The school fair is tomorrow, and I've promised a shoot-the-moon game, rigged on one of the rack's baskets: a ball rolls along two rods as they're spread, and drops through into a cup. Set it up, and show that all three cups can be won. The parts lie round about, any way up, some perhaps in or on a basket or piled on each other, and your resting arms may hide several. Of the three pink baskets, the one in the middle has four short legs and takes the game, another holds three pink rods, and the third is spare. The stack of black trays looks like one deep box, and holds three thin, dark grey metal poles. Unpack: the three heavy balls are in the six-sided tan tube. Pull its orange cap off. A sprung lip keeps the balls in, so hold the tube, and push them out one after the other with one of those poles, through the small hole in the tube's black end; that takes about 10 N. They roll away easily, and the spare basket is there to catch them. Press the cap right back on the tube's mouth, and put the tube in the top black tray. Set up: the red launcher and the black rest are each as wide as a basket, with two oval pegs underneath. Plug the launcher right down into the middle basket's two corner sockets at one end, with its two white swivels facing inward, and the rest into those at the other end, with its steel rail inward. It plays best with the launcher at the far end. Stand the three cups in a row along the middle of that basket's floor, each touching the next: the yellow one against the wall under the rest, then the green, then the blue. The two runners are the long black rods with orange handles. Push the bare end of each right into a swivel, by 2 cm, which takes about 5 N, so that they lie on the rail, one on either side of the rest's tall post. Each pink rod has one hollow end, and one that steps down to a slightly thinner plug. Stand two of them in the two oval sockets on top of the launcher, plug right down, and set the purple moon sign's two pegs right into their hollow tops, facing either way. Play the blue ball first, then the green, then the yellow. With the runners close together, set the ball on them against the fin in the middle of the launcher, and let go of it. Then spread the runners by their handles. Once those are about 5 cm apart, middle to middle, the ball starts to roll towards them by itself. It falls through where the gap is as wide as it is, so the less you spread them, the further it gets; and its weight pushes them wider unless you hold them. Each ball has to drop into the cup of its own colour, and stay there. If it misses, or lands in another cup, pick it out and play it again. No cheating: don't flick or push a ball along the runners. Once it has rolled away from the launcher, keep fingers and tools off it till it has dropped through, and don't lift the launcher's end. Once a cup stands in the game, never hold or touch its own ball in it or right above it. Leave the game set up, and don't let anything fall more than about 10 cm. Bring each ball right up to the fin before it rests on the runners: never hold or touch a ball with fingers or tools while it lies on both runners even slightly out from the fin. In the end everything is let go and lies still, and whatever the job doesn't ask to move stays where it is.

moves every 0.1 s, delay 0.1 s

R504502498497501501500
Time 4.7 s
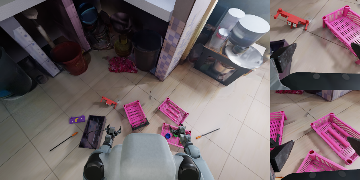C563 R594793314483555582598498521102e610708174 L456800313514559579598502481102e428721172

R508504496495502502500
R515507494491504504500
R519510491487505505500
R527513488482507506492
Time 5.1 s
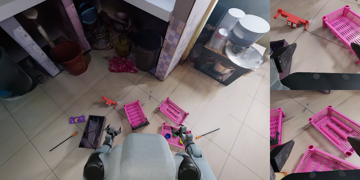C563 R599797311484564575599507515102e612707175 L456800313514559579598502481102e428721172

R533517485479509507492
R536519485478509506489
R536520484478509505493e528491526
R534522483478509503491e530488530
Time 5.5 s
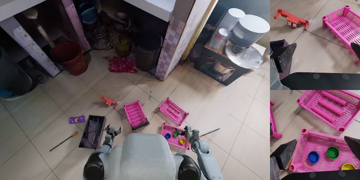C563 R611805303483583553598522497090e621704182 L456800313514559579598502481102e428721172

R533525480477508501494
R528527478477508500492
R528529476477506497494e544457564
R523529475479504496495e532468560
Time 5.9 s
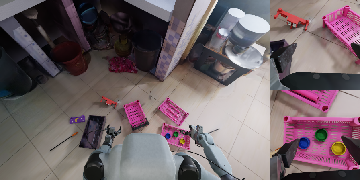C563 R622815294486596524595520478081e635694200 L456800313514559579598502481102e428721172

R521526477482503495500
R515523480485503495500
R511520483487502495500e508495539
R508516487490501495500e506497533
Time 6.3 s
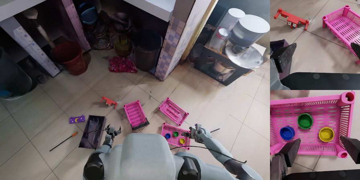C563 R627825286492600502595509470079e643688217 L456800313514559579598502481102e428721172

R509513491492500495500
R505510493494500497500
R503507496495501498500
R502505496496501499500
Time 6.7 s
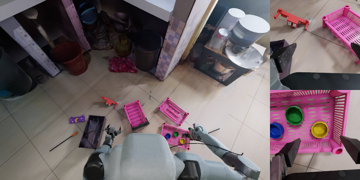C563 R628829282496600492595501469079e644688226 L456800313514559579598502481102e428721172

R504503498498500499500
R504502498
R502501499
hold
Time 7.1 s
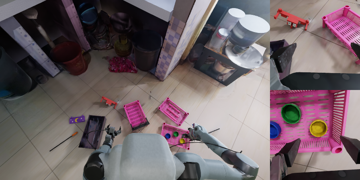C563 R629830281497599490595500469079e644689228 L456800313514559579598502481102e428721172

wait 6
R499506500
R499511499500499500500
R498522498
R498529498500498500500
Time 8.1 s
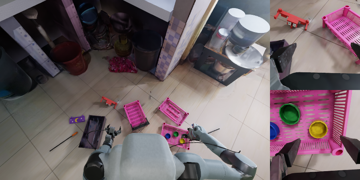C563 R629835281497600490595499470079e643693229 L456800313514559579598502481102e428721172

R497532496e494521509
R499530497e494518511
R503524498
R502519498
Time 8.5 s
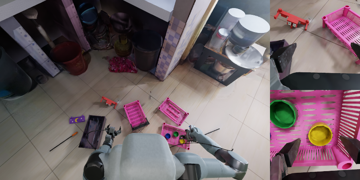C563 R628847280497599490596500472079e641701231 L456800313514559579598502481102e428721172

R502514499
R500511500
R500508501e500500511
R500506500e501497513
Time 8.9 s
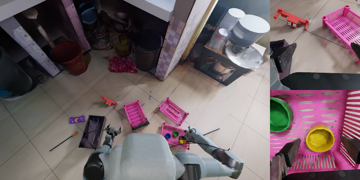C563 R627852279497599490596500471079e640704233 L456800313514559579598502481102e428721172

R502502500
R502500500
R501500501500500500464
R501500501500500500464
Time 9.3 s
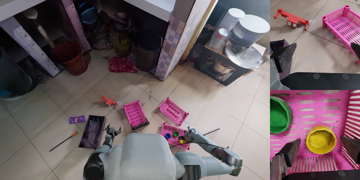C563 R628853279497599490596500471069e640704235 L456800313514559579598502481102e428721172

R501500500500500500474
R500500500500500500489
R500500500500500500489
R500500500500500500489
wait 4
R500493500
R500487500
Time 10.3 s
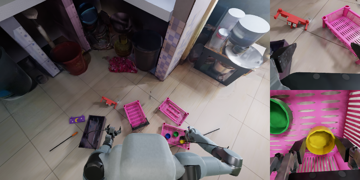C563 R628852280497599490596500471055e640703235 L456800313514559579598502481102e428721172

R497482502
R493481503
R485482508499499502490e504487507
R480484513499499503490e502491510
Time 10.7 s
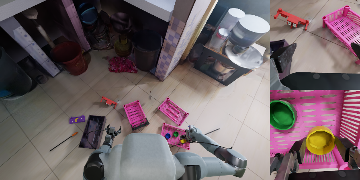C563 R626845281497599489596500471055e642699235 L456800313514559579598502481102e428721172

R471482523500499504490
R464480527500499504490
R454477535500499505490
R447475539500498507490
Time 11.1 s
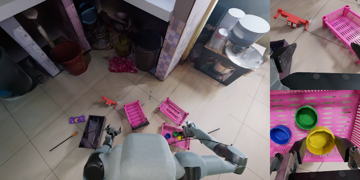C563 R613837291491599488596505471055e642697242 L456800313514559579598502481102e428721172

R446475540500497506490
R447476537499496505490
R443477535499495505490
R444478535500495504490
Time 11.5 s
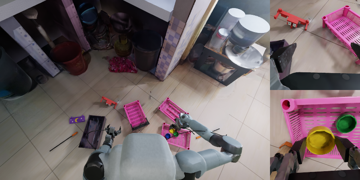C563 R592827306484598486596512474055e639697256 L456800313514559579598502481102e428721172

R442480533500495505490
R441480531499494505490e481499544
R442482530500492503490
R444483530501492502490
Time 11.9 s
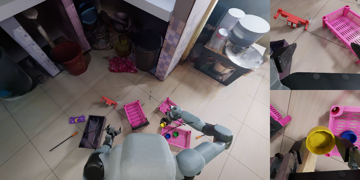C563 R568820320479596484597518482055e632698273 L456800313514559579598502481102e428721172

R440487525500491502490
R440489524500490501490e463495550
R444494519501489500490
R451498517502489499490
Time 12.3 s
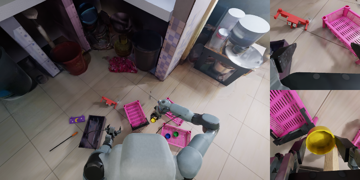C563 R543815329479596481598520496055e618699291 L456800313514559579598502481102e428721172

R457504510502489498490
R460507508503488497490
R466513504503488496490
R470516502504489495490
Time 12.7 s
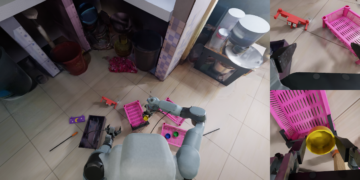C563 R526818332486597481598517513055e603701303 L456800313514559579598502481102e428721172

R475522499505489494490
R477527495505490494490e459506515
R481532490504490493490e459507513
R486533492505490492490
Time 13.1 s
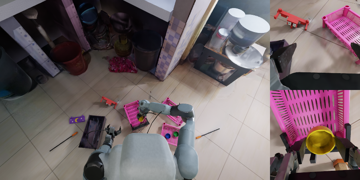C563 R516828331497599487595506530055e587704309 L456800313514559579598502481102e428721172

R491531495504493494490
R494531492502495496490
R498526497502498498490
R499522498
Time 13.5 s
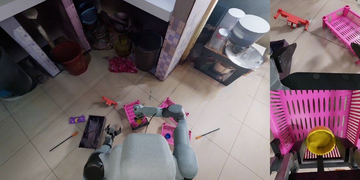C563 R512840329504600491593499537055e576709310 L456800313514559579598502481102e428721172

R500517500e488503500
R500513500e488501502
R501509502
R501507503
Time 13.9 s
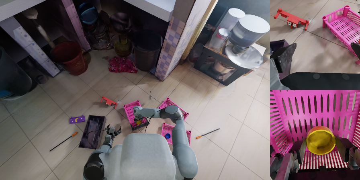C563 R512846329504600491593499537055e573712310 L456800313514559579598502481102e428721172

R500504500
R499502498
hold
hold
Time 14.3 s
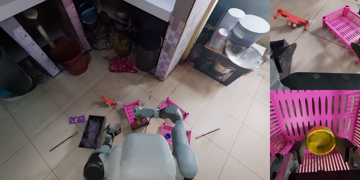C563 R512847329505600492593499537055e573712310 L456800313514559579598502481102e428721172

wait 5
R502501495
R504501491
R505501487
R505501487499500500490
R504501489
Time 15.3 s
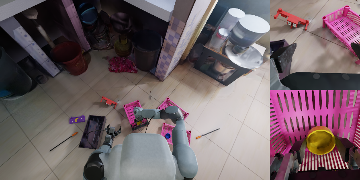C563 R514847326504600491593499537055e574712309 L456800313514559579598502481102e428721172

R504501492
R502503495e497498502
R501505498e494498502
R500502501
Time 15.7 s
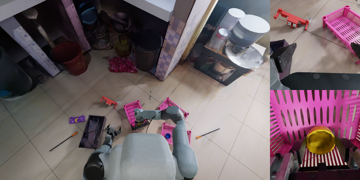C563 R514849323504599490593499537055e575712309 L456800313514559579598502481102e428721172

R501500503
R501500502500500499514
R501500502500500499514
R501499502500501500511
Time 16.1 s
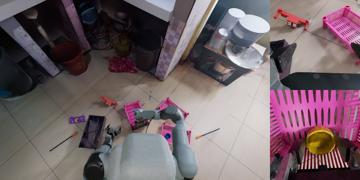C563 R514849323505599491593499537064e574712309 L456800313514559579598502481102e428721172

hold
hold
hold
hold
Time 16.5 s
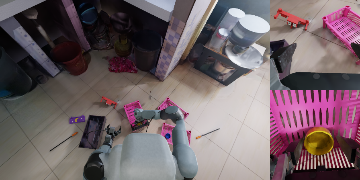C563 R515849324505599490593499536067e574711310 L456800313514559579598502481102e428721172

R499493501
R499487501
R499476503
R498469503
R499467505
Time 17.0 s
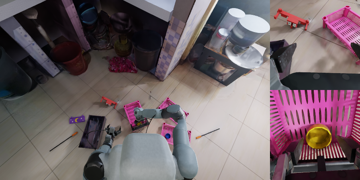C563 R514840324505599490593499536067e577707311 L456800313514559579598502481102e428721172

R501469504
R509474505502500499500
R513477506503500498500
R522477508504501498500
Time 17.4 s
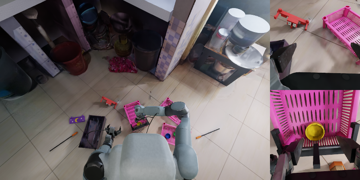C563 R518829327506600493593497536067e584699313 L456800313514559579598502481102e428721172

R529475511505502498500
R541472512506502497500
R546470511507502497500
R551473507507502497506
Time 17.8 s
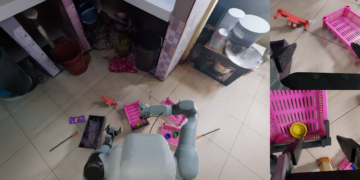C563 R534818332510599501594490531067e596690310 L456800313514559579598502481102e428721172

R552476503506501497506
R553482496505501498506
R552486494505501499500
R551492487504501500500
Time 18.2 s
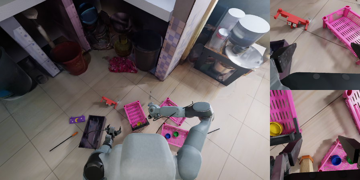C563 R556810332514599510595484528074e613681301 L456800313514559579598502481102e428721172

R550495485504501501500
R552502478502502501500
R553506475502502502500
R553512469501501503500
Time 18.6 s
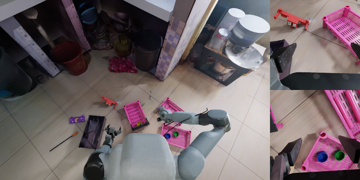C563 R577810325512598515595484526074e629676285 L456800313514559579598502481102e428721172

R554516465500502504500
R551521462500502505500
R550524460500502505500
R544525461499502505500
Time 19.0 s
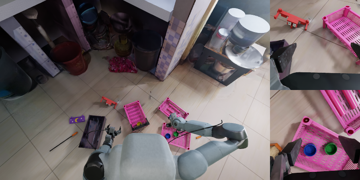C563 R597817311505598517597491525074e640674265 L456800313514559579598502481102e428721172

R539525465499502504500
R531522471499501503500
R527519474499501502500e505504479
R521514481500501502500e504504483
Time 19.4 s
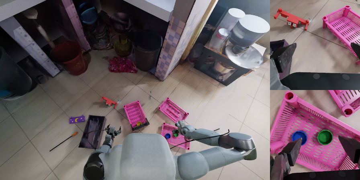C563 R608826299499599517597497524074e644674254 L456800313514559579598502481102e428721172

R518512484
R513509489500501501500
R510507489
R509505492
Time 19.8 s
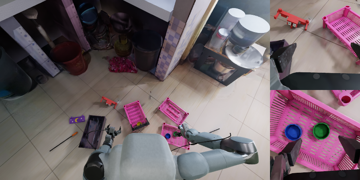C563 R613829295497598518598499522074e645675250 L456800313514559579598502481102e428721172

R507505493499500501500
R505503495
R506502496
R503501497
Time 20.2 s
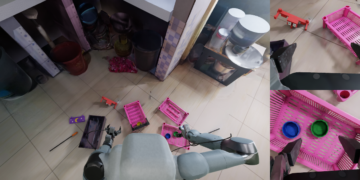C563 R614830294496598517598500522074e645675250 L456800313514559579598502481102e428721172

R503501497
R502501498
R502501498
R502501498
R501501498
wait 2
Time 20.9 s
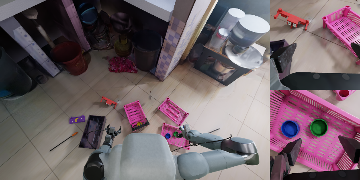C563 R615830293496598517598500522074e645675250 L456800313514559579598502481102e428721172

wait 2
R500506501
R500512502
R499522504
R499529505500499499500
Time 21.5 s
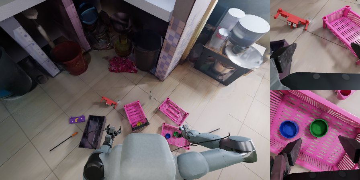C563 R614835294496598517598500522074e643679255 L456800313514559579598502481102e428721172

R500531505
R501530506
R502525505e492521511
R501519505e494517506
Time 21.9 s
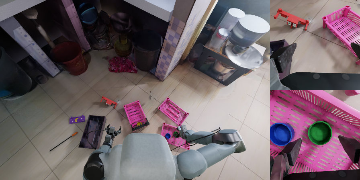C563 R614847296497599517597499523074e640686264 L456800313514559579598502481102e428721172

R500514503
R498511504
R499508503
R499506503
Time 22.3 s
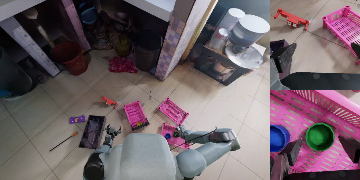C563 R614852296497599517597499523074e638691266 L456800313514559579598502481102e428721172

R499503502
R499501502
R499500502501500501468
R498500502501500501468
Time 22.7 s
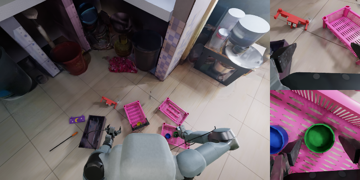C563 R614852297497598517597499523066e637692267 L456800313514559579598502481102e428721172

R499500501500500500478
R500500501500500500489
R500500501500500500489
R500500501500500500489
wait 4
R499493501
R499487501
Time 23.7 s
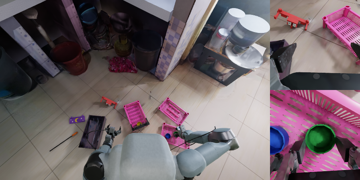C563 R614852297497599517597499523055e638690266 L456800313514559579598502481102e428721172

R495478502
R492473502
R481467506
R472464509501501501490
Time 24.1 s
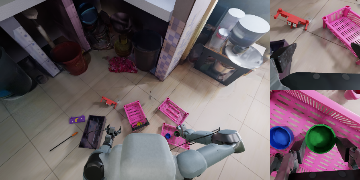C563 R613842298498599516597498523055e641684261 L456800313514559579598502481102e428721172

R461457512e509485480
R455450514e508486479
R448449518501501502490
R443451519502501502490
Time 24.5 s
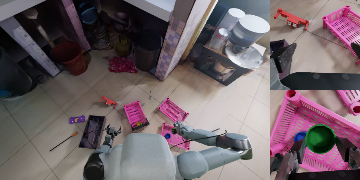C563 R599824303499599516598498520055e643679257 L456800313514559579598502481102e428721172

R441456520502500502490
R441461519501500502490
R441469520501500502490
R441475520501500501490e485514532
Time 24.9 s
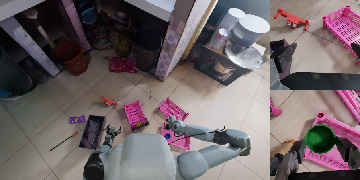C563 R577809311498599517598499518055e640680264 L456800313514559579598502481102e428721172

R443483520502501501490e481519536
R444490517
R447500515500501501490
R448506518
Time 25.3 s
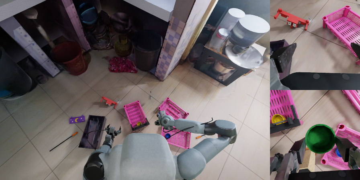C563 R554805319498598518599500516055e631687280 L456800313514559579598502481102e428721172

R449515520501502500490e462534535
R449521520e459539529
R449530517500502500490
R450535518500502500490
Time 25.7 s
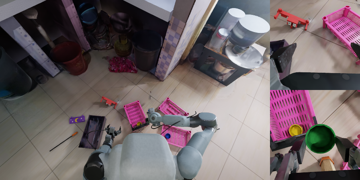C563 R532813327498598519599499515055e615700294 L456800313514559579598502481102e428721172

R456540517500503500490
R462543516e456538507
R470540514e462534501
R474535510500502500490
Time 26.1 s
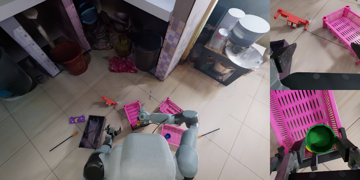C563 R515829333498598519599500513055e597713300 L456800313514559579598502481102e428721172

R482530509
R488528507
R496525504
R500523501e490516491
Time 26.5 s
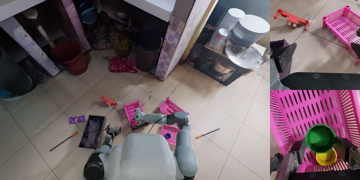C563 R509840336498598520599500511055e587721300 L456800313514559579598502481102e428721172

R501518500e494514491
R500514498
R499509500
R500507500
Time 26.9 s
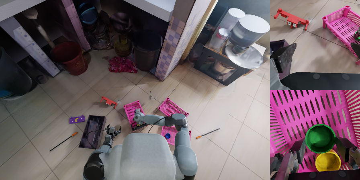C563 R509846336498598519599500511055e585724298 L456800313514559579598502481102e428721172

R500504500
hold
hold
hold
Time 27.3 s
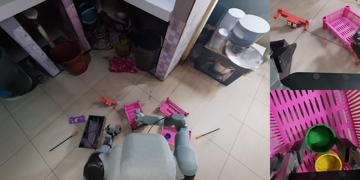C563 R509847337498598520599500511055e584725297 L456800313514559579598502481102e428721172

R501502496
R502503493
R502505493
R500505497
R500503499
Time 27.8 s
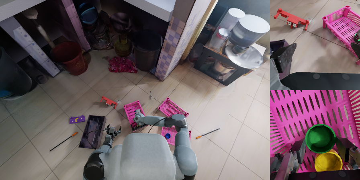C563 R510848335498598520599500511055e584726297 L456800313514559579598502481102e428721172

hold
R500501500500501499514
R500501500500501499514
R500500499500500500511e501503497
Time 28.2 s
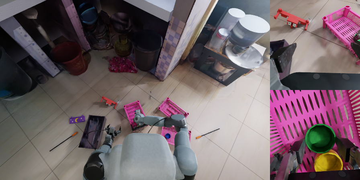C563 R509849335499598520599499511064e584726297 L456800313514559579598502481102e428721172

Re503503497
hold
hold
hold
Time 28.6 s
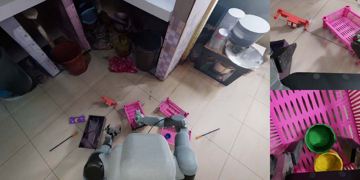C563 R510849335499598520599499511067e585726296 L456800313514559579598502481102e428721172

R499493499
R500488497
R500477496
R501468497
R500466497
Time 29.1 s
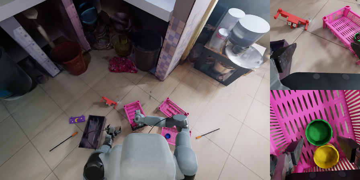C563 R511841332500598519599498511067e588724296 L456800313514559579598502481102e428721172

R502469496e517496496
R509474497501500500500e519497493
R513478497501501500500
R524480497501501498500
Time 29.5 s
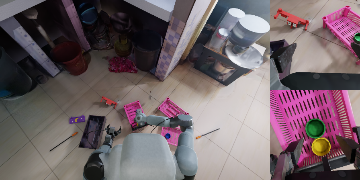C563 R514831330500598520599498510067e596721295 L456800313514559579598502481102e428721172

R532479500
R541480497502501498506
R547480493502500498506
R550484486502499498506e544486472
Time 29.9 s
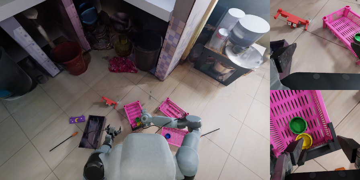C563 R531823328504598521599494509071e610715289 L456800313514559579598502481102e428721172

R552487483503499499500e545486465
R552494472502499500500
R553498468502498501500
R553504463502497502500
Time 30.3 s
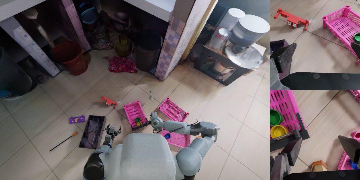C563 R553820320504596526599493511074e627706274 L456800313514559579598502481102e428721172

R554507460502497502500
R551511457502497502500e532475447
R549513457502497502500e525475449
R543515459501497502500
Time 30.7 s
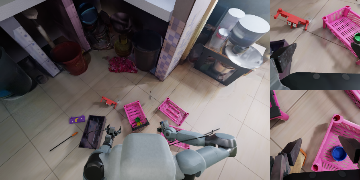C563 R574824304499595531599496516074e640696255 L456800313514559579598502481102e428721172

R539514464501497502500
R532513471501498502500
R530512475500499501500
R522510481500499501500
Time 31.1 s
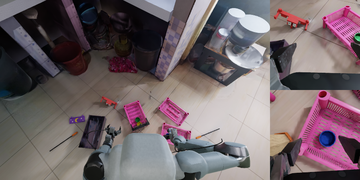C563 R586828291494594533598499519074e644688245 L456800313514559579598502481102e428721172

R520508485501499500500
R515506489
R512505491
R509503494
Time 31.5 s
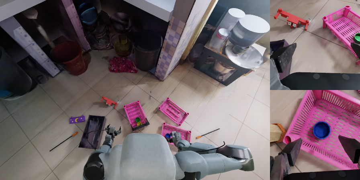C563 R591831287493594533598500520074e645686242 L456800313514559579598502481102e428721172

R507502495500499500500
R505502497
R504501499
R503500500
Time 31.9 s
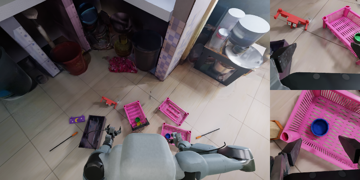C563 R592831285493594533598500521074e645685241 L456800313514559579598502481102e428721172

R502500500
R502500500
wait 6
R500506502
R500511504
R498521508
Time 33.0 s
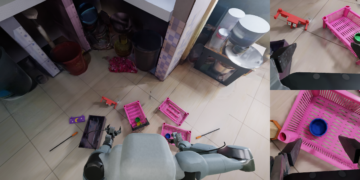C563 R593833286493594533598499521074e644688243 L456800313514559579598502481102e428721172

R498529510
R499530511
R501529511
R500524509
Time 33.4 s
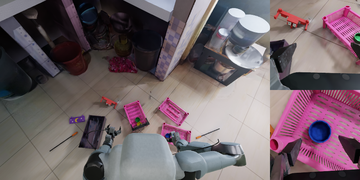C563 R592845290493594533598500521074e642696248 L456800313514559579598502481102e428721172

R500519507
R500514505
R500511505e496510499
R499508503e498508497
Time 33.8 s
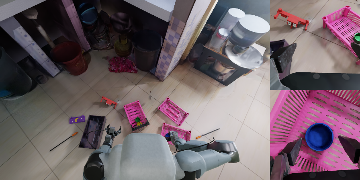C563 R592851292493594534598500521074e639701250 L456800313514559579598502481102e428721172

R499506502
R499503501
hold
R499501500500499500468
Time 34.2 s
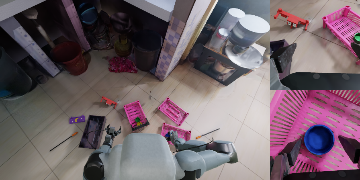C563 R592852293493594534598499521074e639703250 L456800313514559579598502481102e428721172

R499500500500499500468
R499500500500500500478
R499500500500500500489
R499500500500500500489
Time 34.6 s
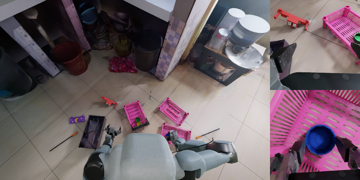C563 R592852293493594534598499522055e639703250 L456800313514559579598502481102e428721172

R499500500500500500489
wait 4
R499494500 L497503505500500501500
R499488500 L495505510499500502500
R498480503 L490510519499501505500
R496476506 L486513527499501506500e482521527
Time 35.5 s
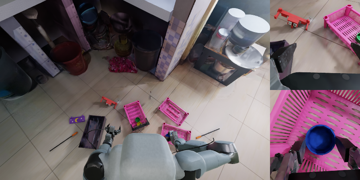C563 R592849292494594533598499522055e640700249 L454802317513561578598505480102e427725177

R486473512 L482519537498501508494e479528537
R479472516501499501490 L479523543498502510494
R469466522501498501490 L475526551498502511491
R464462525501498501490 L472529554497502512494
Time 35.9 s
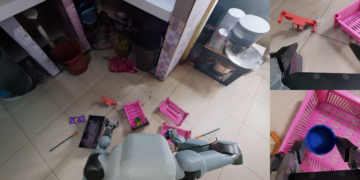C563 R585838296494595532597499523055e641697249 L446811334506564576596518478095e422736193

R455459531502498502490 L473528555498502512494
R451460532502497501490e495509508 L473528553498502512500
R446465534502497501490e490518514 L476527546497502511500
R446470534501498502490 L477524542497501510500
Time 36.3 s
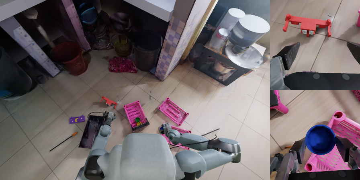C563 R567824309493594533597499526055e639700254 L436822356497566575591533475090e419746214

R447478534501497501490 L482520534498501508500
R448482538502497501490 L484517528498501506500
R448491536501497501490 L488514521498501505500
R452496537 L490511517499500504500
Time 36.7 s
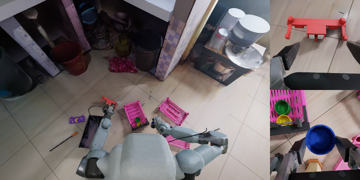C563 R545817321490594532595500530055e629710266 L430828368491567573587541473090e419750228

R453504537502498500490 L493509512499500503500
R453510537 L494507509
R456518536501499499490 L497504507499500502500
R457523536501498499490 L498503505
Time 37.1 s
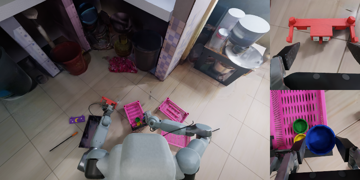C563 R524821335488594533594500534055e613720280 L427831372489568573585544472090e419750233

R464527532 L500502503
R470528529500500499490
R477526523500500499490e464504521
R481522521501499499490e469500520
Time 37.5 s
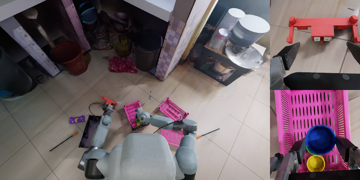C563 R508832344487594532593501536055e597727289 L427831373488568572585544472090e420751234

R490521518
R494521514
R500521508
R502521504
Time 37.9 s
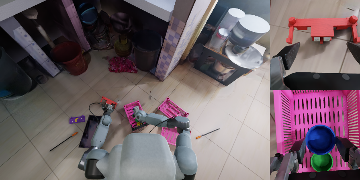C563 R503840349487594532593500537055e588728293 L427831373488568573585544472090e420751234

R504517502e492500504
R503513503e493498505
R502508504
R502505505
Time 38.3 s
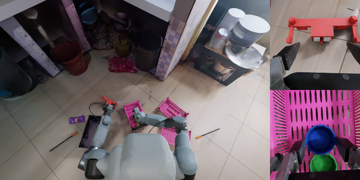C563 R504846349487594532593500536055e585729294 L427831373488568573585544472090e420751234

R502502504
R502501503
R501500502
R501500502
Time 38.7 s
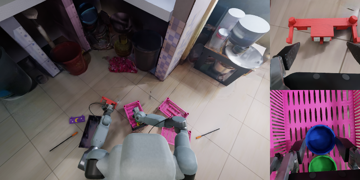C563 R504847350488594532593500536055e585729294 L427831373488568573585544472090e420751235

R501500502
R501500502
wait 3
R502502497 L500504505
R503503494 L499508509
R502505494 L497516516
R500505497 L495522521
R500504498 L494523521500500500500
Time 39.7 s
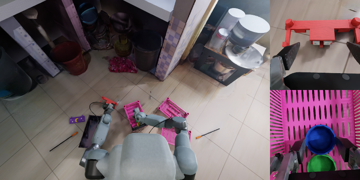C563 R505848349488594533593500536055e585729293 L427837380489567573585544472090e422752241

R500502498 L494523520
R500501498499500500514 L494520515
R500501498499500500514 L495516513
R501495497499500499511 L495512509
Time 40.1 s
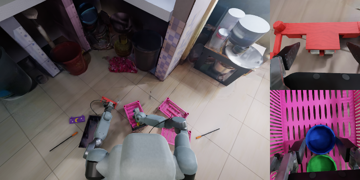C563 R505848348488594533593500536064e585729293 L426844387489567573585544472090e426752251

R501488495e507493504 L497509507
R501477493 L498507504
R503470493 L499505504
R501472492 L499503502
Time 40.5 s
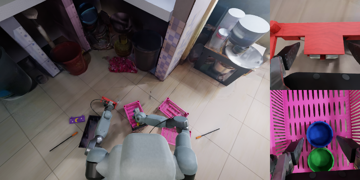C563 R507842345489594532593498536067e589727294 L425847389489567573585544472090e427752255

R498476493
R499482495 L499500499500500500462
R501486496 L500500499500500500462
R501489498 L499500500500500500472
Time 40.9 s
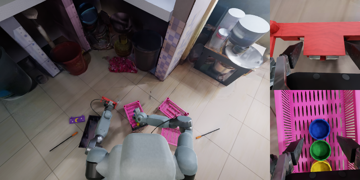C563 R507834343489594532593499536067e593724294 L425847390489567573585544472064e427752256

R500491498 L499500500500500500489
R500494500e502492505 L500500500500500500488
R500497500e501493505 L500500500500500500488
R500498502
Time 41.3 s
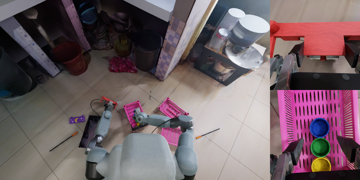C563 R507832343489594532593499536067e594723294 L425847390489567573585544472064e427752256

hold
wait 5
R499498501501501504500 L500494500
R499497502501502507500 L500488499
R503495504502505511500 L501481500501500499490
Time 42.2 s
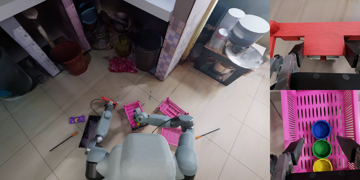C563 R506831343484593533594504535067e597722293 L426845389489568572585544472064e427752254

R501492506502506515500 L503477501501500497490
R501489507502508520500 L509476500502499493490
R500487509503509524500 L514476498503499489490
R502488508503509525500 L522476495503499484490
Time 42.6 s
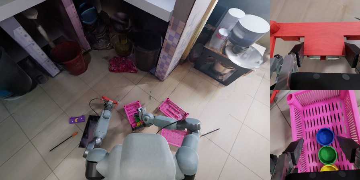C563 R505826347461583540592530526067e607722285 L430837388496568573590535473064e425752249

R502488508503510524500 L525473493503498481490
R503488510503510524500e516513466 L530470492504498477490
R504490510502510525500e511516466 L534468492504498474490
R507492511502511524500 L535470491503498473490
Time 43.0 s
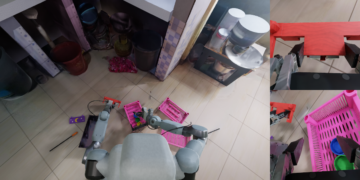C563 R503819351439561551576562518067e614725273 L443827383517564575597504476064e425753241

R507492511503511523500 L534471492503497472490
R506492510503510523500 L531474492502497472490
R505493510502510523500 L531477492502498473490e507502489
R505493511502510523500 L529479493502498473490e505501492
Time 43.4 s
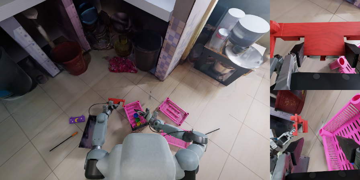C563 R503812356430533563551585513067e612733264 L458816380539551577591464479064e429754235

R506494510502509522500 L529482493501499473490
R507497509502508518500e478524481 L527486493500499473490
R506498508501508515500e478521483 L526489494500498473490
R505500505500506512500 L524492494499498473490
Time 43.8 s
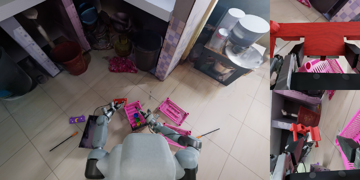C563 R504807360431509572525596513067e605741259 L470808377555531578569431479064e433755233

R504501504501504509500 L524493494499499472490e503501506
R505502504501503506500 L522495497499500472490e499500512
R503503502500503505500 L523500496498502474490
R503502501499502504500 L522502497497501474490
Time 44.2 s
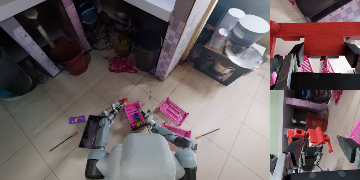C563 R504806361434499575515598514067e599745257 L480805374563508577535408481064e437756237

R502502500499501503500 L521502498497501474490
R503502500 L516504499498501478490e502500524
R502504499 L513506501498501482490e498498525
R502504499 L511508499497502487490
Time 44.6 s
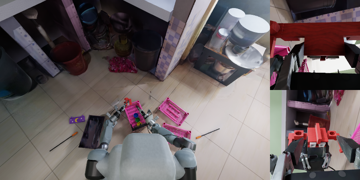C563 R504806362435498576512598513067e598745256 L487804373564488576502401483064e441757245

R502503499 L508506500498501490490
R501503499 L506503500499500492490
R501502499 L505502501499501493490
L503501501499501495490e494497512
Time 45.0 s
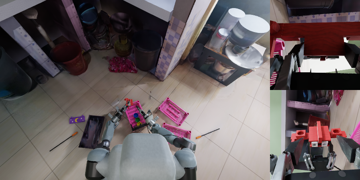C563 R505806361435498576512598513067e598746256 L490806373563482576490402486064e442756251

L503501502499500497490e493497509
L503502499
hold
hold
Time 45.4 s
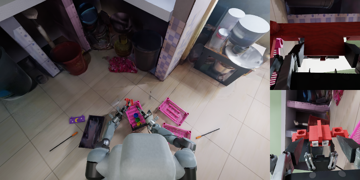C563 R505806361435498576512598513067e597746256 L491807373562481576487402487064e441756253

hold
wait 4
R496500505500501500482
R491500509500501500482
R484498517501500500472
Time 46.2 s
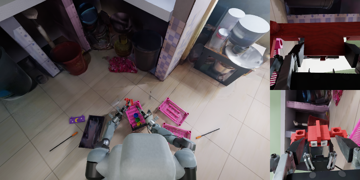C563 R503807362435499576512599512053e595746257 L490806373562481576487402486064e441756253

R481497523501500500481
R483498522501500500488
R486499518
R491500514
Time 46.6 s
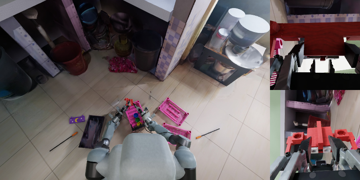C563 R496806370435498576512598513034e589747262 L490806373562481576487402486064e441756253

R493499511
R495499509
R496498508
R498498505
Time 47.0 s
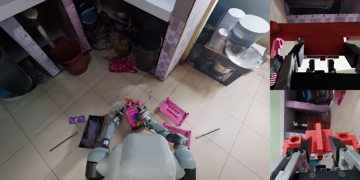C563 R494806373435498576512598513034e586748264 L490806373562481576487402486064e441756253

R499499503
R500499502500500500466
R500498502500500500466
R499498502500500500478
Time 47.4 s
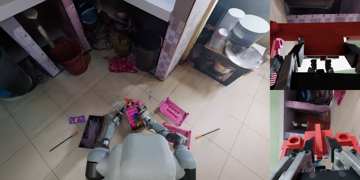C563 R493806373435498576512598513010e585748265 L490807373562482576487402487064e441756253

R500499502500500500491
R500499502500500500491
R500499501500500500491
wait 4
L501500500500500500516
L501500500500500500516
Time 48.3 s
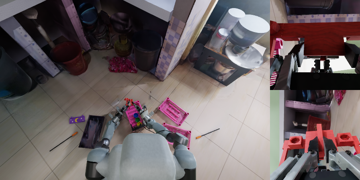C563 R493806374435498576512599513010e585748265 L490806373562481576487402486066e441756254

L500501500500500500513
L500502500
L501503500
L501502500
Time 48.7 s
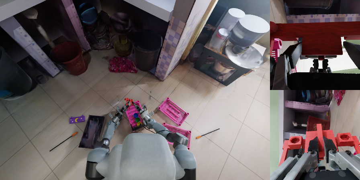C563 R494806374435498576512599512010e585748265 L490806373562481576487402486079e441756254

hold
L496502495
L492503489
L484506480
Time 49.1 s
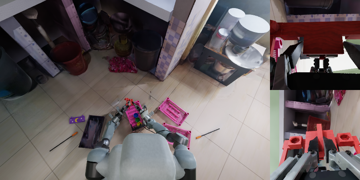C563 R494806374435498576512599513010e586748265 L489807371562481576487402486079e440756252

L478507474
R501499499501500496491 L478505474
R501497498502500493491 L481502478e480497485
R500493495503499488491 L485493483501501499500e478496486
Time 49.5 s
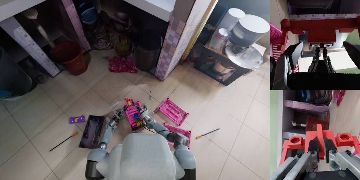C563 R495806374436501576518597514010e589746265 L480809362561481577486402486079e434755245

R499490493504498484491 L490489484
R499487491506497481491 L490477486502502500500
R498488490506497478491 L487468486503502500500
R497491488506497476491 L483457486504503500507
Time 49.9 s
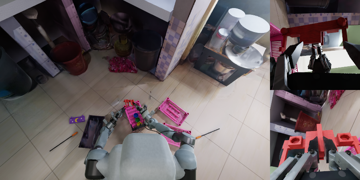C563 R497806371437517576546586519010e599741266 L476801356564480574486402485079e425753237

R497491488507497476491 L483452484504504500507e466484471
R498495488507497476491e514486508 L484455485504503500506e467483476
R499499489506498476491e509489508 L490462485504503500500
R500504489506498476491 L494472488503503499500
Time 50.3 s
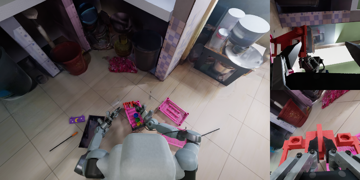C563 R498806367445533576574561527010e606734270 L469785351567476571485403481086e414747228

R499506489506497475491 L492478491
R500510489506498475491 L493483494e480487495
R500511490506498477491 L495487495501501500500e479487499
R498512490504498481491e490504505 L500492495
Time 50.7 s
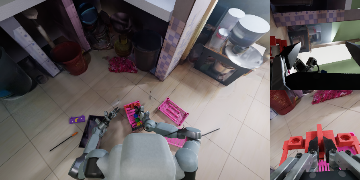C563 R500810363457546578590527533010e606732274 L466778349568475569485403480086e408743224

R500512492503498484491e490506502 L500493496
R501511494503499488491 L499496498
R500510494502499490491 L498498499e490494504
R501508496501500492491 L498498500e488493506
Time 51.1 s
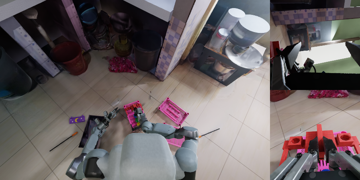C563 R500814361465550579593508536010e603733276 L465776348567474569484403480086e405742224

R501505499501500494491
R501503500501500496491 L502498500
R501503500501500497491
R501502500
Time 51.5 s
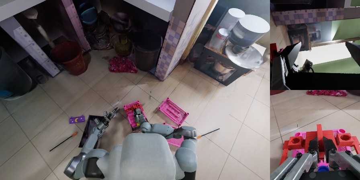C563 R500816360468551580593502536010e601734277 L466776348568475569485403480086e403740226

Le494497504
Le494497504
hold
hold
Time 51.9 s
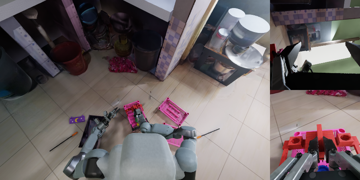C563 R500816360468551580593501536010e601734277 L466776348568474569484403479086e402740226

hold
hold
hold
hold
hold
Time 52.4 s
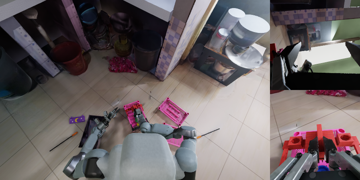C563 R500816360469551580593501536010e600734278 L466776348568474569484403479086e402739226

hold
R497500506
R494501513
R490500524
R489501531
R490500530
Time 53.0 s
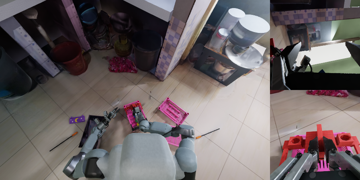C563 R496816368468551580593501537010e596735280 L466776348568474569484403479086e402739226

R493502525
R496505517e489505501
R498506512e491506498
R500509505
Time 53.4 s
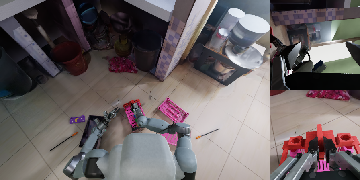C563 R494817376468551580593501536010e591735283 L466776348568474569484403479086e402739226

R501509500
R501506499
R500503498
R499501498
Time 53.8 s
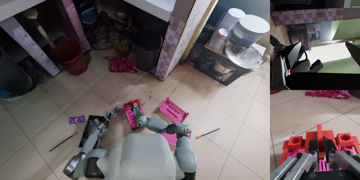C563 R494819377469551580593500536010e589736283 L466776348568474569484403479086e402739226

R499501498
R499501498
R499501498
hold
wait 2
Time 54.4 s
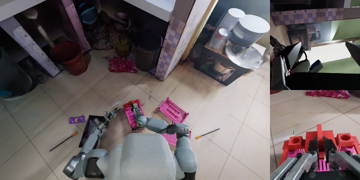C563 R494819376469552580593501536010e589737282 L466776348568474569484403479086e402739226

R500503500
R500505500
R501508500
R501508500501500500491
R501508500
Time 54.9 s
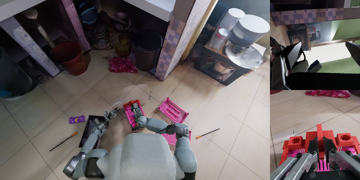C563 R493821377468550580593501536010e588737282 L466776348568474569484403479086e402739226

R502509500
R502510500
R501509500
R501506500
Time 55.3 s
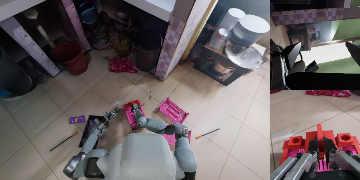C563 R493824377468550580593501536010e587738282 L466776348568474569484403479086e402739226

R502503499
R500500500
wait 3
R501501500500500500518
R501501500500500500518
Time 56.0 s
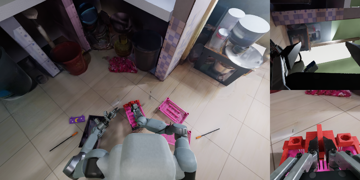C563 R493824377468550580593501536011e586738282 L466776348568474569484403479086e402739226

R501500500500500500515
R500500500500500500505
hold
hold
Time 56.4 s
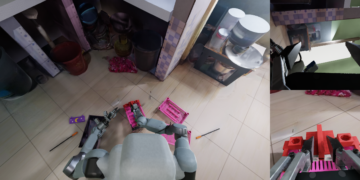C563 R493824377468550580593501536026e587738281 L466776348568474569484403479086e402739226

hold
R503497495
R505494490
R508488480
R509484471
R510483465499498501500
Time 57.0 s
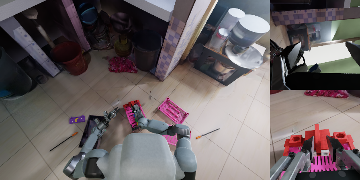C563 R497820371469550581594500535026e593737279 L466776348568474569484403479086e402739226

R510484465498498502500
R513488463496496503507e532494479
R513492460495494504507e535492476
R521494454494494505512
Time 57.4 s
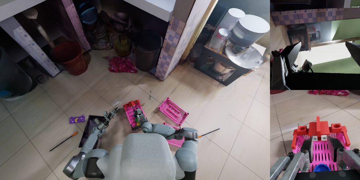C563 R503815356463553577591505540032e607732272 L466776348568474569484403479086e402739226

R524493448493492506509
R529496442492491506515
R531497440493491506511
R533499440495492504516e538472462
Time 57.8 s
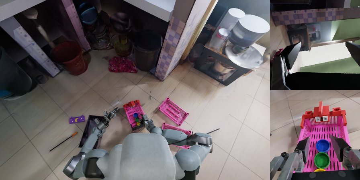C563 R514813334450556566585517550048e624722260 L466776348568474569484403479086e402739226

R536501441496492503511e533472462
R538503443498493502516
R541504447500493501511
R541508445500493500514
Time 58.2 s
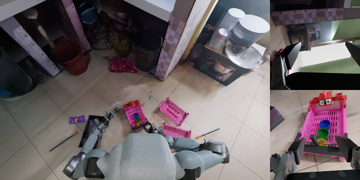C563 R529814311441555559578521559066e636710247 L466776348568474569484403479086e402739226

R544511447502494498509
R545514449504495497507
R546516450505495497500e508486476
R544516457505496496500e505492478
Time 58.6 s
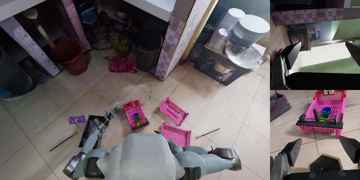C563 R545817290437552557573515567075e641702239 L466776348568474569484403479086e402739226

R542516464506498495500
R534513472506499496500
R529513474504498497500
R522510481503498497500
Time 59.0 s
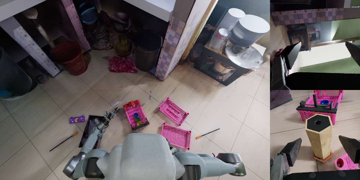C563 R559822278437550559571506570075e641700233 L466776348568474569484403479086e402739226

R518508485503499497500e499502488
R512505489503500499500e499502488
R510505491502500499500
R507504494
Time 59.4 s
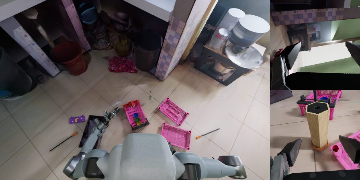C563 R564824273438550561571501571075e641701230 L466776348568474569484403479086e402739226

R506502496
R503501497
R501501499
hold
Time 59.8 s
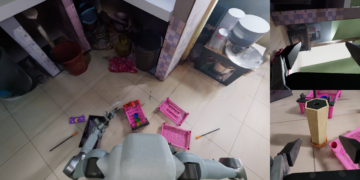C563 R566824272438550561571501571075e641701228 L466776348568474569484403479086e402739226

hold
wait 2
R496503502
R492505506
R485510513501500499500
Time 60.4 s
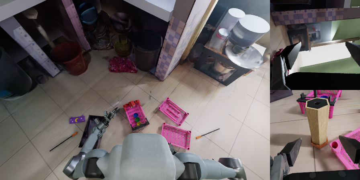C563 R564826272438550560570501571075e640703228 L466776348568474569484403479086e402739226

R482514520
R480515521
R482515521e490520495
R486512517e491516493
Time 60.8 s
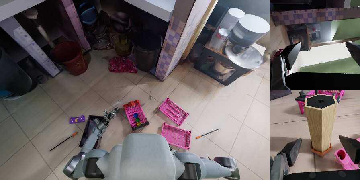C563 R556832280438550561570500572075e637710228 L466776348568474569484403479086e402739226

R490509513
R494508508
R495506508
R497504508
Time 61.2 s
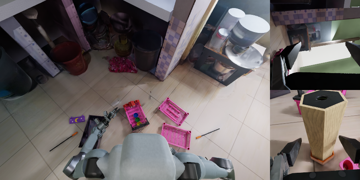C563 R552835283438550561570500571075e634714227 L466776348568474569484403479086e402739226

R497504506
R499502504e498503494
R500501503e499501494
R501501501500500500464
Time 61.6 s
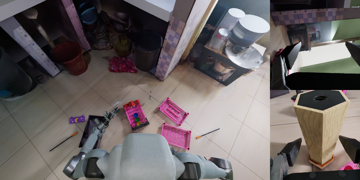C563 R551835285438550561571500571075e633716226 L466776348568474569484403479086e402739226

R500501499500500500464
R501500500500500500475
R501500500500500500490
R500500500500500500489
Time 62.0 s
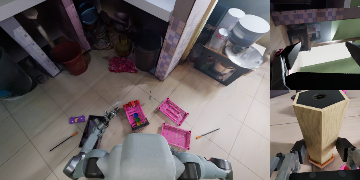C563 R551836285438550561570500571052e634716226 L466776348568474569484403479086e402740227

R500500500500500500489
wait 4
R500493500 L505503499501501500500
R500487500 L511506497
R498480503500500501490 L522513496501501500500
R494475506499501503490 L531517494501502500500
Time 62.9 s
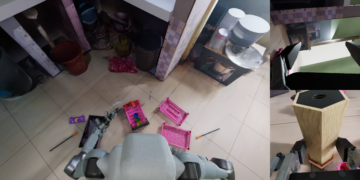C563 R552833285439551561570500571052e635713226 L470778347569473567484404478086e405742228

R492473513498501507490 L541522493502502500500
R490473519497501510490e504491498 L547525491502503500500
R488468530496502513490e503493499 L548527490502503499500
R488466535494503515490 L544526492502502500500
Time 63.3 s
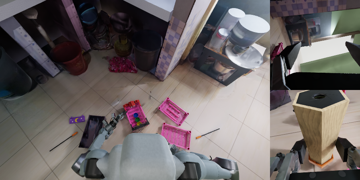C563 R550823291434547559571514569052e637709227 L488786342572470563483405474086e414748231

R487465536494503516490 L538524494501502500500
R487465540494503517490 L532519494501502500500
R486467539493502517490 L524516496
R487468540494502517490e496509501 L520513497500501500500
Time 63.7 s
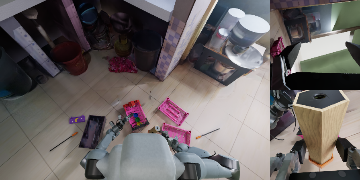C563 R546811305427537557568539562052e638708229 L502794340573469561483405473086e423752235

R487470541493503518490e493514500 L514509497
R488472542492504518490 L511507498
R488473543492504519490 L508506498501501500500
R487472547492504520490 L508504499
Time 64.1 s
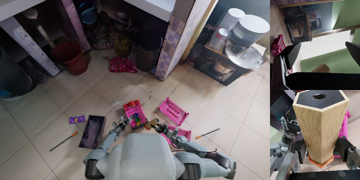C563 R542801320422523558557564551052e635714231 L507796338574468559482406472086e427754237

R487475547492504520490 L504504501
R488476548492504520490 L502502499
R489480544493503519490
R490483540494503517490e478526510
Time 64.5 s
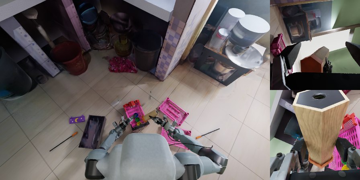C563 R537793338420508560538584539052e628724236 L507797339574468559482406472086e428754238

R493488533494503514490e480522507
R494489528495503512490
R495491522497502509490
R495490519498501508490
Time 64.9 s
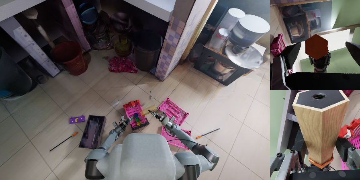C563 R534791348422500563524592530052e622731240 L507797339574468559482406472086e428754238

R497491514499501506490
R498491512500501505490 Le495498502
R498492509500501504490 Le494498503
R497492508500500503490
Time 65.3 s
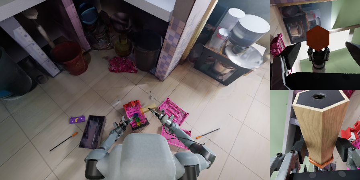C563 R534790352423497564519594527052e619734242 L508797338574468559482406472086e428754239

R498492506 L499500502
R499492505
R499493503
R498493503
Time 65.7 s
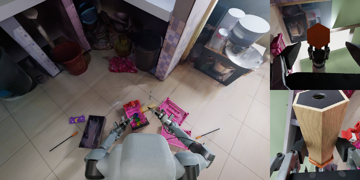C563 R534790353423497564518595527052e618734242 L508797338574468559482406472086e427754239

R498494503
R499496502
R499497500
hold
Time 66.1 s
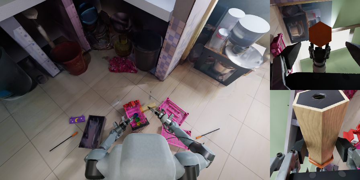C563 R533789354423496564517595528052e618734243 L508797338574468559482406472086e427754239

hold
hold
hold
L505498504
L510496508
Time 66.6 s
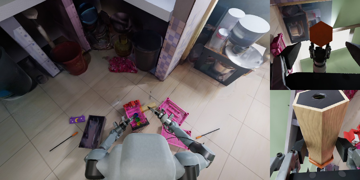C563 R533788354423495564517595528052e618734243 L508797339574469559482406472086e428754240

L517492513
L524488517
L522488516
L518489514
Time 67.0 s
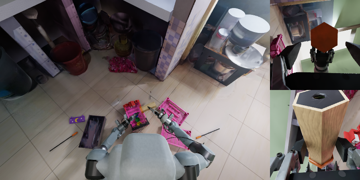C563 R533788354423495563517595528052e618734243 L516795345574469559482406472086e431755242

L513492510
L512493507
L509494505
L508495504
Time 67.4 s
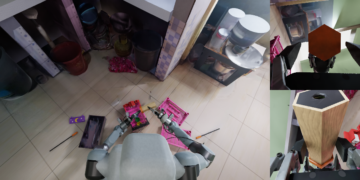C563 R533788354423495564517595528052e618734243 L520793348574469559483406472086e433755244

L505496502
L503497500e497499503
L502498500500499499465e497499503
L502499499500500500465
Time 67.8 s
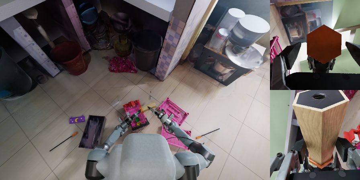C563 R533788354423495564517595528052e618734243 L520792349573468560482406472077e433755245

L502499499500501500475
L501499500500500500489
L501499500500500499489
L501499499500500499489
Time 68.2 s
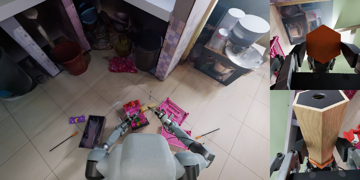C563 R533788354423495564517594528052e618734243 L521792349574468560482406472063e432755246

hold
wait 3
R502500501 L495501498
R505499502 L489503496
R506499503 L485505495
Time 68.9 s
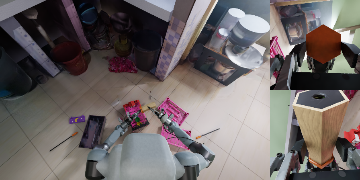C563 R533788353423495563516595528052e619734243 L520792348573467559481406472063e432755245

R508499504 L484507495
R508499505 L486506497
R505500503 L492503499
R504500503 L493502499
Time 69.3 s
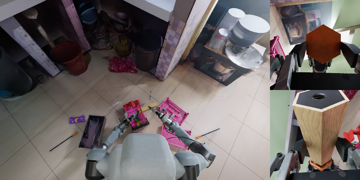C563 R535788354423495563517595528052e619733243 L516793347574468560481406472063e430754245

R504499503 L492503498
R504499503 L490504497
R504499503 L490504498
R504499503 L491503498
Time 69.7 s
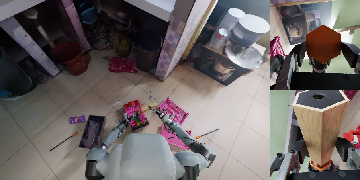C563 R535788354423495563517595528052e619733243 L513794346574467559481406472063e429754245

R504499503 L494502499e493498502
R503499502 L496502500e494498503
R502499502
hold
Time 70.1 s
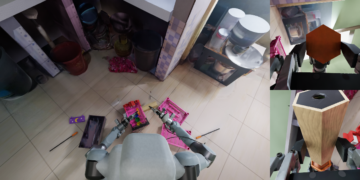C563 R536788354423495563517595528052e619733243 L512794345573468560481406472063e428754245

L498500501
L498500501
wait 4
R502501497501499498490 L497499496499500502490
R504502494502498495490 L494499492499500504490
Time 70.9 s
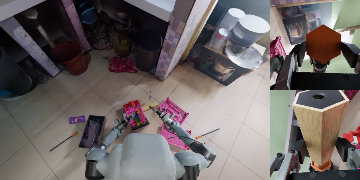C563 R537788354423496563518594528052e621732243 L511795345574469560483405473063e425753243

R506502487505495489490 L489497482498499507490
R506502482506492485490 L486496477497499509490
R510503477508490481490 L480493468496499511490
R512504473509489479490 L477491465495498514490
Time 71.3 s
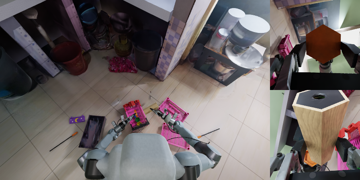C563 R541790348417509555535586538052e627724242 L504796337576484563498403477063e412745233

R513506471510488477490 L471491460494498516490
R512507471510487476490 L468490459493499517490
R512507471510487477490 L461493459492498520490
R512508471510488477490e516471491 L457494459491498522490e455434469
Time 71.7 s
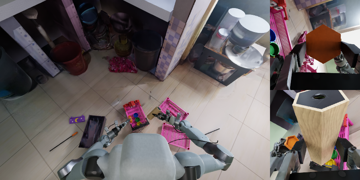C563 R548794336416534543554563556052e636711240 L487796323574513566527405488063e391726219

R512511470510488477490e514473490 L453497461490498522490e460431479
R512512469510488477490 L450500466490497522490
R512514469510487477490 L448505471489497522490
R511514468509487477490 L449507474489498521490
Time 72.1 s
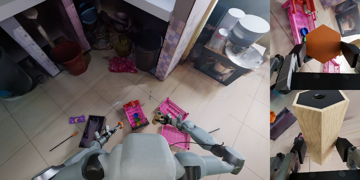C563 R555801325426558535560532573052e642699237 L463799310560546565559419504063e375698218

R511516469509488477490 L453508480490498518490
R511517469509488477490 L456510483490498516490
R511519467509488477490 L453514486490498517490
R511520467509488478490 L449516488490499519490e498451595
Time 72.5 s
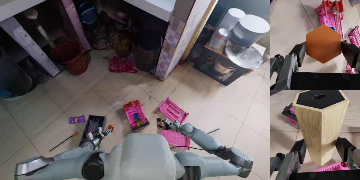C563 R563808313446577533552500585052e644691235 L441803305540569560578440517063e368676236

R510520469508488479490 L446519491489498519490
R510521470508489479490 L443522491487498519490
R509520472508489480490 L441522495488497518490
R508521471507490482490 L441520502490498517490e501496503
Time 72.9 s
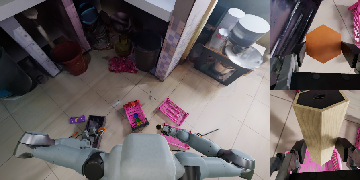C563 R569817303468588536533475591052e644690233 L417812302516586548590467528063e370664259

R505519475506492485490 L447519505492497515490e498504492
R505517478505493487490 L452517508494496513490
R503513483504494490490 L461515507494498510490
R502511486503495492490e497512494 L465514505494498509490
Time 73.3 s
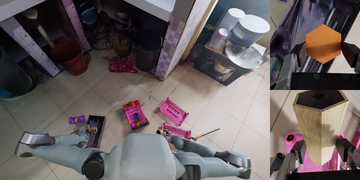C563 R573824295483590540517463591052e643694233 L397819305497592539593488534063e370665262

R502508490502497494490e497510494 L473513505496498508490
R501506492501498496490 L480513503497499506490e503509511
R501504495502498497490 L487517500498500503490e504512514
R501504495502498498490 L491521500498500502490
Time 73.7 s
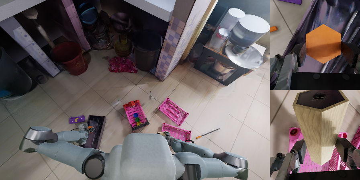C563 R573826293488590542511460591052e642697231 L389824307489593535593497536063e372668267

R501504496 L495522498
R501502497 L498520499
L498517497
L499513498
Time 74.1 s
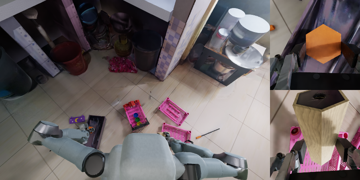C563 R573827292488590542509459591052e642697231 L388832307488593534593499536063e375673275

L499509499
L499507499
L499504500e505503510
L499502499e504501509
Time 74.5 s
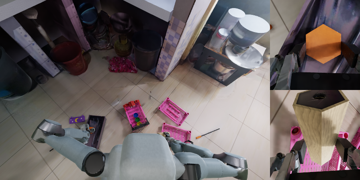C563 R573827292488590542509459591052e642697231 L388835307488593534593499536063e376676277

hold
hold
hold
hold
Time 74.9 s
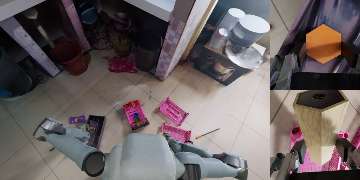C563 R573827292488590542509459591052e642697231 L388835307488593534593499536063e377676279

L500500500500500500517
L500500500500500500517
L500500500500500500513
hold
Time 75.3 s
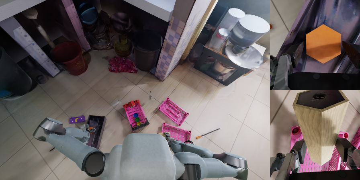C563 R573827292488590542509459591052e642697231 L388835307488593534593499536078e377676279

hold
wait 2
L501494497
L503488495
L506481490
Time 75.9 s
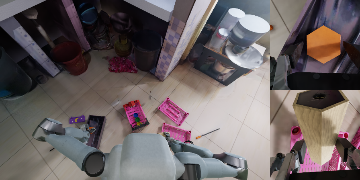C563 R573827292488590542509459591052e642697231 L387833306487593534593499536078e376673277

L507476487500500499500
L506479484502502499500
L504484483503503499500
L500490476505505501500
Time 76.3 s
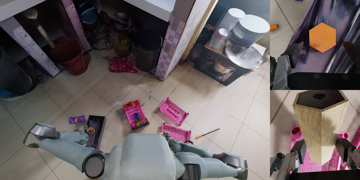C563 R573827292488590542509459591052e642697231 L388824301489592537594498533078e372668269

L497492474508507501500
L496496465509509501500
L494497464510510502500e490510453
L495500462509510503495e489512430
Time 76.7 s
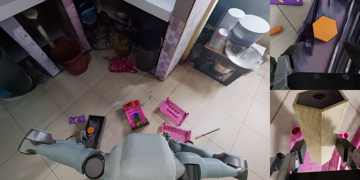C563 R573827292488590542509459591052e642697231 L388821291495585552598496517078e370669254

L493500465510508503495
L497499472511509502494
L498499474512508502500
L506500481511509502500e515517441
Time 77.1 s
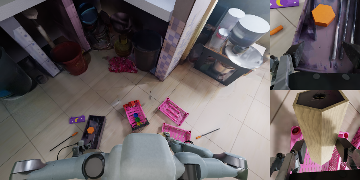C563 R573827292488590542509459591052e642697231 L388820279502575566600497501072e369675223

L510503479509508502500e519518441
L510502488508506501500
L510502494507505501500
L510502497505504501500e517512469
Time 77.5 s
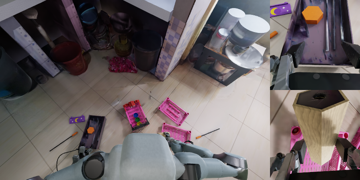C563 R573827292488590542509459591052e642697231 L393821274509566574599499489072e375681205

L509503496502502500500e518510467
L503500499502500500500
L502500500502501501500
Le509504487
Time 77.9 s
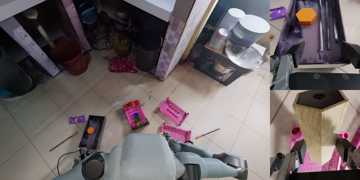C563 R573827292488590542509459591052e642697231 L396822272511564576599499486072e379684196

Le508503489
L498499500
hold
hold
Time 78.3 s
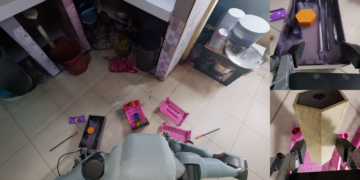C563 R573827292488590542509459591052e642697231 L396822272511564576599499486072e380685194

hold
hold
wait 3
L501504505500500499485
L501508509500500499485
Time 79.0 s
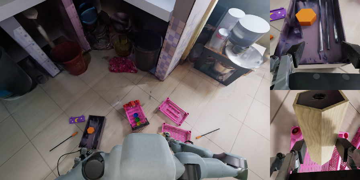C563 R573827292488590542509459591052e642697231 L397822273512564576599499486067e381687193

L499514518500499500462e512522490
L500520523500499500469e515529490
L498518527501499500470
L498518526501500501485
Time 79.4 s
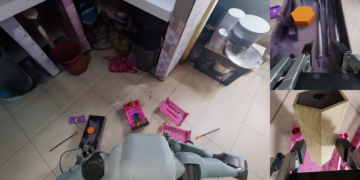C563 R573827292488590542509459591052e642697231 L397829281511564576599498486027e385695192

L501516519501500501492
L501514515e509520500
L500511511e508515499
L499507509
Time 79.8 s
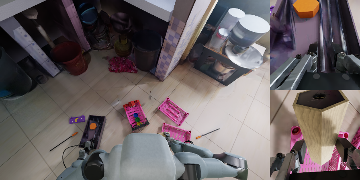C563 R573827292488590542509459591052e642697231 L399834287511564576599499486020e387703193

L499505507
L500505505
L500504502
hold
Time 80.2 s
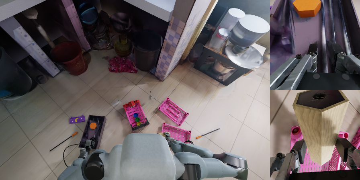C563 R573827292488590542509459591052e642697231 L398836290511563577599499486020e388705194

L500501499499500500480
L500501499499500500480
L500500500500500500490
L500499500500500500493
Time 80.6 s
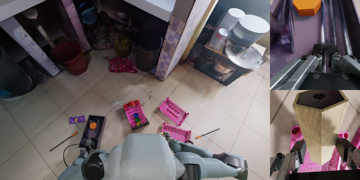C563 R573827292488590542509459591052e642697231 L398836289511564576599499486008e388705194

L500499500500500500493
L500500500500500500493
L500500501
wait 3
L500493500
L500486500
L501481499500500499493
L503478499500500498493
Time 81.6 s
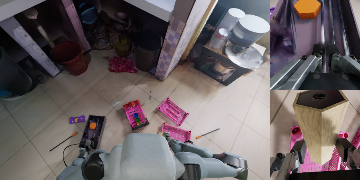C563 R573827292488590542509459591052e642697231 L398832289511564576599499487008e386701193

L509480499500499495493
L515483499500499493493
L524485499499499488493
L530486499499498485493
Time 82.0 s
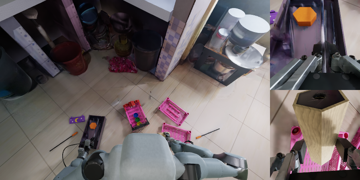C563 R573827292488590542509459591052e642697231 L404824289517563576599487489008e384695193

L539485498499499481493e502495495
L546483497498501477493
L548481497496504476493
L550481497496507475493
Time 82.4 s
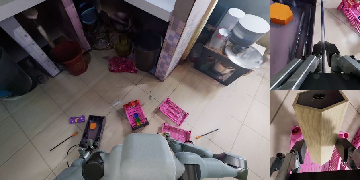C563 R573827292488590542509459591052e642697231 L422818287537558572589456489008e383694193

L551480498496511477493e494503510
L551482497494514479493
L549482498494516482493
L550482498494519485493
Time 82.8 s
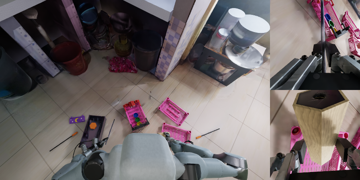C563 R573827292488590542509459591052e642697231 L444809285567547557567429479008e380695200

L551481497493522488493
L552480499494523490493
L554478499494524493493e495517529
L554479498493525497493
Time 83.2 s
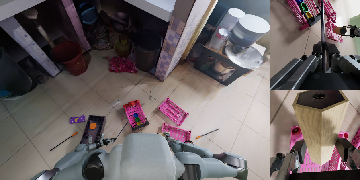C563 R573827292488590542509459591052e642697231 L466803281587542525548418470008e376700213

L551478501494524500493
L547479501495522503493
L541482500495518504493
L538483501496514504493
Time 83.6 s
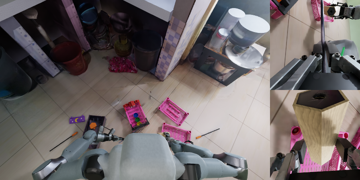C563 R573827292488590542509459591052e642697231 L484796280588547492541416465008e376707226

L532486500497512505493e496503542
L529487500497510505493e487484563
L521491497497510507493
L520492496498509507493
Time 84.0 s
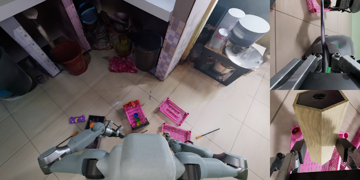C563 R573827292488590542509459591052e642697231 L495791279582553477544418464008e376707244

L520492497498508506493
L519492497497508506493
L519492497497507507493e509482559
L520492497498507508493
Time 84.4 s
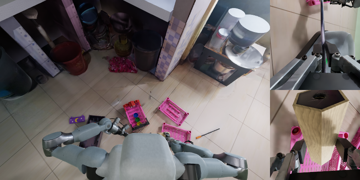C563 R573827292488590542509459591052e642697231 L503788278574559468548420464008e378700267

L521492497498507509493
L522491497497506509493e524485555
L518493499497505508493
L515495499498505507493
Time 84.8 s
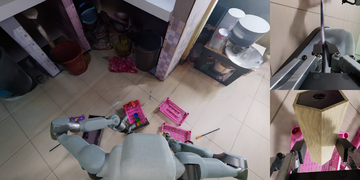C563 R573827292488590542509459591052e642697231 L512785277563567460556425464008e386695286

L512496499499504505493e519490530
L509497501500503504493e516486526
L505499501500501503493
L504499501499501502493
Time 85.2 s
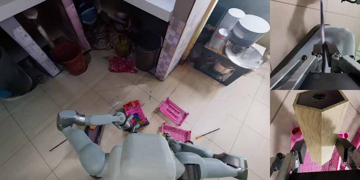C563 R573827292488590542509459591052e642697231 L516784277557570456559428463008e392691296

L502500500e508490512
L502501501e506491510
hold
hold
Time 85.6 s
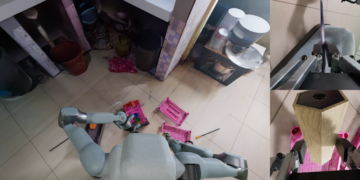C563 R573827292488590542509459591052e642697231 L516784276556570455560429463008e395689299

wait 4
L503501501
L505503502
L504503501e510489513
L504504501e512485516
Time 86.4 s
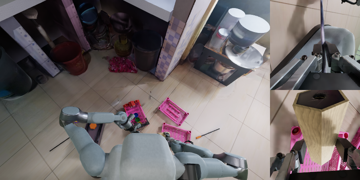C563 R573827292488590542509459591052e642697231 L518784277557569455559428464008e397689301

L503505502
L503504502
L504503502e511489512
L505504502e514486515
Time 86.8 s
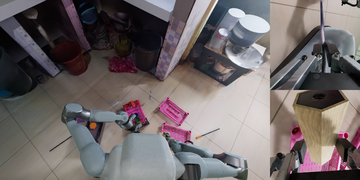C563 R573827292488590542509459591052e642697231 L520786277557569455559428464008e401686306

L502505502
L502505501
L505504501e512492510
L505504501e514489512
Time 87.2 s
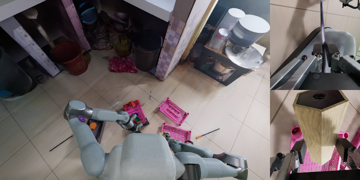C563 R573827292488590542509459591052e642697231 L522787278557569455559428464008e405683310

L502504502
L503505502
L504504501
L505504500e513493509
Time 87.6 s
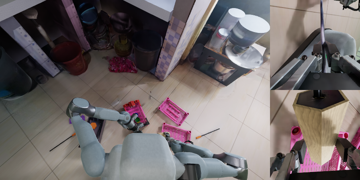C563 R573827292488590542509459591052e642697231 L523789279556570455560429463008e410681313

L506504501e515491511
L503504501
L501502501
hold
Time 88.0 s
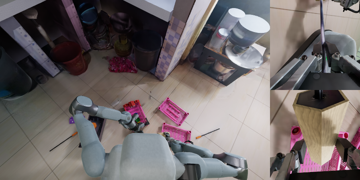C563 R573827292488590542509459591052e642697231 L525790279556570455559429463008e414679315

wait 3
L503503500
L506505501
L508506501
L508505502e514497508
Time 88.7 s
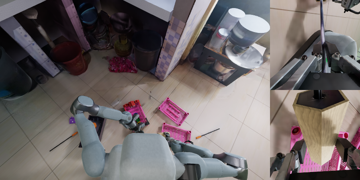C563 R573827292488590542509459591052e642697231 L527791279556570455560429463008e416680316

L508505503e515496508
R498500500 L507506504
R497499500 L508506505
R496499500 L509506505
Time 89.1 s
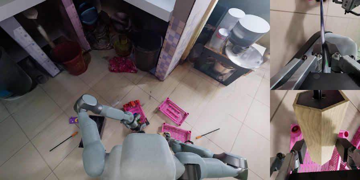C563 R574827292489590542509459591052e642697231 L530793279556570455559429463008e421680319

R497499500 L509506505
L508506503e513499506
R504501501 L508506503e514498506
R503501501 L507506503
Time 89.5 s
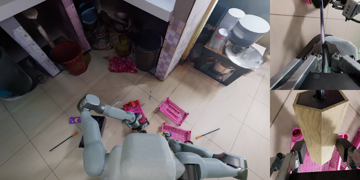C563 R572827292487590542509459591052e642698231 L534796280556570455559428463008e425682320

R503501500 L507506503
R502501501 L507506502
L508505502
L509505503501499500493
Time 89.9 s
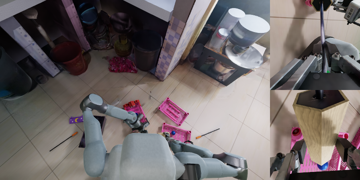C563 R573827292488590542509459591052e642698231 L536798281556570455560429463008e429683321

L509506503
R497499500 L509506504
R495498500 L509506505
R494498500 L509506506
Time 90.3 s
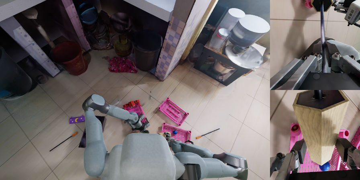C563 R575827292490590542509459591052e642697231 L539800281556570456560429463008e432685322

R494498500 L509506505
R498499500 L509506504
R502501500 L508506502
R502501500 L508505502
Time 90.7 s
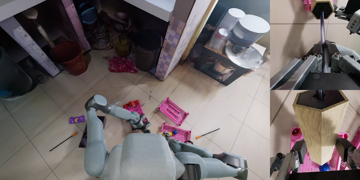C563 R573827292488590542509459591052e642698231 L543803283556570456560429463008e435687322

R502501500 L508505502
L509505502
L508505502
L508506503e503512498
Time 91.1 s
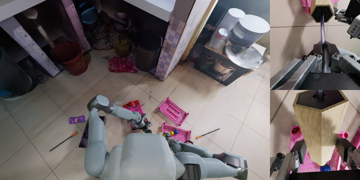C563 R574827292489590542509459591052e642698231 L546805283556570456560429463008e438690322

R498499500 L508507504e502514497
R497499500 L509506504
R496499500 L508506505
R497499499 L508505505
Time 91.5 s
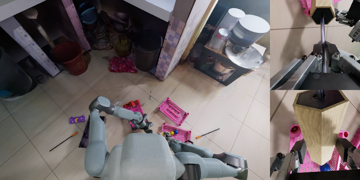C563 R574827292489590542509459591052e642697231 L548807283556570456560429463008e439693321

R498500499 L506504505
R498500499 L507504506
R496499499 L508504507
R495499499 L508504508e501510497
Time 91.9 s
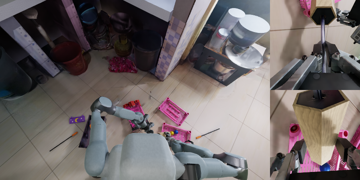C563 R576827292490590542509458591052e642697231 L550809283555570455560429463008e441695321

R493499498 L506502508e498508497
R491498498 L504501508
R490498499 L503501509
R490498498 L503501508
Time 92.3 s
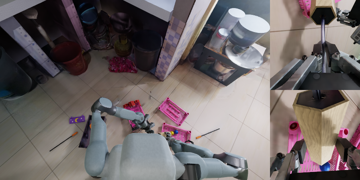C563 R576828292491590542509458591052e642697231 L551809283555570454560429463008e440696321

R490498498 L503501508
R490498498 L503501509
R490498498 L503501509
R490498498 L503501508
R490498498 L498497507
R490498498 L492494506
R491498498 L489491505
R495499498 L488490502
L487490500
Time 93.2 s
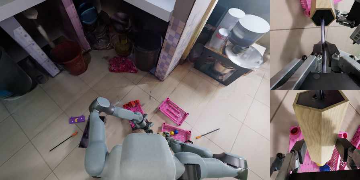C563 R572826292487590543509458590052e642698231 L547806284556570456560429463008e437694321

R505502499 L487490500
R506503499 L488491503
R505502499 L489492505
R504501499 L493496504
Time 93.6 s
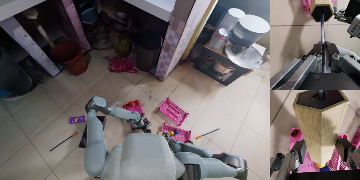C563 R572827292487590543509458590052e642698231 L543803284556570456560429463008e432691320

R503501499 L497499502
R502501499
L499500502
L499500502
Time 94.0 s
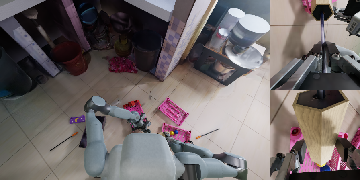C563 R573827292488590542509459591052e642698231 L542802284556570456560429463008e432691320

L499500502
L499500502
L499500502
hold
L502502502
L505505502
L507506502
L508506502
L509506502
L509506502
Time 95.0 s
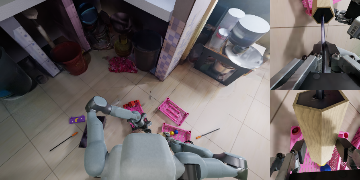C563 R574827292488590542509459591052e642698231 L545804285556570456560429463008e434692321

L508506502
L508505502
L508505502
L509506502
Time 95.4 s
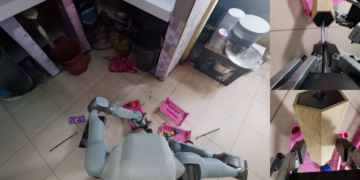C563 R574827292488590542509459591052e642698231 L548806286556570456560429463008e437694321

R498499501 L509506502
L508505502
L506503501
L506503501
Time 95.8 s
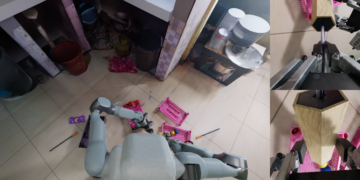C563 R573827292488590542509459591052e642698231 L550808286556570456560429463008e440696321

L507504501
L506504501
L503502500
L502501500
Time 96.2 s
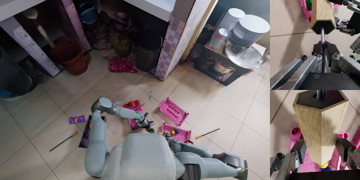C563 R573827292488590542509459591052e642698231 L552809287556570456560429463008e441697321

hold
hold
hold
hold
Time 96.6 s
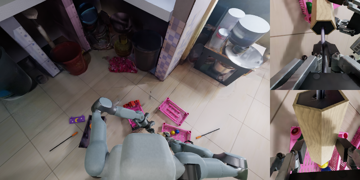C563 R573827292488590542509459591052e642698231 L552809287556570456560429463008e440696321

hold
L495496498
L490492497
L480485494
L474481491
L470478489
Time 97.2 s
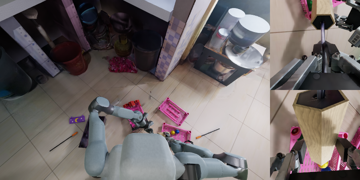C563 R573827292488590542509459591052e642698231 L545804286556570457560429463008e434692320

L469476488
L469475487
L469476486
L469476486
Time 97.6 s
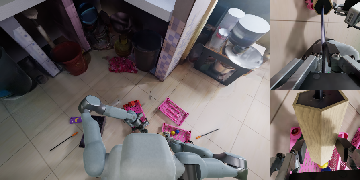C563 R573827292488590542509459591052e642698231 L532795283556571457560429463008e421684318

L469475486500500500493
L471476486
L473477486
L476482490501500500493
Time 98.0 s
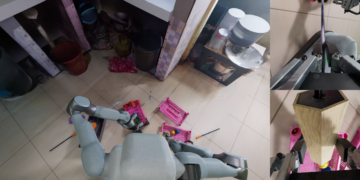C563 R573827292488590542509459591052e642698231 L520787280556571458561430463008e409675313

L480487493502499500493
L480494497505497501493e485481489
L478498501507496503493e484481487
L469501502510495505493
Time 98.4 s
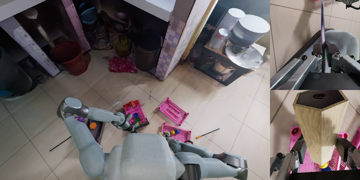C563 R573827292488590542509459591052e642698231 L511785281556576466564435460008e399669305

L465503504513493506493
L457506501516490508493
L451507499518489510493e459502448
L448509493518488511493e461509444
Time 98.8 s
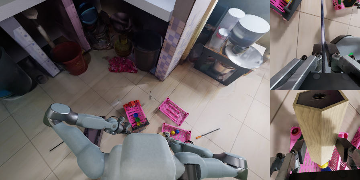C563 R573827292488590542509459591052e642698231 L491789288548588496578456455008e386666292

L449511491518488511493
L450513486515489511493
L452515486513490511493
L452517486513491511493e488518467
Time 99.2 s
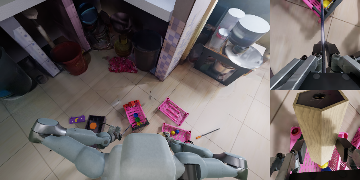C563 R573827292488590542509459591052e642698231 L469795289530591529590483460008e375671274

L451519486513491511493e491521473
L449522486511491510493
L449523488511493510493
L449524491511494510493
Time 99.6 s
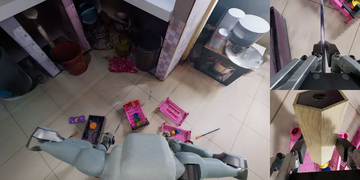C563 R573827292488590542509459591052e642698231 L447802288512585552595504470008e372679267

L452524491510495509493
L451524495510496508493e501522494
L450525496511497508493e500522489
L444525499511497509493
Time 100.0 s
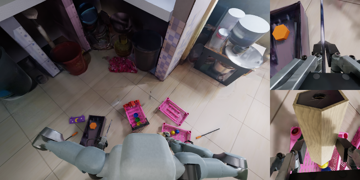C563 R573827292488590542509459591052e642698231 L427811287499575566596519479008e374688267

L445526500510498508493
L452522503510500507493e501520486
L457520503509501506493e499517480
L463517502507499505493
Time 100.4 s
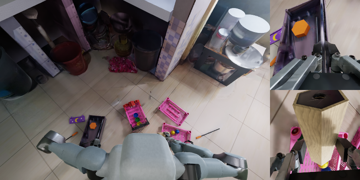C563 R573827292488590542509459591052e642698231 L408820289493564577594530484008e375696263

L470515502505500504493
L484517503504501502493e502514489
L487519501503500502493e502515485
L494520499
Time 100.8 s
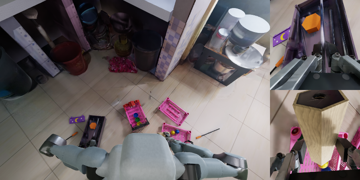C563 R573827292488590542509459591052e642698231 L399826290490558581593535487008e376702260

L499520499
L501516500
L501513500e500506486
L501510500e498503482
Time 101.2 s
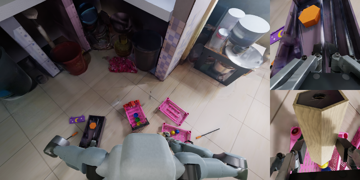C563 R573827292488590542509459591052e642698231 L399833291490558581593535486008e378708258

L498506498
L498503499
hold
L502501500
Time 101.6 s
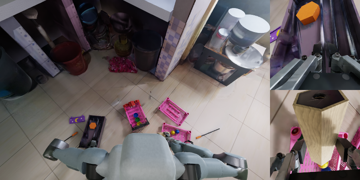C563 R573827292488590542509459591052e642698231 L398835291489558581592536487008e377709255

L503501499
L503501499
L502500499
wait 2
L501501500
hold
L501501500500500500514
L500501500500500500511e497498489
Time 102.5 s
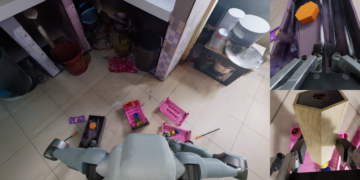C563 R573827292488590542509459591052e642698231 L399835290490558581593535487009e377708254

L500494498500500500509e494492485
L497487496
L499484497499499499500
L501483499499498498500
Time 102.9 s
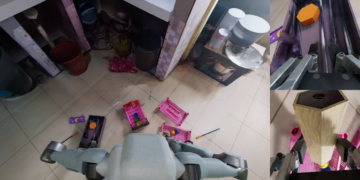C563 R573827292488590542509459591052e642698231 L399831289490559580593535486018e375705250

L499485505499494496507
L499489509499491494507e493485491
L499490519498486491516e493484490
L496492521497482488513
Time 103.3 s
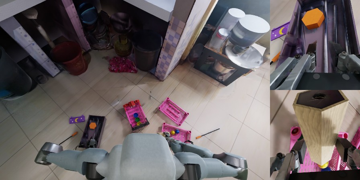C563 R573827292488590542509459591052e642698231 L397827292484563576596527499027e372698249

L499490528498481486525
L498490530497480486519
L499490528498482488527
L500490525499485490518
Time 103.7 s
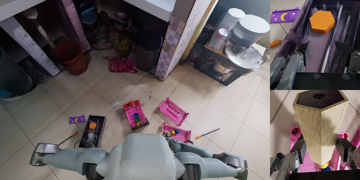C563 R573827292488590542509459591052e642698231 L396825302476571566596509526056e370692248

L500494518499489492520e498493494
L499494517500492494512e498495493
L498497509499494496512
L499497507499495497507
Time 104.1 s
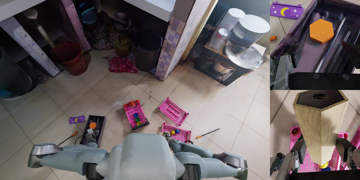C563 R573827292488590542509459591052e642698231 L396823307474575561592500539076e370690247

L499497505499496498506
L499497506500497498500
L499498504
L499498503
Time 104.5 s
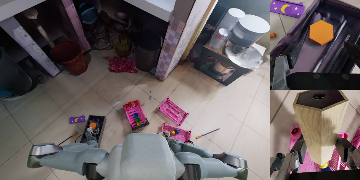C563 R573827292488590542509459591052e642698231 L396823309473576559590498543082e369689247

L499499501
L498499501
L498499501
hold
hold
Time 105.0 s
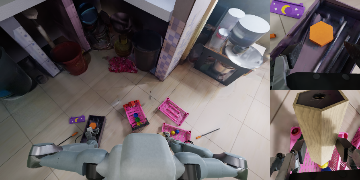C563 R573827292488590542509459591052e642698231 L396823309473576559590498543082e370690247

hold
L498505504
L496509508
L493516514
L491521517500500501500
L490520516
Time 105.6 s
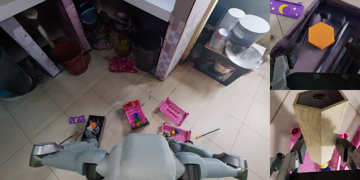C563 R573827292488590542509459591052e642698231 L394828313473576559590498543082e370693248

L491516514
L493512510e504513497
L496510508e503512496
L497509503
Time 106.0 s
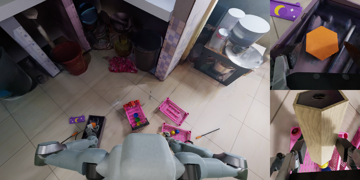C563 R573827292488590542509459591052e642698231 L392833318473576559590499543082e372698249

L498507502
L498504501
L500502500
L501501500500500500469
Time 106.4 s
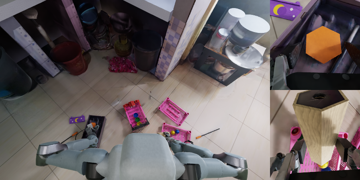C563 R573827292488590542509459591052e642698231 L391835319473576559590499543082e373699249

L501501500500500500469
L501501499500500500478
L501501499500500500489
L501501500500500500489
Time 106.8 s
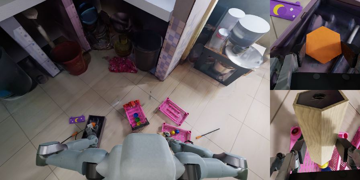C563 R573827292488590542509459591052e642697231 L391835319473576559590499543063e372699249

L501501500500500500489
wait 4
R500494500 L502494500
R500488500 L503488500
R498483502499501501490 L506479502
R495482504 L508474504
R492483512499502505490 L515477507502501497490
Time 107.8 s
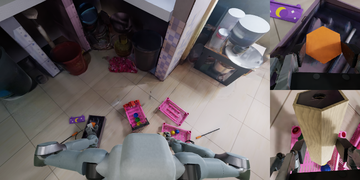C563 R573822292488590541510460591052e643694231 L393828319472576559590500543063e371696248

R488486516497504508490 L519482508503502496490
R486487526496506511490 L525486510503503494490
R480487532496507514490 L532487513504504492490
R479487542495510517490 L541486518507504489490e500503494
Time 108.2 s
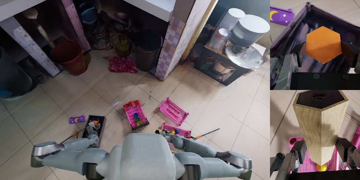C563 R567817300476590537524469592052e643694233 L403823323482575563592490539063e370693248

R475486546493511520490 L547486520508504487490e501507493
R474484551493512521490 L555486522510505483490
R474485550492512521490 L560484525512505479490
R473485549491512522490 L556485524512504479490
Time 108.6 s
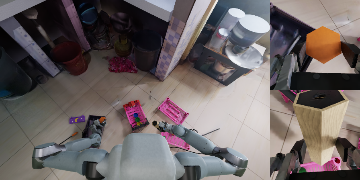C563 R554811317454583531546492589052e641701237 L427816332505567574588461529063e372697246

R474486548491513522490e484534509 L550486522512504479490
R475487547492513522490e481536509 L543489520511503480490e509526489
R474488543491513523490 L536491519511502481490e512530486
R474490540490512522490 L533492517511501480490
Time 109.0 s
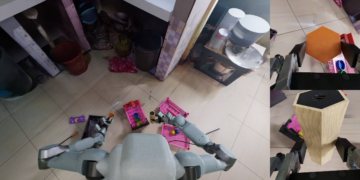C563 R542805335433567531559522578052e634715242 L448810341529548583571432515063e375707244

R474489541491512522490 L530494517511500481490
R473490538490512523490 L530494518511500479490
R474492535490512523490 L531494518511501478490
R474492533490512523490 L527495518512500478490e536547489
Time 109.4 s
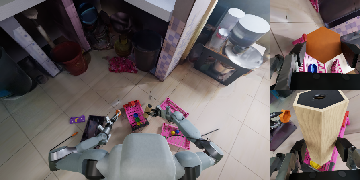C563 R529800350419546536557553563052e623728247 L464805347542522588545411501063e385723241

R473492531490511523490 L527495518513499477490e544550491
R473493528490511523490 L521498516511498478490
R473495525490511523490 L518499516510499479490
R475497519490510522490 L514498515509499483490
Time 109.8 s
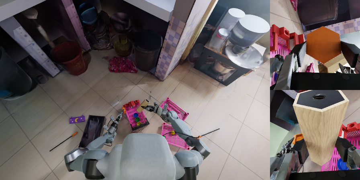C563 R517795362413521545543578546052e609739251 L476801353545491589510402485063e402740240

R476500515490509520490 L511501513507499486490
R481501511492507517490 L507501510505499489490
R483501507494505515490 L506501508504499492490
R488502504495505511490e476512497 L504500506503499494490
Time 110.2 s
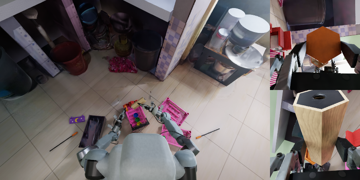C563 R508794367414503552523591533052e597747253 L481801357541476588492403477063e416749244

R491502503496504508490e480510496 L503500505503499496490
R494500502497503507490 L501500504502499497490
R495500502497502506490 L501500503501500497490e512505500
R496501501498501504490 L500499502e508503498
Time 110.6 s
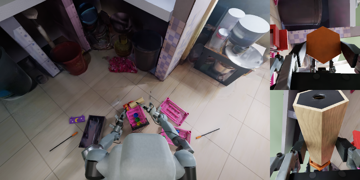C563 R504795368417497555515595528052e590750252 L483800358540471587487404474063e421751246

R497501501499501503490 L497501501
L498501500
hold
R501498501
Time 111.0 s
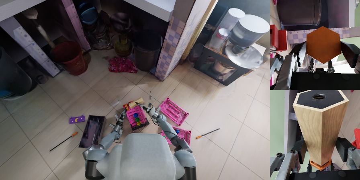C563 R503795367417496556513595527052e588751253 L483800358539471587486404474063e423752245

R501498501
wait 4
L502499501
L505498502
L505498502501500501490
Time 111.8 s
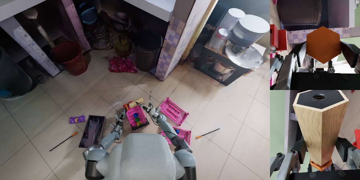C563 R504795368417495556513595527052e588751253 L483800359539471587487404474063e423752246

L506498503
L506497504
L506498503
L504499501
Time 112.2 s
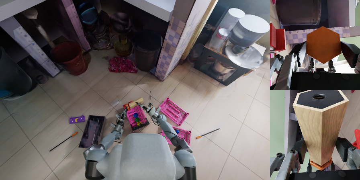C563 R504795368417495556513595527052e588751253 L485800359539471587487404473063e424752246

L502499501
L503499502
L506498503
L508498504
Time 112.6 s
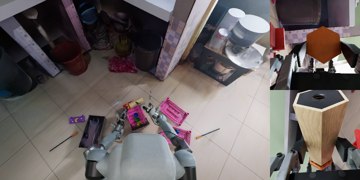C563 R504795368417495556513595527052e588751253 L486799360539471587487404474063e424752246

L508497504
L507497504
L507497503
L508497503
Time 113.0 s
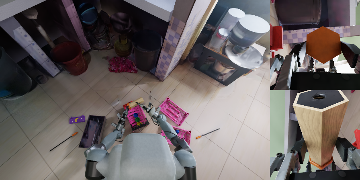C563 R504795368418495557513595527052e588751253 L488799361539471587488404473063e425753247

L509497504
R498500499 L508497504
R498500499 L508497503
R498500498 L510497504
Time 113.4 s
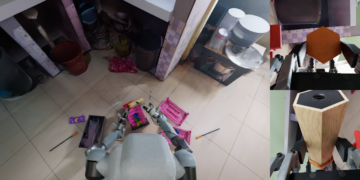C563 R504795368418495557513595527052e588751253 L490799362539471587488404474063e426753247

R498500498 L510496504
R498500499 L507497503
R498500499 L500500500
R498500498
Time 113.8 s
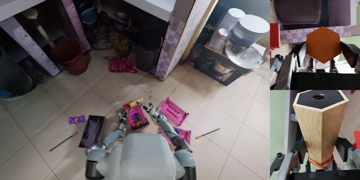C563 R505795368418495557513595527052e588751253 L492798363539471587488404473063e427753248

R498500498
hold
hold
L502500501500500500521
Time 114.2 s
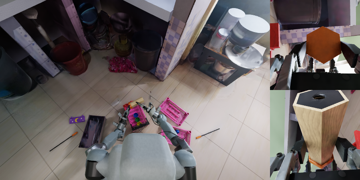C563 R504795368418495557513595527052e588751253 L491798362539470587487404473063e427753248

L501500501500500500521
L501500500500500500516
R503500503 L499501500500499500505
R503500503
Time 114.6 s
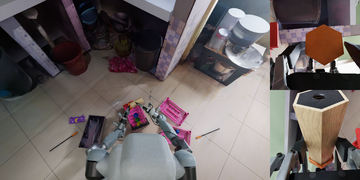C563 R503795367417495556513595527052e588751252 L492798363539470587487405473082e427753248

R503500502
R502499502
R501500502 L497502494
L495504489
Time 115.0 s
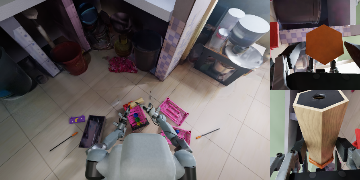C563 R503795367417495556513595527052e588751252 L492798362539470587487405473082e427753247

L491507480499500501500
L487509474
R497500497499499498490 L485510471499500504500
R493502494498498496490 L485509473499499506500
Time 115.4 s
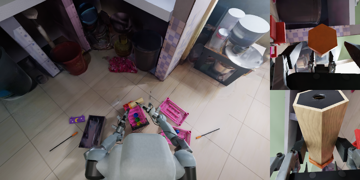C563 R503795368417497556514595526052e589750252 L487802353539472588490404474082e422752242

R485502486497495492490 L481509472499499511500
R478504480495494489490 L480510470499499515500e477488471
R472502474495492487490 L473510466499498520500e470482467
R467502470494490485490e516493499 L469509463498497522500
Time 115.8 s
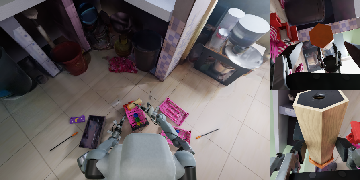C563 R497798362415514550528594520052e593749250 L478807341542482589513404475082e412746232

R465502469493490484490e515492505 L470506462499499524500
R465501469494489483490 L474503463499500525500
R464499470494489484490 L478500466499501526495
R466499472494490485490 L481497469499502526495e470466477
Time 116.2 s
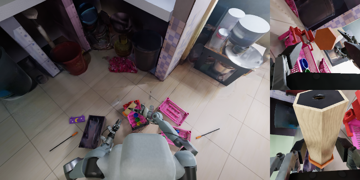C563 R484802350416542535549586514052e596747253 L464810327544500590550417476081e397734224

R466499472494490485490e495495526 L485493474500503525495e475466477
R466501472494490484490e493493533 L483490478500502524500
R469502473495489483490 L486487484501503523500
R468502473494490484490 L493485485501504522500e480467492
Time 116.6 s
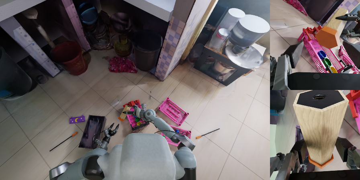C563 R472805340425564518567574513052e592746262 L456808318545517588576442472077e385720219

R472501477495492487490 L497486488500504518500e487473488
R477501482497493489490e483491531 L496486492500503515500
R485504486497494491490e489489529 L497488496500503512500
R488504490498496493490 L500491497500503509500e497487488
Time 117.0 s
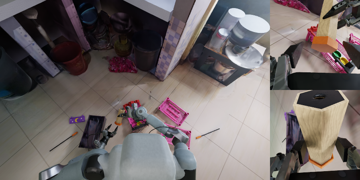C563 R462805332435576506576563515052e584745273 L454804314544527586587462468077e380710216

R492504493499497494490 L501493498500502507500e503493483
R493503493498497496490e497488521 L498494499500500505500
R495501495499498497490e502484524 L499495499500500503500
R499503499500499496490 L500496499500501503500e503498489
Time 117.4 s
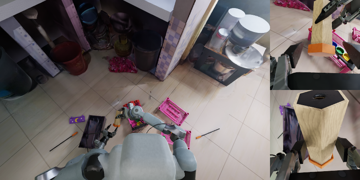C563 R458805329440580502579559516052e581742279 L453802313543531585589470466077e379707213

R500503498 L501498499e504500489
Re501496505 L500498501
Re503496505
hold
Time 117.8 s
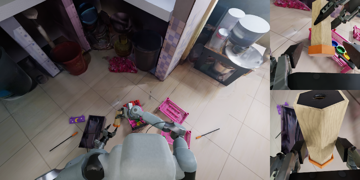C563 R458806329441581501580558516052e581739283 L453802313543532584589472465077e380706211

hold
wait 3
L502502506
L505504511
L507507520501500499500e514521494
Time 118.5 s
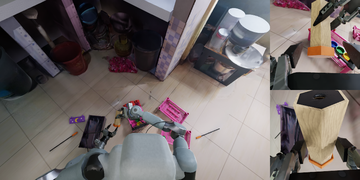C563 R458806329442581501580557516052e581739283 L455802315543532584589471465077e381709210

L510510524e519527494
L506509525
L505506522
L504506515
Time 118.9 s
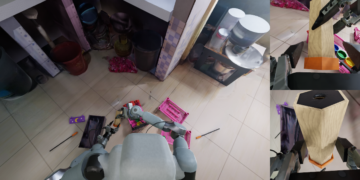C563 R458806329442581501580557516052e581739283 L459805324544531585589471465077e386717209

L504505510
L503505507e508509497
L502504506e508508496
L499502504
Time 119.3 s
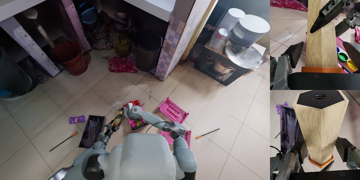C563 R458806329442581501580557516052e581739283 L461807327544530584589470464077e389721210

L498502501
L499501500500500500463
L499501500500500500463
L498501500500500500474
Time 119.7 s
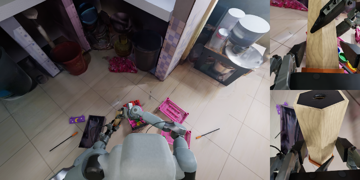C563 R458806329442581501580557516052e581739283 L461807327544531585589471465052e390722210

L500500500500500500489
L500500500500500500489
L500500500500500500489
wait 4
R500500500500500500517
R500500500500500500517
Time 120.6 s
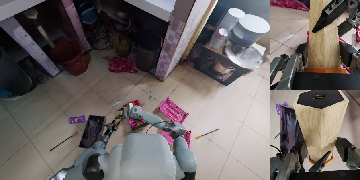C563 R458806329442581501580557516054e581739283 L461807327544531584589471465052e390722210

R500500500500500500514
hold
hold
hold
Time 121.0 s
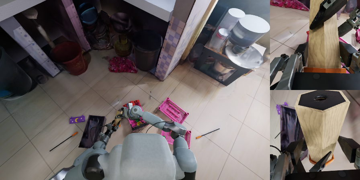C563 R458806329442581501580557516068e582738284 L461807327544531584589470465052e390722210

hold
R504495500
R508490500
R515480501e522483512
R518473500e528476516
R520474502 L495499499499500502490
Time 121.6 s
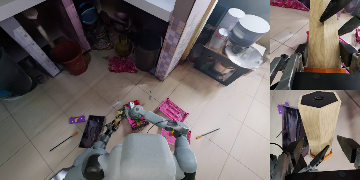C563 R464799329442581501580558515068e588735286 L461807327544531584589470465052e389721210

R517478498 L489498498499499504490
R519486497501501499500e523482506 L479496495497498508490
R520491498502502498500e523480506 L473495492495498510490
R528500496502504497500 L464492491495497513490
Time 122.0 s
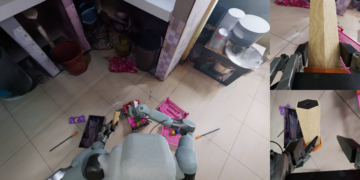C563 R472793329443582503582556514068e598728287 L452807326537539584593479469052e385714210

R533505493501506496500 L457493489494496516490e482465497
R545510491502508495500 L449497486492495519490e482462499
R550511490503509494500 L441500485491494522490
R559513488502511493500e539490470 L439505484491495523490
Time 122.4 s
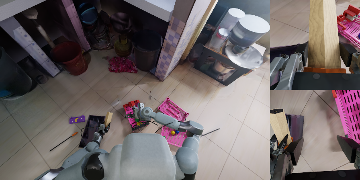C563 R490797327451586513587549506068e610724280 L429806322516556582597504478052e377701211

R561513487502512493500 L440509484491495522490
R565514486502512492500 L444514485491495520490
R563514485502512492500 L448516487492495519490e501500498
R563514486503512493500e530487460 L454517489494496516490e504508494
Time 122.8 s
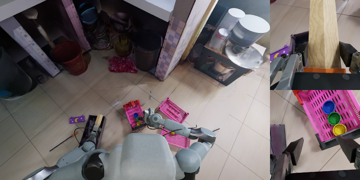C563 R517802324464590525592539490068e624718266 L405811316492566575593532482052e374694213

R563514486503512493500e527486459 L459517491495496514490
R564514486502513493500 L466516493495496511490
R563514488502512493500 L474515494496497509490
R564514488502512492500 L482517496498498507490
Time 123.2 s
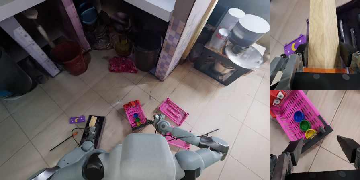C563 R544808319480592534592530475068e634711251 L391817314477568570588546485052e376698212

R565515488502513492500 L487520496498498504490
R564515487502513492500e513482472 L492521496
R566516487502512492500e511483473 L495521499
R567516488502513492500 L498518499
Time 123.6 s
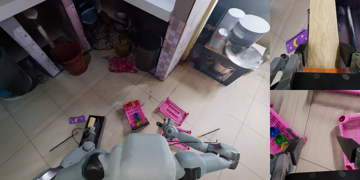C563 R571813315497592540589521459068e640702241 L388825313473568569586549485052e379704211

R569516489503513491500 L498514499
R568516490503513492500 L499510499
R569517488502513492500 L499508499
R570517488502513491500 L499505499
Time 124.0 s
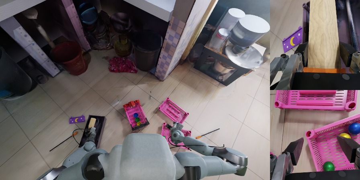C563 R598819311515589543581514443068e643696235 L388830313473568568586549485052e380708211

R569516487502513491500 L499502499
R569516487502513492500e501499488 L499501499500500501517
R570516487502513492500e500502488 L500501499500500500517
R571516488502514491500 L502497494500500500513
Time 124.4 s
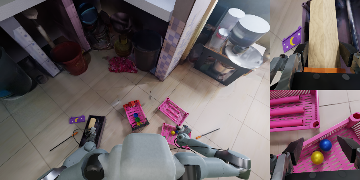C563 R626825306533584542570507429068e643694232 L388830314473568569586549486064e381708210

R570516489502513491500 L503493489
R569515489502513492500 L507487485
R571515488502514491500 L509482484
R569514489503513491500e493519491 L513484489499499498500
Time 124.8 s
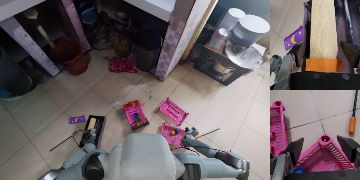C563 R653831302551578536556503417068e642698230 L390825308472567568586549486067e379705209

R566514489503512492500e492522489 L515487494499499497500
R562512488502512492500 L517489505500498497500e503502494
R556510490502511493500 L519493509499496496500e507510494
R544509493501508495500 L528493519499494492500
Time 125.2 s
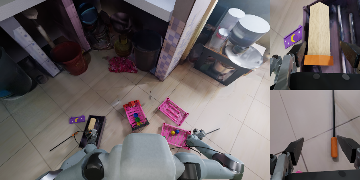C563 R677836298564571530542501409068e639705228 L396822308473570566589545488067e380704208

R539506495501507495500 L533492528499493491500
R529505496501506496500e492516495 L543490536499492489500
R523504496501505497500e492515494 L550489540499491488500
R517504494501504498500 L557488543499491488500
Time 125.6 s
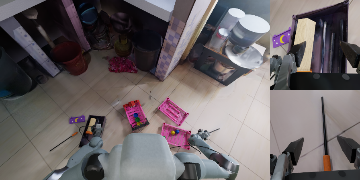C563 R688838297570567526534500406068e636711228 L412819319476577559595531498067e388717209

R514502495 L559489544499492487500
R509502497500501499500 L560489544500492487500
R508502497 L557490543500492489500e533543538
R503502499 L559493541499493490500e533537545
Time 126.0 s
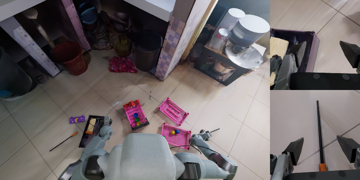C563 R693839295571566525533500405068e635713227 L437816335483582554599514511067e404738218

L557493541499494492500
Re497505495 L560494539499494492500
Re497505495 L558495538499494492500e544525546
R500502496 L557496538499493494500e540517550
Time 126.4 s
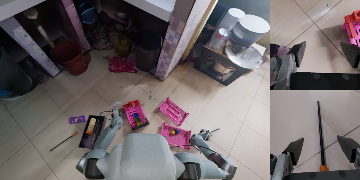C563 R693839296571566525532501405068e634714227 L461813350488585551598502520067e422751235

R500501497 L554495538499493496500
L553496533499494497500
L545497530499494498500e535502544
L537499525499495500500e522496541
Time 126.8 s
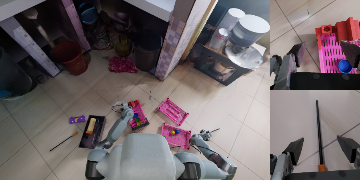C563 R693839295571566524532500405068e634714226 L483811363488586549595497530067e440755252

L529498522500496501500
L524500515500497501500
Re497505496 L518501511499497501500e509493526
Re497505495 L512501508e499491526
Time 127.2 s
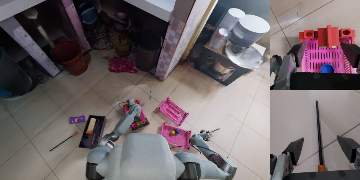C563 R693839295571566525533500405068e634715226 L494811369485587547593497536067e448754264

L507498509500499502500
L504500506
L507501503e495493516
L503501502e492494513
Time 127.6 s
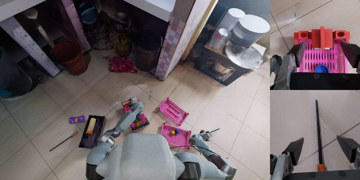C563 R693839295571566524532500405068e634715225 L498810371484587547593498537067e448752270

L497499502
L498501500
hold
hold
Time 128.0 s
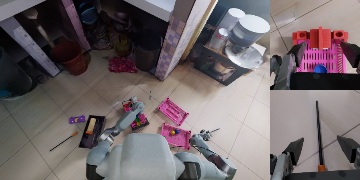C563 R693839295571566524532500405068e633716225 L497810372483586547593499537067e447751273

hold
R504504502500501500492
R508508503500501500492
R517514507500500499473
R524518508500500499477
R526519507500501499478
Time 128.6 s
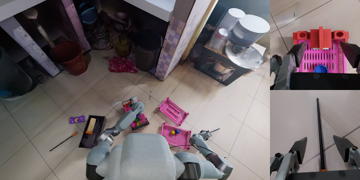C563 R697846297571567525533500405043e630721228 L497810372483586547593499536067e447751273

R527516506500501499489
R524512505500501499494
R520509503
R515507502
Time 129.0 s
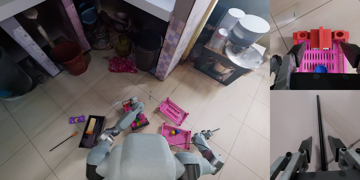C563 R705852300571566524532500405033e624728235 L497810372483586547593499536067e447751273

R512505502
R510503501
R508502501
R505500501
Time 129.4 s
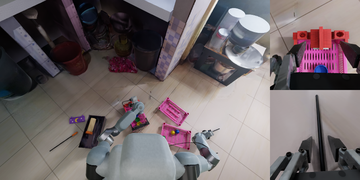C563 R708854300571566524532500405033e622731239 L497810372483586547593499536067e447751273

R503499501
R502499501500500499468
R502499502500500499468
R501499502501500500479
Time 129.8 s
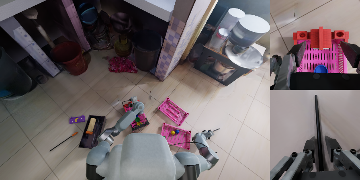C563 R708855300571566524532499405008e621732239 L497810372483586547593499536067e447751273

R502498502501500500494
R502498500500501500494
R501499500500500500494
hold
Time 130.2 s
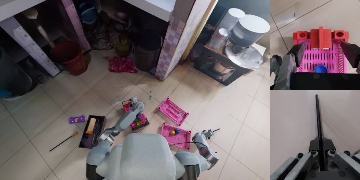C563 R709854300572566524532500405008e621732240 L497810372483586547593499536067e447751273

hold
hold
hold
R500494500
R500487500
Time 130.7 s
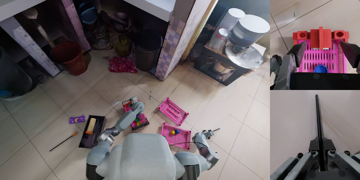C563 R708854300571566524532500405008e622731238 L497810372483586547593499536067e447751273

R498483500
R493484501
R483487504500496502493
R477489505500494502493
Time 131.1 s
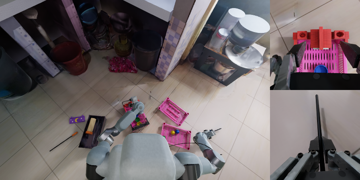C563 R707846301571566525533500406008e628724233 L497810372483586547593499536067e447751273

R467490505500492503493
R458491506499491504493
R447488508499488505493
R438487511500485506493
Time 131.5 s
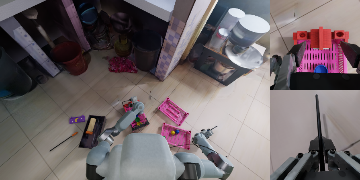C563 R692841303564569533545501410008e633716227 L497810372483586547593499536067e447751273

R432487510499484506493e511478484
R429488510499484506493e508481486
R429488510500485507493
R431486510500484506493
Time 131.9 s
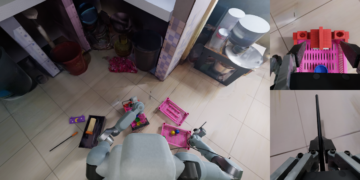C563 R666835309550574545563505423008e638707222 L497810372483586547593499536067e447751273

R431487510500484505493
R430488509500484505493
R430489509500484506493
R432489508500484505493e500498495
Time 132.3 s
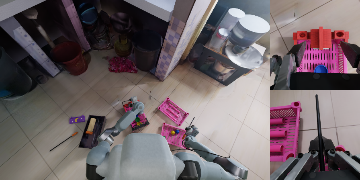C563 R639830314533577555579510439008e640702222 L497810372483586547593499536067e447751273

R431489509501484505493e498504494
R431490509501485506493
R431490509502485505493
R431490510502485505493
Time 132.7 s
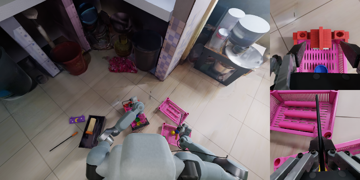C563 R612826318515577562590516459008e639703221 L497810372483586547593499536067e447751273

R430492510502485505493
R432491512502485505493
R431492511502485505493
R432491512503485504493e487525499
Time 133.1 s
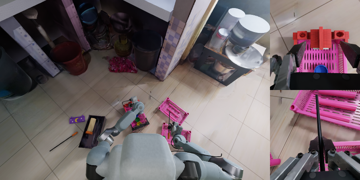C563 R585823323496576565595522480008e636710222 L497810372483586547593499536067e447751273

R431493511503485505493e484529499
R432493511503486505493
R434494512504486504493
R433494512504486504493
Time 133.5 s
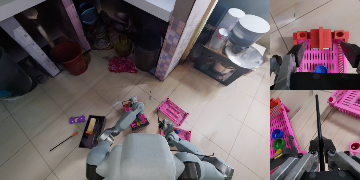C563 R556820328477572566596528502008e630720224 L497810372483586547593499536067e447751273

R436497510503487504493
R439498511504487504493
R446499509504488503493e477526509
R453501508503490502493e477523508
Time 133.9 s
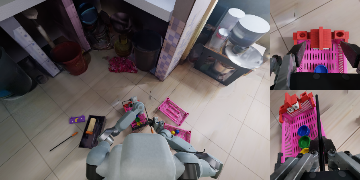C563 R531819333461567563592532523008e622730230 L497810372483586547593499536067e447751273

R462501507502493502493
R468501507502494502493
R476504505502495501493
R481507504502496501493
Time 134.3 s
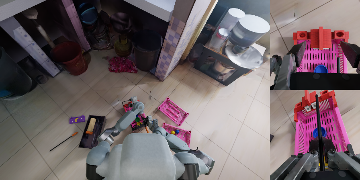C563 R517819335453564561588534532008e616737233 L497810372483586547593499536067e447751273

R488514502
R493518502500498500493
R498520501
R501520502
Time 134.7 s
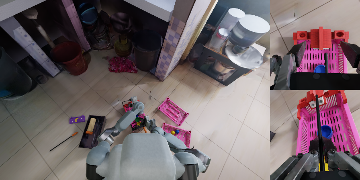C563 R514825336451563560587535535008e612740235 L497810372483586547593499536067e447751273

R500517500e491507497
R500514500e492506497
R501511500
R501509500
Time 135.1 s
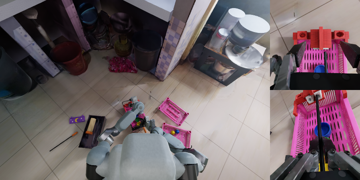C563 R514830336451563560587534535008e610742235 L497810372483586547593499536067e447751273

R500505499
R499502499
hold
hold
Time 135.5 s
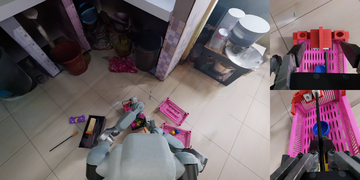C563 R514831336451563560587534535008e609742235 L497810372483586547593499536067e447751273

R498501501501501500493 L499505503500499500490
R496502503502502501493 L497511506500499500490
R497502501 L495520509500500500470
R500503499 L495526512500500500475e493493514
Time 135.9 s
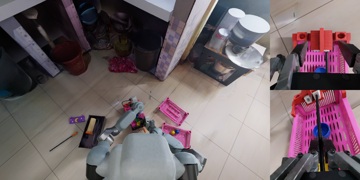C563 R513832337452561562587535534008e608743235 L496814375483586548593498536051e447750274

L493525511500499501479e493492516
L492519511500500502491
L496514507
L497511505
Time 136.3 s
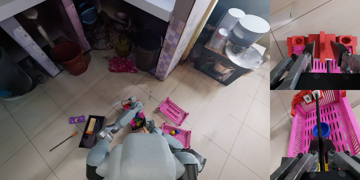C563 R513832337452562562588534534008e608743235 L493823379482586547593499537031e445748279

L500508504
L501506503e495494510
L501503501500500500469e494494509
L498499502501500501469
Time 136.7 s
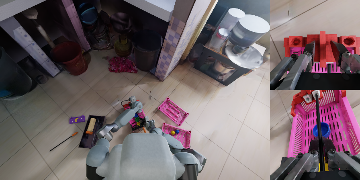C563 R513832337452561562588534534008e607743235 L493825380482586547593499537020e445747280

L500500500500500500481
L501500500500500500491
L501500500500500500491
L501500499500500500491
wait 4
R499500503
R498500505
R498500505
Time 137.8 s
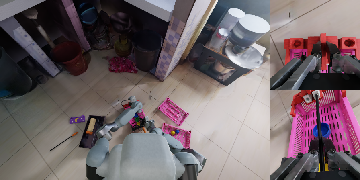C563 R512832338452561562587535534008e607743235 L493825380482586548593499537010e444746282

R499499507 Le494495507
R500498508 Le493494508
R500498509
R499499510
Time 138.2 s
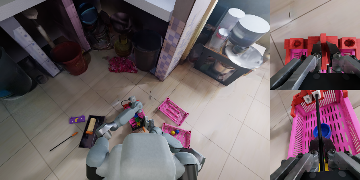C563 R512832339451562562587534534008e606744237 L493825380482586548593499537010e443745283

R498499510
R498498510 L500501499
R500498509 L501501499e493494508
R500498509 L501501498e492493508
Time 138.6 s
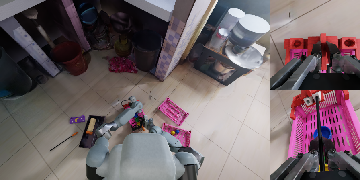C563 R511832341451562562587535534008e605745238 L493825380482586548593499537010e442744283

R499498510 L501501497
R499498509 L501501497
R501498507 L502501497
R502498507 L503502497
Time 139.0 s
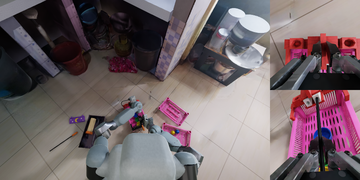C563 R510832342451562562587535534008e604745239 L493825380481586548593499537010e441743285

R500500500 L500500500
hold
hold
hold
hold
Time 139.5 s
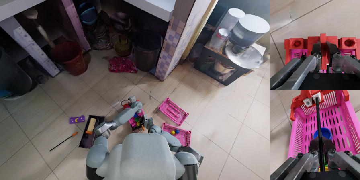C563 R510832342451561562587535534008e604745239 L493825380482586548593499537010e441743285

hold
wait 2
R501500501500500500515
R501500501500500500515
R500500501500500500512
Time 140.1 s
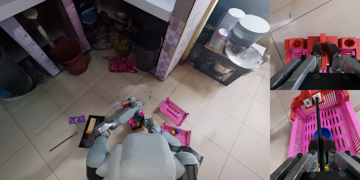C563 R510832342451562562587535534018e604745239 L493825380482586548593499537010e441743285

R500499501
hold
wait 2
R503494497 L500500500501500500521
R507490492 L500500500501500500521
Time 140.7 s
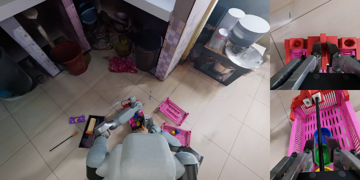C563 R510832342451561562587535534021e606744238 L493825380482586548593499537012e441743285

R511487487 L501495497500500501517
R511486484 L500489495500499501505
R509487487 L504481491e490497501
R506490490 L504478488e487497501
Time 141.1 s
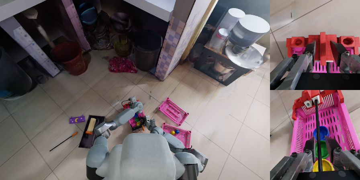C563 R515827337451561562587535534021e610741235 L494821377481586547593500538029e439743285

R504493493 L500479490
R503495494 L496483489501499499500
R502497496 L485491487501498498500
R501499498 L480496486501497498500
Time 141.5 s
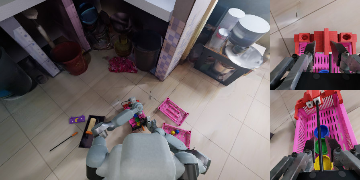C563 R516825335451561562587535534021e613739233 L491815372481586548592499538029e433742283

L468499482501495498506
L462499479501494498506
L449499474501491498508
L445498471501490497506
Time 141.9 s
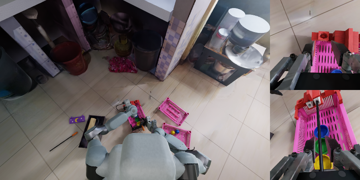C563 R516824335451561562587535534021e613739233 L475815365479586547588496547035e420742274

L441498468502489498508
L442498468502487499506
L443499467501486499508
L441498468501486499505e472489460
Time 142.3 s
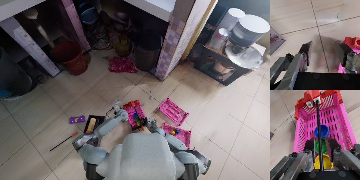C563 R516824335451561562587535534021e613739233 L449815352472586543578494563044e404738260

L439498468501485499508e474488460
L440499466501483499506
L439499467501482500508
L440500467501482501506
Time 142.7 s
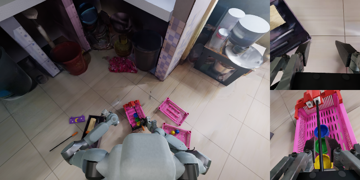C563 R516824335451561562587535534021e613739233 L424814339463586536560492580052e393732246

L440501467501481501508
L440502467501480501506
L438503467500479501508
L437504466500479501506
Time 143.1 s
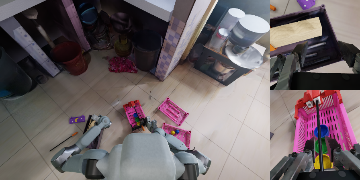C563 R516824335451561562587535534021e613739233 L400815326454585525535492593061e385724237

L436505466500478502508
L436507465500478502506e497492479
L436509466500477501500e500496480
L437511463499476500500
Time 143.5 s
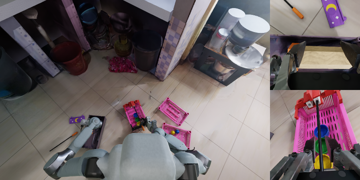C563 R516824335451561562587535534021e613739233 L374818313448585509504492600069e382719230

L437513464500476501500
L436514464500477501500
L440516465499478500500e510512491
L443516466499478500500e512516496
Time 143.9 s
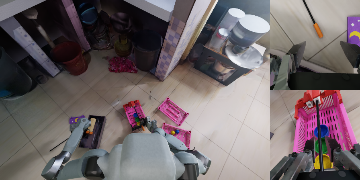C563 R516824335451561562587535534021e613739233 L350824300448585492472492596069e383720226

L452517469500480499500
L455515474501483499500
L464513478501486499500
L469512481500488500500
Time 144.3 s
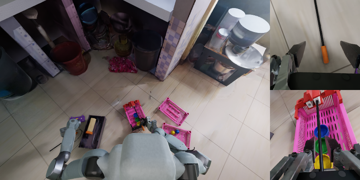C563 R516824335451561562587535534021e613739233 L333830290454587480450493586069e386724226

L477510486500491500500
L482508488500493499500
L487506491500495499500
L489504493500496500500
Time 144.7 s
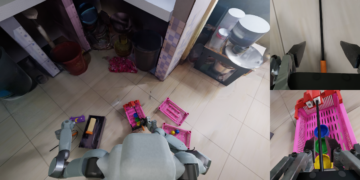C563 R516824335451561562587535534021e613739233 L325833286457587476442493581069e387726229

L493504495
L495503496500498500500
L498502498
hold
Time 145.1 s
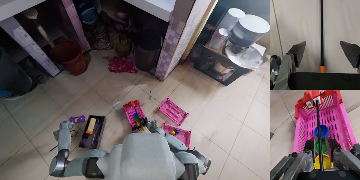C563 R516824335451561562587535534021e613739233 L323834284458587475440493579069e388726230

hold
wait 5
R498499507499499501506 L496505498500500500491
R495499513499498502506 L494510497500500500491
R491496528500498503516 L490519492500500500470
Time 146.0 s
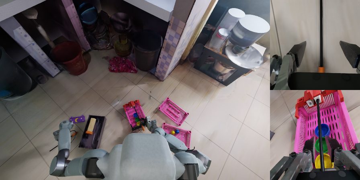C563 R515824337449561560586537535025e612740236 L321836284458587475439493579062e389728232

R486495536499497504513 L486526490500500500474
R484491545497496503524 L486528487499499500475
R484489549496496502518 L487527488499499500487
R483484549494497499524 L490522490499499500493
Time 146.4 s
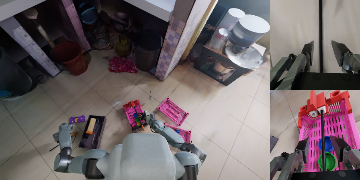C563 R508821352443562554582543538051e607742247 L316847282457587476440492580030e391731237

R484484544492497496516 L492517490
R485480539493497494512 L494512494
R488481534492498493506 L495510495
R491484525493498494500 L496508496
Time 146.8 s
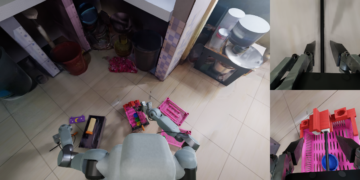C563 R502816366446573542584542536068e599742264 L313853280457587476439493579029e393733243

R493485520495499494500e492485537 L498506496
R497491514496499495500e499482533 L499503497
R498493511498498495500
R500497507498499497500 L500500500500500500471
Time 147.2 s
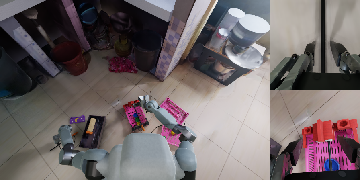C563 R501811371450579536586538534069e597737276 L312854279458587475439493579029e394733245

R497497505498499498500e501486519 L500500500500500500471
R499498504e502489514 L500500500500500500483
R502499505 L500500500500500500494
R502501502 L500500500500500500493
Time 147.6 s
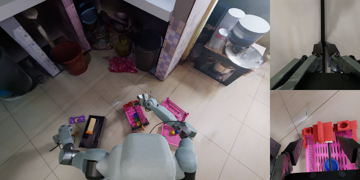C563 R500810372451580534586538535069e597734281 L312854279458587475439493579007e394733246

R501500502 L500500500500500500493
R501500502
R501500502
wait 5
L500493500
L500487500
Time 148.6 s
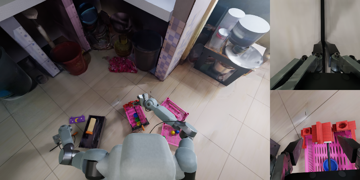C563 R500810373451580534586537534069e597734281 L313854279458587475439493579007e393733244

L500479502500501500493
L503476504501502499493
L513475507502504498493
L520474509502505497493
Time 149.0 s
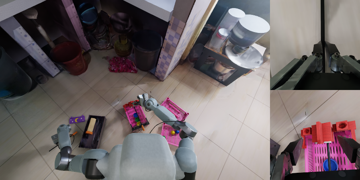C563 R500810373451580534586537534069e597734281 L316846279459588476440494580007e390729235

L531470514503508495493
L537465517504510494493
L545462519504512493493
L550461521504514493493e496482468
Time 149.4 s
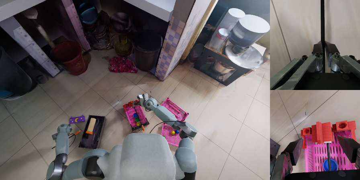C563 R500810373451580534586537534069e597734281 L331833283466593484449496586007e386722221

L554462523504515493493e498483472
L558464523504516494493
L559467522503517495493
L561468523503518495493
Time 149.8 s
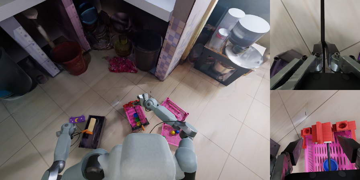C563 R500810373451580534586537534069e597734281 L354819290472596494468497595007e384715211

L562472524503519496493
L563475524503520497493
L565479523503520498493e487483508
L566482523503520498493e485483515
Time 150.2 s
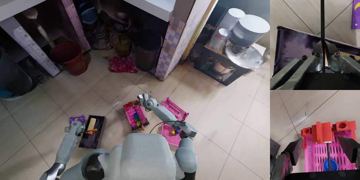C563 R500810373451580534586537534069e597734281 L379809299476597505494493600007e382711211

L567486522503521499493
L567488523503521500493
L569491523503521500493
L569493523504521500493
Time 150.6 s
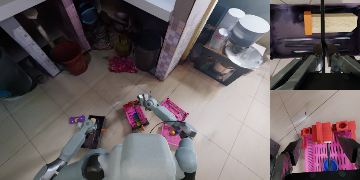C563 R500810373451580534586537534069e597734281 L406805307479597515523490597007e379711219

L570497522505520500493e504520531
L571499522505520500493e510527531
L570502521505520501493
L570504520506519501493
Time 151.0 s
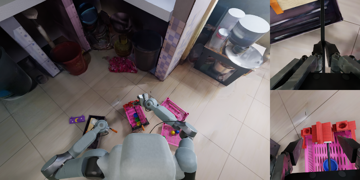C563 R500810373451580534586537534069e597734281 L433805316483595528550484585007e384721230

L570507518506518501493
L569509518506517501493
L567512517506516501493
L565513517506516501493
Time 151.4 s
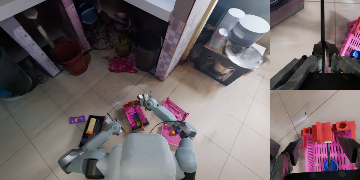C563 R500810373451580534586537534069e597734281 L461808323490591541570477568007e396735238

L563514515507515500493
L560515515507513500493
L555516511506512500493
L552515512507511500493e532519504
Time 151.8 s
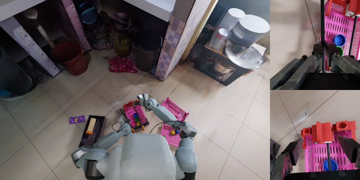C563 R500810373451580534586537534069e597734281 L487813329500586551582470549007e409745243

L543514509506508500493e529516500
L538515505504506499493
L527514505503505500493
L521512505503504500493
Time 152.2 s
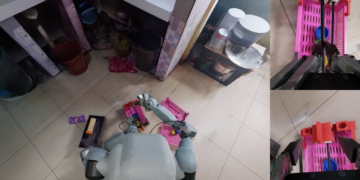C563 R500810373451580534586537534069e597734281 L504818332507582557586466538007e419750245

L513515504502502500493
L508519501501501500493
L502521501e507503494
L499522500e507503493
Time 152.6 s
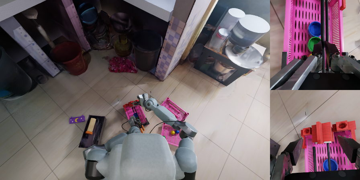C563 R500810373451580534586537534069e597734281 L508824334509580560587464535007e423752245

L498519498
L497515499
L499510500
L499508500
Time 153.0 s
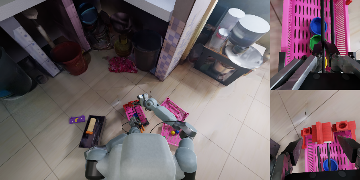C563 R500810373451580534586537534069e597734281 L508830334509580559587465535007e424752244

L499504499
L499502499
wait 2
R498503501501500497494 L498501502499501500493
R496506502503500494494 L497501504
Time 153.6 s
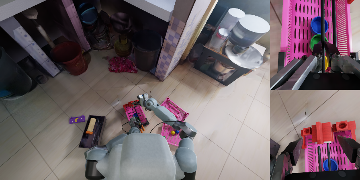C563 R501811373453581535587536534068e595734282 L508831333509580559587465535008e425753244

R488510503506500488480 L496500504
R485513504507500483483e476494522 L497500502
R481514504507499484475e472491526 L498500501
R487516508508499483483 L498500501
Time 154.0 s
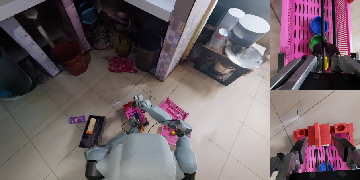C563 R495816375471586542592514536045e587733287 L508831334510581558587465534008e424752245

R491519506505500488486 L498500501
R490518505502500493493e479492516 L498500501
R499515508501501496500e488487517
R501511509
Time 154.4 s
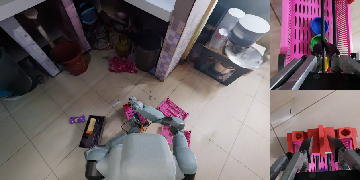C563 R492822378481587547593501536031e578732293 L507831334509581559587465534008e424752245

R499509505
R498507503
R498503502501499500469e499491509
R500501501500499500469e501491508
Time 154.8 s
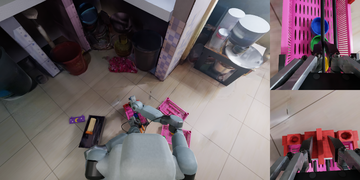C563 R491826379481587547593501536020e576730296 L507831334509581559587465534008e424752245

R501499502500499499481
R500500501500500500491
R500500501500501500491
R500499500500501500491
hold
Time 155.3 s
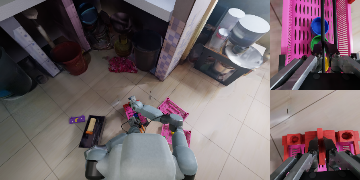C563 R492825380482587546593500536010e576728297 L507832335509581559587465534008e424752245

hold
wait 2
L499500503
L498500505499500500493
L498500506
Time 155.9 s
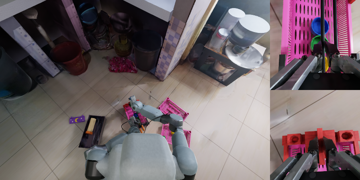C563 R492825380482587547593500536010e576728297 L507832335510581558587465535008e424752245

Re501490509 L497499507
Re501488510 L496500506
L496500507
L494500508
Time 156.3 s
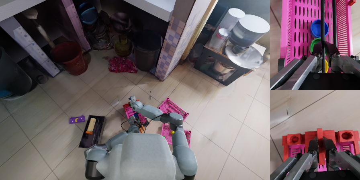C563 R492825379482587547593500536010e576726299 L506832337509581558587465535008e424752246

R501501500 L496500508
R501501499e502490508 L497500508
Re502489509 L496500508
R501500498 L495500508
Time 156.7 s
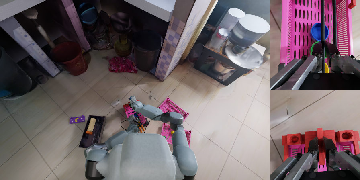C563 R492825379482587547593500536010e577725300 L505832340510581557587465535008e424752248

R501501497 L495500508
R501502497 L496500507
R501502497 L495500505
R501502497e501494504 L495500505
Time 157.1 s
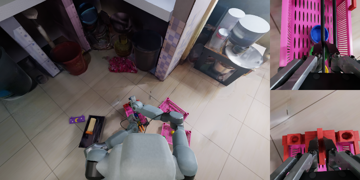C563 R492825380482586547593500536010e577724301 L505831341510581557587465534008e424752248

R501502497e501494504 L495500505
R501502497 L495500505
R500502497 L495500504
R500502497 L495500504
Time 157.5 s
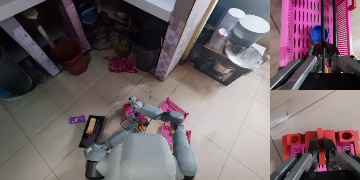C563 R492825380482586547593500536010e577723301 L505831341510581557587465534008e424752248

R501502497 L495500505
R501502497 L495500505
R500502499 L495500504501500500515
R500502502 L495500504501500500515
R500502502500500500521 L494495500500499501512
R501501502500500500521 L499489493
R502495498500500500517 L500481489
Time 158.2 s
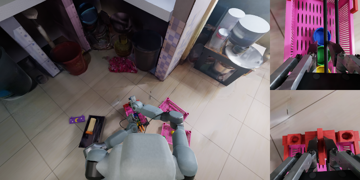C563 R492825380481586547593501537025e577723302 L503830341509581558587466535021e422751248

R505490495500500499505 L498478484
R506482490e515487506 L494481487500499499500
R506477488500501501500e519485506 L491485490
R507480490500502502500 L482490495499497499505
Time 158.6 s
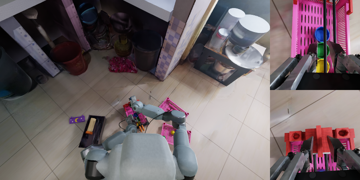C563 R494819377482586547593500536029e582721302 L500823336508581557587466536021e418750245

R509487490499503502500 L476494497498495499505
R513494494498506503500 L464496500497493500509e488494487
R516499496498509504500 L456497501496492500507e486493485
R525505496497513505500 L444496502496489500512
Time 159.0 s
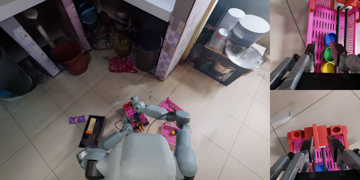C563 R498814375482586548596504529029e589720300 L486821336503584554583467546030e412747241

R530508494496516507500 L436494502497488501509
R539509495495521509500 L433493502497487503514
R544509495494523510500 L433493501497486503510e486490486
R547509495494525511505 L433493501498485504515e489491486
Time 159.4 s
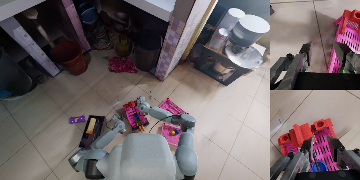C563 R513817374484587548598518501029e598723292 L459819338491587549573473562045e404742237

R547509495495526511505 L431494498497485505511
R547510494494525511500e523512469 L431494499498485506516
R547510494494525512500e521512468 L430494500499484507512
R548510495494526512500 L431498497498483507518e498498494
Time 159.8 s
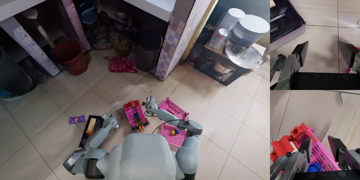C563 R533819373487587548587533464033e608726280 L430817338473586542559481578063e399738234

R547510494494526512500 L430499497499482508513e501501496
R546509495494526512500 L430502496499481508517
R547510495494526511500 L431506495499481508512
R547510496494526511505e510506475 L430509497499480508511
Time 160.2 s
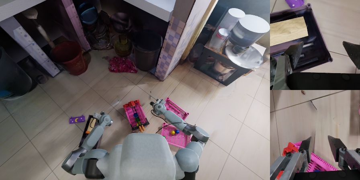C563 R552821372488588546561543434033e614728269 L402817338453582531538487591083e400738235

R549511495494526511505e508507475 L430513497499480508506
R549512494494526511505 L435519498500480506500e516513515
R549511495494526511500 L439523497500480505500e519515519
R549511495494526512500 L448525496499482503500
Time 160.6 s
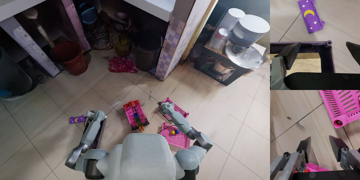C563 R571824371490589544525545415039e617730260 L375824338439577516512490599088e403741241

R550511495494527511500 L453524497500484502500
R550511495493527511500e496510484 L463522498500487501500
R547511496493526512500e491514485 L470521497499489501500
R546512495494526512500 L478517499500492500500
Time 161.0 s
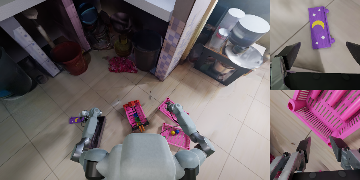C563 R591827370490590542485540410039e617733254 L359832338435576504493490599088e408744250

R545511494494526511500 L483513498500494500500
R540510495494523510500e486513495 L487510498500495500500
R534509496495520510500e481516498 L491508500500496500500
R524509496496517510500 L494506500
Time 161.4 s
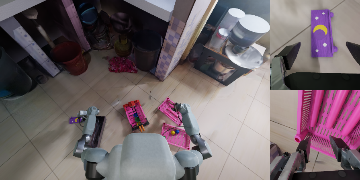C563 R609829369490591540452531418039e613737251 L353836338435576499486490598088e410744255

R522507496496515507500 L496505500500498500500
R515506498496511506500e486508505 L498503500
R508503501497508505500e483510506
R503502502499507505500
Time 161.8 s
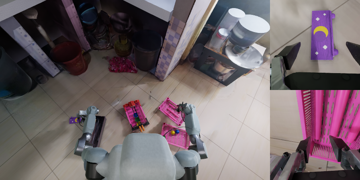C563 R618832367490592537437523426039e609740252 L352837338435576497484490598088e411744258

R503501501499506504500
R501501501499504503500
R498501502499503502500e490505505
R496500502e490505505
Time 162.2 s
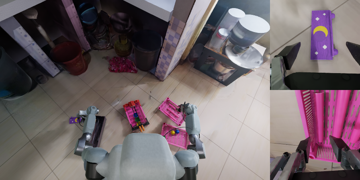C563 R622832366491592537432522430039e607741253 L352837338435576498484490598088e411744258

R492500503
R494500502
R493501501
R493500501
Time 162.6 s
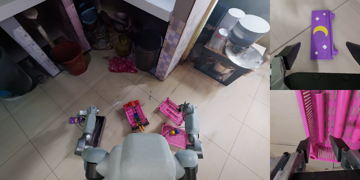C563 R621832367490592538432521430039e605742253 L352837338435576498484490598088e411744258

R494500502
R495500502
R497500501
hold
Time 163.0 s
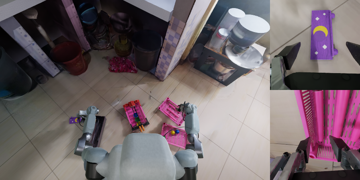C563 R620832367489592537431521430039e605742254 L352837338435576498484490598088e411744258

hold
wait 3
R499505502
R498511504
R496521508
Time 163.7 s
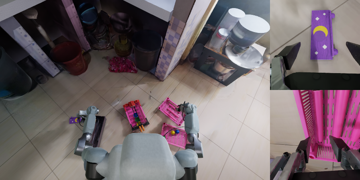C563 R619834368489592537431520430039e604742256 L352837338435576498484489598088e411744258

R496528510499499500500
R496531509
R498530509
R499525506
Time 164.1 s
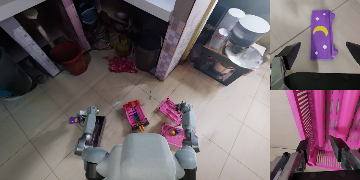C563 R617845373489592537432520429039e600741264 L352837338435576498484489598088e411744258

R499520504
R500515503
R499511502
R499508502
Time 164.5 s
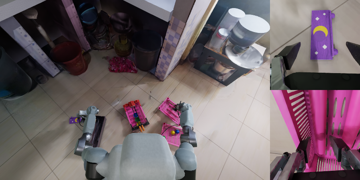C563 R617851375489592537432519430039e597740272 L352837338435576498484489598088e411744258

R500507502
R500504501
hold
R501500500501499500474
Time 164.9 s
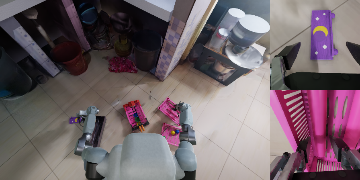C563 R617853375488592537432519430039e596739274 L352837338435576498484489598088e411744258

R501500500501499500474
R501501499500500500482
R501501499500500500490
R501501499500500500490
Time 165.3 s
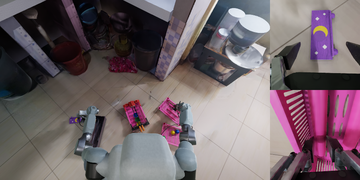C563 R616853376488592537432520429024e596739273 L352837338435576498484489598088e411744258

R501501499500500500490
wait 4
R501494499
R501488499
R500477501
R497468504
R495468506502498499490
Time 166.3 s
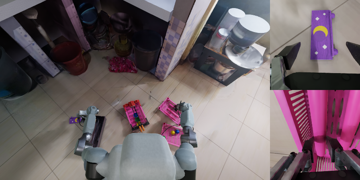C563 R617846374488593536432519429024e598741268 L352837338435576498484489598088e411744258

R493472506503497498490
R489480504503496497490
R486485503504494496490
R478487504506491493490
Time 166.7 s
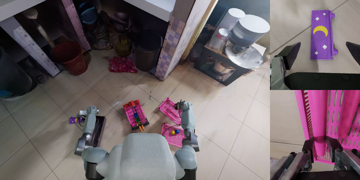C563 R614838375490592539436524427024e600742261 L352837338435576498484489598088e411744258

R473487504507488491490
R463485504509485489490
R457482505511483487490e492512473
R449480503512481486490e492511473
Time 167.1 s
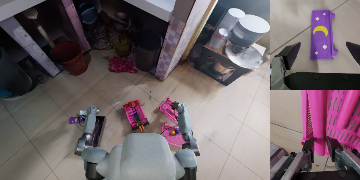C563 R604833377499588548458543420024e599745253 L352837338435576498484489598088e411744258

R443477504513480486490
R442475503513479485490
R441475501512480485490
R442475500512480485490
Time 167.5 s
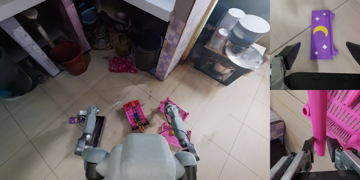C563 R583824379503578563493563422024e598748245 L352837338435576498484489598088e411744258

R440474500512480485490
R440475498512480485490e496503493
R438476497512480485490e494503496
R437479496511480486490
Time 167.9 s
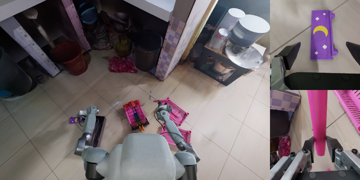C563 R561814380502565576531572437024e598748242 L352837338435576498484489598088e411744258

R437479496511480485490
R439479497511480485490
R439480498511480485490
R441484497511480485490e492503509
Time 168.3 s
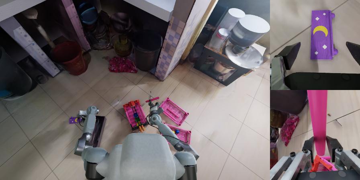C563 R538807379493554584563568462024e597748245 L352837338435576498484489598088e411744258

R441486496511480485490e490503509
R445492495511480485490
R447494496511480485490
R450497496510481484490
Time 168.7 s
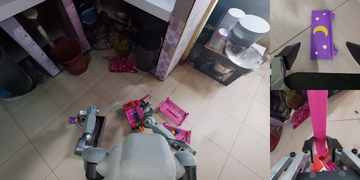C563 R515803378479543588584554494024e594749250 L352837338435576498484489598088e411744258

R449498496511480484490
R451501496511480484490
R454504496510481483490e488499518
R458505496510482485490e487499517
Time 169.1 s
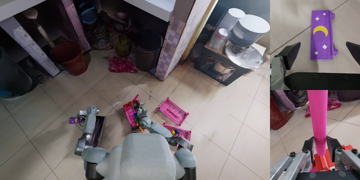C563 R495803377464537586592529526024e591748259 L352837338435576498484489598088e411744258

R462506497509484487490
R470508498508486487490
R472505499507487489490
R479507499505490492490
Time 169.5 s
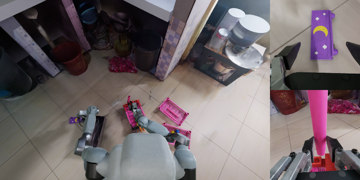C563 R482805376452535581587508548024e587747266 L352837338435576498484489598088e411744258

R484508500504493494490
R490511500503496496490
R493512500502498498490
R497513500
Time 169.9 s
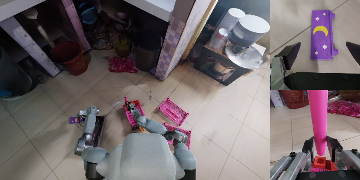C563 R477810376449534579584501554024e584746269 L352837338435576498484489598088e411744258

R499511501
R499508501
R498506500
R498502499
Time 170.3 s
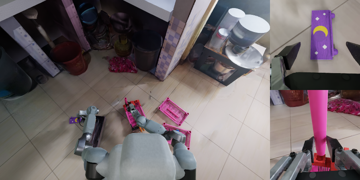C563 R477814376449534579584500554024e582747269 L352837338435576498484489598088e411744258

R498500499
R498499499
R498499499
R498499499
R498499499
R498499499
R498499499
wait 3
R500502498
R501505497499502500490
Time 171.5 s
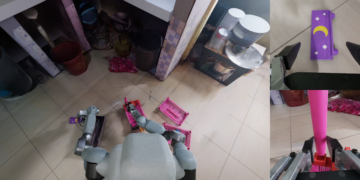C563 R477814376449534579584500555024e581747269 L352837338435576498484489598088e411744258

R502506497498503500490
R501504499
R502502501
R502504501
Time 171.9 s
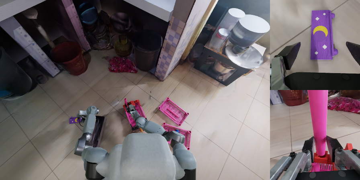C563 R477815375450535579585501553024e581748268 L352837338435576498484489598088e411744258

R502506501
R502508501
R502508501
R502509501
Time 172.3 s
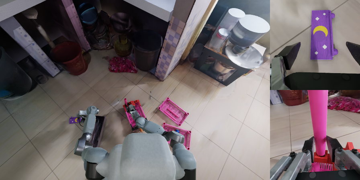C563 R477817375450535579585502552024e579748269 L352837338435576498484489598088e411744258

R502509500
R501509500e498498505
R501509500e498498506
R501508501
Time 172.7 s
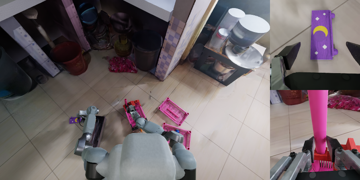C563 R477820375451535579585502552024e578748269 L352837338435576498484489598088e411744258

R501507502
R501505502
R501504501
R502504500
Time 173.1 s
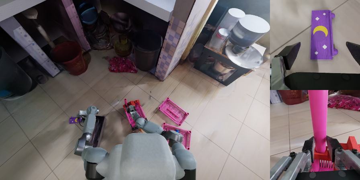C563 R477821375450535580585502552024e577748270 L352837338435576498484489598088e411744258

R500500500500500500490
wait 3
R500501500500500500524
R500501500500500500524
R501501500500500500518
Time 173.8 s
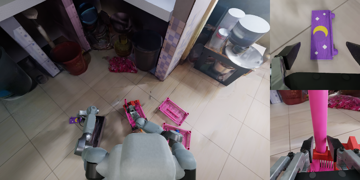C563 R476821375450534580585502552042e577748270 L352837338435576498484489598088e411744258

R501500501500500500505
hold
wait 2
R504498495
R508495490
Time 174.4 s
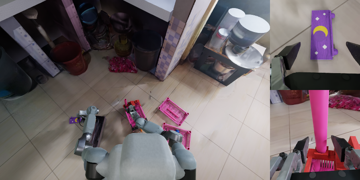C563 R477820375450534580585502552046e579748269 L352837338435576498484489598088e411744258

R513492479
R514488472
R514488472499500501500
R512488477499501502500
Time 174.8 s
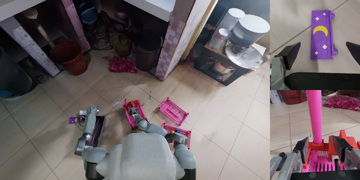C563 R484818366451535580586502552046e587747264 L352837338435576498484489598088e411744258

R512491484498503503500
R514495489497505504500
R520499495494508507500
R525501498492511509500
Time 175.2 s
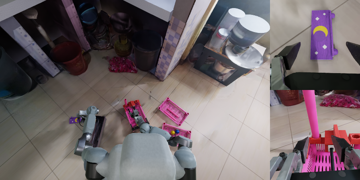C563 R490816361455536581589510545046e594747258 L352837338435576498484489598088e411744258

R534502500491515511506
R539502500489518514506
R544504499487520515506e507504468
R545503500487520515500e506504468
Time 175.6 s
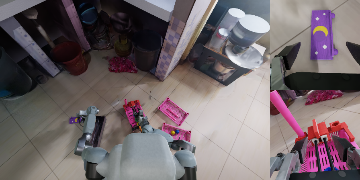C563 R507818361468542585593533518052e597747249 L352837338435576498484489598088e411744258

R545503499487520515505
R547503501487521515500
R546502501487521515505
R545501501488520515500
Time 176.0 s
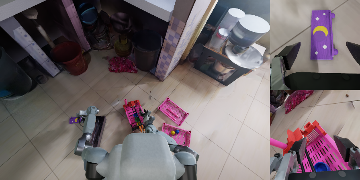C563 R526821360483554582583553482057e599748239 L352837338435576498484489598088e411744258

R546501501488520515505
R547502501488521515500e499501479
R546502501488521515505e497502481
R545504500487521515500
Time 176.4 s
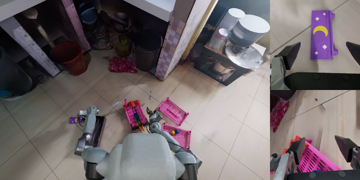C563 R545823359494566575558563449062e600747233 L352837338435576498484489598088e411744258

R546502501487520515505
R547501502488520515500
R548502502488520514505
R548504501487520514500e493503499
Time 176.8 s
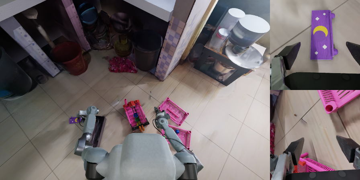C563 R563825358497578562524561424067e600748230 L352837338435576498484489598088e411744258

R549505501487521514500e492504503
R549505502487521515500
R549504503487521515500
R550503504487521514500
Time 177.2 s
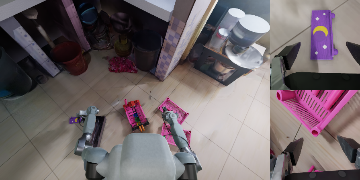C563 R582828357494588546486545412069e599748233 L352837338435576498484489598088e411744258

R550504502487521514500
R549504502487521514500
R546504502488519513500
R542504502489518512500
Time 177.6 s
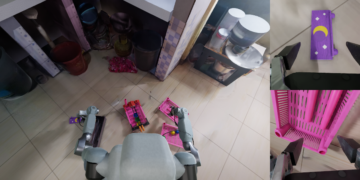C563 R599830357485593532454522414069e600747243 L352837338435576498484489598088e411744258

R536504501491515510500e501495525
R530504501492512508500
R521503501494509506500
R516502501496508505500
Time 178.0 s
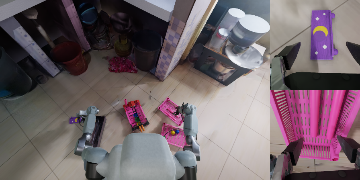C563 R611831356478594525437506422069e601745252 L352837338435576498484489598088e411744258

R513501500497506504500
R510500500497504503500
R507499501498503502500
R506499501499502502500
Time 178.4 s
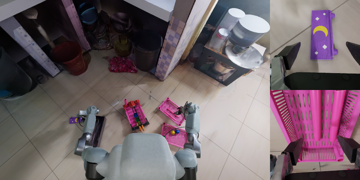C563 R615832356476594523432500427069e602743255 L352837338435576498484489598088e411744258

R504500500e507495502
R502499501e506496501
hold
hold
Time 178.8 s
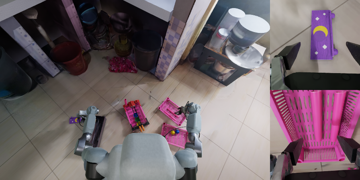C563 R616832356474594523431499427069e604742256 L352837338435576498484489598088e411744258

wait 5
R499505502500500500496
R497511503
R494522504499500500485
R492530505499500500487
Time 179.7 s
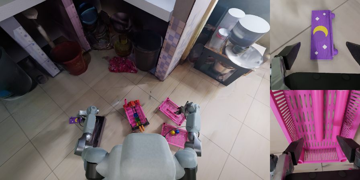C563 R615836358475594523431499427062e602742259 L352837338435576498484489598088e411744258

R491531505499500500488
R492530503499500500494
R494525503
R494520502
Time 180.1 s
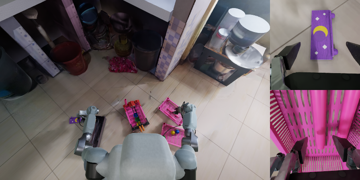C563 R612847361475594523432500427051e598742266 L352837338435576498484489598088e411744258

R496515501
R497512500
R498509500
R498507500
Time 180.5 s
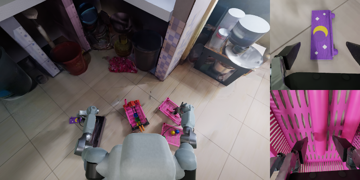C563 R611852361475594522431499427051e597741270 L352837338435576498484489598088e411744258

R498504500
R499502499
R500501500500500500463
R500501500500500500463
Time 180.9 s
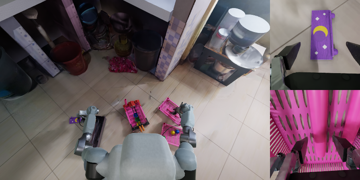C563 R611853361475594522431499427040e596740271 L352837338435576498484489598088e411744258

R499500500500500500474
R499500500500500500490
R500500500500500500490
R501500499500500500490
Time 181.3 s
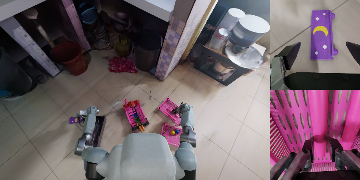C563 R610853362475594522431499427025e596741270 L352837338435576498484489598088e411744258

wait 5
R500494500
R500487500
R499482502
R497479504502499499490
R490481506503496497490
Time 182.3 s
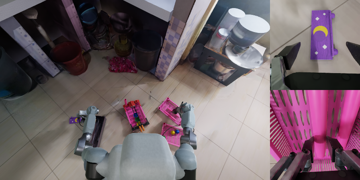C563 R610847361475594522432499427025e597742266 L352837338435576498484489598088e411744258

R485483507504494495490
R477482509506491492490
R470480510507488490490
R461477513509485488490
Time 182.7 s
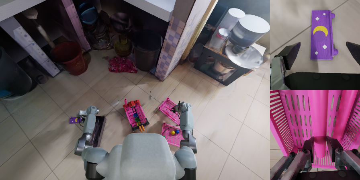C563 R603840364483595526441512420025e596745259 L352837338435576498484489598088e411744258

R458474515511483486490
R455474512512480485490
R455475510513480484490
R457478508513480485490e494507481
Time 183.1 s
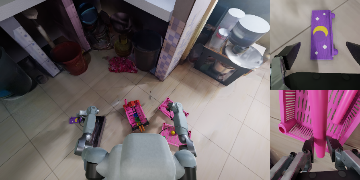C563 R588830370498592538469536412025e594748251 L352837338435576498484489598088e411744258

R458480507513479485490e495505484
R459482506512480485490
R460484504512480486490
R463486504512479486490
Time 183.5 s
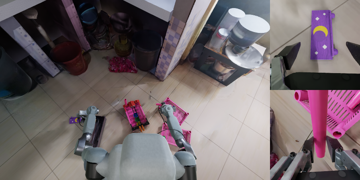C563 R573823373505584555506554416025e594750245 L352837338435576498484489598088e411744258

R465488502512480485490
R464489502512480485490
R463490502511479485490
R464491502511480484490
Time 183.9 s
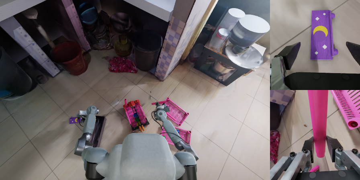C563 R559818375505572569542562433025e596749243 L352837338435576498484489598088e411744258

R464491503512480485490e501499501
R463491504512480485490e500500503
R465494503511481485490
R464495504511480484490
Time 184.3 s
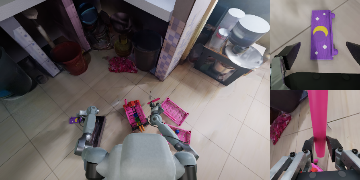C563 R545814377498558581572557461025e598748245 L352837338435576498484489598088e411744258

R466493506511480483490
R465495506511481484490
R464495507511481484490
R464495508511481483490
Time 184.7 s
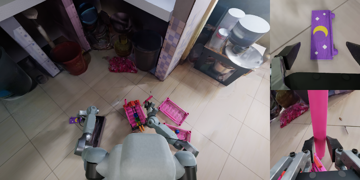C563 R530811380487546588591540493025e598747250 L352837338435576498484489598088e411744258

R461493509511481483490e492499518
R463494509510483484490e490500517
R467496509509485486490
R473497509508487488490
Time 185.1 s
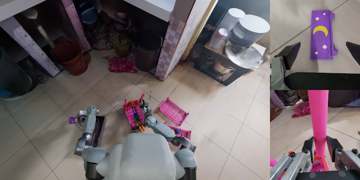C563 R515807384474537589596517522025e596746257 L352837338435576498484489598088e411744258

R477497508507489490490
R481500506505492492490
R485502505503494494490
R491508504502496496490
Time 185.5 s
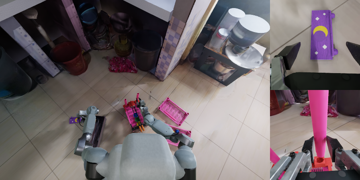C563 R507807386467534588594503534025e593745263 L352837338435576498484489598088e411744258

R495512504502498497490
R498514502
R499512501
R501509502
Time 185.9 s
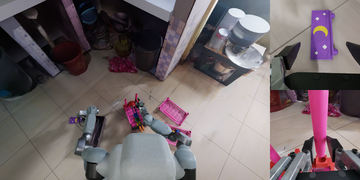C563 R505811387466534588593501536025e591746265 L352837338435576498484489598088e411744258

R501507501
R500504501
hold
hold
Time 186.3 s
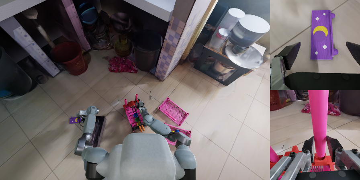C563 R506813387466534588593500536025e590746265 L352837338435576498484489598088e411744258

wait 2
R499501500
R500503499499499500490
R500503499
R502502500
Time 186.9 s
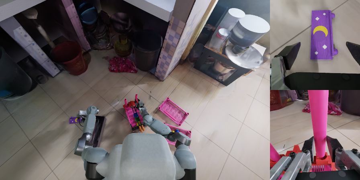C563 R505814386465534587593501537025e589746265 L352837338435576498484489598088e411744258

R502503501
R502506501
R502507500
R500507500
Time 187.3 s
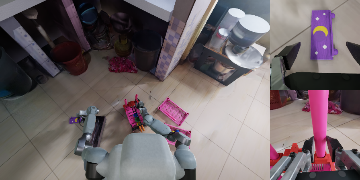C563 R506816386465534587593501537025e589746265 L352837338435576498484489598088e411744258

R500507500
R500507500
R500508500
R500508500
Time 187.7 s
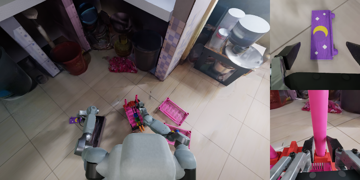C563 R506818387465534587593501537025e587747265 L352837338435576498484489598088e411744258

R500508500
R500507500
R500504500
R500504499
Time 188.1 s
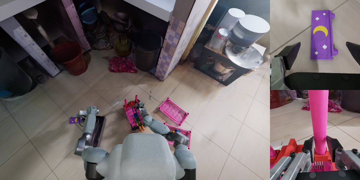C563 R505820387465534587593501537025e586747266 L352837338435576498484489598088e411744258

R500504499
R500504499
R500504499
R501504498
R500500500500500500490
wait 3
R500501500500500500524 L496505499
R500500500500500500523 L493509499
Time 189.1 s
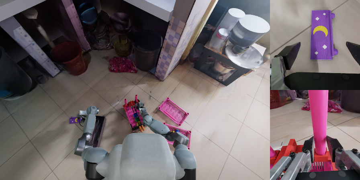C563 R505820387465534587593501537029e586747266 L351838339435576498485489598088e411744259

R503498494500500500518 L486517498
R505495489500500500505 L481523499
R509493479 L479525496
R509489473 L480524494
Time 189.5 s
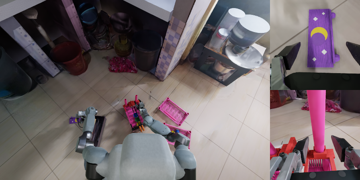C563 R508818383466534588593500536047e590747263 L345846339435576499485489598088e413743264

R507490475 L484519495
R504490479 L487515495
R503492484 L491511497
R504495487 L493509497
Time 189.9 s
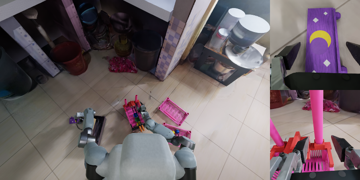C563 R511815375465534587593501537047e597746258 L339852338435576498485489598088e415741271

R502496491 L495507498
R502497493 L496505498
R501498496 L498503498
R501500498
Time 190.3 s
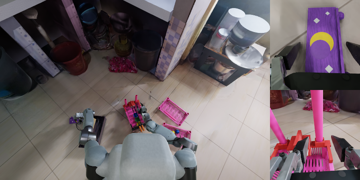C563 R511814372465534587593501537047e599745256 L338854338435576498484489598088e417740275

L501500501500500500465
L500500501500500500465
L500500501500501500474
L501500499500501499488
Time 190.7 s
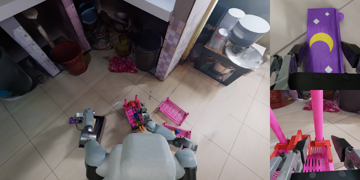C563 R511814372465534587593501537047e599745256 L338854338434576498484489598066e417740275

L500499499500500499488
L500500499500500500488e502500502
hold
hold
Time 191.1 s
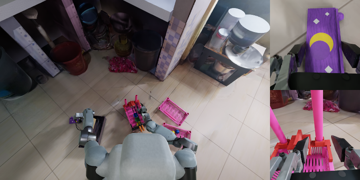C563 R511814372465534587593501537047e599745255 L338854338435576498485489598066e416741274

hold
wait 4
R505499497499501500500 L500493500
R510499495497503501500 L500486500
R520500491494505502500 L500479505501501501490
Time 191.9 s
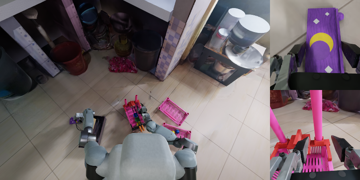C563 R514814371467535587594502535047e602744254 L338852337435576497484491598066e415741271

R526498487492507502500 L502476509501503502490
R537498482489509502505 L507475515500506505490
R540497478487510503505 L510473520499509508490
R549498473486512503506 L517469526498513511490
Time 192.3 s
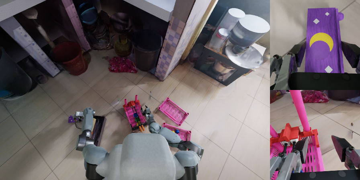C563 R529815363477549584597509521050e610740246 L340842341430571501492491599066e413743264

R553499469484514504500e525485466 L520465529498515514490
R555502465483515504506e523484465 L527461534497518516490
R555502465483515504505 L532458536496521518490
R555505465484515503507 L536458535496522519490
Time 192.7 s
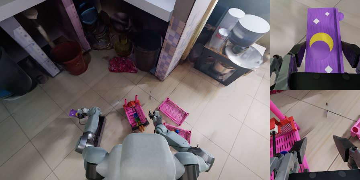C563 R552818348491568573598517496056e620733235 L350826353417553517519497598066e412744260

R555506465484515503505 L539460531496521519490e502503490
R553509462483515504506 L542463529496521519490e503504490
R555509463484515503500e516479479 L546467526496520518490
R554511462484515502507e513480479 L549469523495520518490
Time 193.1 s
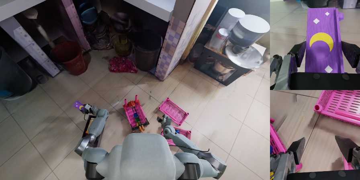C563 R575822331501584555594518470063e628723227 L366810364413529541546513588066e412745256

R554513460484515502505 L550469521495520519490
R552512463485515502505 L552471518496520519490e503504488
R551512464486515501500 L554474515496520519490e505506486
R547510468488514501500 L558479511495519519490
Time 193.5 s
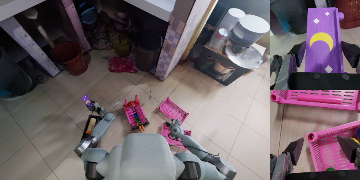C563 R595827314507594533583513446069e633715221 L387797371424507564562534570066e411745253

R543508472489513500500 L559479510495519520490
R536505478491511499500e503492494 L562481509496520520490e501502489
R530503482493509499500e502494494 L563482507496520520490e502503487
R523501486494507500500 L564487504495518519490
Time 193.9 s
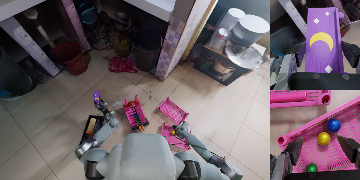C563 R609829304511598518573505432069e636710219 L412788375446491583565558549066e411745250

R520500489496506500500 L566486505495518519490
R514499493497505499500 L567486505495519520490
R511500494497504499500 L568485505496519520490e495497498
R507500498 L568486505496519520490e496497500
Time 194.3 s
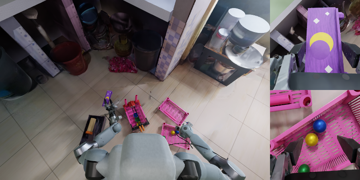C563 R615829299512599512569500427069e637708219 L440783376475484596554580527066e408744250

R507499499500502500500 L565489504496518520490
R504500499 L565487506496518520490
L563485508496517520490
L558485508497516518490
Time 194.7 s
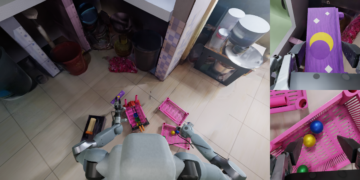C563 R616828299513598512568500427069e637707219 L467779378505488599531595510066e405741254

L552486507497515516490
L543488507497513514490e493490515
L537487507498511512490e495492512
L527490506498508509490
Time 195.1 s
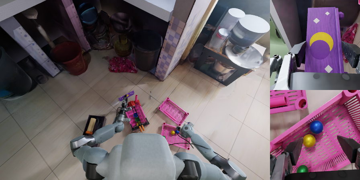C563 R616829299513598512568500426069e637707219 L486776380525496597510599501066e402736262

L523491506499507508490
L517498504500505506490
L512503502500503503490e505504501
L506509501e507508495
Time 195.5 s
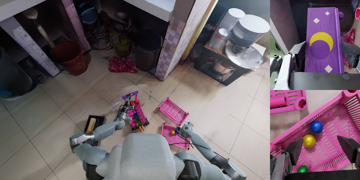C563 R617829299513599512568500426069e637707219 L493775381533500594501600500066e401735265

L502511500
L499510501
L500506500
L501502500
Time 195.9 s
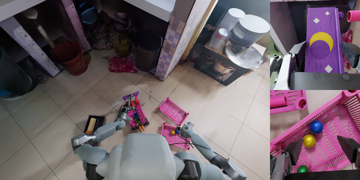C563 R616829299513599512568500426069e637707219 L493779381533500594501600500066e403737264

Le502504495
Le502503495
hold
hold
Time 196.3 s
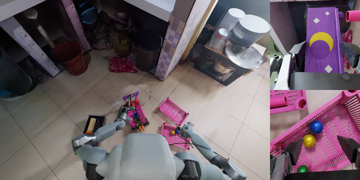C563 R616829299513599512567500426069e637707219 L493780381533500594501600500066e404738263

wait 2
L500502501
L500506501
L499505501
L499503501
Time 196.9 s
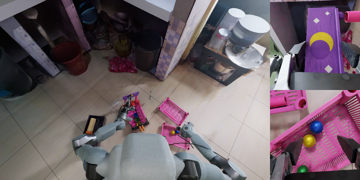C563 R616829299513599512567500426069e637707219 L493781382533500594501600500066e405738263

Le502503495
L500503500e504505494
L499506500
L499508500
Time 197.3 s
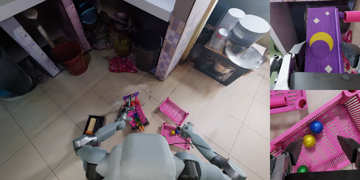C563 R616829299513599512567500426069e637707219 L494782382533500594501600500066e406739262

L499507500
L499507500
L499507500e506506493
L499507500e507507492
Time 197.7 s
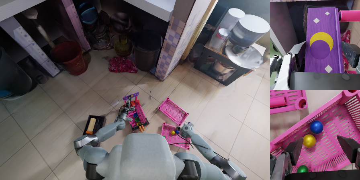C563 R616829299513599512567500426069e637707219 L494784382533499594501600500066e407741261

L498509500
L498505500
L499503499
L499503499
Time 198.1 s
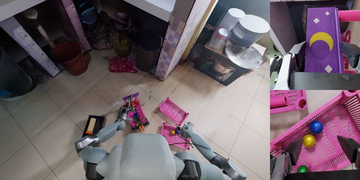C563 R616829299513599512567500426069e637707219 L493786382533499594501600501066e409742260

L499503499
L499503499
L499503499
L500503499
L500503499
L500502499
L500500500
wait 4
R500505501 L500500500500500500522
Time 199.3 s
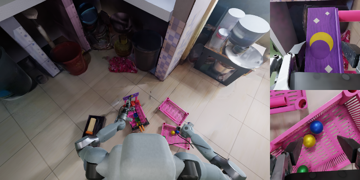C563 R616829299513599512567500426069e636708219 L494786382533499594501600500066e409742259

R500511503 L500500500500500500522
R501522504 L498499494501500500517
R502530506 L496498490501500500505
R503532504 L495498482
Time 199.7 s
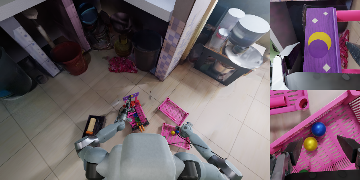C563 R616836301512598512567501426069e634714220 L492787380533500595501600499086e408742257

R504531503 L495496477e492500478
R505525502 L496496478e494501477
R504520501 L495497482
R504514501 L496495488
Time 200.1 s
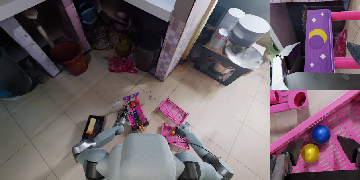C563 R617847303513598512567501426069e629721222 L490787371533500594501600499086e405741251

R503512500 L498495491
R502509499 L499495494
R501507499 L499495495
R501504499 L500495498e502503491
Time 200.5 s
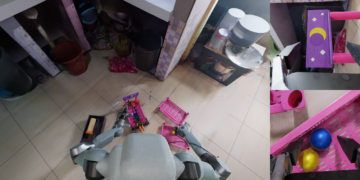C563 R618850303513598512567500426069e628723223 L489787368533501594501600499086e403741248

L500495500e503503493
R501500499499500500462 L501496501
R500500500499499500462 L502496501
R500500500500499500473 L502496501
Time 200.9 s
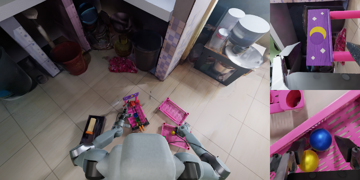C563 R618851303512599511567500426044e628724223 L488787367533500594500600499086e403741246

R500500499500500500489 L502496501
R500500498500500500489 L501497501
R500500498500500499489 L501497501
L501498501
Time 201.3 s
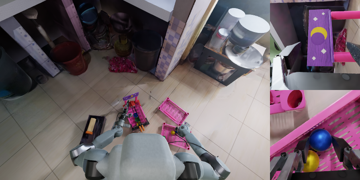C563 R618851303513598512567500426044e628724223 L488787368533500594501600500086e403741246

hold
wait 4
R500494500 L498502499498499498500
R500487500 L496503498496498495500
R501476502 L494505494491496490495
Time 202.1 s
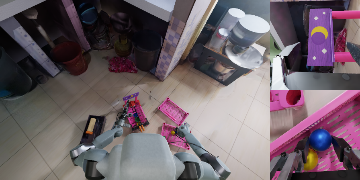C563 R618849302513599511567499426044e629722222 L488787368532501595504600498086e404741245

R501469503 L492508492488495487495
R497472505 L494507490486494484491e503502477
R493477506501498501490 L494508489483492482493e505503474
R487484508501496501490 L499506487482491480490
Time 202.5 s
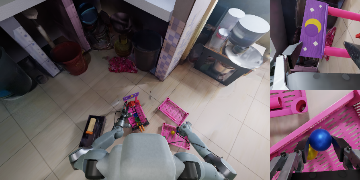C563 R617838303513599512568500427044e632717222 L484791365524517596527593477077e404742239

R486487510502495500490 L501504488483491480493
R476491517503493500490 L505503488483491480490
R469493521504490499490 L507504487482491480492
R457492526505487500490 L510503487483491480489
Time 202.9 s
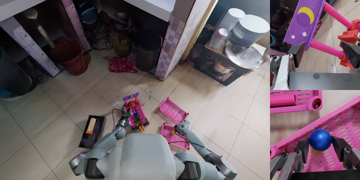C563 R609835309513598516575501434044e631719223 L485795359519537591556572459066e408744231

R451491529505486500490 L511503487483490481493e524511480
R444490535507484500490e482525513 L513504485483490482491e527512481
R440489537507482500490e480526516 L512503485484491482493
R438489535506482500490 L512504484484491483490
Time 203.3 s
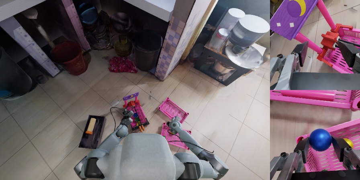C563 R588832321509596526588504454044e625727229 L490797353519555581577543453056e416748225

R440488537507482499490 L513505483483490483493
R440489537507482500490 L516506481483490483491
R439490536507482500490 L513506482484490485494
R442490536507482499490 L513508479483491486492e472490537
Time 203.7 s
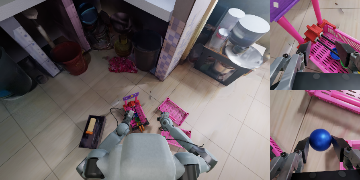C563 R564828336502593537598506479044e617735240 L495800346522569569591511460045e417749228

R442490536506482499490e485505543 L516509477483492485495e490496517
R443490536506482499490e485501547 L514508478484492486500
R445490538507482498490 L513509478484490486500
R446492534507483499490 L514512473483489485500
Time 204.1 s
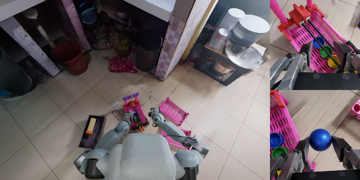C563 R540824351493589545600505506044e610737256 L502804336530579553595482473041e414748232

R450492532506484499490e482495543 L513514470482488484500
R459493528505487498490e485490543 L510517467481487484500e503499486
R464492528505488498490 L509519466481487484500e496496488
R469495521504490499490 L504519467483489487500
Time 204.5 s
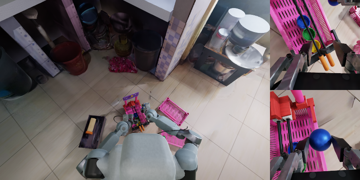C563 R521821363484585549596502528044e603736270 L508810323542583537589455499041e418749226

R474497517503493499490 L503519468484490489500
R477499509502495499490e489489526 L503516473486491491500e489493494
R476499504501496499490e490488525 L502514477489493492500e481491501
R476500499502497499490 L499512482492496495500
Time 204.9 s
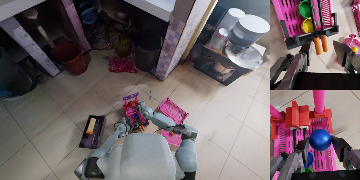C563 R510820366480584550593501536044e598735278 L509815312550582526581444520041e415747222

R472502494 L500511484493496496500
R476505491 L500508488495497497500e485493505
R481507492e488498511 L500506491496497497500e481492510
R491509496e493493513 L498505494497499499500
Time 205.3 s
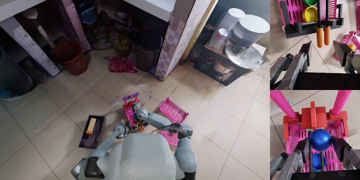C563 R499822362479584550593501536044e592735282 L509818307554581522576442529041e411745222

R497508501 L500504494
R500506503 L500503496
R500505502 L500502497e488494510
R500503502e498495507 L499502498e488494510
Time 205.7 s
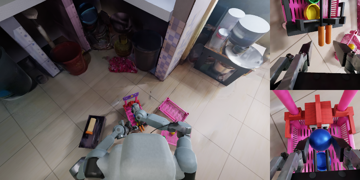C563 R499825362480584551593500537044e591734284 L510819306554581521576442530041e409744224

R500501502e499495507 L498502499
R501498504 L500501498
R501498504 L500501498
R501499503
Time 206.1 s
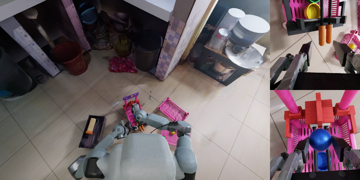C563 R498826362480584551593501537044e591733285 L510819306554582521576442530041e407743226

R501499504
R501499503
hold
hold
hold
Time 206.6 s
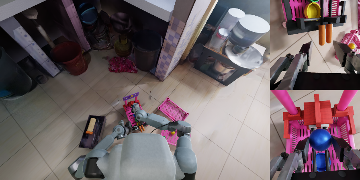C563 R499826363480584551593500537044e590733286 L510819305554582521576442530041e407743226

R498501503
R497502505
R497503506
R499502504
R500501503e498493509
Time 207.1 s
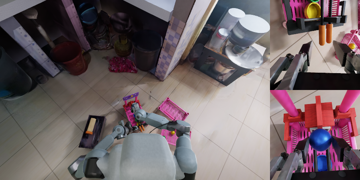C563 R498826364480584551593501536044e589733287 L510819306554582521576442530041e407743226

R500501502e498492510
R501503502
R500506501
R500504501
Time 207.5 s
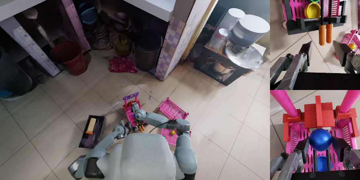C563 R497827365480584551593501537044e589731289 L510819306554582521576442530041e407743226

R501502500
R501502499500500499514
R501502499
R501502499
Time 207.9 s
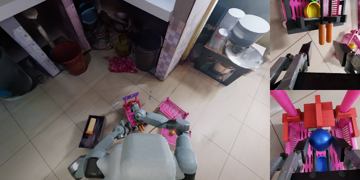C563 R497827365480584551593500536053e588732289 L510819306554582521576442530041e407743226

R502502499499500500493
R501502499499500500490
R501501499500500499493
hold
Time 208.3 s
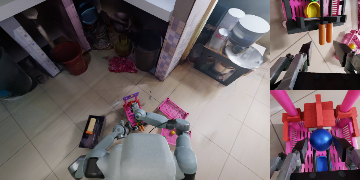C563 R498828365480584551593500536047e588732289 L510819306554582521576442530041e407743226

hold
hold
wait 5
R500500500500500500515
R500500500500500500515
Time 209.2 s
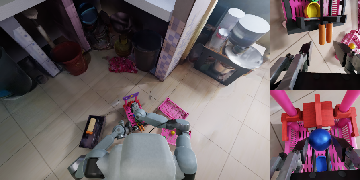C563 R498828365480584551593500536051e588732289 L510819306554582521576442530041e407743226

R500500500500500500511
hold
hold
hold
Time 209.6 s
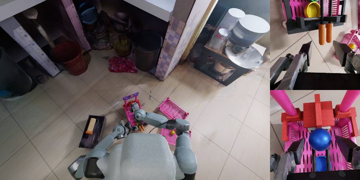C563 R498828365480584551593500536061e589731289 L510819306554582521576442530041e407743226

hold
R501494497
R503488493
R506481488
R507477485500500502500
R508481481499499504500
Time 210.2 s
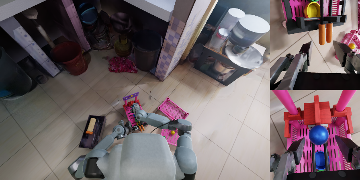C563 R500821361480584551593500536061e594730287 L510819306554582521576442530041e407743226

R510487479498499504500
R517492472497498506494e535488487
R521493466497497509494e542485481
R530496456494498511489
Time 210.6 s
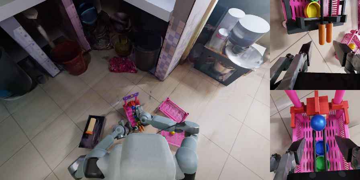C563 R506817350471583548592509539057e608725280 L510819306554582521576442530041e407743226

R530497448492498514491
R532500443490499515488
R533502442489500515492
R530504447490501514493e534480456
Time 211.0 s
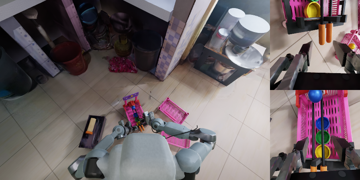C563 R518817328452580537586534538044e626717265 L510819306554582521576442530041e407743226

R528506454491502512500e526483460
R524505463493502510500
R523505471494502508500
R519505478496501506500
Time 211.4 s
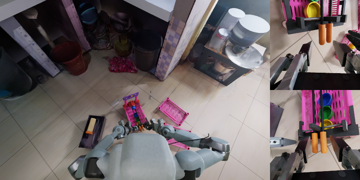C563 R527818311440574529579551532041e635710252 L510819306554582521576442530041e407743226

R517507483497501504500
R512505488498501503500
R511504491499501502500
R508503494499501502500
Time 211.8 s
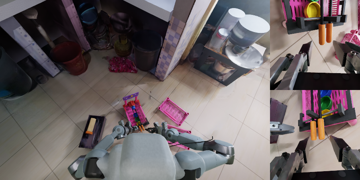C563 R531820305436572528577557530041e637706248 L510819306554582521576442530041e407743226

R507503495
R505502498
R504501499
R502501500
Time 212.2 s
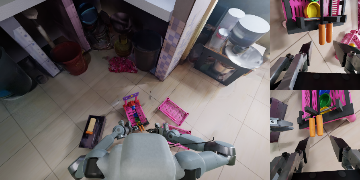C563 R533820304436571527576557530041e638706247 L510819306554582521576442530041e407743226

R502501500
hold
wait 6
R496505502500500500495 L503506502500499499495
R492510504500500500495 L506511504500499499495
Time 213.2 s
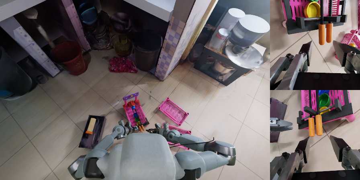C563 R533821304436572528576557529040e637707248 L510820306554581521576442530040e407743227

R487514505500500500492 L510516504499500500492
R488515506500500500494 L511516505500500500494e507506513
R490513505 L510515505e504504513
R494509504 L506511502
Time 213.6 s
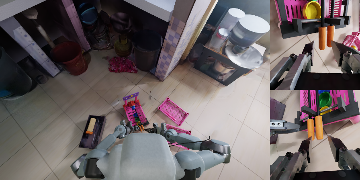C563 R528826306435571528576558529032e634712250 L513826308554581521575442530032e410745229

R494508502 L506508502
R494507502 L507507502
R494506502 L506507502
R495506503 L505506502
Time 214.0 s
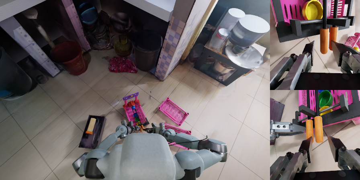C563 R526829307435571527576558529032e632715252 L515829308554582521576442530032e411746231

R495506503 L506505502e501502508
R495506502 L506505502e501501508
R495505502 L504505501
R497502501500500500480 L502503501500500500480
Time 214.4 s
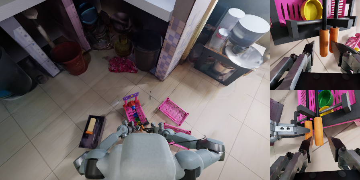C563 R524831308435571528576558529032e631717253 L516832309554582521576442531032e412747233

R499500500500500500480 L503500501500500500480
R500500500500500500486 L502499501500500500486
R499500500500500500495 L502500500500500500494
R499500500500500500495 L502500500500500500494
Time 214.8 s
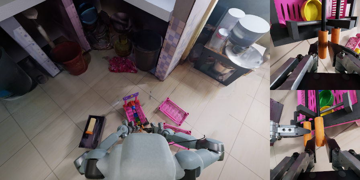C563 R524831308435571528576558529018e631717253 L517832309554582521576442531018e413747233

R500500500500500500495 L501500500500500499494
R500500500500500500505 L501500500500500499504
hold
hold
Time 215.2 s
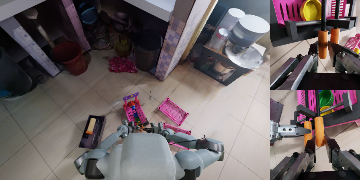C563 R524831308435571528576558529018e631717253 L517832309554581521575442531018e412747233

hold
R503500502500499500500 L497500498500502500500
R506500503500497500500 L494500497
R508500505500496500500 L493500497500503500500
R509500506501497499500 L492500497500503500500
R506500504 L495500499
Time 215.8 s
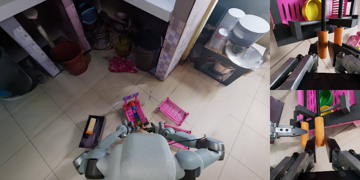C563 R526831308434571525575558532018e631716253 L515832308555581519576442528018e410746234

R506500504500499500500 L495500499500502501500e490495508
R507500505500498500500 L494499498e488493510
R507500505 L495500498500502500500
R507500505500498499500 L495500499500502500500
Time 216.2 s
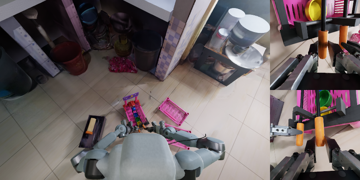C563 R528831309434571523574558534018e631715254 L513832307555582518577442526018e407744236

R508500505500497500500 L494499498500503500500
R507500505 L495499499
R504501503 L498500500
R502500502 Le496497505
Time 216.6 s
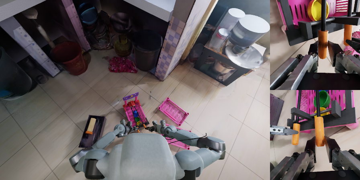C563 R529831310433571522573558536018e632715255 L512832307556582516578442524018e405743237

R501500502 Le496497505
R501500502
R501500502
R501500502
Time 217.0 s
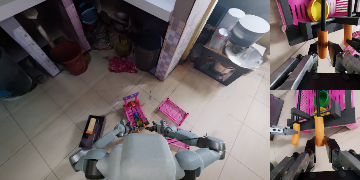C563 R529831310433571522573558536018e632715255 L512832307556582516578442524018e405743238

hold
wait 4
R496500498500502499500 L505500502500498500500
R491500496500504499500 L510500504500496500500
R488500493500505500500 L513499504500495500500
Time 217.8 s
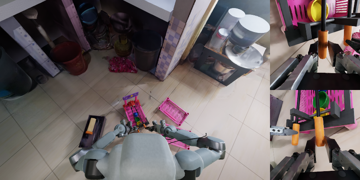C563 R529831311435572524575557534018e631715254 L513831308555582518577442526018e406743238

R486500491500504501500 L511500502500496500500
R487499492499503501500 L509500501500497500500
R489499492 L507501500500497500500
R493499494 L505501499
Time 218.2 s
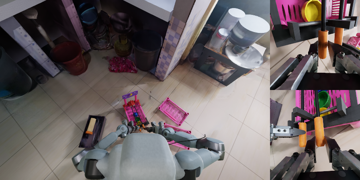C563 R526832309436572527577557531018e631716253 L517831310554581521576442530018e409745237

R495499495 L502501498
R496500496500501501514 L501500498499500500514
R496500496500501501514 L501500498499500500513
R496499496499500501510 L502500499500500500510
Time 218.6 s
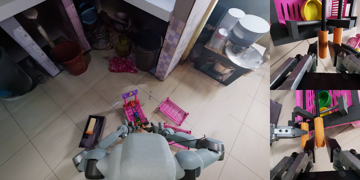C563 R525832309436572528577556530028e631717253 L517831309554582521576442531028e410746237

R497498497
R497498498
R498499499
hold
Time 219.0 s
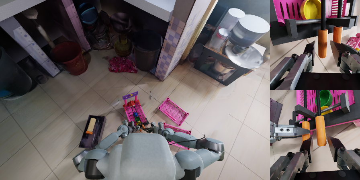C563 R525832308436572527576557530030e631716253 L517831309554582521576442531030e410746237

R504495497
R508490496
R516484495
R519479493
R516479495501497501500
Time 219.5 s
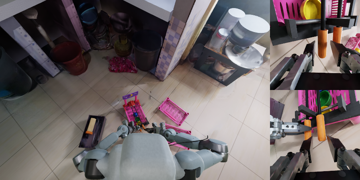C563 R530826306436572527576557530030e634711251 L517831309554582521576442531030e410746237

R510481498501495502500
R509482504501492502511
R510481507502488502511
R516482511503485501516
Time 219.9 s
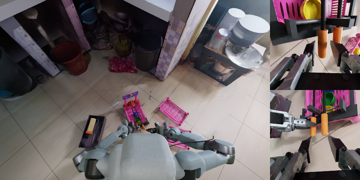C563 R532817304429568519569560540039e638705250 L517831309554582521576442531030e410746237

R524485511504483500511e504490503
R531490511505482499515e502492504
R536494509505481499511
R542501507505479499515
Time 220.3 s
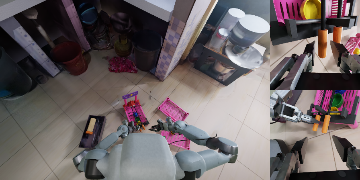C563 R542812306425567502553558562056e639701253 L517831309554582521576442531030e410746237

R547507505505477499510
R550515502505476499510
R553520500505475500506
R554526497504476500500
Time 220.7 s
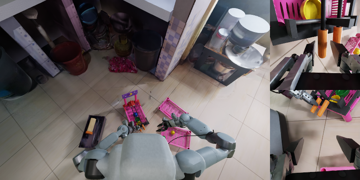C563 R560816303428566478524553581069e636703260 L517831309554582521576442531030e410746237

R554530497504477500500
R548530496503480500500e479522521
R542528497503483499500e478521519
R534524496502487500500
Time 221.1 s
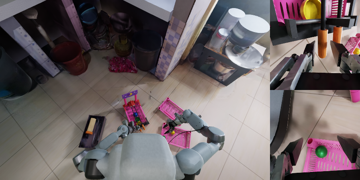C563 R577827300437566460496548587070e628710270 L517831309554582521576442531030e410746237

R529522495501489500500
R524518496501492499500
R519514496500494499500
R515510497500495500500
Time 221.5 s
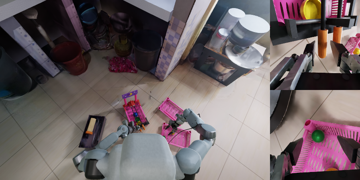C563 R586833298442566453483547587070e621716275 L517831309554582521576442531030e410746237

R511508498500497499500e491502511
R510506498500498499500e494498509
R510504499501497499500
R506502501
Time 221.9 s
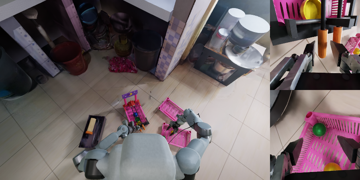C563 R588836297444566450479547586070e618717278 L517831309554582521576442531030e410746237

R503501502
R502500502
R502500502
R502500502
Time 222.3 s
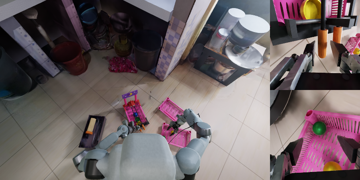C563 R589836297444566450479547586070e618717278 L517831309554582521576442531030e410746237

R502500502
R502500501
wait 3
R496505497500500500494
R492510493500500500494
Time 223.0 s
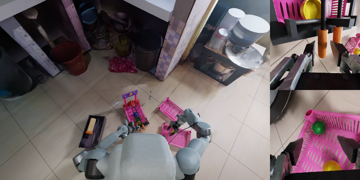C563 R589836297445567451479546586069e618718278 L517831309554582521576442531030e410746237

R485518485499500500486
R480523479499500500489
R480521479499500500493
R484517482
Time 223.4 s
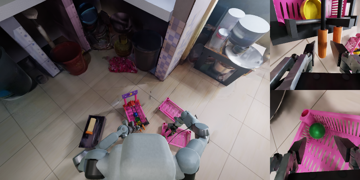C563 R582844292445567451480546586056e616721277 L517831309554582521576442531030e410746237

R488513487
R491510489
R495507491e495503503
R496506493e495502504
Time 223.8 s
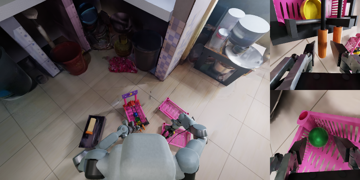C563 R578849288444567451480546586056e614723277 L517831309554582521576442531030e410746237

R498503496
R498501500
R500500500500500501476
R499500500499500501476
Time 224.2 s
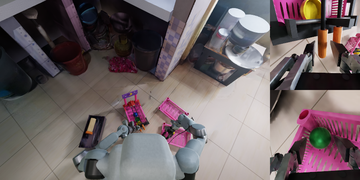C563 R578849287445567450479546586048e614723277 L517831309554582521576442531030e410746237

R499500499499500500484
R499500499500501500489
R499500499500500500489
R499500499500500500489
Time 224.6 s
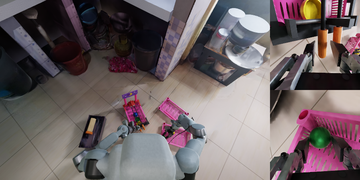C563 R578849287444567451479547586044e613723277 L517831309554582521576442531030e410746237

hold
hold
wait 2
L496495499
L493490498
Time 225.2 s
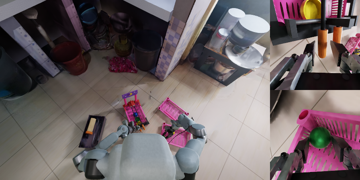C563 R578849287444567450479547586044e613723277 L517831308554582521576442531030e409745237

L488484497
L485479496
L487477497502502499500
L490477498503503499500
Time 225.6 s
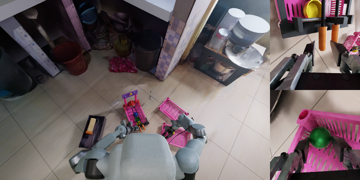C563 R578849287444567451479547586044e614723277 L512824307554581521576442530030e404741235

L493475501506506498500
L496472504509510497500
L494465509513513497508
L493458513515515497508
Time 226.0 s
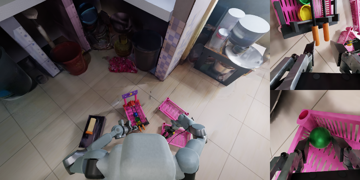C563 R578849287444567451479547586044e614723277 L510813308561576523576436512032e395735236

L488456517516516499511
L485456520517516500507
L481459524517515501509
L479463526516514503507e474464523
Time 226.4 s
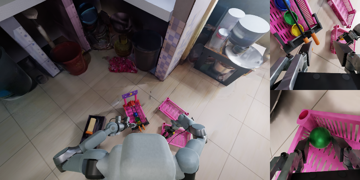C563 R578849287444567451479547586044e614723277 L505796315567569525574436479044e385723242

L474467532515513505510e477463526
L472470536515513505507
L469475544515513506510
L465479552516512507507
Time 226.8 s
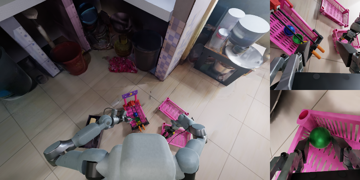C563 R578849287444567451479547586044e614723277 L495783329569568526570448451054e379712251

L466482560516512506505e495481528
L468486560514513506500e499484533
L470490561514513506500
L474492560513513504500
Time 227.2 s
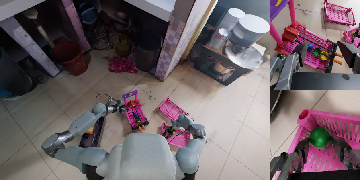C563 R578849287444567451479547586044e614723277 L484777352570567527560467427059e379707262

L480494554511512502500
L481495551510511502500
L485497542508509502500
L487497537507507501500
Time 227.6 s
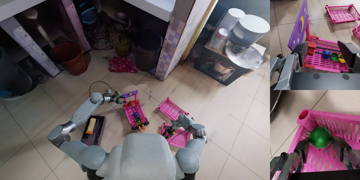C563 R578849287444567451479547586044e614723277 L479774371573564523545480413059e384708274

L490498528505506501500
L491499523504504501500
L493499517503503501500
L494499513502502501500
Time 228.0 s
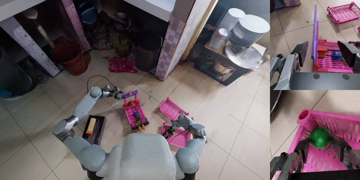C563 R578849287444567451479547586044e614723277 L477774380574563521538486409059e388708281

L496498510502502500500
L497499507
L497500504
L498500502
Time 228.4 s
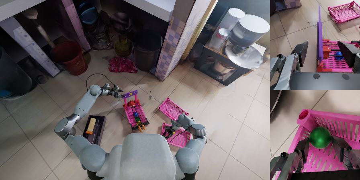C563 R578849287444567451479547586044e614723277 L476773382575563521536488408059e389708283

hold
hold
hold
L504503503499500500486
L509507505499500501486
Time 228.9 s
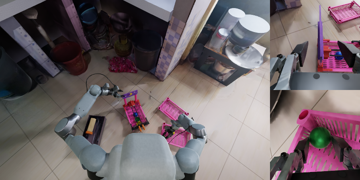C563 R578849287444567451479547586044e614723277 L477774383575563521536488408055e391708285

L517514507499500501476
L521518509498500500483
L519518507498500500489
L514515506
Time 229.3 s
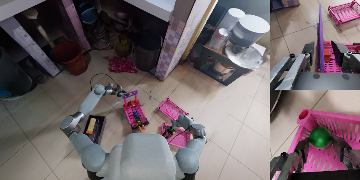C563 R578849287444567451479547586044e614723277 L485780385575564519536486408032e396711289

L509511505
L508508503
L505507502
L504506502
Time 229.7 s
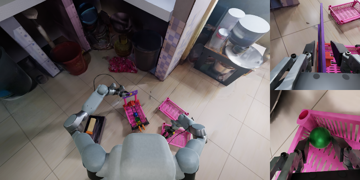C563 R578849287444567451479547586044e614723277 L489783387574564519536486408031e399713291

L502504501
L500502500
L499501500500500500469
L499501500500500500469
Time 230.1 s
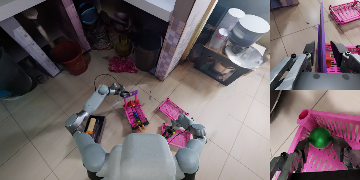C563 R578849287444567451479547586044e614723277 L490784387574564519536486408020e400714292

L499501500500500500480
hold
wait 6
L501501497502500501496
L502501494504500501496
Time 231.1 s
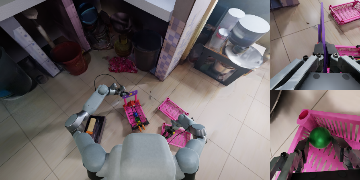C563 R578849287444567451479547586044e614723277 L490784387574564520536487408005e400714291

L501501494
L501501493502500501496
L501501493503500502496
L502502493
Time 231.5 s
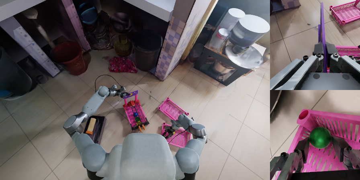C563 R578849287444567451479547586044e614723277 L491784385574563523536492407005e398714288

L502502494502500501496
L501501493504500501496
L500502493
L501502493502500502496
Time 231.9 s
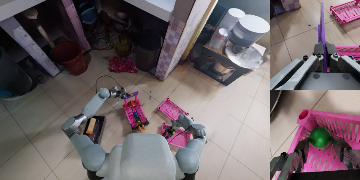C563 R578849287444567451479547586044e614723277 L492783383574563526536496407005e396714286

L501502493503500502496
L501502493
L500502496
L499502498
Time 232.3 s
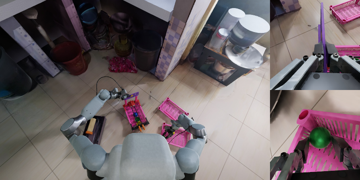C563 R578849287444567451479547586044e614723277 L492783382573563528536499407005e394714284

L498502498
L498502499
L498502499
L499502499
L499502499
L499502499
L499501500
L500500500
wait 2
L500500500500500500526
L500500500500500500526
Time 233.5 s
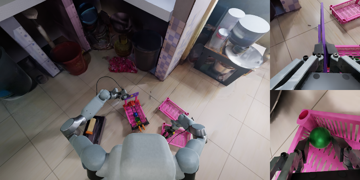C563 R578849287444567451479547586044e614723277 L492784381572563527536499407009e394714284

L500499500501500500520
L500498501501500500506
hold
hold
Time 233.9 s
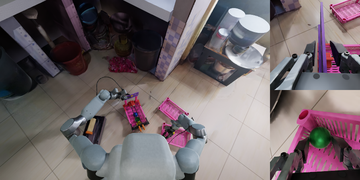C563 R578849287444567451479547586044e614723277 L492784381572563528536500407029e393714284

hold
L495495499
L491491497
L484484494
L480479491
L482481490
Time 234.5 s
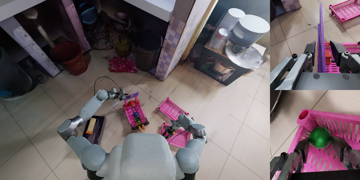C563 R578849287444567451479547586044e614723277 L485779379572563528536500407029e390711280

L488485489500498500500
L496489484499496499500
L501491480499495498500
L508492471498493497509
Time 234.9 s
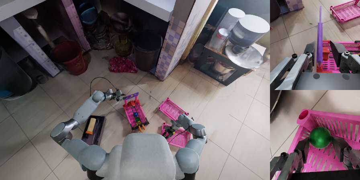C563 R578849287444567451479547586044e614723277 L482773374571563531541499409029e383707273

L511493464497490497509
L515498455496488497512
L517501451494486496508
L517508449492485496511
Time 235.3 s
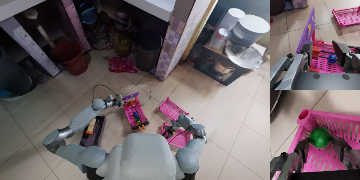C563 R578849287444567451479547586044e614723277 L485773359566562542559491420042e378705262

L516512451491485497508
L516518453488485497512
L516521456487484497509
L516525460487484498512
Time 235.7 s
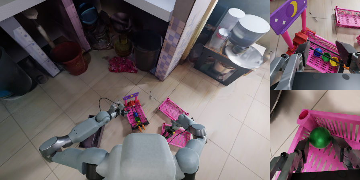C563 R578849287444567451479547586044e614723277 L488780342557567548577478440055e377708253

L518528461486484498508
L519530465485484499512
L519532466484484500508
L521534470483483500510
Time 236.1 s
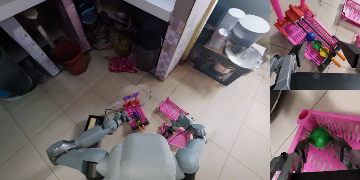C563 R578849287444567451479547586044e614723277 L494793328544577545589468467068e384720249

L522536472482483501507
L524538474481483503506
L526538476480482504500
L529534480480482504500
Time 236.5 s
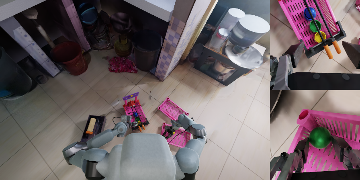C563 R578849287444567451479547586044e614723277 L503807316530590532595468501076e401738250

L528532483481484505500
L526525489484487506500
L525520492486488506500
L521516495489491505500e535509524
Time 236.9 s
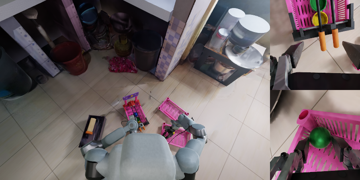C563 R578849287444567451479547586044e614723277 L514817310517598514594479528076e422750254

L517515496491493505500e524503526
L509518500495496504500
L510520500497498502500
L503523499498499502500e502497513
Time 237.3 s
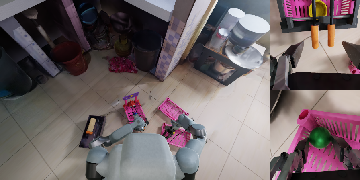C563 R578849287444567451479547586044e614723277 L519824309512599506592487536076e431752261

L504522500e497495516
L498518502
L498514501
L500510501
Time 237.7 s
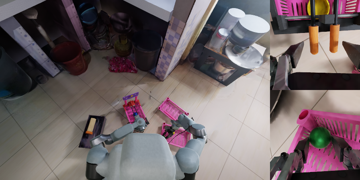C563 R578849287444567451479547586044e614723277 L521831309512599506592487536076e431751264

L501508500e496495512
L501504500500500500486e496495512
L497502502500500501486
L498501501500500500490
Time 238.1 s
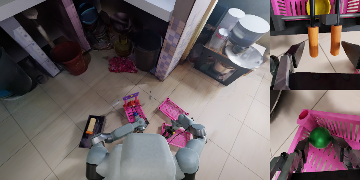C563 R578849287444567451479547586044e614723277 L521833309512599506592487536065e431750267

hold
hold
hold
hold
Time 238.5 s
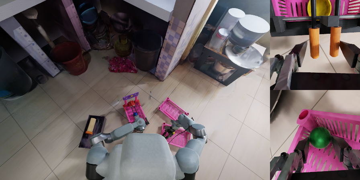C563 R578849287444567451479547586044e614723277 L521833309512599506592487536063e431750267

L500500500500500500487
L500500500500500500487
L500500500500500500491
hold
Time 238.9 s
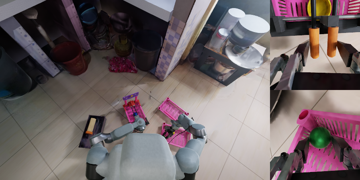C563 R578849287444567451479547586044e614723277 L521833309512599506592487536051e431750267

hold
hold
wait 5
R500493500 L500500500500500500511
R501487501 L500500500500500500511
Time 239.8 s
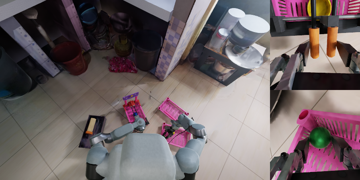C563 R578849287444567450480547586044e616721277 L521833309512599506592487536053e430750267

R501475503 L499494499500500500508
R500467504 L499488499e492493513
R498468505 L498482499e487490515
R495473505500500501490 L496478502501501499500
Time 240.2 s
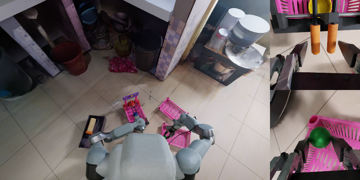C563 R580838288445567451481547586044e623714275 L520829309511599505592487536061e427748268

R492479508501503500490 L495481499502501494500
R491484511502505499490 L494485498504500491500
R484489518503507499490 L487489495505500487491e455485481
R477492523504509499490 L487489493506500483491e447479473
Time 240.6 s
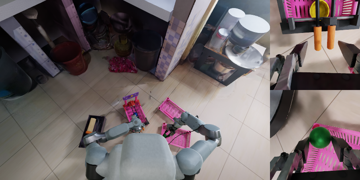C563 R576832292443569456488546588044e628708273 L518823308525596510590473535059e416743265

R471492531505513497490 L482493494506500484487
R467492536505517496490 L487494492506500484492
R459489543507520496490 L488495494505500488492
R454488546507522495490 L490497494503500491495
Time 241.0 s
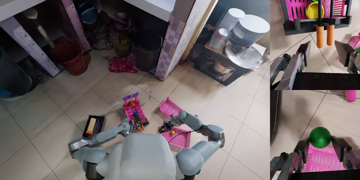C563 R565830307440576477514539591044e630705271 L511821307545587517581452532046e398735256

R452487546507521496490 L495497497502500493495
R452487545508520496490 L493499497502500495500
R456489541507520496490 L496499498502500496500
R456489537506519496490 L496500498501500497500
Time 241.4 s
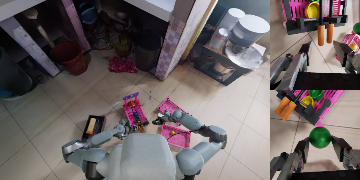C563 R549827328444583505547527584044e631706270 L509820306553582520577443530042e393731252

R458490536506518496490
R459489535506517497490
R461490535505517497490
R462491535505517497490
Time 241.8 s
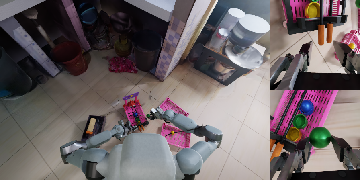C563 R535824344455585526570516570044e625713272 L509819306554581520576442530042e391730251

R462491535506517496490
R463491535506517496490
R465491531505515497490
R471493529504514497490e467516519
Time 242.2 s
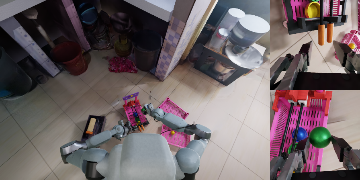C563 R521820358469585543586506551044e614723277 L509819306554581520576442530042e391730251

R478497523503511498490e472508520
R481496521504508498490
R482498513503507498490
R479499506502505499490
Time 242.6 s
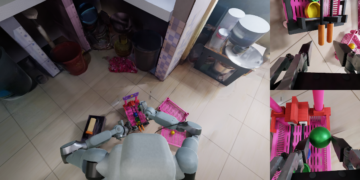C563 R513819366479584550592500539044e603728283 L509819306554581520576442530042e391730251

R474502496e480503512
R473504492e481501512
R476504493
R480504494
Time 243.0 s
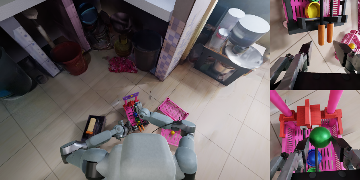C563 R502821364479584551593500538044e596730286 L509819306554581520576442530042e391730251

R489507496
R494510497
R499510500e495497507
R499508500e496495508
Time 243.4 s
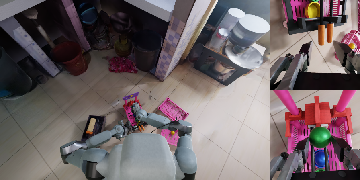C563 R499824362480584550593501537044e592732287 L509819306554581520576442530042e391730251

R500502503
R499499503
R498498503
R499498503
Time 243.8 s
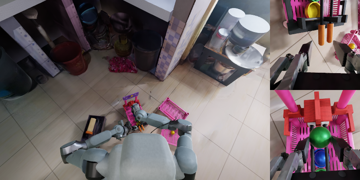C563 R499825362480584551593500537044e592731288 L509819306554581520576442530042e391730251

R499499502
hold
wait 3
R498501503500501500490
R497502505
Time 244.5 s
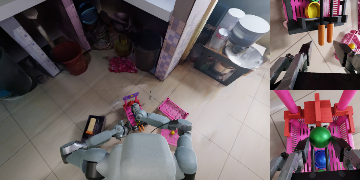C563 R499825363480584551593500537044e591731288 L509819306554581520576442530042e391730251

R497502506
R499502505
R500502503
R500503501e498496505
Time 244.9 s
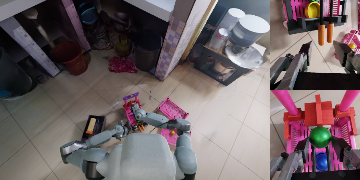C563 R498826364480584551593500536044e589731289 L509819306554581520576442530042e391730251

R500505501e498496505
R501503501
hold
R501501500500500500514
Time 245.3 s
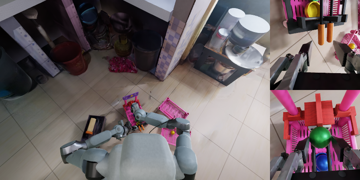C563 R497827364480584551593500536044e589730290 L509819306554581520576442530042e391730251

hold
R501501500
R501501500500500499493
R501501500500500499491
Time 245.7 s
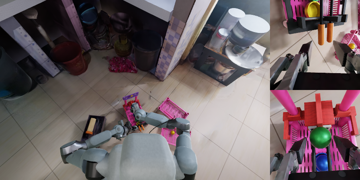C563 R498827364480584551593500536054e589730290 L509819306554581520576442530042e391730251

R500500500500500500493
hold
hold
hold
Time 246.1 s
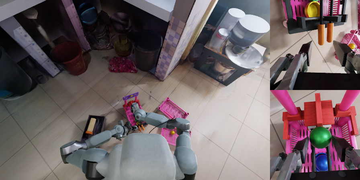C563 R497827364480584551593500536047e589730290 L509819306554581520576442530042e391730251

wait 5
R500500500500500500515
R500500500500500500515
R501500500500500500511
R500500500
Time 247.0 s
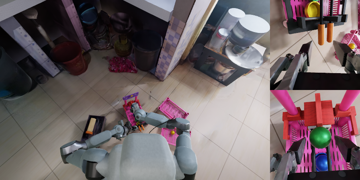C563 R498827364480584551593500536061e589730290 L509819306554581520576442530042e391730251

R500500500
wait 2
R501494496
R502489493
R505482487
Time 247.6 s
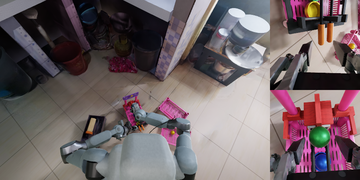C563 R498825363480584551593500536061e591729290 L509819306554581520576442530042e391730251

R506477484
R508481481499499503500
R508486479498498504500
R517492472497498506494
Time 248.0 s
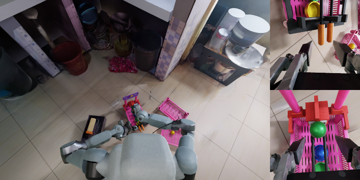C563 R503818357478584550593502537061e601727286 L509819306554581520576442530042e391730251

R519495464496497509494
R528499454494498511489
R529499447492498514492
R531502442490499515488
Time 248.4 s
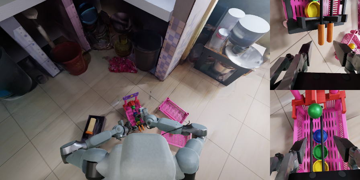C563 R512816340462582543590521539051e617720274 L509819306554581520576442530042e391730251

R532504441489500515492
R530506445489500514493
R528507452490501512500e526483461
R524507462493502510500e518488467
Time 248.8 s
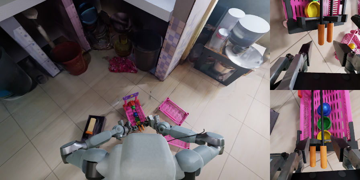C563 R524818318445577532583544535042e632711259 L509819306554581520576442530042e391730251

R521507468495502508500
R518507477496501506500
R516507481496501504500
R512506486498501502500
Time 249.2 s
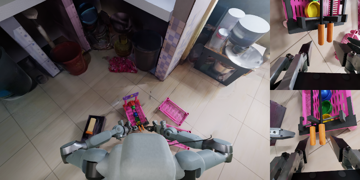C563 R530819308438573529578555531042e637707251 L509819306554581520576442530042e391730251

R509505489498501502500
R506504491
R507504494499501501500
R504502495
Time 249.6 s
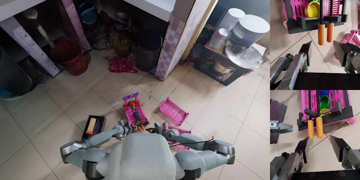C563 R532820305436571528576557530042e638706249 L509819306554581520576442530042e391730251

R503503497
R501502499
R501502499
R501502499
R501501498
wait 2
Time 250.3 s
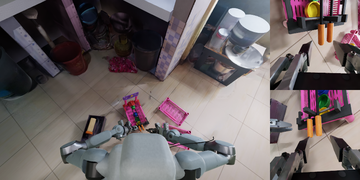C563 R533821304436571528577557529042e638706248 L509819306554581520576442530042e392730251

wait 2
R496505502500500500495 L503505502500500500495
R492510503500500500495 L507511503500500500495
R488514505500500500491 L511515505500500500491
R489515505500500500494 L511516505500500500493
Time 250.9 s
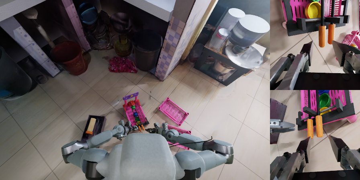C563 R530824305436571528576558529036e636709250 L511823307554582520576442530036e394732251

R490514505 L510514504
R494510503 L507510502
R495508503 L506508502
R496507503 L506507503
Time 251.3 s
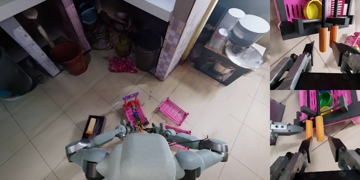C563 R526828307436571528576558529033e633713252 L513828308554582521576442530032e398735252

R495507502 L507506502
R496507502 L506505502
R496506502 L506505502
R496506503 L506506502
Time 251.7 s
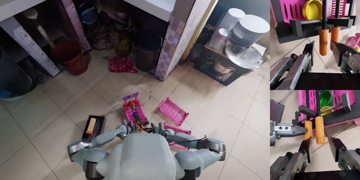C563 R524830308435571528576558529033e631716253 L515830309554582521576442530032e400737253

R497506502 L505505501
R499503501500500499480 L503502500500501500480
R500502500500500499480 L503500500500501500480
R499500500500499500486 L503499501500500500487
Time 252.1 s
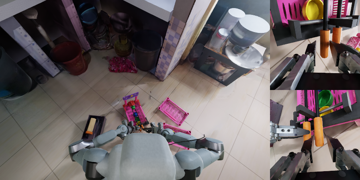C563 R524831308436572528577557529018e630717254 L516832309554582520576442530018e401738253

R499499500500499500495 L502499500500500500494
R499500500500499500495 L502499500500500500494
R500500500500500500495 L502499500500500500494
R499500500500500500505 L502499500500500500504
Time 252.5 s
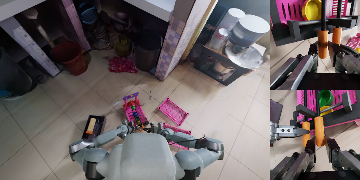C563 R524831308436572528577557529018e630717254 L516832309554582520576443530018e401738254

hold
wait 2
R503500502500499500500 L497500499500501500500
R505500503500498500500 L494499498500503500500
R505500503 L495499498
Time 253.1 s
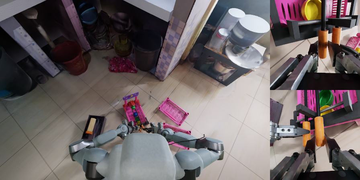C563 R524831308435572526576558530018e630717254 L515832309554582519577443528018e400738254

R505500503501498500500 L495499498
R507500504 L494499498500502499500
R506500504 L494500498
R506500504500498500500 L497500499
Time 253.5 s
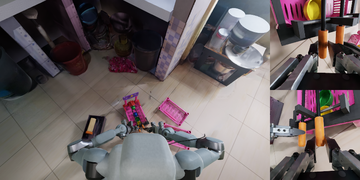C563 R525831309435571526575558532018e631716254 L514831308555581518577442526018e399736254

R508500505
R506500504 L498501500
R503501503 L498501500
R502500502
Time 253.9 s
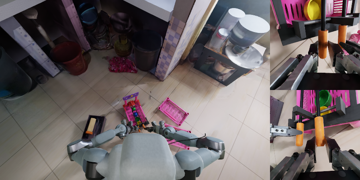C563 R527831309434571524574558533018e631715255 L514831308555581518577442526018e399736254

R502500502
R502500502
R502500502
R502500502
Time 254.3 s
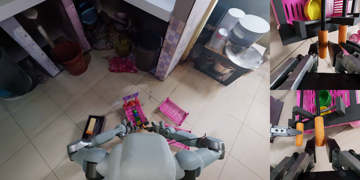C563 R527831309434571524574558533018e631715255 L514831308555581518577442526018e398736254

R502500502
hold
hold
hold
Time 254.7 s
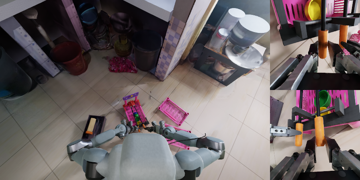C563 R527831310434571524575558533018e631715255 L513831308555581518577442526018e398736254

hold
hold
hold
hold
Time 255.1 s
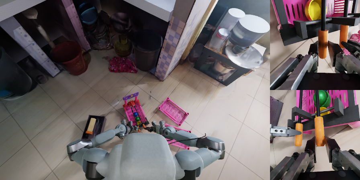C563 R527831310434571524575558533018e631715255 L513831308555581518577442526018e398736254

hold
hold
hold
hold
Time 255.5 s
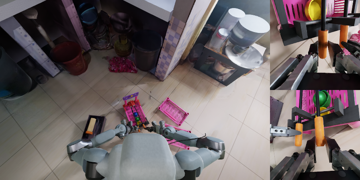C563 R527831310434571524575558533018e631715255 L513831308555581518577442526018e398736254

hold
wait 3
R497500499 L503500501500499500500
R495500498500501500500 L506500503500498500500
R495500498 L506500502
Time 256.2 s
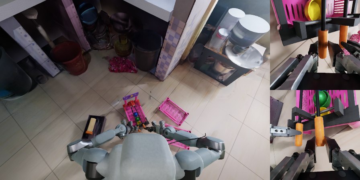C563 R527832310434571525575557533018e631715255 L514831309555581519577442527018e399736254

R494500497500502500500 L505500501500498500500
R493500496 L506500502500497501500
R493500496 L506500501
R493500496499502500500 L504499501
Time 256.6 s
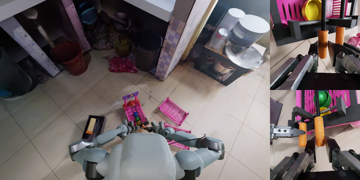C563 R526832310435571526576557532018e631716254 L516832309554582520576443530018e401738254

R492500495499503500500
R494500496 L502499500500500499514
R496500497 L501500500500500499514
R498500498 L500500500500500500510
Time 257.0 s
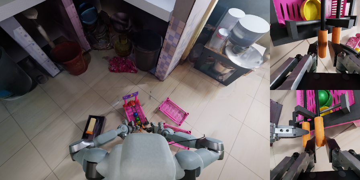C563 R524832309436572528577557529018e630717254 L517831309554581520576442530028e401738254

R498500498
R498500498
R498500498
R498500498
R498500498500500500514
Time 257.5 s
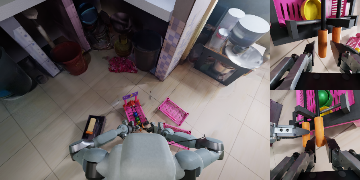C563 R524832309436572528577557529018e630717254 L517831309554582520576442530030e401738254

R498500498500500500514
R497499497500500501510
R498499498
R498500498
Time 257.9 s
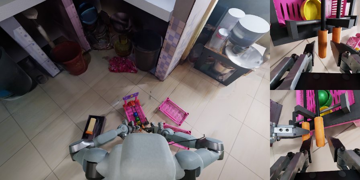C563 R524832309436571528577557529030e630717254 L517831309554582520576442530030e401738254

hold
hold
hold
hold
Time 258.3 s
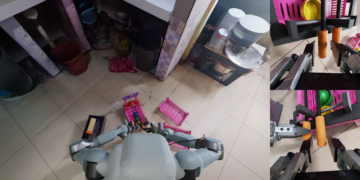C563 R524832308436571528576557529030e631717254 L517831309554582520576442530030e401738254

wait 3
R504496499
R508492497
R513486495
R515482494
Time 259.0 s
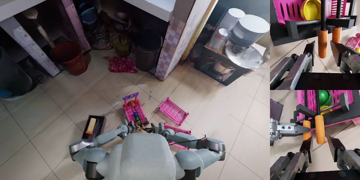C563 R527829307436571528577557529030e633714252 L517831309554582520576442530030e401738254

R516483495
R516485495500500499500
R521491496501501496506
R526495497502501495506
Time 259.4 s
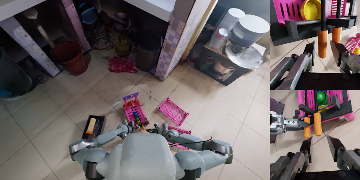C563 R534824304438573528578555529032e637706248 L517831309554582520576442530030e401738254

R535500495503502493512
R543504492503503491509
R552506488503503489516
R558506488504503487512e510477478
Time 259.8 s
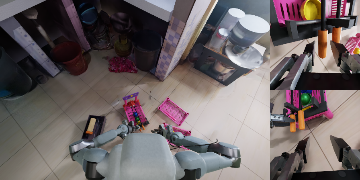C563 R552825302449579534585543529046e641698243 L517831309554582520576442530030e401738254

R563507487504503486518e509477478
R562506488504504487512
R561506490504504488514
R558507489504504488508
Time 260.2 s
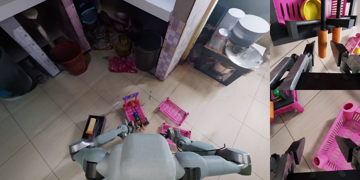C563 R577827297466584542593524527065e644689236 L517831309554582520576442530030e401738254

R554507489503503488505
R548507489502503490500
R540505493502502492500
R535505493502502493500
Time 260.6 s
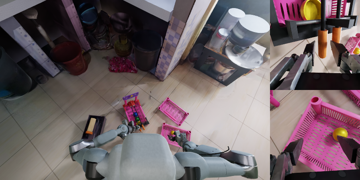C563 R596829293480587546597509524069e646684234 L517831309554582520576442530030e401738254

R527503495502502494500
R521503495501501495500
R516502497501501497500
R514502497500501497500
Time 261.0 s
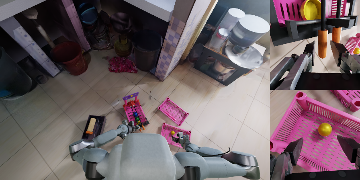C563 R604830292487586549598503522069e646683233 L517831309554582520576442530030e401738254

R511502497
R509501498500500498500
R507501498
R504501499
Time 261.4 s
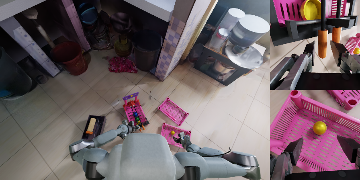C563 R607831291489587549598501522069e646683233 L517831309554582520576442530030e401738254

R503500500
R502500500
R502500500
R502500500
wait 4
R500505503
R499510505
R496519511
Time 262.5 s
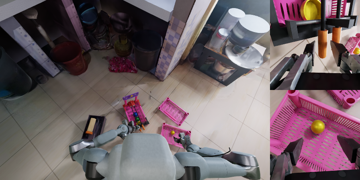C563 R608833291490587548598500521069e645685234 L517831309554582520576442530030e401738254

R495526516
R496527518
R498526518
R499521515
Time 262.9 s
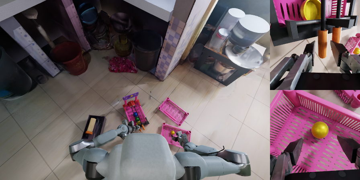C563 R606843296489587548598500522069e643694236 L517831309554582520576442530030e401738254

R499516512
R499512509
R498509508
R498506507
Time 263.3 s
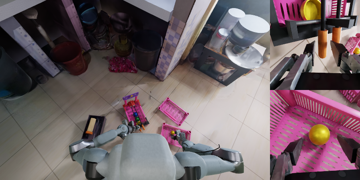C563 R605849300489587548598500522069e641700238 L517831309554582520576442530030e401738254

R499505506
R499503504
R499500503
R498499503501500501462
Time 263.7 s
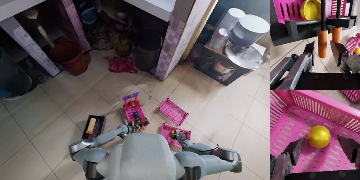C563 R606850300490587548598500522069e640702239 L517831309554582520576442530030e401738254

R498499503501500501462
R499500502500501500473
R499500501500501500489
R498500501500500500489
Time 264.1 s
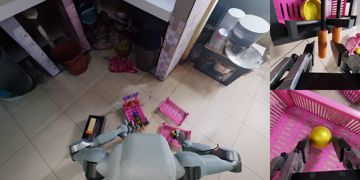C563 R606850301490587549598500521044e640702239 L517831309554582520576442530030e401738254

R498500501500500500489
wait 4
R497494503
R495488505
R490480509
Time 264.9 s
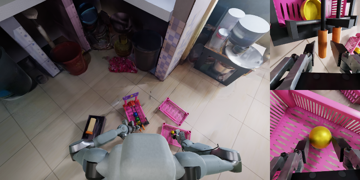C563 R604849301490587548598500521044e641701239 L517831309554582520576442530030e401738254

R487477511501499501490
R475477515501498502490
R469479517501497501490
R456476524502496501490
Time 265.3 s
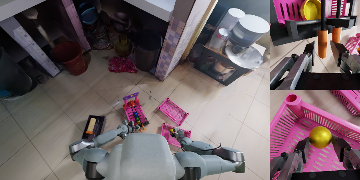C563 R597841307488587548597500523044e642699240 L517831309554582520576442530030e401738254

R448474527502496502490
R439473532502496503490
R440473535502496502490e491521508
R439474537502496502490e487526511
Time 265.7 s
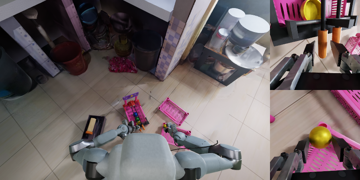C563 R576831319485586549596500529044e639703244 L517831309554582520576442530030e401738254

R441476537502497502490
R441479538501497501490
R442480542502498501490
R443483543502498501490
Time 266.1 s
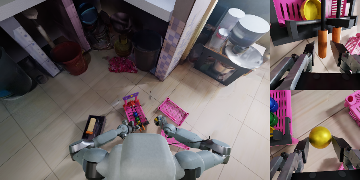C563 R552823335482585549594501533044e631715253 L517831309554582520576442530030e401738254

R447487543
R449489545502499500490e463528533
R449491545
R456497540
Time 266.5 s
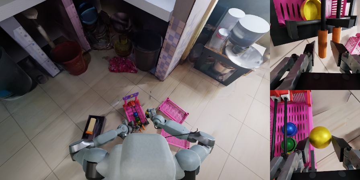C563 R530819352480585550594501535044e617726267 L517831309554582520576442530030e401738254

R461499538501499500490
R470501531e471502532
R475502525501500499490e475497529
R478503516
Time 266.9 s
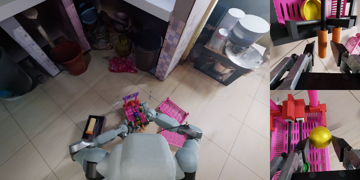C563 R515819365480584550593501536044e604731278 L517831309554582520576442530030e401738254

R477504508
R475505498
R473505493e482501511
R475506490e485499511
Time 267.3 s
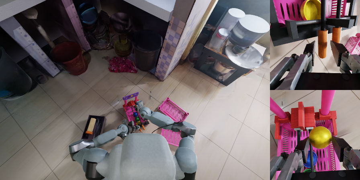C563 R504821365480584550593501536044e596732284 L517831309554582520576442530030e401738254

R481506492
R490507496
R495510497
R500510498
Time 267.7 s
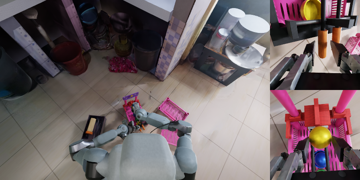C563 R499823363480584551593500536044e591732286 L517831309554582520576442530030e401738254

R501509498e499495506
R500505499e500494507
hold
R500499502
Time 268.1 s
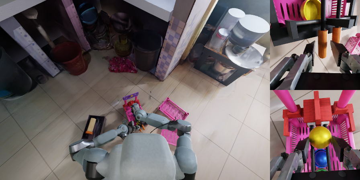C563 R499826363480584550593500536044e591732287 L517831309554582520576442530030e401738254

hold
hold
R498501503
R497502505
R497503506
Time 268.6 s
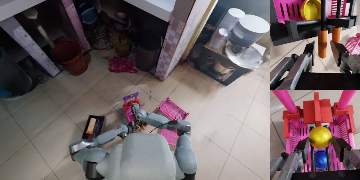C563 R498826363480584550593500536044e590732288 L517831309554582520576442530030e401738254

R499502504
R500502503
R500503502e498495506
R500505501e498495506
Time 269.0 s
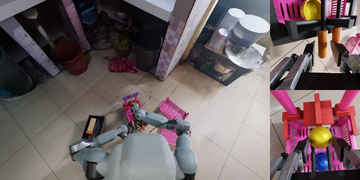C563 R498827364480584550593501536044e589732289 L517831309554582520576442530030e401738254

R501503501
hold
R500500501501500500514
R500500501
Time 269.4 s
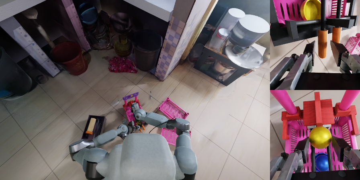C563 R498828365480584551593500536045e589731290 L517831309554582520576442530030e401738254

R501501500
R501501499500500499493
R500501499500500499490
R500501499500500500493
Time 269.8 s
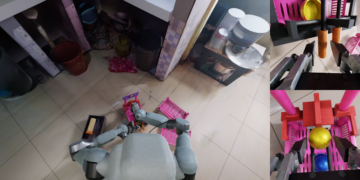C563 R498828365481584551593500536049e588731290 L517831309554582520576442530030e401738254

hold
hold
hold
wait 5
R500500500500500500515
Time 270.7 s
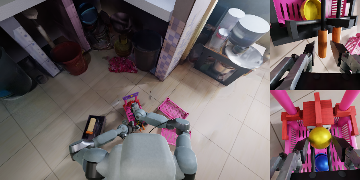C563 R498828365480584551593500536047e588731290 L517831309554582520576442530030e401738254

R500500500500500500515
R500500500500500500511
hold
hold
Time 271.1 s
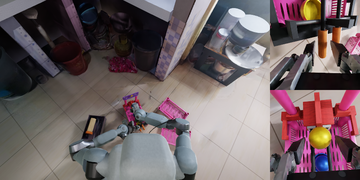C563 R498828365480584551593500536061e589731290 L517831309554582520576442530030e401738254

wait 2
R501494497
R502488493
R503481487
R504475484
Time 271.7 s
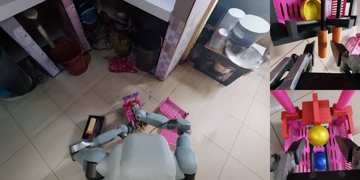C563 R500824362481584551593499535061e592730289 L517831309554582520576442530030e401738254

R507478481498499503500
R509483479497499505500
R518487474496499508495
R522488468494499510495
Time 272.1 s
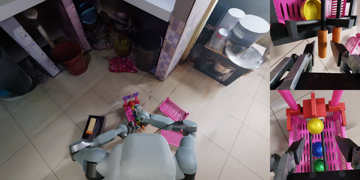C563 R505817354475584548593506536061e604726283 L517831309554582520576442530030e401738254

R530490459492499512490
R531490451492499515492
R534497445491499515488
R532501443490498515491
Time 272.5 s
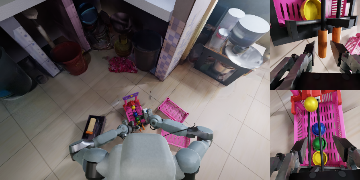C563 R519815335458582539589529535049e623717269 L517831309554582520576442530030e401738254

R528505448491498514492
R526509453493499512500
R521510461494500510500e516488471
R520511467495500507500e511492475
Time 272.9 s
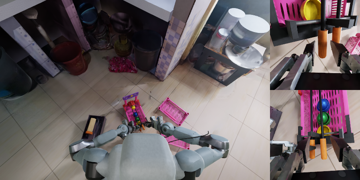C563 R528817315442576529581549533042e635709255 L517831309554582520576442530030e401738254

R516508478497501505500
R513507483498501504500
R508505488498500504500
R507505489498500503500
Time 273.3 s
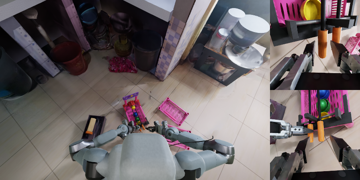C563 R532820307437573527577556531042e638706249 L517831309554582520576442530030e401738254

R506503494
R505503494
R502501497
hold
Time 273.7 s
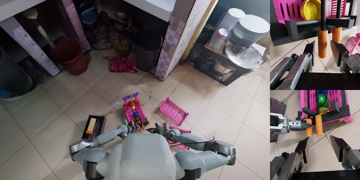C563 R534821305436572527576557531042e638705248 L517831309554582520576442530030e401738254

hold
hold
R496505502500500501495 L500500499
R491509504500500501495
R488514505500500500491
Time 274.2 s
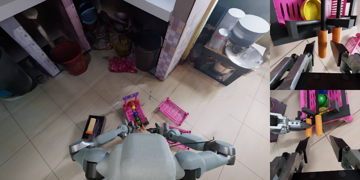C563 R533822306435571527576557531038e637707249 L517831309554582520576442530030e401738254

R488515505500500500494
R489514505
R493510503
R495508503
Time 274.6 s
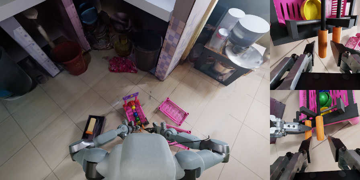C563 R528827307435571527576558531033e634713251 L517831309554582520576442530030e401738254

R495508502
R495507502
R495506502
R496506503
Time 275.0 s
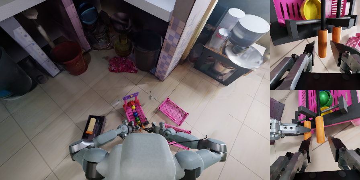C563 R526829308435571527576558531033e632715252 L517831309554582520576442530030e401738254

R495506502
R496506502
R498503501500500500480 L500500500500500500482
R500502500500500500480 L500500500500500500482
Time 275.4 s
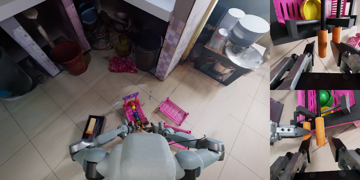C563 R525831309435571527576558531027e631717253 L517831309554582520576442530025e401738254

R500501500500500500486 L500500500500500500487
R500501500500500500495 L500500500500500500494
R500501500499500500495 L500500500500500500494
R500501500499500500495 L500500500500500500494
R500500500500500500505 L500500500500500500505
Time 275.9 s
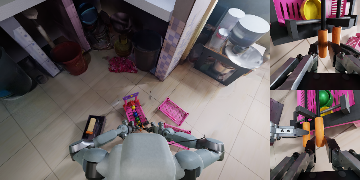C563 R525831309435571527576558531018e631717253 L517831309554582520576442530018e401738254

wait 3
R503500501500499499500 L498500499
R506500503500498499500 L496500499500502500500
R506500503 L496501498
R505500503 L495501499500502500500
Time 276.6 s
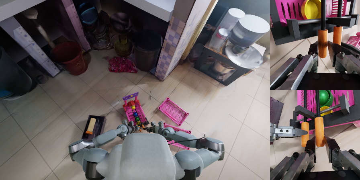C563 R525831309435571525575558532018e631717253 L516831309554582520576442529018e400738253

R503500502 L494500498500502500500
R503500502 L496500499
R502500502
R502500501
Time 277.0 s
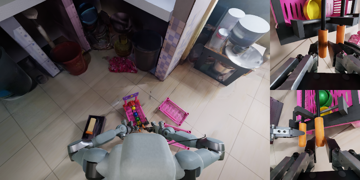C563 R526831309435572525575557532018e631716253 L515831308555582519577442528018e399737254

hold
hold
hold
hold
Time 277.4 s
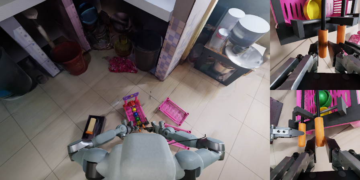C563 R526831309435572525575557532018e631716253 L515831308555582519577442528018e399737254

hold
hold
hold
hold
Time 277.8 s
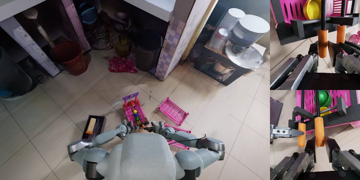C563 R526831309435572525576557532018e631716253 L515831308555582519577442527018e399737254

hold
hold
hold
hold
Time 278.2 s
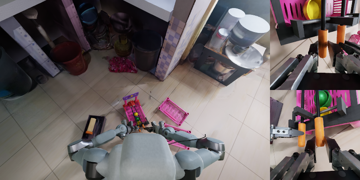C563 R526831309435572525576557532018e631716253 L515831308555582519577442527018e399737254

hold
hold
hold
hold
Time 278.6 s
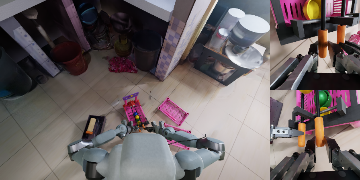C563 R526831309435572525576557532018e631716253 L515831308555582519577442527018e399737254

hold
hold
hold
hold
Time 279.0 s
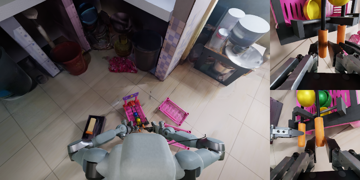C563 R526831309435572525576557532018e631716253 L514831308555582519577442527018e399737254

hold
hold
hold
hold
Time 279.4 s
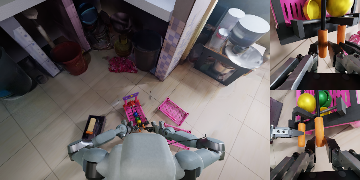C563 R526831310435572525576557532018e631716253 L514831308555582519577442527018e399737254

R500500501500499501500 L499500500
R501500501 L498500499500501500500
R502500501500498500500 L497500499
R502499501 L497500499500501500500
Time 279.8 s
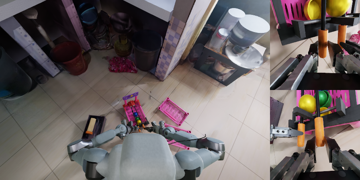C563 R527831310434571525575558533018e631716254 L514831308555582518577442527018e399736254

R502500501
hold
hold
hold
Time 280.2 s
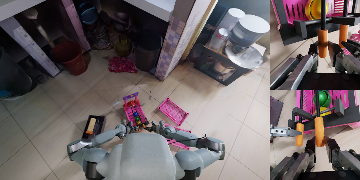C563 R527831310434571524575558533018e631716254 L513831308555582518577442526018e398736254

hold
hold
hold
hold
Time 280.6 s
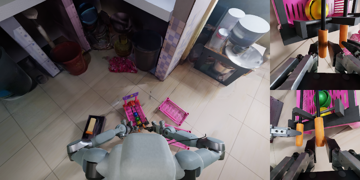C563 R527831310434571524575558533018e631716254 L513831308555582518577442526018e398736254

hold
hold
R500500500500500500514 L500500500500500500514
R500500500500500500514 L500500500500500500514
R500499500500500500511 L500500500500500500510
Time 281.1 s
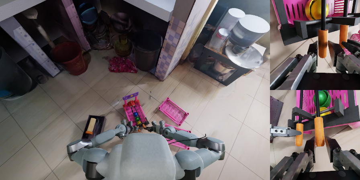C563 R527831310434571524575558533028e631716254 L513831308555582518577442526028e398736254

hold
hold
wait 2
R503495499 L497495499
R508490497 L493490498
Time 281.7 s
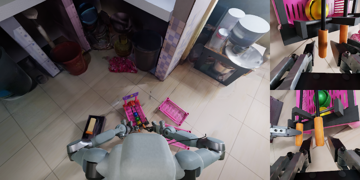C563 R528831310434571524575558533031e632714253 L513831308555582518577442526030e397735253

R515483495 L488481496500500500505
R518478494 L485475494500500500505
R522473493500500500512 L482469492500501500511
R524470492500500501512 L480466491500501499509
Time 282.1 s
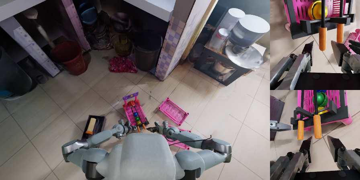C563 R536823307435572524575557533034e637706249 L506822306555582517578443526037e391729252

R520473493500500501512 L483470493500500499510
R516479495500500500506 L488476494500500500506e487485490
R509484496500500501506 L493483495500500500506e492490491
R507488497 L494488496
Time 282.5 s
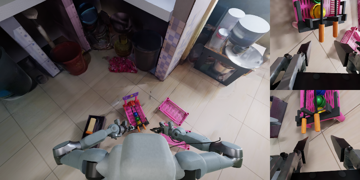C563 R544814304435572524575557533046e642697245 L500812304555582518577442526047e384721249

R505491498 L495492497
R504493499 L496493498
R502496500 L498496498
R500498500 L499499499
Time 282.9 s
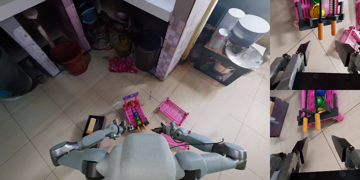C563 R546812303434572524575557533048e643694243 L498809304555582518577442526048e382719248

hold
hold
hold
hold
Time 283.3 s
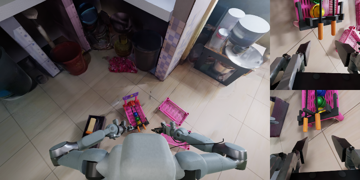C563 R546812303434571524575558533048e643694243 L498809303555582517577442526048e382718248

hold
hold
hold
hold
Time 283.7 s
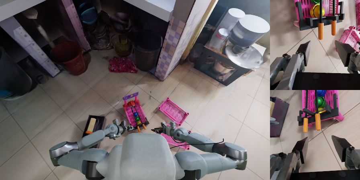C563 R546812303434571524575558533048e643694243 L498809303555582517577442526048e382718248

hold
hold
hold
hold
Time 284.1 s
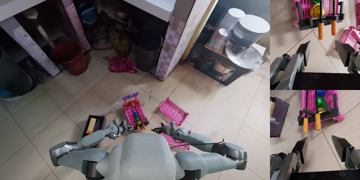C563 R546812303434571524575558533048e643694243 L498809303555582517577442526048e382718248

done
